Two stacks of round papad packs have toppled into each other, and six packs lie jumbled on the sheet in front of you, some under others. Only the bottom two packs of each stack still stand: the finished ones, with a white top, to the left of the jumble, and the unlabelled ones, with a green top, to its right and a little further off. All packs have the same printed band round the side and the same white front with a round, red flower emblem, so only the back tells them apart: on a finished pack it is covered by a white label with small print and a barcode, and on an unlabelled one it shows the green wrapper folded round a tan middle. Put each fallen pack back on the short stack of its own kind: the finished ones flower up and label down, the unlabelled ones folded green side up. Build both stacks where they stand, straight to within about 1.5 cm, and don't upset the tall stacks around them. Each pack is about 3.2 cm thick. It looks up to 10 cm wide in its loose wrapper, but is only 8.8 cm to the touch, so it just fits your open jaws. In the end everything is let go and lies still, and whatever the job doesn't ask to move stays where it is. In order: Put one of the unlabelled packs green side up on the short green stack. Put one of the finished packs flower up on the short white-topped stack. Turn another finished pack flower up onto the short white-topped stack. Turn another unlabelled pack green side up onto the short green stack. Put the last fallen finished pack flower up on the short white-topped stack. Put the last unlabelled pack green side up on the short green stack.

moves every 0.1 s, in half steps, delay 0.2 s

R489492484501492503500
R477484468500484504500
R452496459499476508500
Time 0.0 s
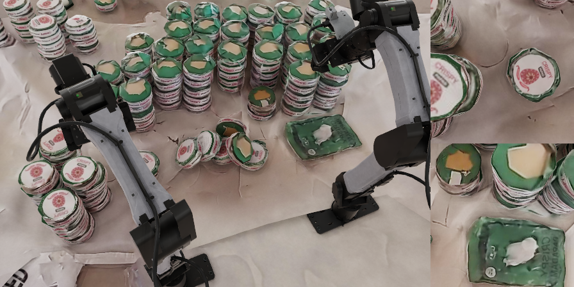C554 R571656431482588545593499538094 L433659374482589542592499539094

R429510453497470512500
R418522448494468513500
R416530452494470513500
R416526463498472514500
R416524467499474517500
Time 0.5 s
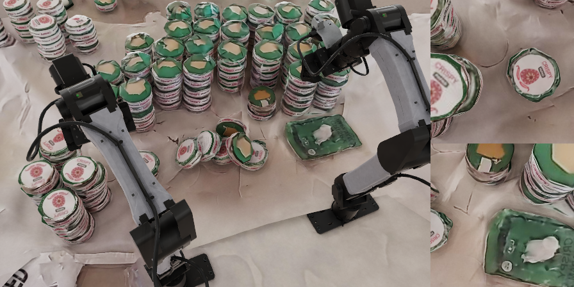C554 R562660424475589537586503551094 L433659374482589542592499539094

R418522468501476518500
R418522468501478518500
R418524468501478518500
R420526469501478518500
R419528471501478518500
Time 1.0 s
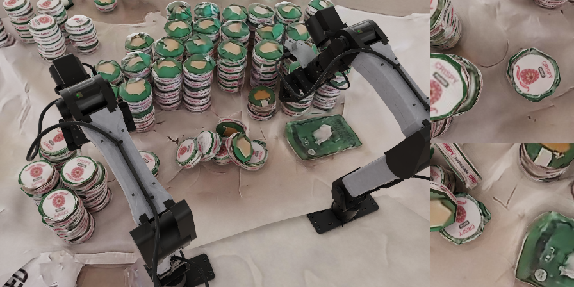C554 R547670417466590526574509566094 L433659374482589542592499539094

R420530473499480517500
R421534476497480516500
R424540479495482515500
R437534485496486514500
R437542485494486513500
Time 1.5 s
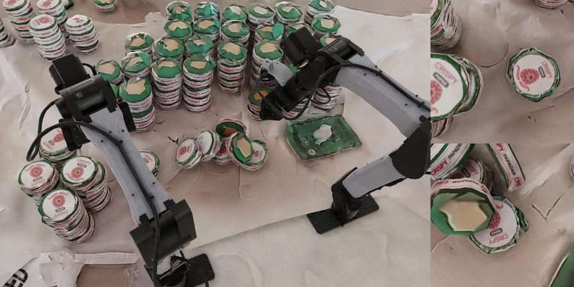C554 R534680411460590518563513576094 L433659374482589542592499539094

R434546482496486514500
R433552479494484513500
R442540483495486511500
R452534490497490512500
R458528490497492512500
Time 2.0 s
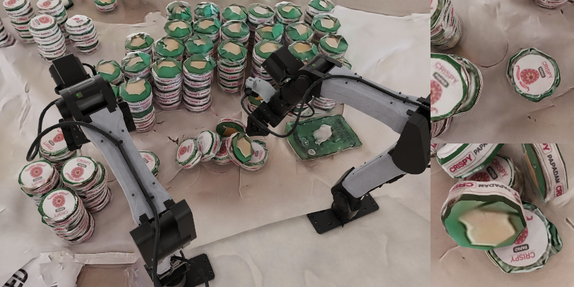C554 R525691407457590510555517582094 L433659374482589542592499539094

R466530487496494509500
R468526488496494509500
R472520490497494507500
R475512491497496507500
R478510490496496505500
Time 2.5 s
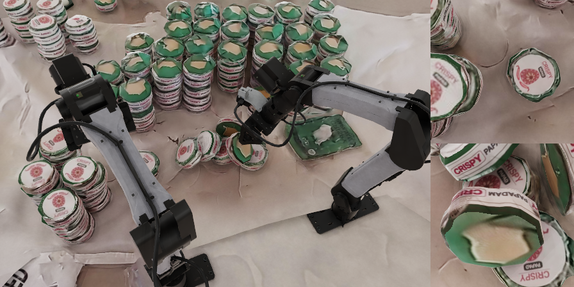C554 R521698405455589508552519583094 L433659374482589542592499539094

R481514489492496503500
R483518488491496500500
R484520486491496500500
R486516487491496500500
R487510485493496501500
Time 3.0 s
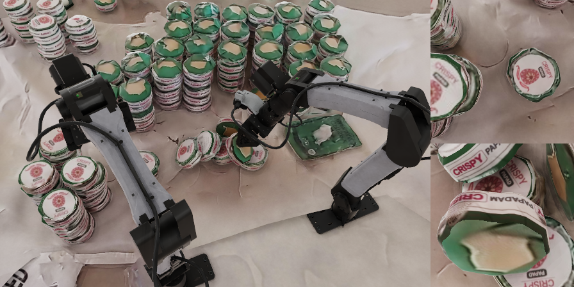C554 R519701405456590506551519584094 L433659374482589542592499539094

R488506488495498502500
R488502488496498505500
R490500489496498505500
R489500491496498505500
R490500489496498505500
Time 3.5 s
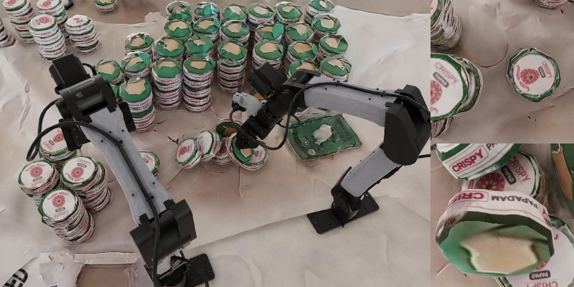C554 R519703405457590504551520584094 L433659374482589542592499539094

R490500489496498505500
R490500489496498505500
R490500489496498505500
R490500489496498505500
R491500491
R493500495
R496500498
R498500499
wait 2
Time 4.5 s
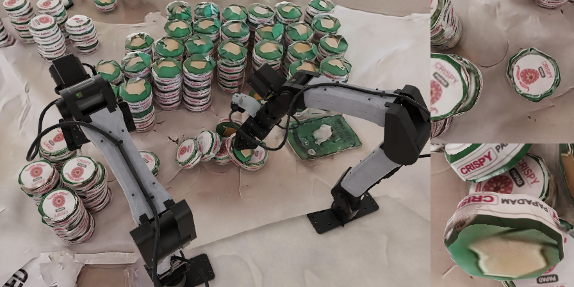C554 R518703404455589503550522584094 L433659374482589542592499539094

R492508503497500497500 L504498500499504497500
R486516507494498493500 L507496499498508495500
R482528507493498490500 L517492505497516492500
R477526507492498492500 L529488513497526492500
R475514507495496496500 L542488523496536489500
R474510508497496497500 L551494527494544489500
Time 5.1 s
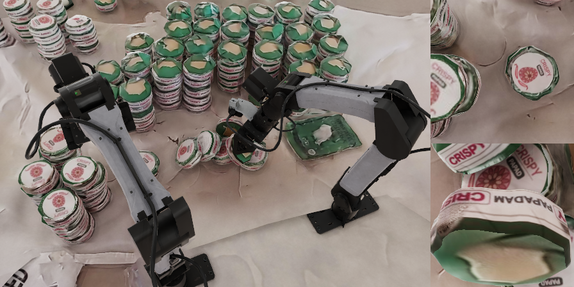C554 R517709403461592498551523583094 L434660375485590542593499537094

R475504507499496497500 L560504533493550486500
R478502506499496497500 L562510534493550486500
R482492507 L562514532493550486500
R484486511 L560516533495548487500
R486482511503500503476 L555520538497548488500
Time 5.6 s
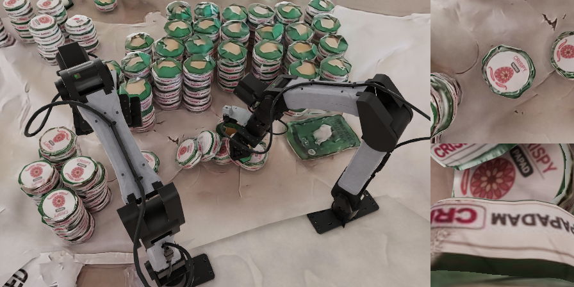C554 R516714402466594493550524583094 L440661382500592540599495513094

R487482510503500503476 L553524543499546488500
R487484510503500503483 L551530542499546488500
R487484510503500503483 L550536544499544488500
R488462508507500510483 L549538543500544489500
R490438509512500516490 L549544542499544488500
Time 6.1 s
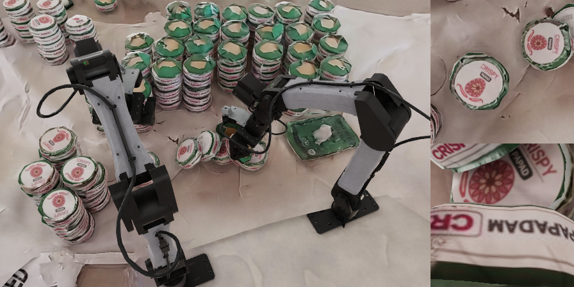C554 R515715403466594493550524583088 L449667390515593533599489487094

R490406509519500526490 L549548537497542488500
R490374509527500534490 L549550537497542488500
R501376547541490516490 L548552534497540488500
R513394584552484492490 L547554532497540488500
R524424618555474465490 L546556529495538487500
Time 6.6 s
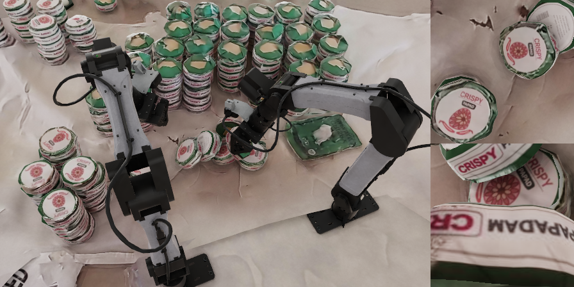C554 R515706403458591499548523585088 L456676398525593526592485464094

R542450632555468446490 L547556527495538487500
R560474632548464432490 L547558527496538485500
R571480621543458423490 L547560523496536485500
R579476614536454420490 L546562520495536487500
R582474611530450417490 L545562518493536486500
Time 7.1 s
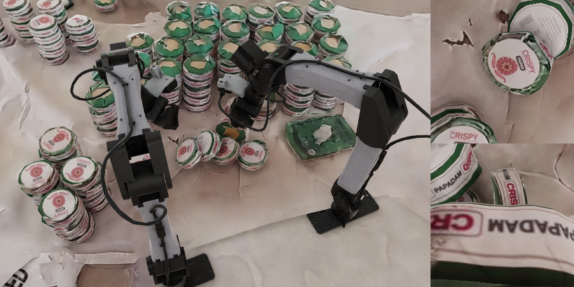C554 R515695423473595519533491594088 L462687405533593517582481446094

R589480605521448413490 L546564516493534486500
R596486599514448410490 L544566513493534486500
R602494591503448405490 L542566508494534484500
R605496584496448404490 L543568502494534484500
R597510563488456414490 L538562488489526484500
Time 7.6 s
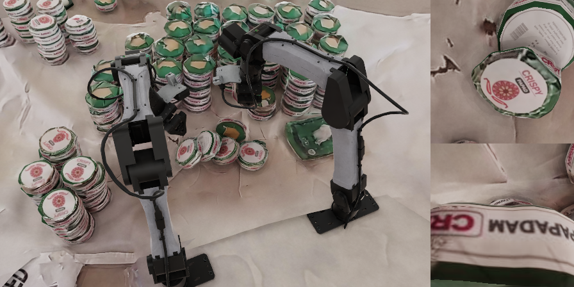C554 R522696443507595529495471596088 L468699410539592508569477432094

R589520542481464424490 L534556478487520485500
R573522517481476439490 L528540475486512487500
R559520504484484453490 L526530476486508487500
R550500500489490467490 L523520482488506488500
R546484501494494473490 L523514484488506488500
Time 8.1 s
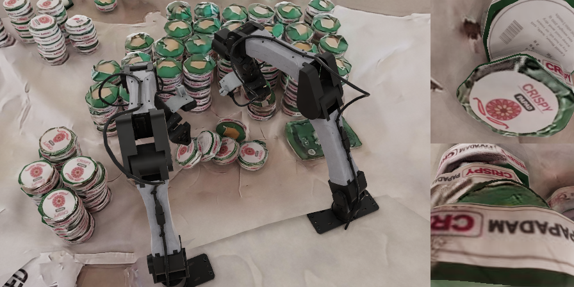C554 R530705453535590527465486593088 L472709409542591500560472425094

R543478502497496477490 L521512483490504489500
R541476501496496479490 L521508483490504489500
R541478501498498479490 L520506485490504489500
R541478501498498479490 L521506483490504489500
R541478501498498479490 L521506483490504489500
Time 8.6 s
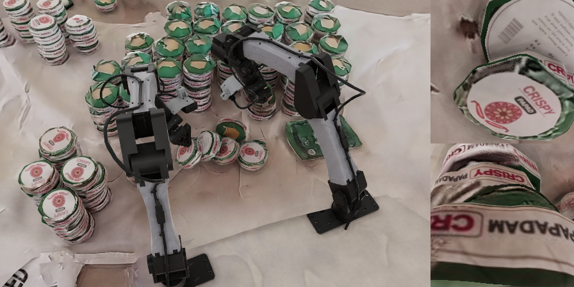C554 R531707453538589526462490592088 L472711409542591499559471425094

R541478501498498479490 L521504483490504489500
R541478501498498479490 L521504483490504489500
R541478501498498479490 L520504485491504490500
R541478501498498479490 L521506483490504489500
R537478501497498481490 L521506483490504489500
R529482500498500486490 L521504483490504489500
R519488497498500490490 L521504483490504489500
R511496494497500492490 L521506483490504489500
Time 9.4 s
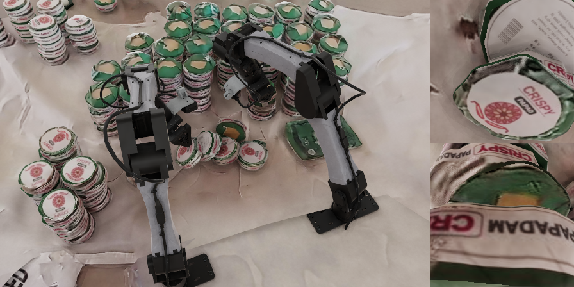C554 R534705454542587526461491592088 L472711409542591498559471425094

R510498493496500494490 L521506483490504489500
R509498495496500494490 L521504483490504489500
R509498495498500495490 L520506485490502489500
R508498497498500495490 L520506485490502489500
R508498497498500495490 L518504484490502489500
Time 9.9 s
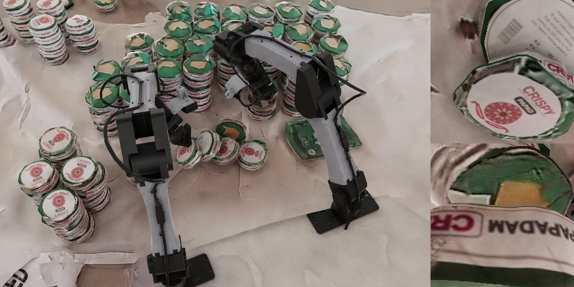C554 R535705454543586526461492592088 L472711409542591499559471425094

R509500495498500495490 L519506482489504491500
R508498497 L519506482489502491500
R507500494498500495490 L518506484489502491500
R507500494 L518506484489502491500
R507500494 L518506484489502491500
R507500494 L518506484490502489500
R511512496494500493490 L529518474485506489500
R515526496491502490490 L537530466479508488500
R516538498488502488490 L543542458474510489500
R518544499486502487490 L542548455472510490500
R514538498489502491490 L532546457472506490500
R510528498491502491490 L524540460474504490500
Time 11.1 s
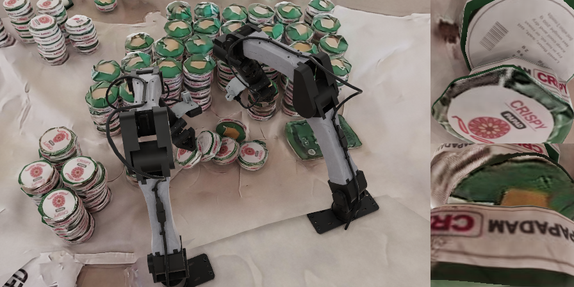C554 R536708454546585523461496592088 L476715407544589492556465425094

R506520496494500493490 L518532464478502490500
R505520498493500495490 L517526466480502491500
R505512498495500496490 L517514472484502493500
R505506498 L515508480488502492500
R503506497497500497514 L513504480488502492476
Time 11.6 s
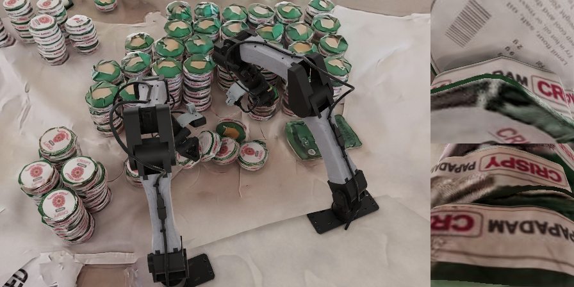C554 R537713454550585520462501592088 L478722403545587482554457428094

R505506498497500497507 L513502482490502493476
R503506497497500497506 L513502480488500492483
R503508497 L513502480488500492483
R494490493499498502500 L513484482494500493483
R485472489502496505500 L512468483501500494490
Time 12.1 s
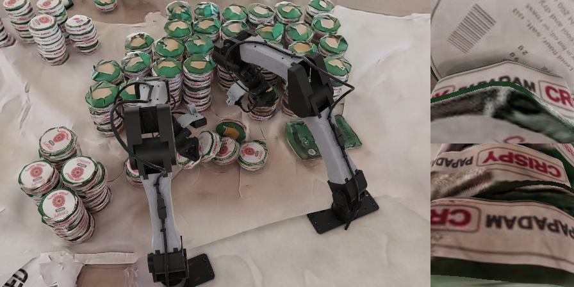C554 R537713455550584521461501592093 L478723403545587481554457427087

R474442484510494513500 L511454485505502493490
R469412482516492518500 L511438485511502496490
R454396471520510539500 L511420485517502497490
R445390462522532560500 L511404485521502496490
R448404459516554573500 L515400491525496493490
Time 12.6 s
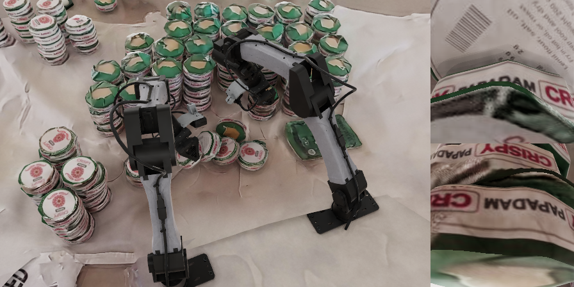C554 R535709455548584524460497592093 L478721403545588483554459427087

R454424456507568578500 L518404493524490491490
R455440454499576576500 L522412501522482486490
R456444452495578576500 L523418512522472479490
R457440455493582576500 L523422521522468475490
R455432454490582577500 L526424525522466470490
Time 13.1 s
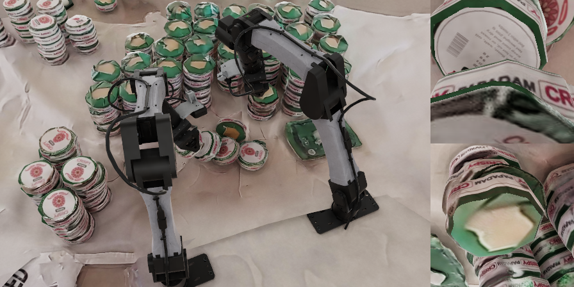C554 R528694451525594523494477597093 L479708404545589498556470423087

R449428458487582578500 L525422528521464468490
R445426462487582578500 L524420530522464466490
R444428464481582577500 L523418532521464463490
R442430463478580575500 L524416530520466461490
R443428461471580575500 L524412530520468459490
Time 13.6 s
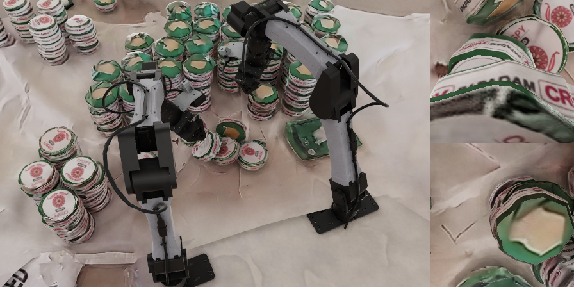C554 R525687445499599513547489587093 L483700408554583515566470431087

R444430460466578572500 L522410529519470456490
R444428460461576573500 L523406528520474454490
R443426461458574571500 L524404526520476454490
R443422461453570571500 L523402523519480452490
R443420461451568570500 L522398519519482452490
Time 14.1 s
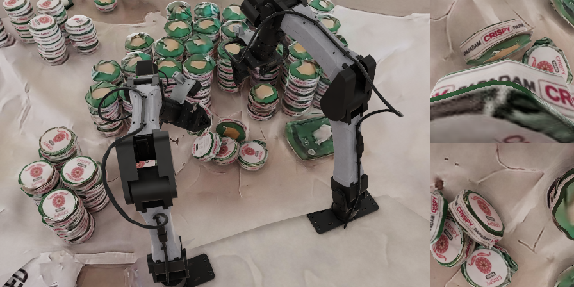C554 R521678439473596504582521553093 L486693412564571530571460442087

R446418459446564568500 L521396516517484451490
R448414459442562566500 L521394512516488450490
R451412458438558566500 L524392506516492450490
R454414456434554565500 L522394501515494447490
R456414452430548563500 L522396494512500448490
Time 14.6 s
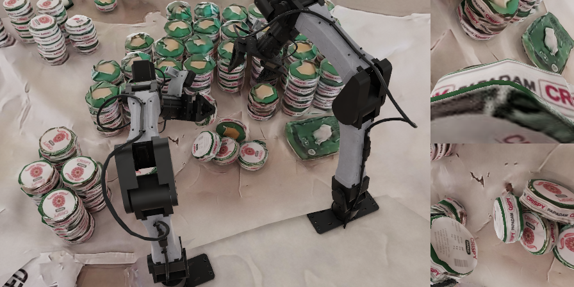C554 R517670432447584495584554502093 L490684415574554540567445450087

R458412453427542562500 L524394491512504448490
R460418452423536560500 L526398490509508449490
R464422449420532557500 L530406483507512450490
R462440448426520548500 L531430490503516458490
R456450450434510541500 L534452498500518465490
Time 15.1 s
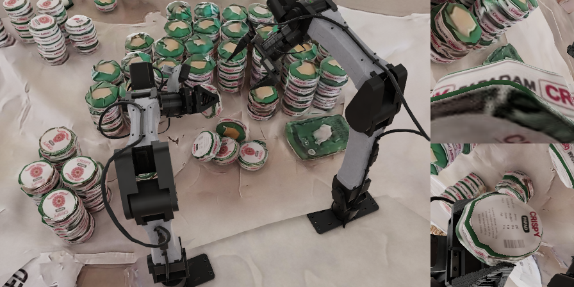C554 R513663424425564484562560449093 L494677415584534541552427455087

R452472466451500531500 L529460504504518476490
R451494476464494521500 L525470507505516483490
R460492482480490520500 L518474504508512488490
R467494485486490518500 L513464501510510491490
R474490489490490517500 L509458500514510493490
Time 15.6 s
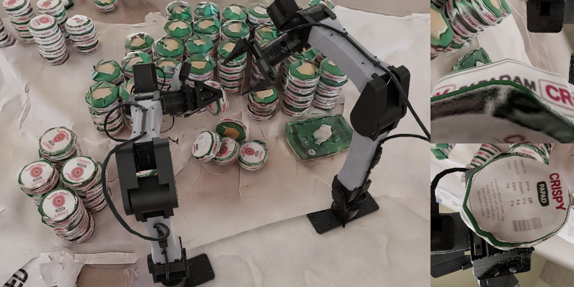C554 R509662419417550475549544425093 L497675416590524536539418458087

R477486488492492518500 L507458499514510493490
R477486488494492519500 L507458499512508492490
R479486488495490517500 L507458499512508492490
R480486487495490517500 L507458499514508493490
R480484487495490517500 L507458499514508493490
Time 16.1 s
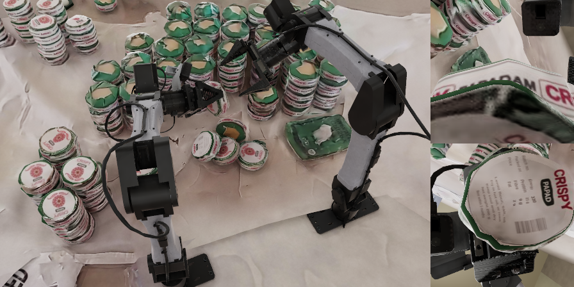C554 R508663419417549474549542424093 L498675416590524536538417459087

R480482487495490517500 L507458499514508493490
R480484487495490517500 L507458499514508493490
R480482487495490517500 L507458499514508493490
R480482487495490517500 L507458499514508493490
R480482485495490517500 L507462499513508495490
R480482485495490517500 L506464501512508497490
R480482485495490517500 L504464500512506497490
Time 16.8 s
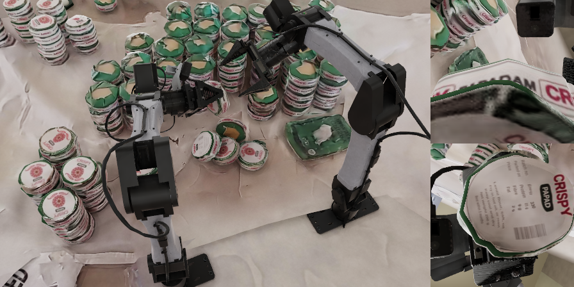C554 R508663419417549473549541423093 L498675416591523535537417458087

R480482485495490517500 L504466500512506497490
R480482485495490517500 L505472498511506496490
R483484488497492516500 L505472498511506496490
R486488492497494512500 L505472498511506496490
R492494494497496507500 L505472498511506496490
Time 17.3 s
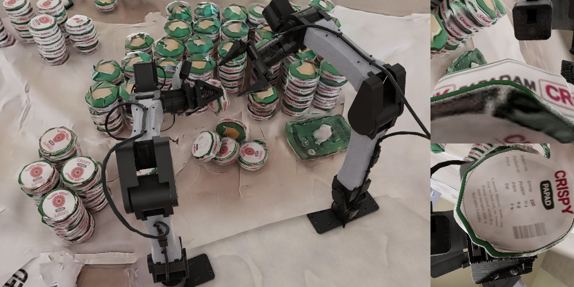C554 R506662418416546471549543424093 L498674417591522535537417457087

R493494495498498505500 L505472498511506496490
R495496496498498505500 L504474500508504497490
R495496496498498505500 L503478499507504499490
R497496497496498505500 L502482501506502501490
R498496495 L500488500
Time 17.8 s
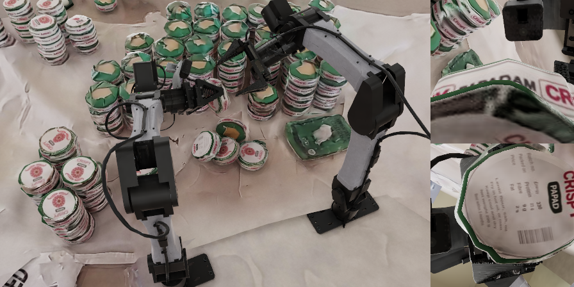C554 R505662418415544471549544425093 L498672416592520534534418454087

R498496495 L501492498
R497496497 L501494498
R497496497 L500494500
R497496497 L501494498
R497496497 L500494500
R497496497 L501494498
R499498497 L501494498
L500494500
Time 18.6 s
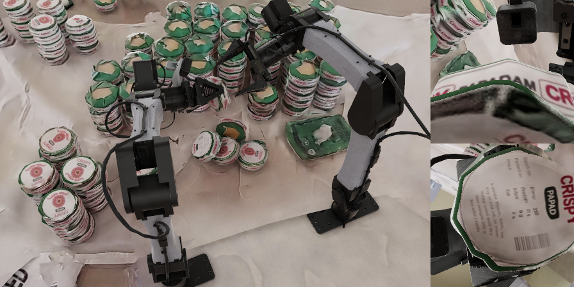C554 R505661418415543470549544424093 L498671417592519534534418453087

L501494498
L501494498
L501494498
L500494500
L500494500
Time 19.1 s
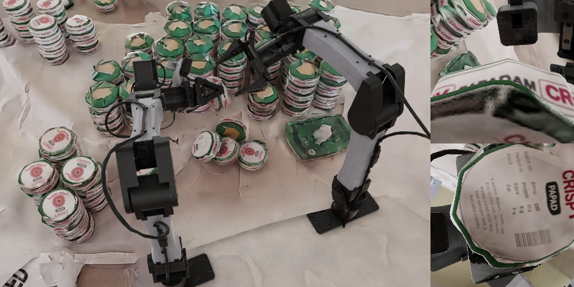C554 R505661417415542469549543424093 L498671417592519534534418453087

L500494500
L501494498
L501494498
L501496498
L501496498
L489502486498494504490
L475506472495486507490
L468518459493478521490
L462530448491470535490
L451554448485464554490
L443580446479462567490
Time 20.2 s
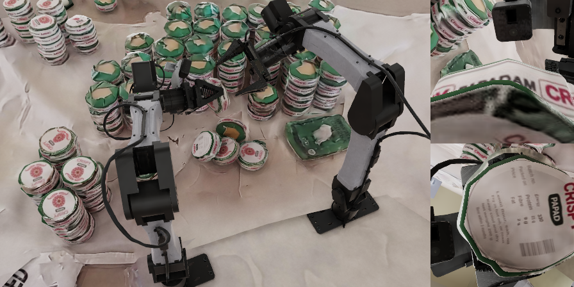C554 R505661417415542469549543424093 L498670413590522537538420454087

L427594448474464578490
L416598447471466586490
L403600446466474588490
L395590445465482589490
L385578444462492590490
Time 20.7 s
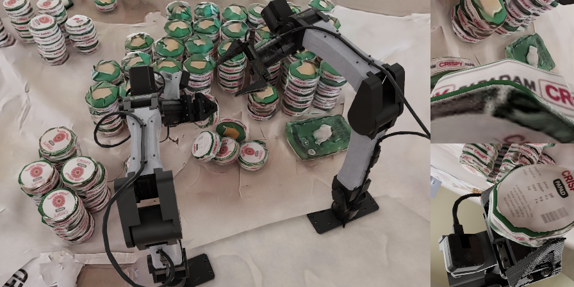C554 R505661417415542469549543424093 L489678405567556548573439469087

L379574442458498591490
L372570439450504587490
L368568433444508587490
L364556431439516583490
L361544429436520581490
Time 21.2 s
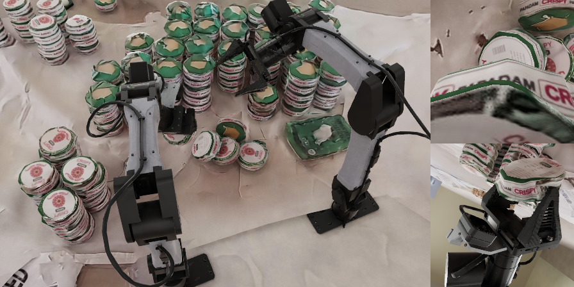C554 R505661417415542469549543424093 L472687399531588537595476478087

L357538432429526576490
L355538432422528573490
L379548433422526557490
L402556435426522544490
L433554433437514529490
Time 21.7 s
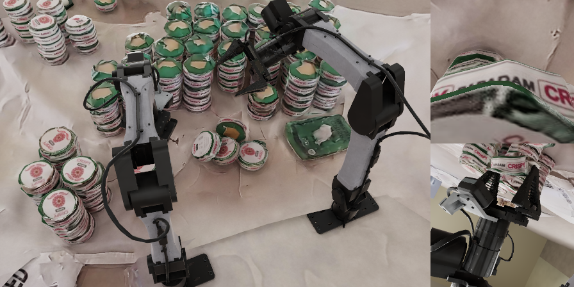C554 R505661417415542469549543424093 L452694397496600507594507466087

L451546437445508520490
L462524442460504515490
L465510445468502514490
L468502449472502514490
L468502449474500515490
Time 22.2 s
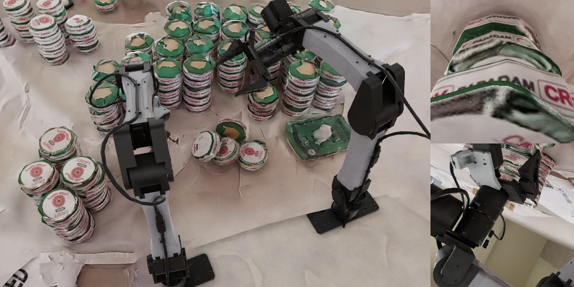C554 R505661417415542469549543424093 L446704394487598486590506457087

L468502449474500515490
L468502449474500515490
L470502449474500515490
L470502449475500513490
L470502449475500513490
L470502449475500513490
L470502449475500513490
L470502449475498513490
L473502453475498513490
L478502455475500511490
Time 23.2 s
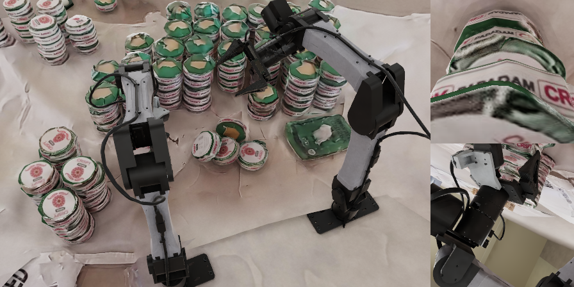C554 R505661417415542469549543424093 L445704394485598485590507457087

L479502458477500512490
L478504460478500510490
L479504462478500510490
L479504462478500510490
L479504462478500510490
L479502462480500511490
L479502462480500511490
L482502466481500509490
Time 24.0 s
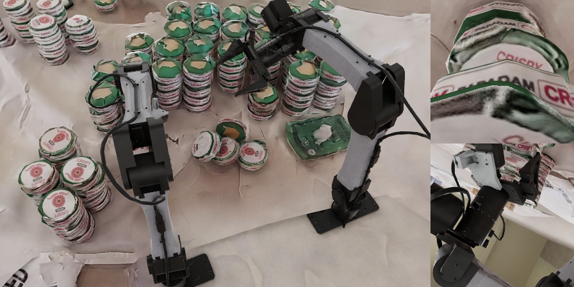C554 R505661417415542469549543424093 L445704392485597483590507457087

L483502469483500508490
L485502469483500508490
L484502471485500509490
L484502471485500509490
L484502471486500507490
L486502472484500506490
L486502472484500506490
L486502472484500506490
L486502472486500507490
L486502472486500507490
L487502475488500508490
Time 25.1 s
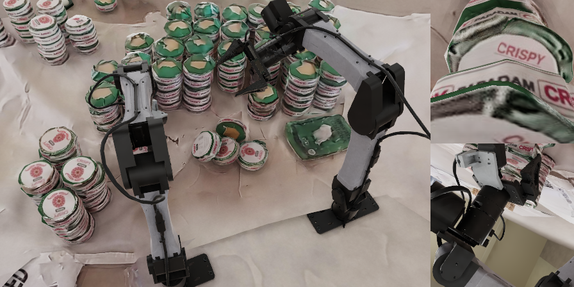C554 R505661417415542469549543424093 L444704391483597480590507457087

L490502478489500506490
L490502478489500506490
L492502479489500504490
L492502479489500504490
L492504479489500504490
L492504479489500504490
L492502479489500504490
R511492500512500499500 L492516479483500503490
R522482499522502494500 L492528479479500502490
R526492496535494489500 L494536480476500500490
R527498492547488484500 L493538482476500500490
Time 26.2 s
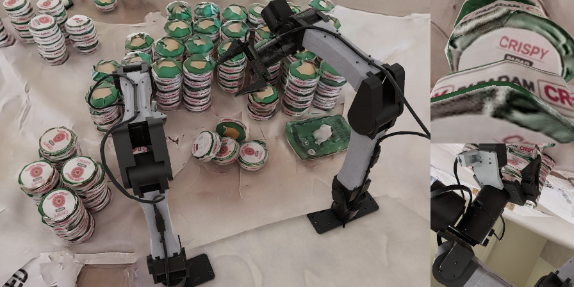C554 R505661417415542469549544425093 L443704390483596478590506456087

R527510492560478478500 L493532482479500502490
R526524496567470473500 L492526483481502503490
R526536492571460468500 L492518483483502503490
R521542487573452464500 L491516485485502504490
R521550487570448461500 L491510485488502503490
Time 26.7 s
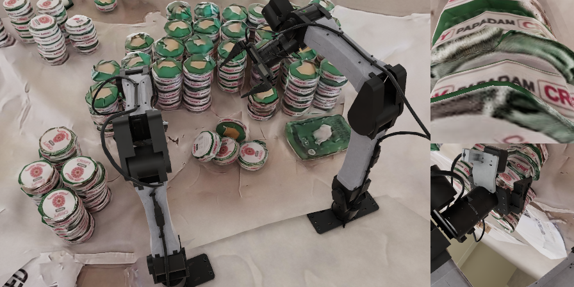C554 R508664418422557475560557444093 L443712390485594469590500456087

R521552487568444460500 L491504485489500504490
R520550489568440460500 L491504485489500504514
R517548490565438461500 L491504485489502504507
R514546493564436460500 L496488489498502505506
R511546496561434461500 L499470493504504506500
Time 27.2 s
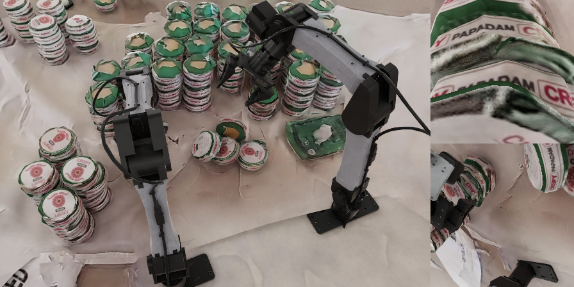C554 R509673415442579478582557490093 L443713390485593468590499456090

R501546503563434462500 L503440499516506509500
R494546508564432465500 L506412507527506512500
R490548509562432464500 L502382516550492511500
R488554508560432463500 L499368522567480508500
R482556507558432462500 L489382500568460500500
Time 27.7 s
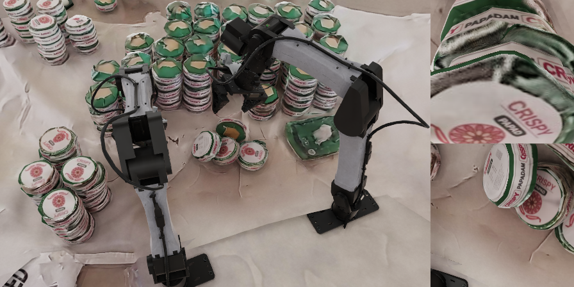C554 R507683411466593487584536541093 L443707391483595475590505456093

R475558507558432462500 L482402486568444491500
R468560503558432462500 L473424468564432485500
R464560502558434462500 L477440459559430480500
R457562498559436465500 L483446460558430478500
R451562496561438466500 L483442464562430479500
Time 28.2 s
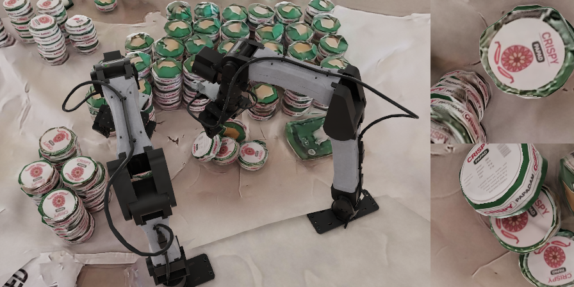C554 R500693405487599504560505580093 L439684386484598509597517485093

R458564506551450468500 L485446469559436480500
R465562515543462473500 L486450476556444483500
R477544536532482481500 L491458490546458490500
R486528546525494487500 L492466499537470495500
R491508540520498494500 L496478509526482496500
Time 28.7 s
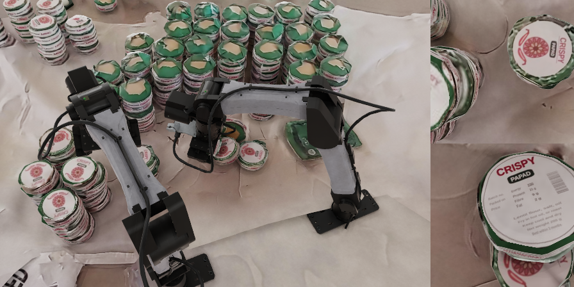C554 R491707400500597524527477593093 L434673375484593533596506529093

R494496532517498497500 L494490515519488497500
R494486528516498498500 L495496517514492498500
R496484524516498498500 L495496517513494499500
R496486524514498498500 L494496515513494501500
R496486524514498498500 L494496515513494501500
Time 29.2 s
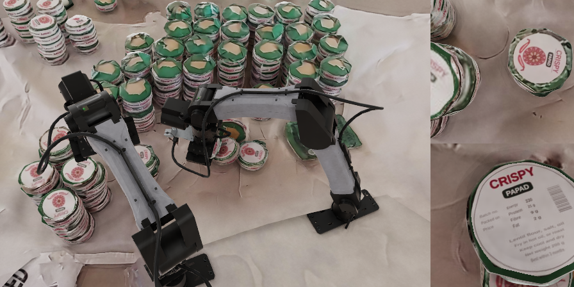C554 R490711402503596527524473593093 L434670373484590540593501537093

R496486524513498499500 L494496515513496501500
R495486522513498499500 L494496515513496501500
R495486522513498499500 L494496515513496501500
R495486522514500498500 L494496515512496503500
R495486522514500498500 L494498515512496503500
R497486523513500499500 L494496513510496502500
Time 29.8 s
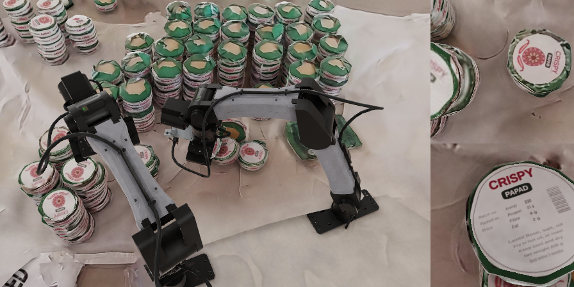C554 R490711402503596527524473593093 L434670373484590540593500537093

R494484524513500499500 L495494511510496502500
R495484522513500499500 L497494512510496502500
R495484522513500499500 L497494512510496502500
R495484522513500499500 L498494510510496502500
R497484523513500499500 L498494510508498501500
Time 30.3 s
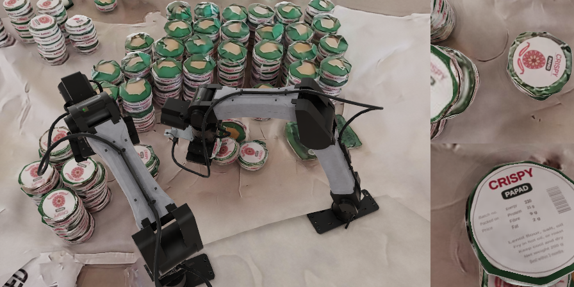C554 R490711402503596527524473593093 L434670374483590541593500538093

R497484523513500499500 L498494510508498501500
R495484522513500499500 L498494510508498501500
R495484522513500499500 L498494510508498501500
R495484522513500499500 L498494510508498501500
R495484522513500499500 L496494509508498501500
R495484522513500499500 L497494507507498503500
R496486520512500499500 L498496505505498502500
R498492514510498498500
R501498507505498498500
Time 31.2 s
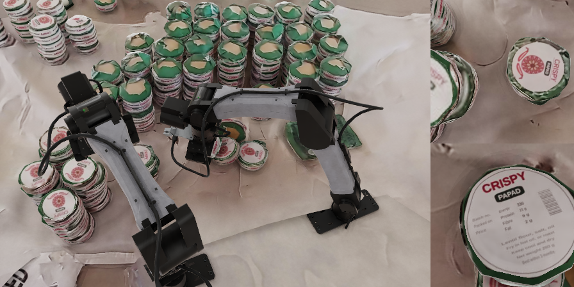C554 R489710403502595530524470592093 L434670375483589543592499538093

R502500505
R503500503
R504500502
hold
hold
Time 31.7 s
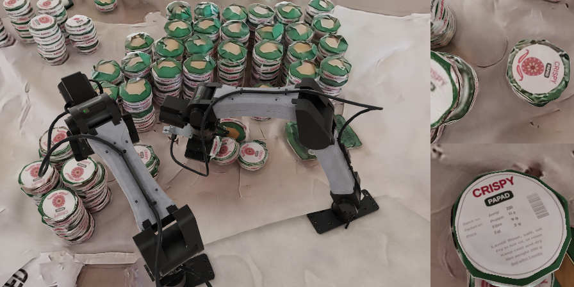C554 R489709404502595532524468592093 L433669375482588543592499539093

R504500502
R504502502
hold
R501514512500502496500 L504492500504500500500
R501526522499506493500 L506482501507498499500
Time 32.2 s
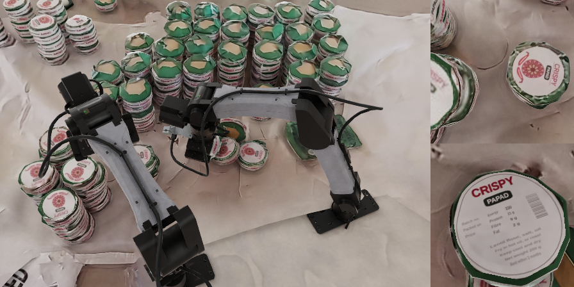C554 R489709404503594533524468592093 L433669375482588544592499539093

R500542530498508490500 L514482513509496491500
R502546534498508490500 L520484524509494484500
R500542529497508492500 L529486533510490474500
R497534523499506493500 L537486540509488465500
R492526518 L542488543508486458500
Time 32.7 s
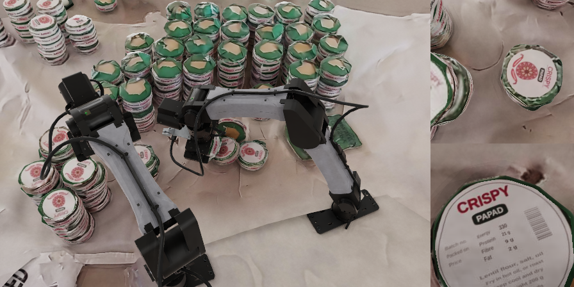C554 R489716408509595531525468591093 L435668376484587547591494542093

R496524514500504496500 L546490540507484455500
R500514511 L549488537506484452500
R500506511 L552484536506484452500
R501500507500502500476 L551484538504484451500
R501498507500502500476 L551484538502484451500
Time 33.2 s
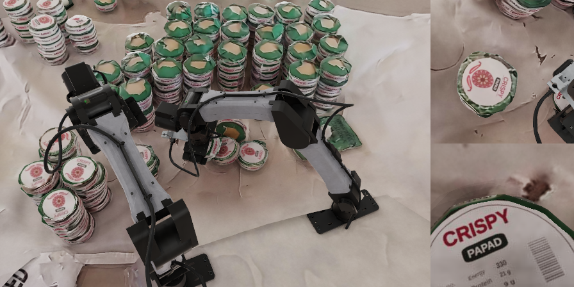C554 R488722410513594530525467591093 L441666383498585552582472549093

R500500504499502502483 L552484536501484452500
R500500504499502502482 L552482536500484452500
R503476503501502507482 L552482536498484451500
R504450502503502512490 L549480537498486451500
R505422498502504521490 L551482533495486452500
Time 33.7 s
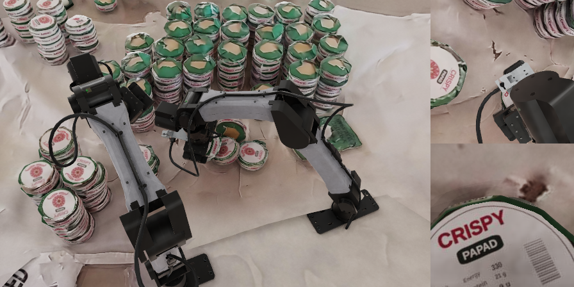C554 R488722411513594531525467591088 L449664390514582556566450556093

R504392495501504531490 L552482532493486451500
R506382496492518553490 L552480532491488450500
R507386499481532573490 L552480532491488450500
R508408501472542584490 L552482530487490450500
R499422502467546590490 L553482528487490450500
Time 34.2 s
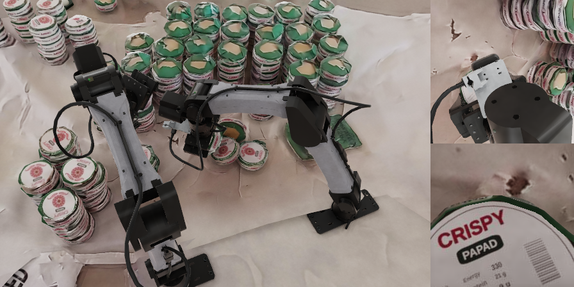C554 R490712411502595530532471590088 L456661397530576558545436562093

R487426499464546596490 L553482528485490450500
R480418496465544598490 L552484525482490451500
R475406498465542603490 L553482528482492451500
R471394500466542605490 L551480527482492452500
R473384501468540606490 L552482525480494452500
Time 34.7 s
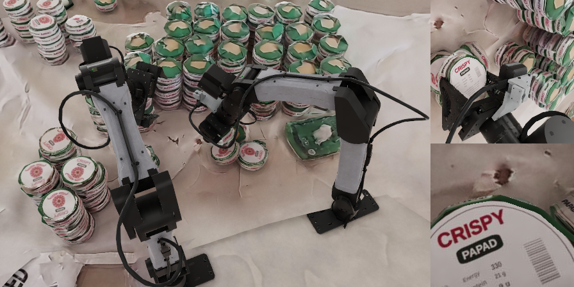C554 R498704413469594517564507576088 L465659402545570556522431569093

R472378503470540607490 L552482525480494452500
R474370504472538608490 L553482524477496453500
R476364505473538606490 L551482523475496452500
R479356508475538607490 L550482525475496454500
R483348510477538606490 L552486521470498454500
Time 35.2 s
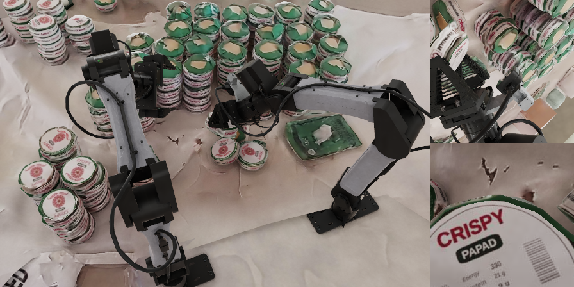C554 R502697414434573517571552547088 L473657406559562552500436576093

R484342512481540607490 L555490520470498454500
R488336512483542608490 L555492520467500455500
R488332512484542611490 L555498518465502456500
R492328512483546613490 L554502522464502458500
R484350506488540602490 L547518517465504465500
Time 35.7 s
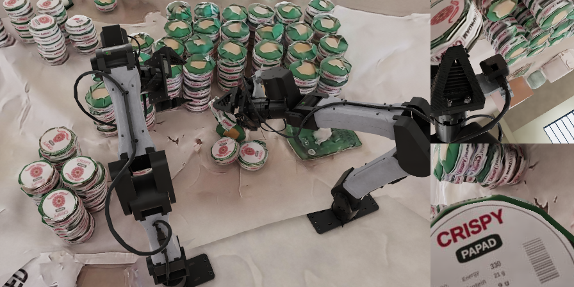C554 R503687416416544532549586513088 L481655410571554545484450585093

R482372505490534592490 L543530511467506475500
R482400507497524571490 L534532508475508482500
R480428506499514552490 L528532506478508486500
R488438501505508539490 L519526502483506488500
R495436496509502535490 L515518500485504489500
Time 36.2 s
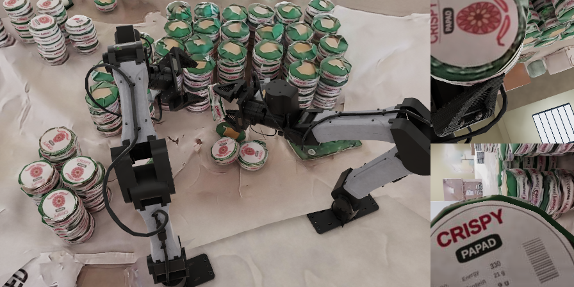C554 R498679417415518549516598492088 L488659412579549536479466592093

R499430493512500532490 L514514498487504490500
R500432491511498529490 L512514497489504491500
R500436489512498527490 L512514499489504491500
R499438488510496526490 L512514499488504492500
R499438488513496525490 L512514499488504492500
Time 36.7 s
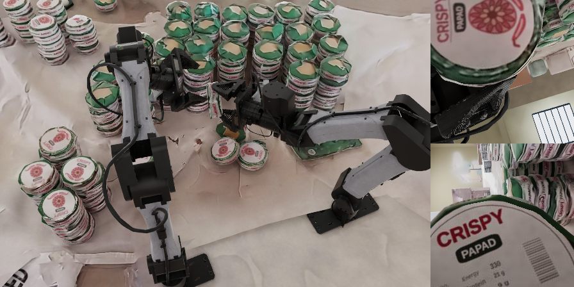C554 R497679419416515552512599490088 L489660413580549535479469593093

R499438487513496525490 L512514499488504492500
R499438487513496525490 L512514499488504492500
R499438487513496525490 L512514499488504492500
R499438487513496525490 L512514499490504493500
R499438487513496525490 L510512498490504493500
R499440487513496525490 L508504497493502495500
R499440488511496525490 L506502496495502496500
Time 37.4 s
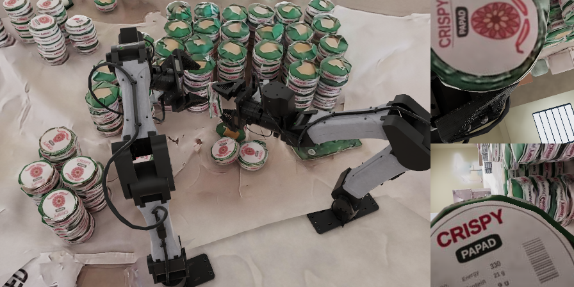C554 R497679419416515552511599490088 L490661413581549533479470593093

R500442491510496522490 L504500495495502496500
R501444494511498520490 L504500495495502496500
R501446494511496520490 L504502495495502496500
R501446494511498520490 L504502495495502496500
R501446494511498520490 L504502495495502496500
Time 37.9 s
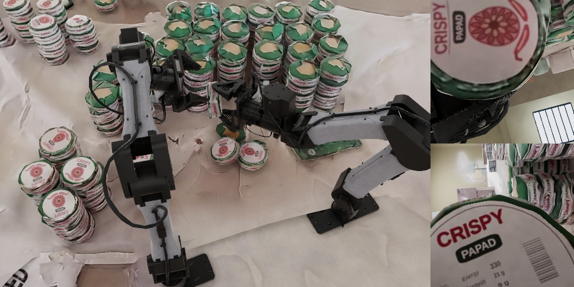C554 R497678418416513552509599490088 L490661413581548533479471593093

R501448492509496519490 L504502495495502498500
R501448492510496517490 L504502495
R501450492510496517490 L504502495
R501450492510498517490 L503502497
R501450492510496517490 L503502497
R501450492510496517490
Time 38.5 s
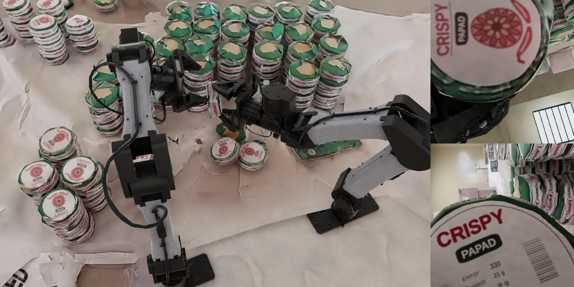C554 R497677418415512552508599490088 L490661413581548533479472594093

R501450492510498517490 L502496496
R501450494510498517490 L502496496
R501450494510498517490 L502496496
R501450494510498517490 L503496499
R500500500500500500490 L500500500
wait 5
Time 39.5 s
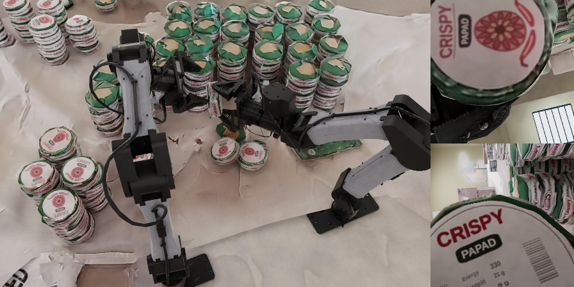C554 R497678418415513552509599490088 L490662413582548532479473594093

hold
L500496500
L500494500
L500496500
hold
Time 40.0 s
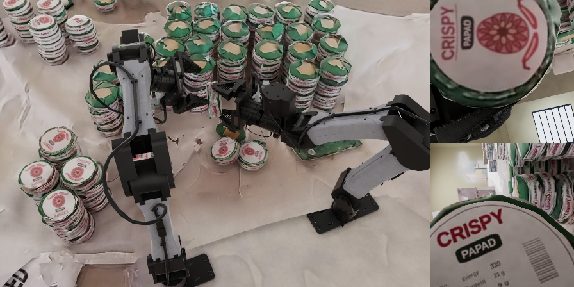C554 R497678418415513552509599490088 L490662413582548531479475595093

hold
L498514504497500501500
L499528506492500499500
L499536508489500500500
L504538506487500499500
L507536503489502500500
L509532500489502500500
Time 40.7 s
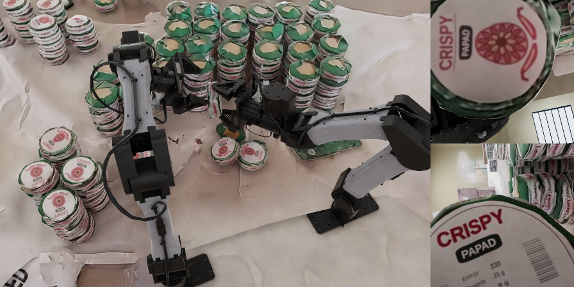C554 R497678418415513552509599490088 L490665414582548530479477595093

L509536500489502500500
L507534499489502500500
L509534500489502500500
L509532500489502500500
L510532498489502500500
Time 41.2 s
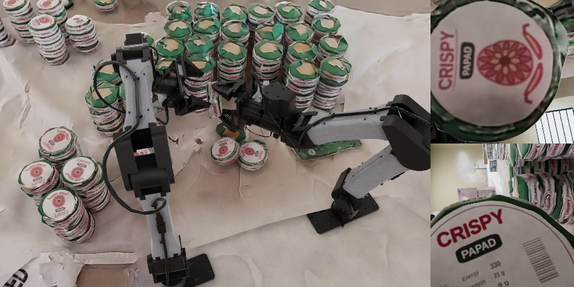C554 R497678418415513552509599490088 L491668415583549527480480596093

L507526499491502500500
L503524497494500499500
L502520496494500499500
L502518496
L502516496
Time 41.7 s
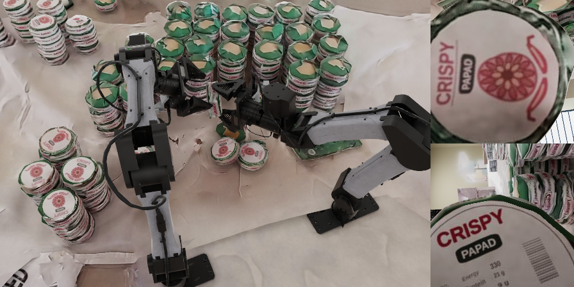C554 R497678418415513552509599490088 L493670415584549525482483597093

L502516496
L502516496
L502516496
L502516496
L501510498
L502504501
hold
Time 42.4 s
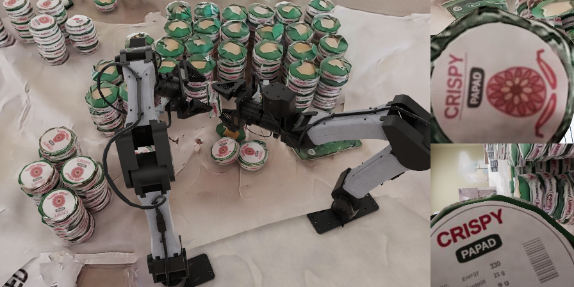C554 R497677418415512552508599490088 L493671414584549523482485597093

hold
hold
hold
hold
hold
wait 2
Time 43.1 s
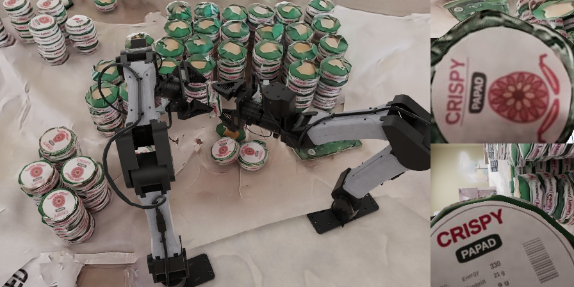C554 R497677418415512552508599490088 L493672414584549523482486597093

L505508502497502501500
L508514506496502500500
L512520508494504499500
L510524511494504499500
L506524511494502499500
L504520511494502499500
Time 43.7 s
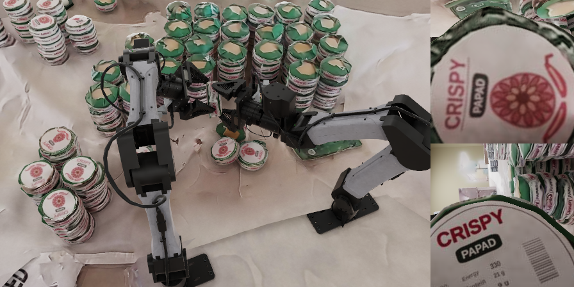C554 R497677418415512552508599490088 L495673414584549521484486598093

L505516509
L508520508494502499500
L506518507494502499500
L504514506
L499512506
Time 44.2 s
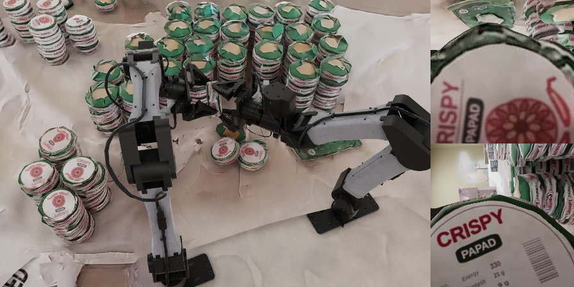C554 R497677418415512552508599490088 L496676415585549519485488598093

L498506505497500501477
L498506504497500501477
L498506505497500501482
L498506505497500501482
L498506505497500501482
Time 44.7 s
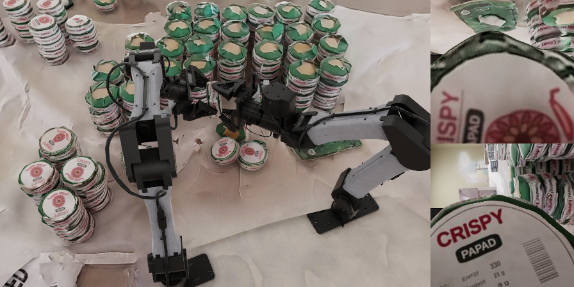C554 R497677418415512552508599490088 L497677415585550518486489598088

L498506505
L498506505
L498506505
L498504504
L498502504
L498502505
L498504505
L498502504
L498502504
L498502504
L498502504
L498502504
R500498500500500500514 L498502504
R500498500500500500506 L497502503
R498498499500500500505 L497502503
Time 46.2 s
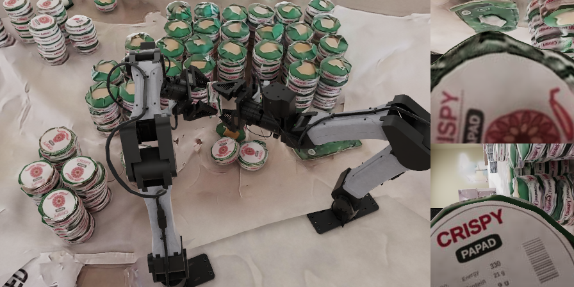C554 R497678418416512553508599490088 L497677416585550517486490599088

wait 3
R504498495
R510498491502498501500
R515494487 L498498499
R520492485503498503500
R526490481
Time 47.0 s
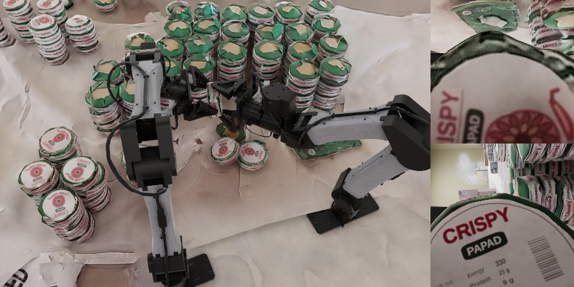C554 R497678418416512553508599490093 L497678416585550516486492599088

R529490478504498506500 L496498500
R531490479504498506500 L478480495510494502490
R530492476504498506500 L463462490515490505490
R529496478 L441472480518496519490
R529502478 L424482473520504533490
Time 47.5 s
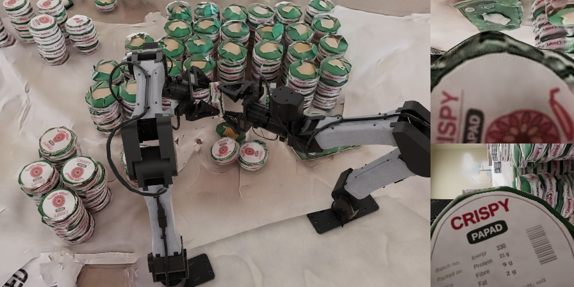C554 R502677416416510553506599491093 L498677415586549515486493599088

R529518480 L417496450527518553490
R526542481493498490500 L420504429530530566490
R523552482492498488500 L418516424535536579490
R523548482494498489500 L412512426543538585490
R521552483491498485500 L409508429544538587490
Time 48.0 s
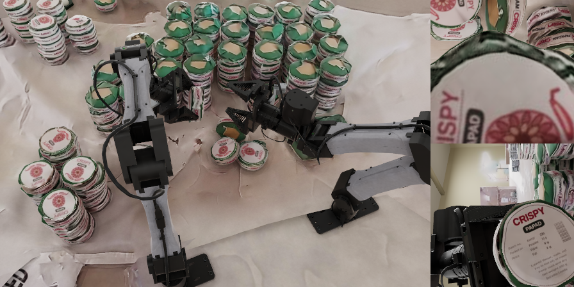C554 R506671412415500553498600496093 L483681413570569519495479598088

R517552486489498480500 L405510443545538590490
R514544489487500479500 L404510455546538593490
R510544491486500476500 L402510463546538593490
R508544492486500476500 L403502468546538595490
R509538495486500476500 L402492474547538595490
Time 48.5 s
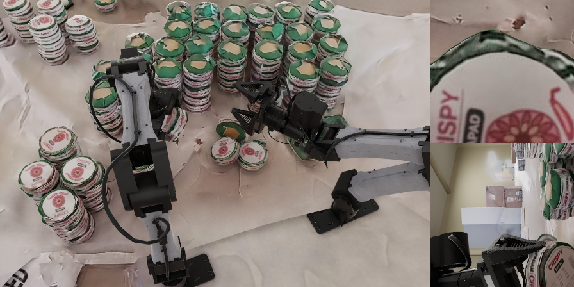C554 R510669410415498552496600498093 L468686399532592523530467589088

R509530495487500479500 L402482479549538596490
R509524495489500480500 L402474485549536596490
R509526495487500479500 L404466490550534599490
R509530495488500477500 L403460496550532599490
R511532496488500477500 L418470507543526585490
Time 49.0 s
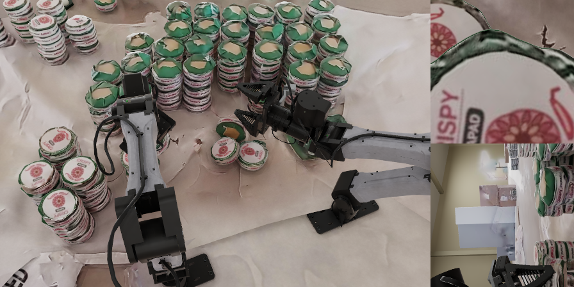C554 R512668409415501552499600495093 L454691389493592539565475572088

R511534494487502479500 L431476518537520569490
R511544494487502479500 L450492528523512547490
R509550495489500480500 L463506529511506529490
R507548499489502480500 L470492528513502521490
R506548501491502481500 L476486524512500516490
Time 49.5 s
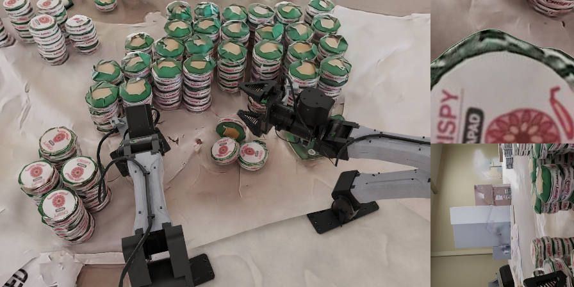C554 R513667407414505552502600494093 L445696386470580552582493557088

R506548501490502483500 L478480519515500515490
R506544501490502483500 L479476517516500514490
R506546501490502483500 L480476515516498514490
R504546500490502483500 L481478513514498513490
R504546500490502483500 L481478513514498513490
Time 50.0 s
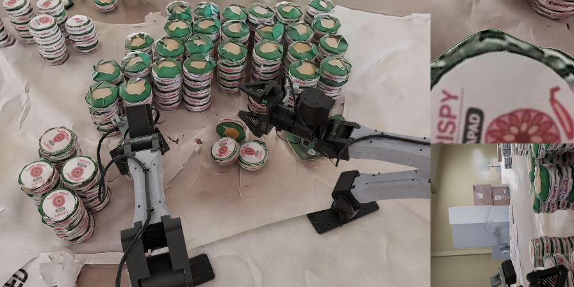C554 R513667407414505552502600493093 L444697388469580552583496556088

R504546500490502483500 L481478513514498513490
R505546502490502483500 L482478512514498513490
R505546502490502483500 L481478513514498513490
R505542502492502483500 L481478513515498511490
R505540502491502485500 L483478514515498511490
R505538502493502486500 L483478514515498511490
R505538502493502486500 L483478514515498511490
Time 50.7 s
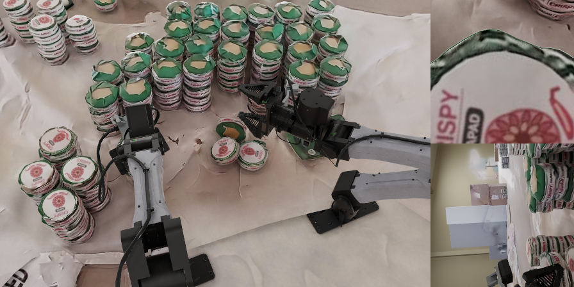C554 R513668407414507551504600493093 L444697387468580552583496556088

R505536502493502486500 L483478514515498511490
R505536502493502486500 L483478514515498511490
R505538502493502486500 L484478512513498510490
R505536502493502486500 L487478510511498509490
R505538502493502486500 L490478509510500507490
R505538502493502486500 L493482506509500504490
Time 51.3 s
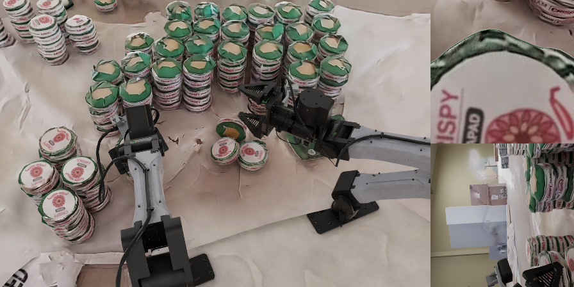C554 R513668407414507551504600493093 L443697388466578553582497557088

R505538502493502486500 L496484505509500504490
R505538502493502486500 L498484505509500504490
R505536502493502486500 L498484505509500504490
R505534502493502486500 L498482505509500504490
R505528502494502489500 L498482505509500504490
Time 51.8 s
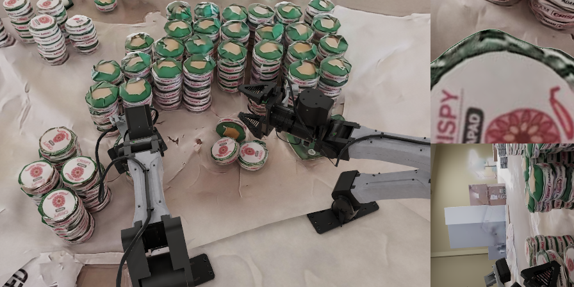C554 R513669407415508551505600492093 L442697389465577553582498557088

R504522502497502492500 L498482504507500503490
R504516502496502494500 L498482504507500503490
R504516502498502495500 L498482504507500503490
R504516502498502495500 L498482504507500503490
R504516502498502495500 L500482504507500503490
R504516502498502495500 L500484504507500503490
R504516502498502495500 L500488504505502502490
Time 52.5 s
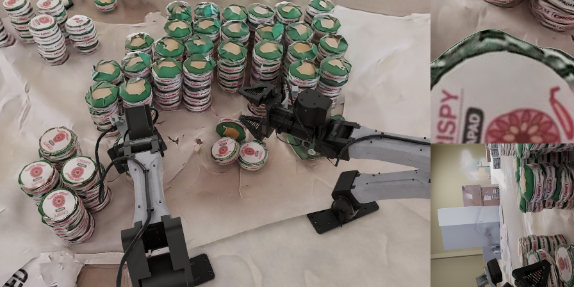C554 R513671407415511551507599490093 L442696389465577554582498557088

R504516502498500495500 L500492504
R502514501498500495500 L502492505
R502514501 L502492505
R502512501 L500494504
R502510501 L502492505
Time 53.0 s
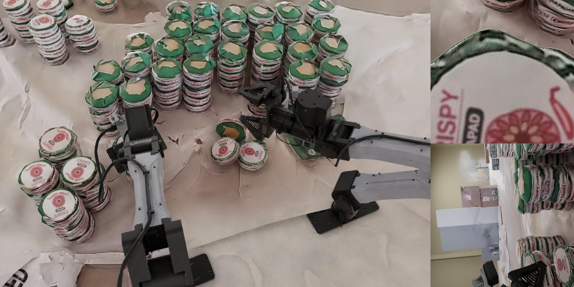C554 R514671407415512552508599490093 L441696389464576555582498557088

R502510501 L502494505
R502510501 L500494504
R502508501 L502494505
R503514499 L508502512501502498490
R505520498497500497500 L513510519497506497490
R509518495497498497500 L514520522495506498490
R512516492497496497500 L515526524491506496490
R517510492497494497500 L513528519491506496490
R518508493498494495500 L509526515491504496490
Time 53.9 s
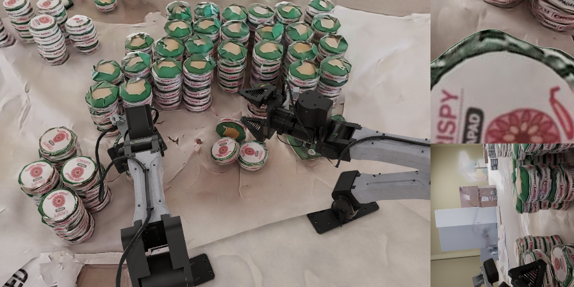C554 R515672406415512552508599490093 L442698389465577553583499556088

R520508494498494495500 L508520512493502497490
R518506493496494494500 L508520512495502498490
R519498491497494497500 L509512510
R521492492499494497500 L507506510
R521486492499494497500 L507506510499502497514
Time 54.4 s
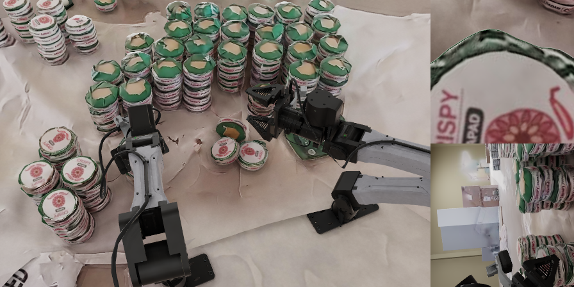C554 R519670406415512552508599491093 L443702390467581548583501555088

R523484493501494498500 L507506510499502497506
R521482492499492497500 L511496500503502499505
R521478492500492500500 L516488489506504501500
R519476491500492500500 L521464477514506502500
R518476488500492500500 L526446470523506503500
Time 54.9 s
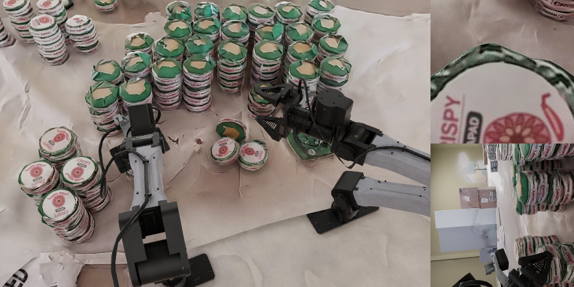C554 R525669406416513552509599490093 L442701391466579551583500555093

R514476489500492500500 L544446465515506496500
R513476490499492502500 L560458463503504488500
R510478491499492502500 L566476459490502483500
R510478491501494503500 L576494468484498477500
R509474489501492503500 L584506474483494475500
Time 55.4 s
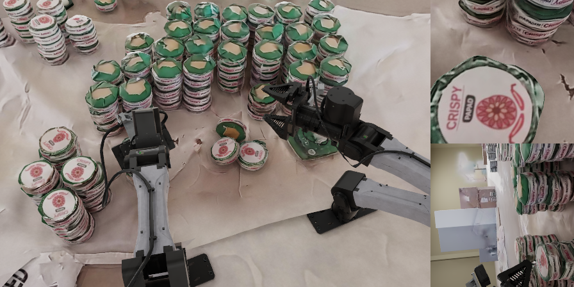C554 R529668405416513552509599490093 L449688387467569564586493551093

R509476489501494503500 L578522478480492476500
R510474491501494503500 L576534481480488476500
R509474491502494501500 L574540487482486477500
R510474491502494501500 L575538489486488478500
R509474491501494503500 L573536497487488479500
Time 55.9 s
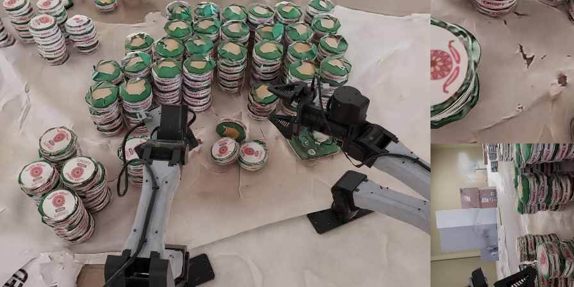C554 R532667405416513552509599490093 L465687386478575562586485549093

R509476491501494503500 L574536502492486479500
R509476491501492503500 L577538508493488477500
R504476491501492503500 L554526506497488483500
R505474489503492503500 L553530508497488483500
R504476486503492503500 L560540509495490482500
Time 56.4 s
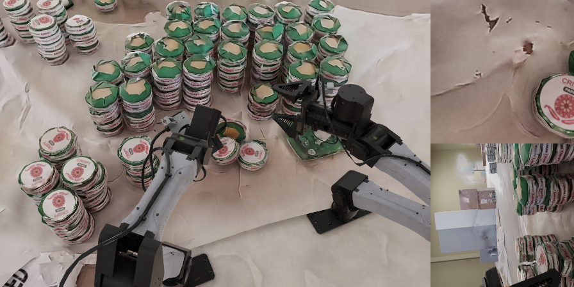C554 R534666405416514553510599489093 L481694388487579560584477550093

R507474490503494503500 L575552509492494479500
R504474491503494503500 L561550505490494483500
R504474491503494503500 L562556503489494480500
R507474490503494503500 L568562504487494479500
R507472490504494502500 L574570502486498478500
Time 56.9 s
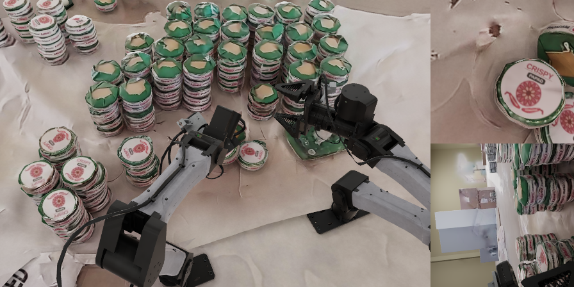C554 R536666405416514552509599489093 L493697391494579561580467551093

R505472489504494502500 L566566499485498480500
R503474488503492503500 L548564500486498483500
R504478491503494503500 L534560502487496485500
R504478491503494503500 L526562501485496489500
R500478489503494503500 L521560496484498491500
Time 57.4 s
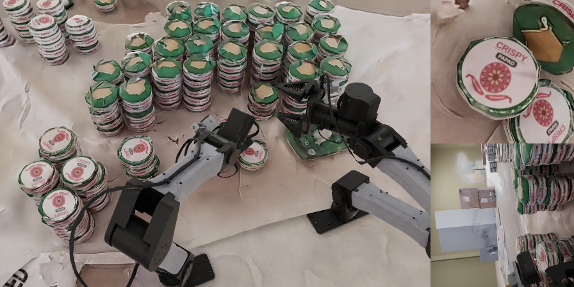C554 R537665405416514552509599489093 L503704395501580561575459552093

R500478489503494503500 L518554495484498493500
R500478491503494503500 L512548488485500494500
R501482492502494501500 L509544491485498495500
R501484492 L506542492484498497500
R501484492 L503542497483496499500
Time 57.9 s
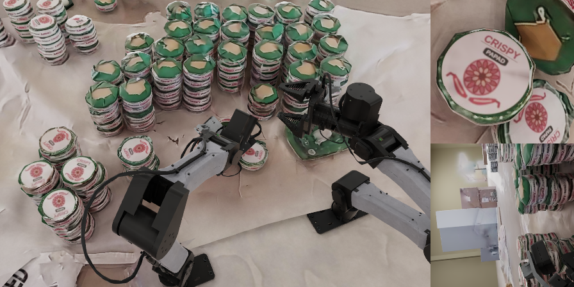C554 R538665404416513552509599489093 L506708398504580560573456553093

R501484492 L502538501482496501500
R501484492 L502530501485496500500
R499482493503496503500 L503520499488496497500
R497484492 L503514497488498497500
R499486493 L504512495489498495500
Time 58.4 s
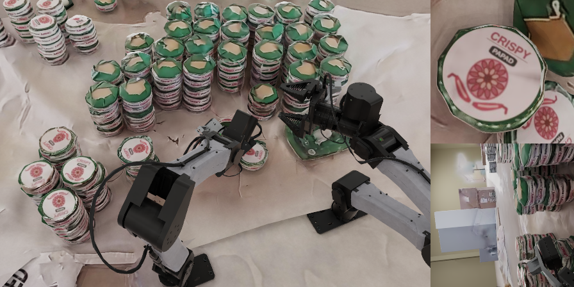C554 R538665405416514552510599489093 L506712399502582558573459555093

R500486496 L504512495489498495500
R500486496 L505514493490498498500
R498486495 L505514493490498498500
R498486495 L505514493490498498500
R498486495 L505514493490498498500
R498486495 L505514493490498498500
R498486495 L505514493490498498500
R498486495 L505514493490498498500
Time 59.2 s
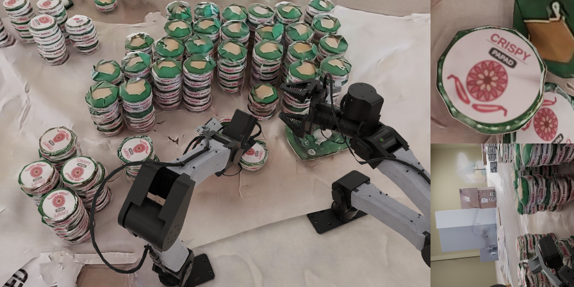C554 R538665404416514552510599489093 L506712399503582558573459555093

R498486495 L503512493490500498500
R498486495 L500510491491500500500
R498486495 L498508490493500501500
R500486496 L496508489493500501500
R500486496 L496510489493500501500
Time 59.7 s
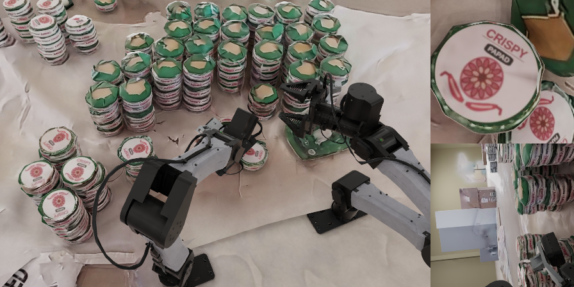C554 R538665404416514552510599489093 L507713399504582556571458556093

R498486495 L496510489493500501500
R500480491 L490522502489498504500
R503474488500496504500 L485534513486494507500
R500472496490494502500 L480546522483492508500
R493472501482490501500 L478552521483492510500
R483470510472486499500 L479548517483492508500
R473478512463484495500 L485542515486494507500
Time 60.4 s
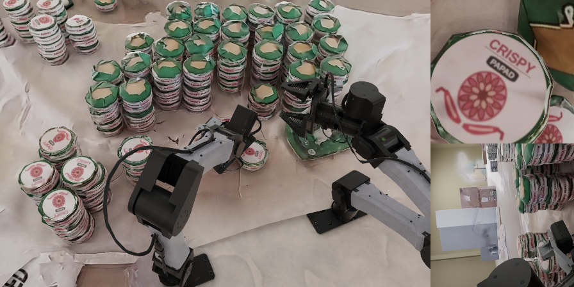C554 R539663404415514552509599489093 L506717403500585553570462560093

R470478509459482495500 L486534511487494505500
R471476507460482496500 L487530510489496506500
R472478505460482497500 L488520501491496505500
R469480506458482497500 L491514496492498503500
R469484506458482497500 L492510492495500502477
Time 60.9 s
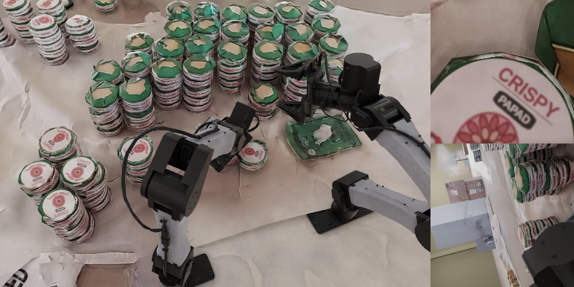C554 R535656408413525542515595473093 L504724407496588547569468565093

R471484507458482497500 L491508491495500502477
R472488505458482497500 L494508493495500502484
R470488504456482496500 L494508493495500502484
R468492503456482496500 L492488492500500500484
R468496503454482495500 L491466490506500496490
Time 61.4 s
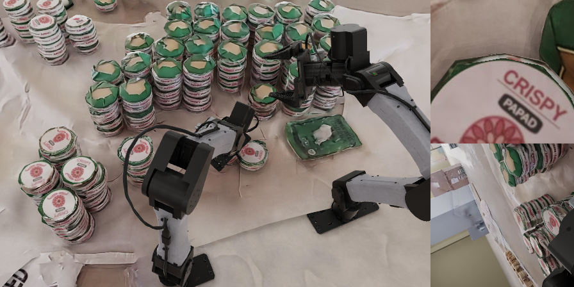C554 R528651412411536528522587456093 L504724407495588546569469566087

R469498497456482496500 L491438490514500493490
R467500496454482495500 L491412490522500490490
R465506495454480495500 L485388500538492473490
R464508497452480494500 L477384507552488457490
R463512495454480495500 L467386510557482445490
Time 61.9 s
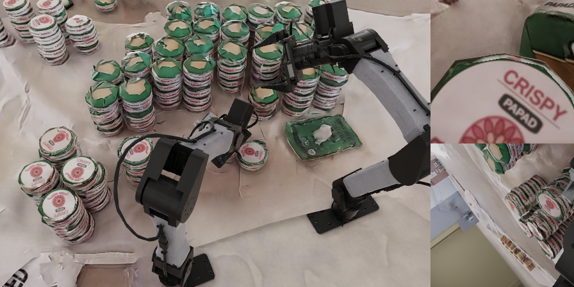C554 R522649417411545513529575441093 L504716407499585553567461563087

R464512493454478495500 L470380517561482437490
R463516490454478495500 L481364524565484433490
R463518490453478497500 L486350527568486431490
R464526488451478496500 L491338525568488431490
R463528486450478495500 L492332523568488431490
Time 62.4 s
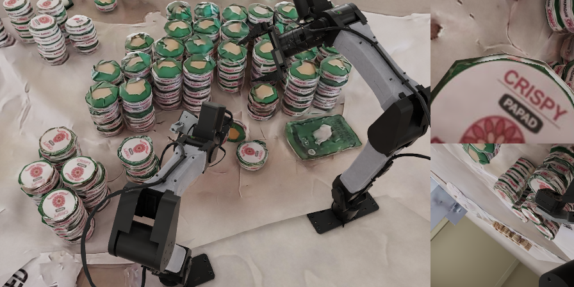C554 R516650421413549496537561430093 L496699407513564575541427555087

R461532485450478495500 L493328525569486434490
R462538483448478494500 L492328527570484435490
R465542476450482493500 L507372534559486445490
R469542471455484493500 L520414535551488455490
R476538465461486494500 L527454532535494470490
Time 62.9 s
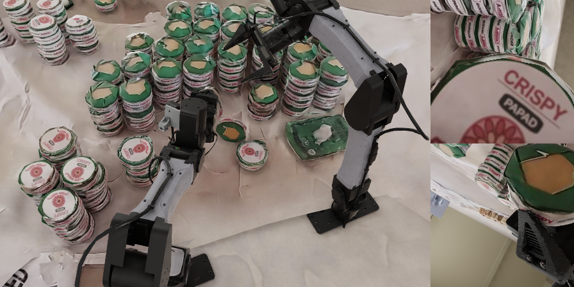C554 R508656424416550477547544423093 L493676412519531593504405531087

R481530470467488496500 L528482526522498481490
R487520475472492499500 L518476513518498488490
R491512481476494500500 L508462506521498492490
R493510482478496501500 L504456502523498493490
R495510482478496499500 L504460500520498494490
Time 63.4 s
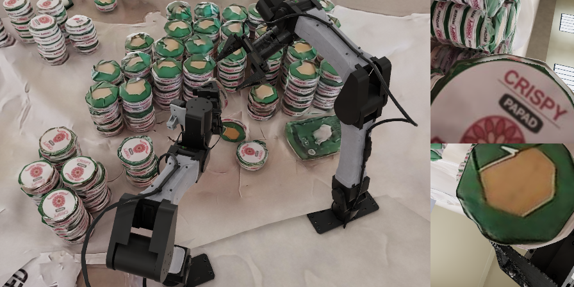C554 R505661422420550468552534422093 L496676418520522596490403524087

R495510482478496499500 L503464499518500495490
R495510482478496499500 L503468499517500497490
R495510482478496499500 L505468498517500497490
R495510482478496499500 L505468498517500497490
R495510482478496499500 L505468498517500497490
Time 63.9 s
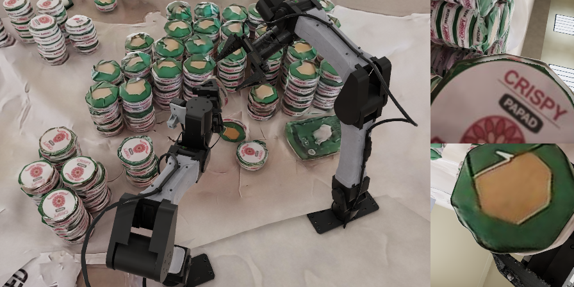C554 R505661422420550468552534422093 L496674418519519596489403522087

R496510485481496498500 L505468498517500497490
R496508489486498498500 L505468498517500497490
R499502493491500500500 L503470499515500496490
R500498496 L501472498514500498490
L500476500512500499490
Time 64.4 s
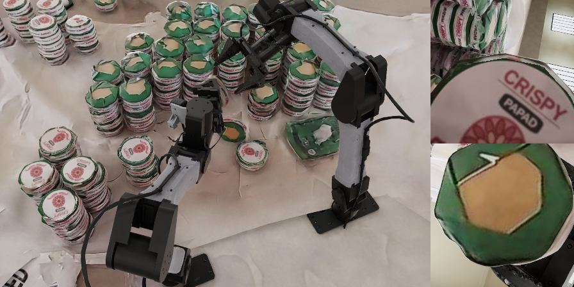C554 R504663420420548463554528420093 L497674418520517597488403520087

L498480499510500498490
L500482500507500499490
L501482498507500499490
L498484499507500499490
L499482497507500499490
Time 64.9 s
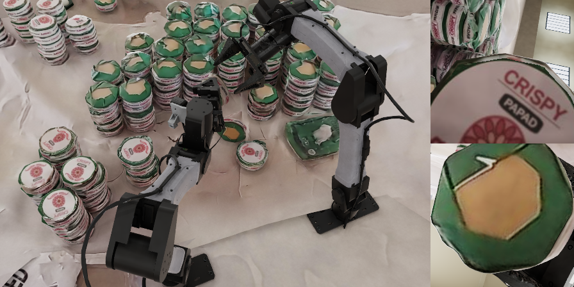C554 R504662420420547462554528420093 L497672418520515597487402518087

L501484498507500499490
L501484498507500499490
L499484497507500499490
L501484498507500499490
L501484498507500499490
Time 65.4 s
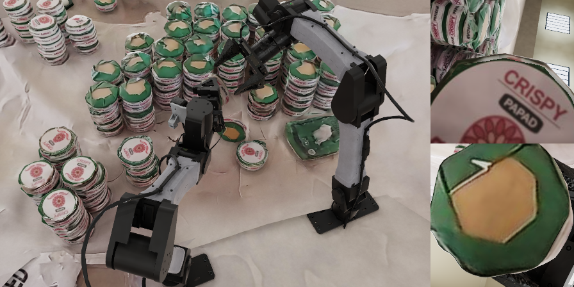C554 R504663419420547462554526420093 L497672418520515597487402517087

R500496500 L500482500507500499490
L500482500507500499490
R495502502500498500500 L501482498507500499490
R491508505 L501482498507500499490
R489512506499498497500 L500484500507500499490
R486516507 L500484500507500499490
R484520506497496497500 L500482500507500499490
R483524508495496496500 L501484498507500499490
R483526508495496496500 L501484498507500499490
R486518507 L501484498
R491508505 L501484498
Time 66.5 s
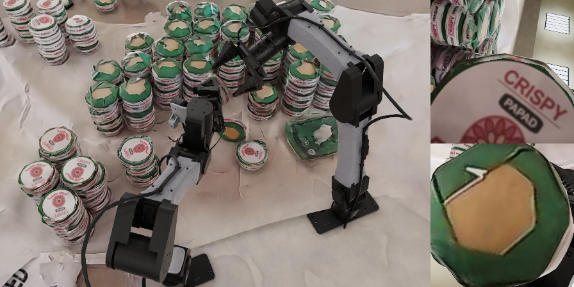C554 R503665419421547460555523420093 L497672418519515597487402517087

R493506506 L500484500
R493504506 L498486499
R493504506 L498488499
R493504506 L499490497
R493504506 L499492497
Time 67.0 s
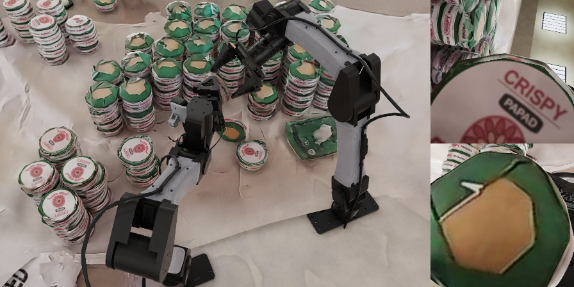C554 R502666419422547459555522420093 L497671418519513597487402516087

R493504506 L499492497
R493504506 L499492497
R497502503 L499492497
L499492497
L498492499
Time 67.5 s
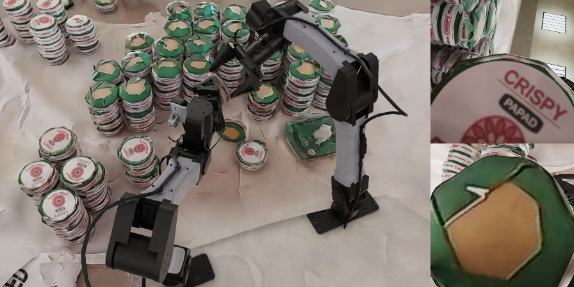C554 R501667420422547458556522420093 L497672418519513597487402516087

L500490500
L500490500
L498490499
L498490499
L500490500
L500490500
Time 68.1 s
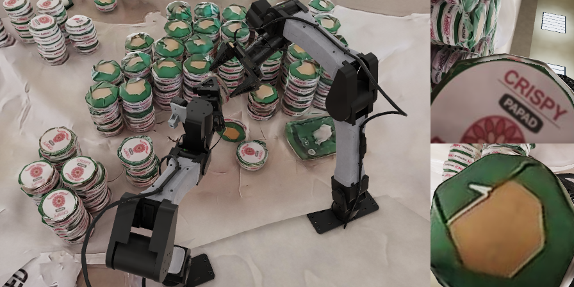C554 R501666420422547459556522420093 L497672418519513597487402515087

L500490500
L500490500
L500490500
R497516497497498497500 L500490500
R492528494493498495500 L500492500
R490536493490496493500 L500492500
R492538494491498491500 L500492500
R495538496491498491500 L498492499
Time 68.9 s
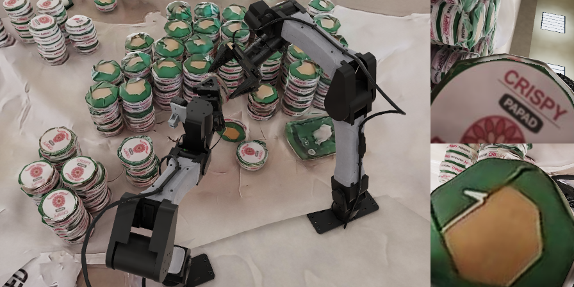C554 R501668419423547457557521421093 L497671418519512597487402515087

R498532495491498491500 L498492499
R497532492491498491500 L498494499
R497532492491498491500 L500494500
R496530489492498494500 L501494498
R500526491493498495500 L498494499
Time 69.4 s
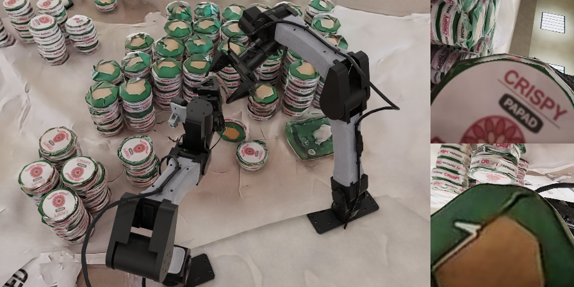C554 R499672418425547453559516421093 L497671418519512597487402515087

R502524495493500495500 L498494499
R503522497493500495500 L500494500
R503522497493500495476 L500494500
R503520497493502495476 L500494500
R503518497495502496483 L501494498
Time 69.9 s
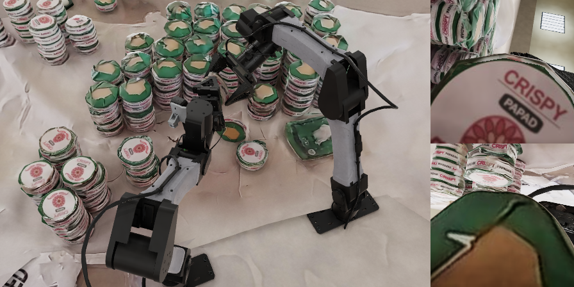C554 R498673418426547452560515422091 L497671418519512597487402515087

R503520497495502496483 L501494498
R503520497495502496483 L501494498
R503518497495502496490 L501494498
R503518497495502496490 L500492500
R503518497495502496490 L500492500
R503518497495502496490 L500492500
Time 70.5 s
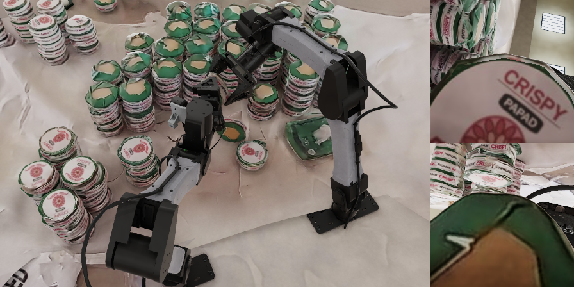C554 R498673418426547452560515422088 L497671418519513597487402515087

R503518497495502496490 L500492500
R503518497495502496490 L501492498
R503514497 L500490500
R504508500 L500484500
R504506500 L500480500
R504504500 L502478501506500501490
R504504500 L502478501506500501490
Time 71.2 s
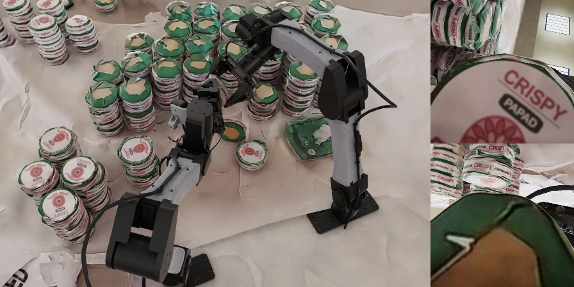C554 R498675417426546451560513421088 L497673418519515597487402517087

R504502500 L502478501507502499490
R504502500 L502478501507500499490
R504502500 L502478501507500499490
R504502500 L502478501507500499490
R504502500 L502478501507502499490
R504502500 L502478501507502499490
R504502500 L502478501507500499490
R504502500 L502478501507500499514
R504502500 L500478500507500499508
L499478502507500499507
R502496501 L499478502506500501500
R502494501 L497478501506500501500
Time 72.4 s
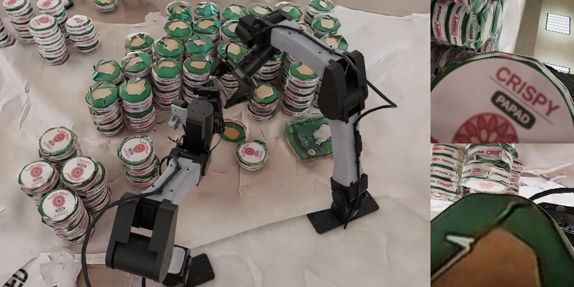C554 R498676417427547451560510420088 L497673418519515597487402518094

R502494501505498502490 L497478501507500499500
R502496501505496502490 L494478489507500499500
R502496501505496504490 L492480474507500499500
R502496501505496504490 L488476453512500497500
R502496505507496505490 L486472439515500496500
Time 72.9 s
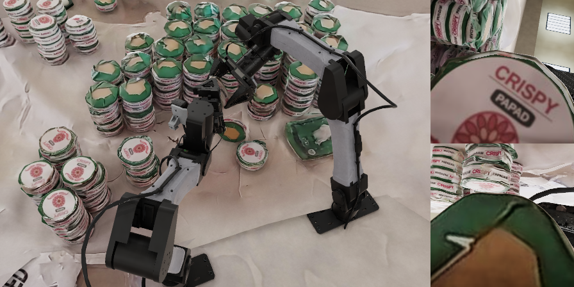C554 R498676417427547451560509420088 L497673417519515597487402518094

R501498512508496506490 L490492423507504503500
R502498516508498508490 L494514414500510511500
R515478524515502511490 L510540419492518534500
R526450529517506521490 L527584429478526556500
R539438539531506518490 L542640451460526576500
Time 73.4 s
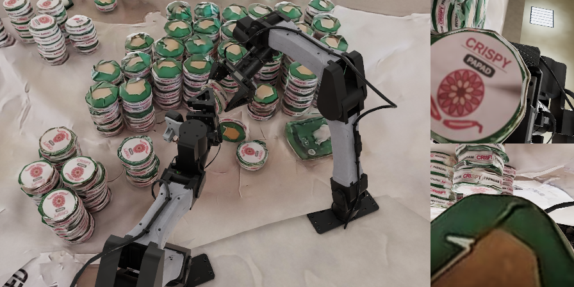C554 R498677415430550450561506421088 L495666403521503598486401506094

R549426543546506514490 L544670460451524586500
R550436544566498499490 L544670465453524591500
R549448548580494487490 L540662470457524592500
R546462560589490478490 L536656472460524594500
R545476570592488471490 L534654473462524597500
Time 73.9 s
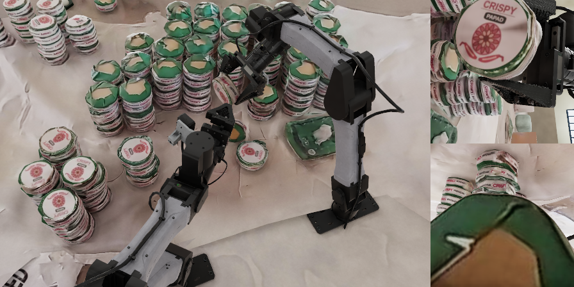C554 R506677423432564464558516420088 L504672394533515593522403508094

R548486585592488466490 L533642471467526595500
R549492587591486462490 L530626472472526593500
R549488592590484459490 L526618476475524592500
R555490594588484454490 L525616478475524592500
R557488599585486450490 L519618482474524593500
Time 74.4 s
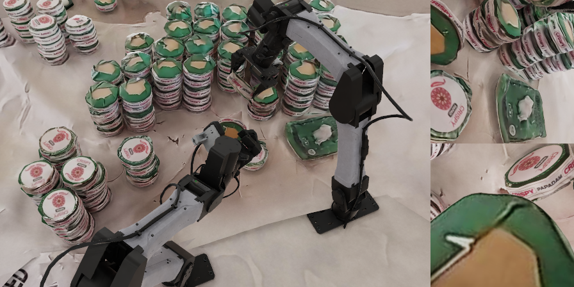C554 R518682433458590495568528432088 L515691390535541584566425509094

R558486602583486447490 L514616482477522592500
R559484605582488442490 L506618487477522592500
R559482603583490441490 L500618489477522592500
R545500590566488446490 L485608504475516581500
R532516582549490454490 L474596515476510568500
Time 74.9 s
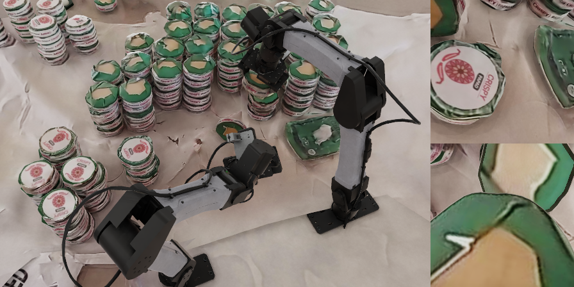C554 R532690444495596528583520448088 L526705389526560576592461498094

R511516568533490469490 L462582516478502554500
R497522556520490478490 L458572512479498543500
R489514545512490488490 L453562501480494535500
R485504539511490494490 L453554492481494529500
R485492535512492499490 L456550487482496527500
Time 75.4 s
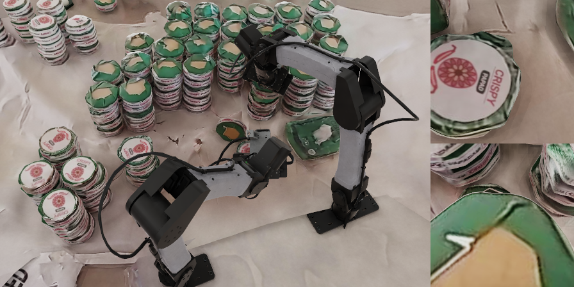C554 R539697451518589543588505453088 L529714394516567572598484493094

R485488533512492499490 L458550486482496527500
R486488531512492499490 L458550486482496527500
R484488530512492499490 L458550486482496527500
R484488530512492499490 L459550484480496526500
R484488530511492500490 L459550484480496526500
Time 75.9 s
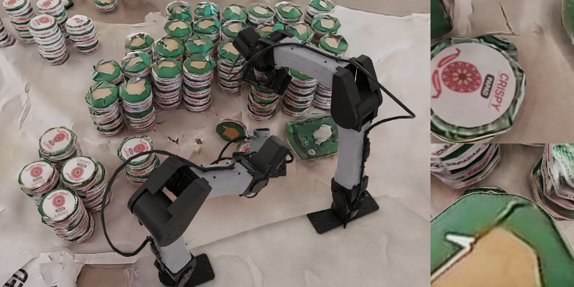C554 R539699452519588543588504453088 L529714395515567572599485494094

R484488530511492500490 L459550484481496524500
R484488530511492500490 L459550484480496526500
R484488530511492500490 L459550484480496526500
R484488530511492500490 L459550484480496526500
R484488530511492500490 L459550484480496526500
R486490527509494500490 L457552483480496526500
R488490521507494499490 L460548482483496523500
R491488516506496501490 L467538481485498520500
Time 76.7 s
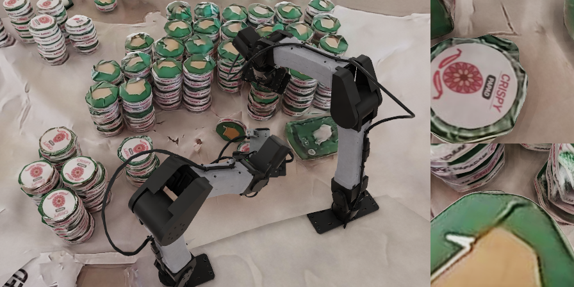C554 R538699453518587545589505455088 L528715396514568572599486494094

R492484512505498502490 L471532481486498516500
R493484510505500502490 L473532482486498516500
R493484510 L473530482486498516500
R493484510 L473530482486498516500
R493484510 L473530482486498516500
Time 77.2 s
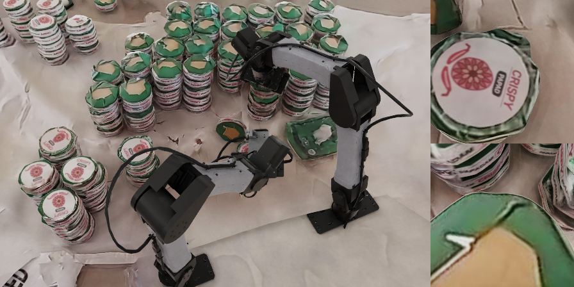C554 R538699454519587546590504456088 L527716396511570571599489495094

R493484510 L473530482486498516500
R493484510 L475530482486498516500
R494486508 L476526485489498515500
R496490505 L480522487491500511500
R499494502 L482520487491500511500
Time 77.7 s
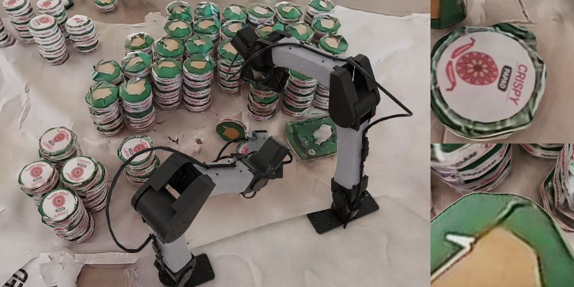C554 R537698455518586547590505456088 L526717395510571570599491496094

L482520487491500511500
L482520486491500509500
L482520486491500509500
L482520486491498509500
L482520486491498509500
L482520486491500509500
L482520486491500509500
L482520486491500509500
L482520486491500509500
R504510502498500499490 L478534499488496512500
R510518502495502498490 L477546512485492515500
R512528503493502495490 L480554526485490515500
R514538504492502494490 L485548533485490513500
R511540500490502493490 L490536533490492509500
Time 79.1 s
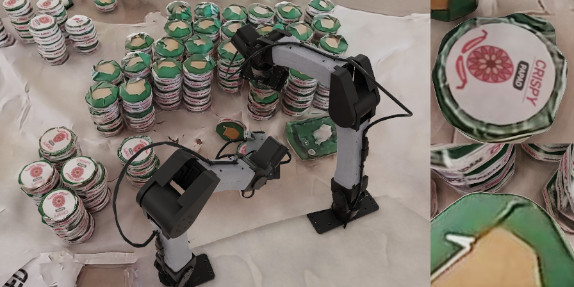C554 R537698455518586547590505456088 L524722396504574567600496498094

R509540500492502494490 L491532529492492508500
R510536498492502494490 L492528523492494508500
R510532498493502495490 L490528517492494508500
R510526498493502495490 L491518511495496507500
R510522498495502498490 L490512502496496505500
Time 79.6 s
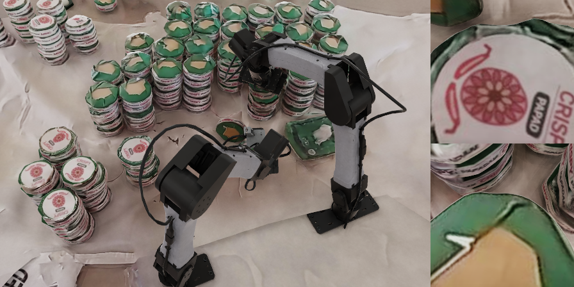C554 R537702455520587545590501456088 L523728403498577563600500503094

R512520499495502498514 L491510496496498505476
R512518499496502498507 L491508496496498505476
R510518498496502498505 L491510496496498505484
R511518496495502498500 L491510496496498505484
R508504486496500500500 L491488496500498500484
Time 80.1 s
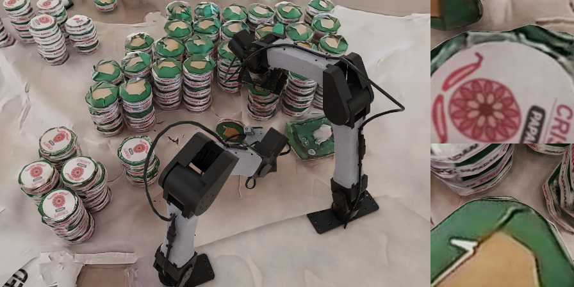C554 R537703456521587545590501456093 L523729404497578563600500504086

R503488477499498502500 L491466496506498496490
R500458470505496509500 L489438495510498491490
R502430461511494514500 L489412495517498486490
R485402445501494533500 L498384479522492466490
R471398432485494548500 L506376466521486448490
R455422423462496560500 L502380451518480436490
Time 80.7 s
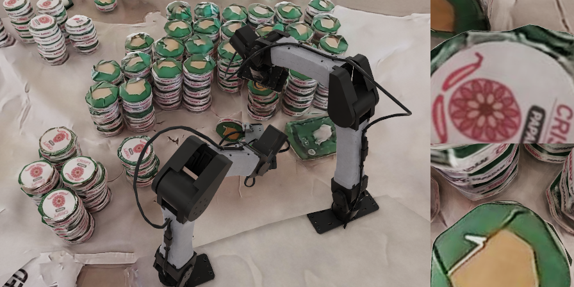C554 R536695455516585550590508458093 L522722404500575566600496505086

R448442416444498567500 L498388445515476428490
R448460405432500569500 L488392453516474420490
R452470402426502568500 L485390465518472414490
R451476397422500566500 L478388481521472409490
R447476393418498566500 L471384496522470405490
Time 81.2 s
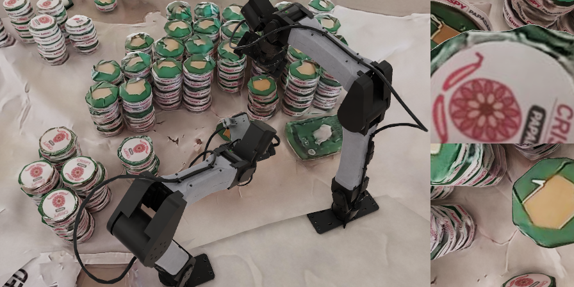C554 R526675448482589541583536457093 L519699397515562577590460515086

R446470395416496566500 L463384514526470402490
R445464397416496566500 L462384522527472400490
R449456399414494567500 L459390539529476401490
R451448399414494567500 L457392547530478402490
R453444409413492569500 L458406565531480405490
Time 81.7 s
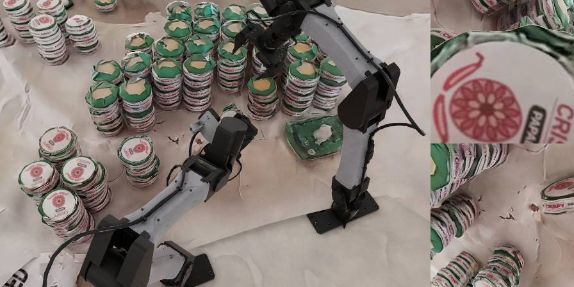C554 R518665436448585511566548443093 L508683398521543588556421526086

R453444414413490569500 L462418575532484407490
R451470423413486558500 L475434576530488417490
R452498431414484545500 L489448569529492425490
R456516446431484528500 L512452547527500444490
R461528459444486517500 L526450531526504461490
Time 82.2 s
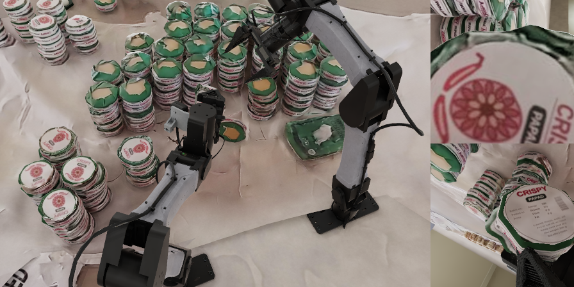C554 R510658424423561481553544427093 L495677412515527595508404526086

R473520468458490512500 L527446514525506474490
R481512468465494511500 L522446505524506480490
R488504473469496510500 L519446502523506484490
R491504476472496509500 L517450501520508485490
R493500477474496510500 L518456499519508487490
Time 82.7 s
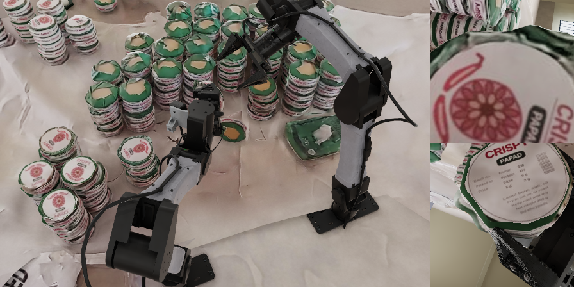C554 R506661422421552468553534423093 L495677418515521597493403523086

R493500477474496508500 L518456499518508488490
R493500477474496508500 L520458500518508488490
R493500477474496508500 L518458499517508490490
R493500477474496508500 L518458499517508490490
R493500477474496508500 L518460499517508490490
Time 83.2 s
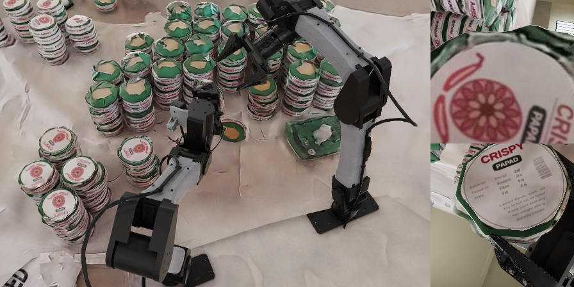C554 R506661421421552468553534422093 L495676418515520597492403522086

R493500477474496508500 L518460499517508490490
R494502478477496507500 L518460499517508490490
R495502482480496506500 L518460499517508490490
R495498487486498507500 L518460499517508490490
R495496491489498506500 L516462498516506489490
R495496491491498505500 L513470499512506492490
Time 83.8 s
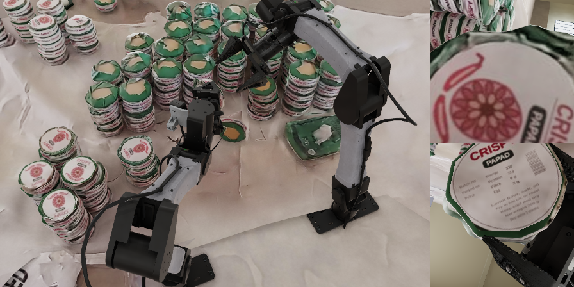C554 R505661420420548465553530421093 L495675418516519597491402520086

R497492492493498506500 L510478498510504493490
R497494492493498506500 L510484498506504496490
R497494492493498506500 L508486497506502496490
R497494492493498506500 L508486497506502496490
R497494492493498506500 L508488497505502498490
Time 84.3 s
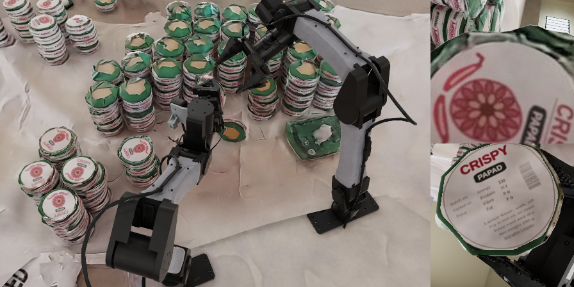C554 R505662420420548464553529420093 L496673418517515597489402517086

R497494492494498504500 L508488497505502498490
R497494492494498504500 L508488497505502498490
R498496495495498502500 L506488496505502498490
R498494495 L506488496505502498490
R497494497 L506488496505502498490
R497494497 L506488496505502498490
R498494495 L506488496505502498490
R498492495 L505488498
R498492495 L503490497
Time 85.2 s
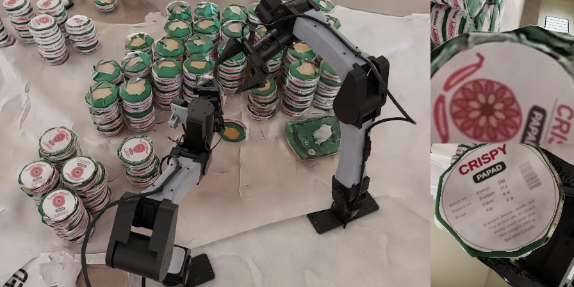C554 R505662419420547463553528420093 L496673418518514597488402517086

R498492495 L503492499
R498492495 L501494498
R498492495 L501494498
R498492495 L501494498
R500494496 L502494496
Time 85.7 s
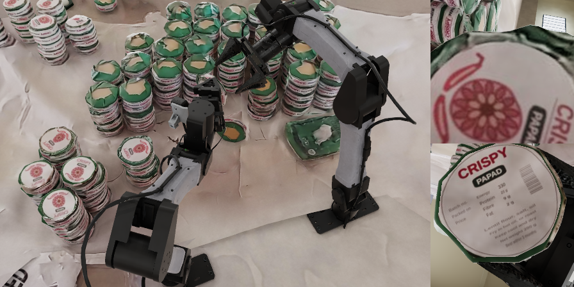C554 R505662419420546463553528420093 L497672418518513598488402515086

R499494497 L501494498
R501494498 L501496498
R501496498 L501496498
R501494498 L501496498
R501494498 L501496498
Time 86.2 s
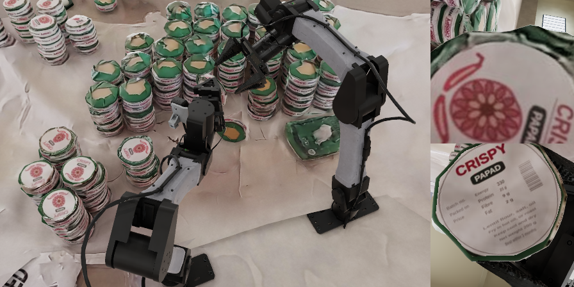C554 R505662419419545462553527420093 L497672418518513598488402515086

R507492499510498498500 L491492490503500499490
R515488500519496496500 L480488480504498500490
R513488499536488494500 L475494472499500508490
R512496497550480491500 L473496468495504517490
R508508492567466488500 L460500471487504529490
R506520492576456486500 L451512472482502540490
R508530492583448484500 L446524469477502547490
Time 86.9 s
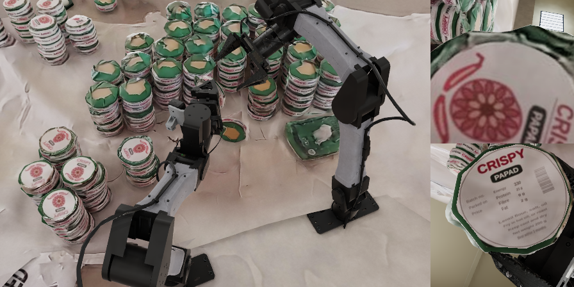C554 R505658418421550464558539429093 L495670414519512597490402514086

R513536495584442483500 L447524468476504549490
R515538500586438483500 L445518467475506550490
R513538506586436483500 L445510467475506550490
R514540508584434483500 L446504465477508551490
R515540511582432482500 L445502462477508551490
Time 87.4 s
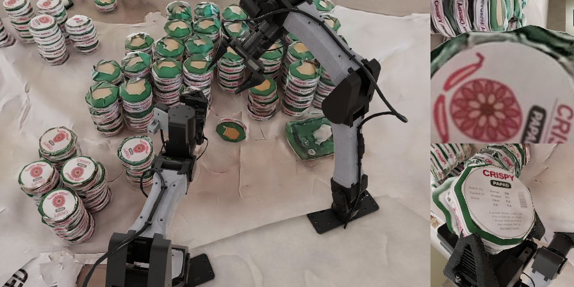C554 R502660416435569468576561476093 L484675409515528595512404526086

R514540513581430481500 L443502461476506553490
R515540515579428480500 L441500461474506554490
R514540517578424478500 L433498459473504556490
R515540520576422477500 L427496457472500558490
R517542521572420475500 L426496454471502560490
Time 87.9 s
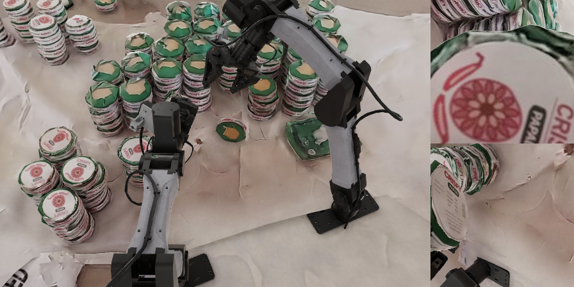C554 R499666415450584478575555538093 L473677403506543590538416538086

R518542519571418473500 L429496453470502559490
R521552518565416467500 L426496454467502560490
R523562517561414461500 L424498453465502559490
R526566520555412459500 L424502455463502558490
R527562523554412458500 L424506455461502559490
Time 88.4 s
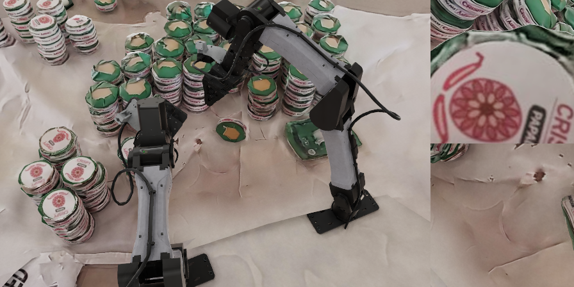C554 R498672414466594491546525585093 L462676397493555583562437547086

R524554526553410460500 L424510455461502559490
R518550528553408460500 L424510453461502559490
R510546533552408462500 L430518456467500560490
R501546538552408462500 L435526460472500558490
R497546540551408464500 L452548470472500542490
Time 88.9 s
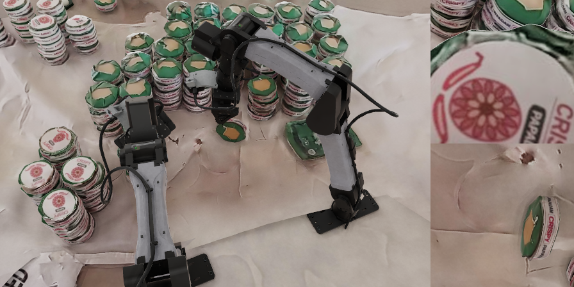C554 R500681411488599502495497600093 L450677392476563574578467553086

R495546541550408461500 L464570477470498528490
R497540540550408461500 L472558485475496517490
R497528540550408461500 L475544491477496512490
R500528539548410460500 L480528491484496511490
R500518539548410460500 L481516489488496508490
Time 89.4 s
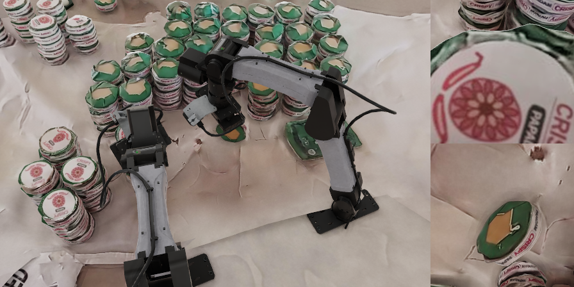C554 R499691411502598520439486578093 L446686389467567567584488553086

R505522537547412458500 L482510487490496509490
R507524538546414455500 L483510488490496507490
R513532541539428456500 L483510488490494507490
R515538546534440458500 L483510488490494507490
R518532554525464467500 L482510487490494507490
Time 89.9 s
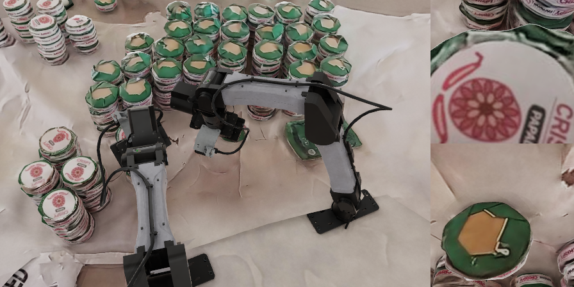C554 R500705410513592538405501531093 L446688389467568565584490553086

R523530556520482474500 L483510488490494507490
R518518549516494483500 L483510488490494507490
R518512539515498487500 L483510488490494507490
R520504535516500489500 L483510488490496507490
R519500532515500491500 L483510488490496507490
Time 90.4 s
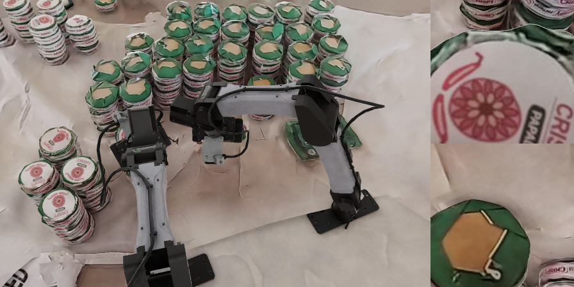C554 R501712413517587545402513512093 L445688389467568565584490553086

R520500533515500491500 L485510489491496505490
R521500531513500490500 L485510489491496505490
R521498531513500490500 L485510489491496505490
R521498531513500490500 L485510489491496505490
R521498531513500490500 L485510489491496505490
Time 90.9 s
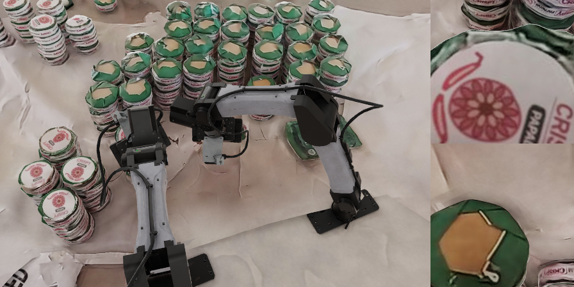C554 R501713413517587546401513511093 L445688389466568565584491553086

R521498531515502491500 L485510489491496505490
R521498531515502491500 L489508491492496503490
R521498531515502491500 L495506491495498502490
R521498531515502491500 L499504493
R521498531513502490500 L499504493
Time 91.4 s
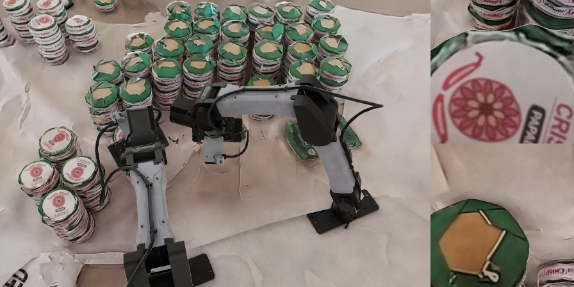C554 R501713413517587546401513511093 L444688389464568563584494555086

R520498529513502490500 L501504494
R516498527512502492500 L501504494
R516498523512500492500 L501504494
R514498522510500491500 L501504494
R515498520510500493500 L501504494
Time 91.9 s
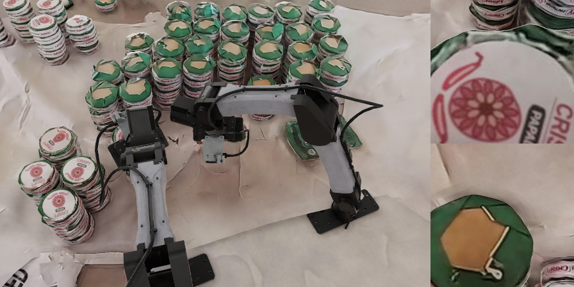C554 R501713414518586547402514512093 L443688389464568563584494555086

R514498522510500493500 L501504494
R513498521510500493500 L501504494
R513498521510500493500 L501502494
R514498522510500493500 L500502496
R514498522510500493500
R513498521510500493500
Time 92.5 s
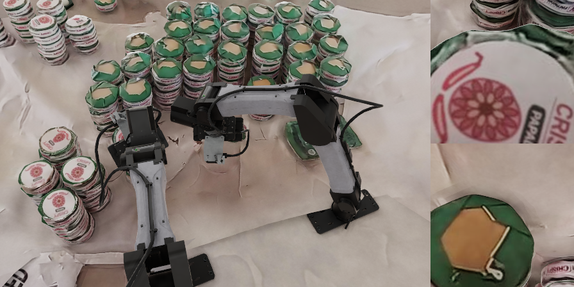C554 R502713414518586547402514511093 L443689388464569562583495555086

R514498522510502493500
R514498522510502493500
R525508533509506491500 L504510502496500498490
R536520547508510486500 L507520505492502499490
R543528556507514484500 L508528506490502498490
R544530554505514483500 L510530507488502497490
R533520543506510487500 L509524504492502499490
R525514537507506490500 L509522504492502499490
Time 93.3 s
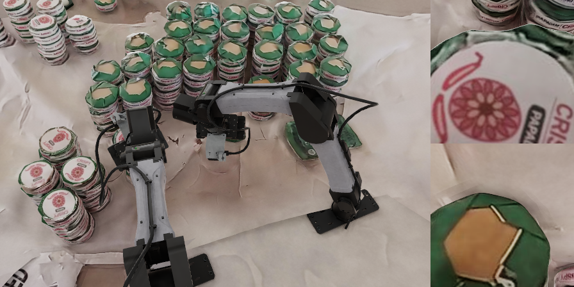C554 R505716419523586545403518516093 L443691388464571560583496555086

R520510533509504491500 L509520504493502497490
R517510531509504491500 L509522504493502497490
R515510531509504491500 L510520502493502497490
R512508532509504491500 L510518502495502498490
R510504533510504493500 L510518502495502498490
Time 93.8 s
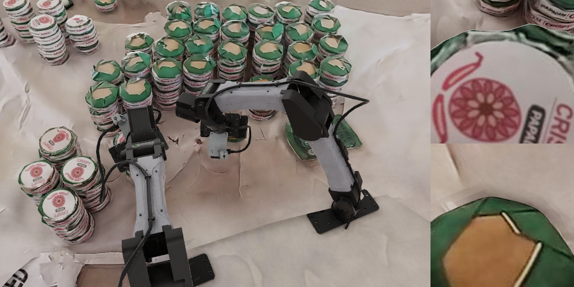C554 R508720422528586543404522520093 L443694388464574557583498555086

R510502533510504493500 L510520502495502498490
R509498535511504496500 L511522500493502497490
R505494533511502496500 L511520500495502498490
R504490530511502496500 L510516502495502498490
R503488528511500496500 L510514502
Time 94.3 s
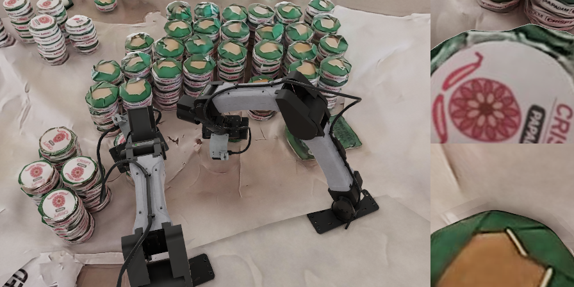C554 R509724423532585541406525521093 L443695388464575556583498555086

R502486525511500496477 L510512502496502498514
R504486526511500496477 L510512502496502498508
R504486526510500498484 L510510502496502498507
R504486526510500498484 L510510502
R504486526510500498484 L512510503
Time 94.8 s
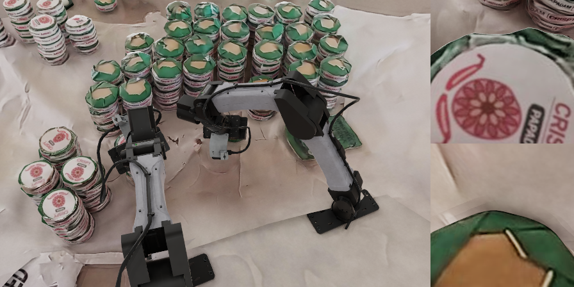C554 R509724424532585541406525522086 L443696388464575555583499556093

R504486526510500498490 L512510503
R504486526510500498490 L512510503
R503488523510500498490 L512510503
R502488521510500498490 L512510503
R500488511508498497490 L508510501
R498488505507498499490 L504508500
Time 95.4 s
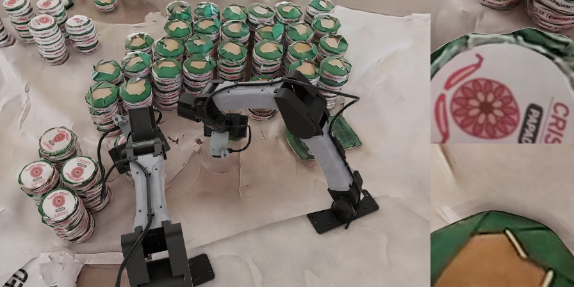C554 R510724426533585542406525523086 L443696389464575555583499555093

R496488505507498499490 L503506499
R496490505 L503506499
R497490503 L503506499
R497490503 L503506499
R497490503 L503506499
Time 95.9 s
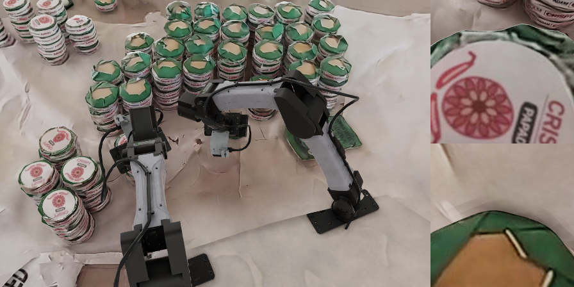C554 R510724427533584543406526523086 L444697389465576555584499555093

R497490503 L503506499
R497490501 L503504499
R497490501 L503504499
R497490501 L503504499
R497490501 L503502499
R497490501 L503504499
R497490501 L503502499
R497492501 L503502499
R499492502 L503502499
R499494502 L503502499
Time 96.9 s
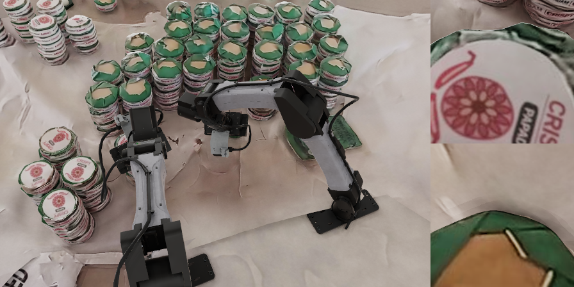C554 R510724427534583544406526523086 L444697389465576555584500555093

R498494499 L503502499
R498494499 L503502499
R498494499 L503502499
R498494499 L503502499
R498494499 L503502499
R500494500 L503502499
R500496500 L503502499
R500496500 L503502499
R500496500 L503502499
R501472498502500505490 L503496497503500499500
R503448497506500511490 L504490495504502500500
R506418496509502519490 L506486492506502501500
R509388495514502528490 L507484490508502501500
R515368505527524538490 L508480488511502500500
R522370514535544544490 L508478488511502500500
R528392521538564547490 L508478488511502500500
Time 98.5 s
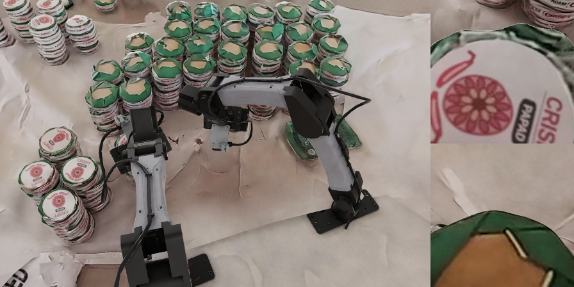C554 R509714428527583549405516525086 L444696388465575556584499554093

R528406526538572552490 L508478488510502502500
R531408529540578557490 L508480486510502502500
R535406529542582563490 L508480486512502503500
R536406527543582565490 L505476489514502504500
R534410526545582566490 L504474491514502502500
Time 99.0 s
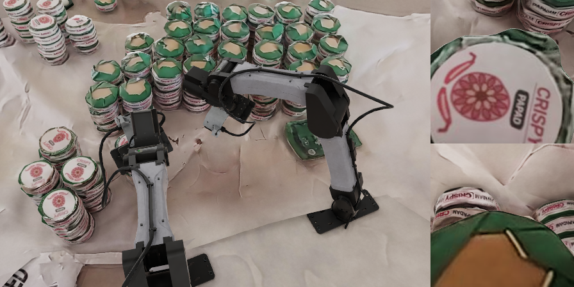C554 R511700433524578557419483557086 L445692387465572560584496554093

R535414524544580568490 L503472493514502502500
R535418524546580569490 L505474493514502504500
R537420525547580571490 L504478491512502503500
R534418528548580574490 L505482489510502502500
R530420531553578578490 L501486487502500501500
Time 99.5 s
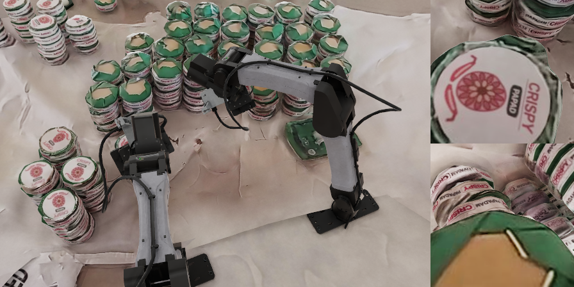C554 R515690439528572563463447577086 L447688385465567565585494552093

R527420532554578581490 L499490487494498499500
R528426530556576582490 L500488491490496498500
R529430528556576582490 L499478497492496499500
R533436525557574580490 L496468500
R534442526557572580490 L495468498497496501500
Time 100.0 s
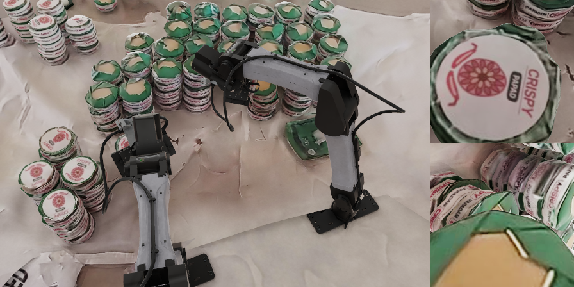C554 R520684444532567567520426564086 L448689383466570563585495552093

R534442526558572581490 L493468495497496503500
R534444526560572581490 L493468495497496503500
R535450524560570581490 L493468495497494503500
R533454524562568582490 L492470494497494503500
R536458523565568581490 L492470494495494502500
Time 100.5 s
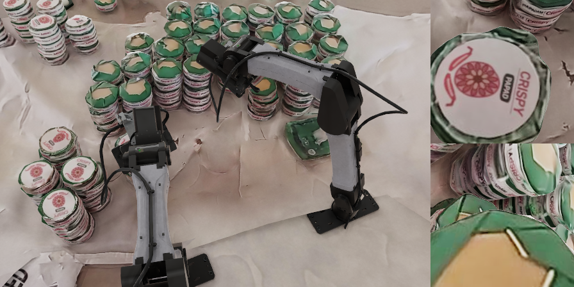C554 R526679448537561570567431525086 L449686384467573560585495552093

R536460523565568581490 L490470493494494504500
R536466523566566582490 L490470493494494504500
R537470521567564580490 L491470491496494505500
R539478520568564578490 L491472490494494504500
R539480521570564579490 L491472490494494504500
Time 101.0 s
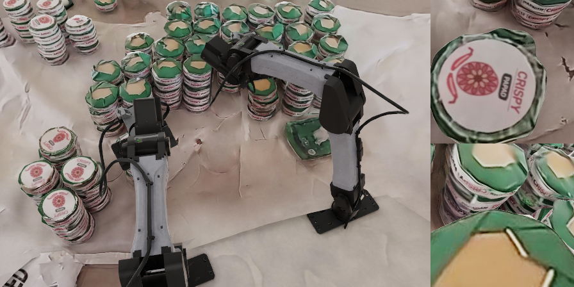C554 R531678451541555572590463477086 L449683383468576556585497553093

R533506519559554564490 L491472491496494505500
R525534518550544546490 L491474491496494505500
R517544512531530525490 L490470489502496505500
R509548510517518510490 L490464487507496505500
R507536510512512503490 L490468489508496506500
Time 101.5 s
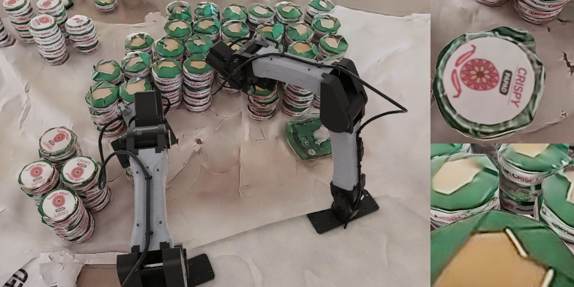C554 R536682454547550573583504444086 L450681383468579553584498554093

R510522507509508500490 L489468491508496506500
R510508507511506500490 L490468493508496506500
R511504505511506500490 L490470493508496506500
R511504505509506500490 L490470493508496506500
R511504505507506499490 L489470495508496506500
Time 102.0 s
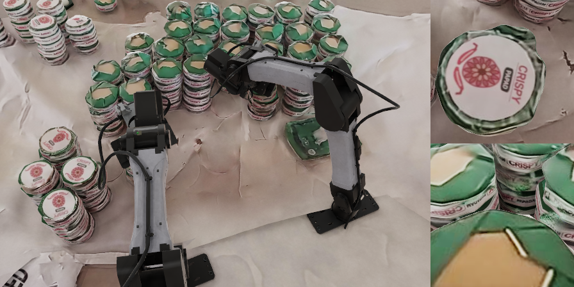C554 R536687454549549572580507440086 L450680382468579553584498554093

R511504505507504499490 L489470495508496506500
R509502504507504499490 L489472495508496506500
R509502504507504499490 L489472495508496506500
R511504505507504499490 L489472495507496505500
R509504504507504499490 L489472495507496505500
R509504504507504499490 L489472495508496506500
R512504503507504499490 L489470495508496506500
R517514510504506495490 L489470495508496506500
R524526515503508493490 L489470495508496506500
R528540517500510489490 L489470495508496506500
R527550514498510486490 L489470495508496506500
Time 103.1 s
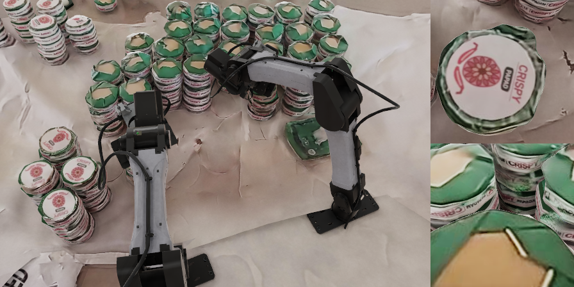C554 R536687455550549572579508439086 L450680382468579553584498554093

R518548508498506486490 L489474495507496505500
R514540502499504488490 L491482496505498504500
R513530501500504491490 L495494498
R513524501501504492490 L496500498
R513520501503504493490 L496502498
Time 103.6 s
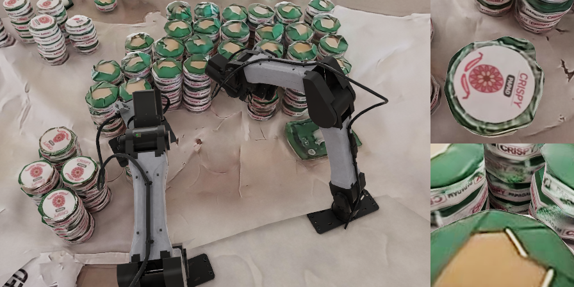C554 R538695456555549568578501437086 L449677382466576556584498555093

R513514501504504495490 L496500498
R513512501504502495514 L496502498
R511512500502502495508
R511512500502502495507 L496502498
R512516499
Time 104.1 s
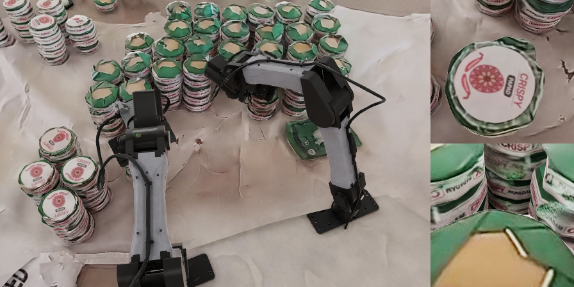C554 R538696457555548568578500437090 L449677382466576556584498555093

R510516498 L496502498
R510518498
R503504488502498501500
R494490478505496504500
R481470463507490510500
R470448449508484517500
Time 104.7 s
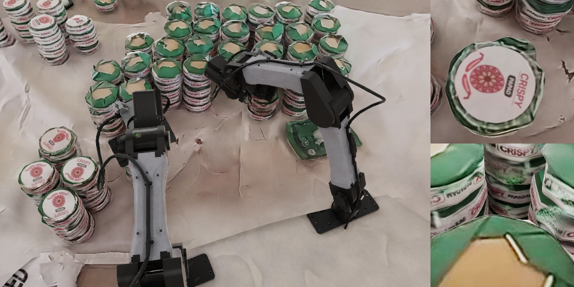C554 R539695457556547568577500437093 L449677381466576556584498555093

R498426446502488516500
R534416452491496511500
R561440466484504502500
R560464474482506496500
R552480481482506496500
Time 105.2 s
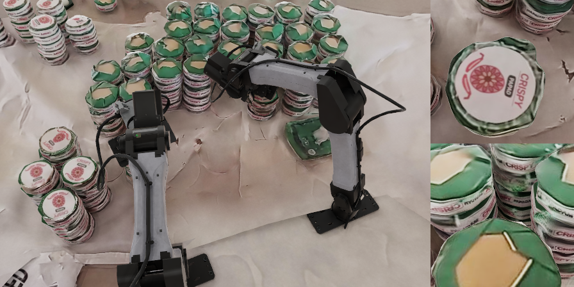C554 R537684451549548573581507442093 L449676381466576556584498555093

R542484484486504498500
R535480485489504500500
R526480485492502503500
R524480485494502504500
R524480485494502504500
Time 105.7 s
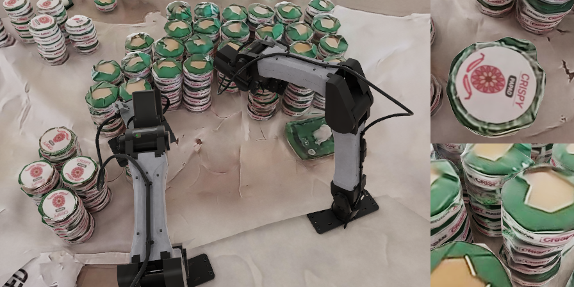C554 R544681450554550568578500438093 L449676381465576556584498554093

R526480485494502504500
R529480484494502504500
R526482485495502507500
R522484486495500507500
R515490485494500504500
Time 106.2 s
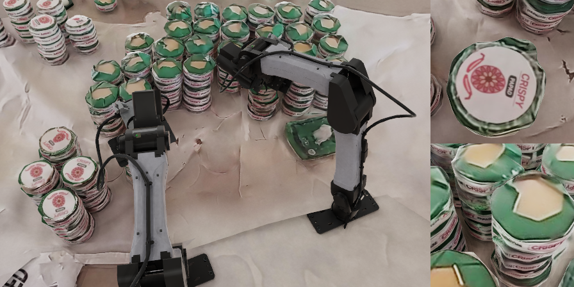C554 R547679449555550567578499437093 L449676381465576556584498555093

R513494486494500504500
R510496487494500504500
R510496487494500504500
R510496487494500504500
R510496487494500504500
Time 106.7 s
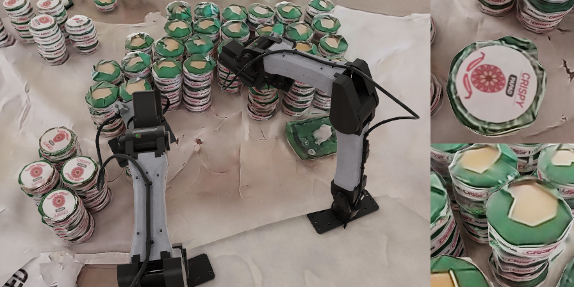C554 R548678449555550567577499437093 L449677381465576555584498555093

R509496489496500505500
R509496489496500505500
R509496489496500505500
R509496491
R509496491
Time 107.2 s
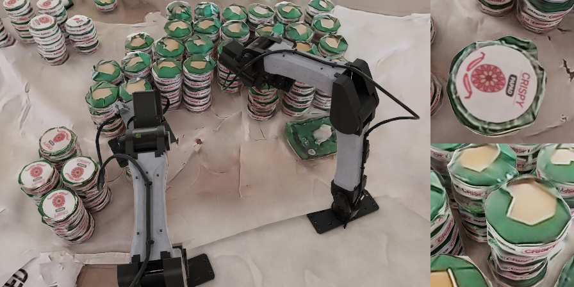C554 R548678449555550566577499437093 L449677381465576555584498555093

R509496491
R509496491
R509494491
R509496491
R508496492
R507498494
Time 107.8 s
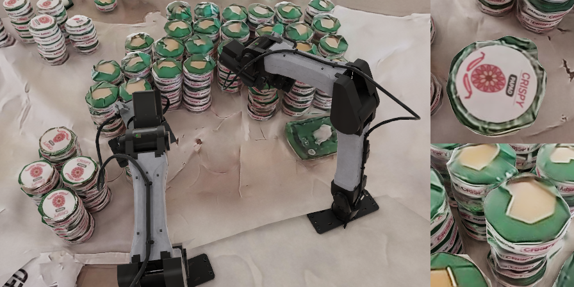C554 R548678449555551566577499437093 L449677381465576555584498555093

R507498494
R507498494
R507498494
R506498496
R504502495
R502504496
R501506498
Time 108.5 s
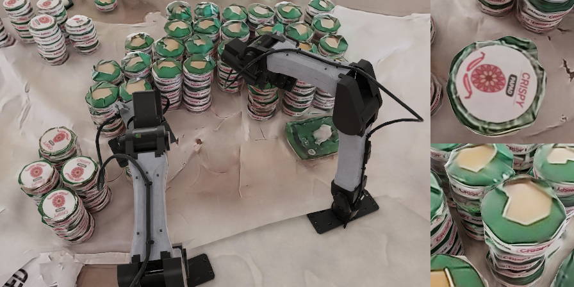C554 R549677448554552566577500437093 L449677381465576555584498555093

R501506498
R501506498
R501506498
R501506498
R501506498
R501506498
R501506498
R501506498
R501506498
R501506498
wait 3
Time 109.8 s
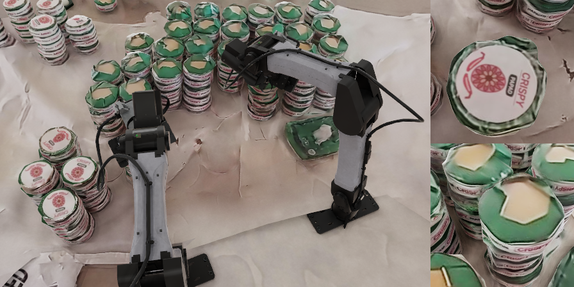C554 R549678448554553565577499437093 L449677381465576555584498555093

hold
hold
hold
hold
hold
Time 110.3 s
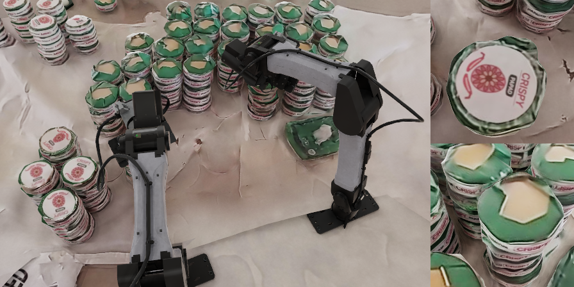C554 R549678448555553565577499437093 L449677381465576555584498555093

done
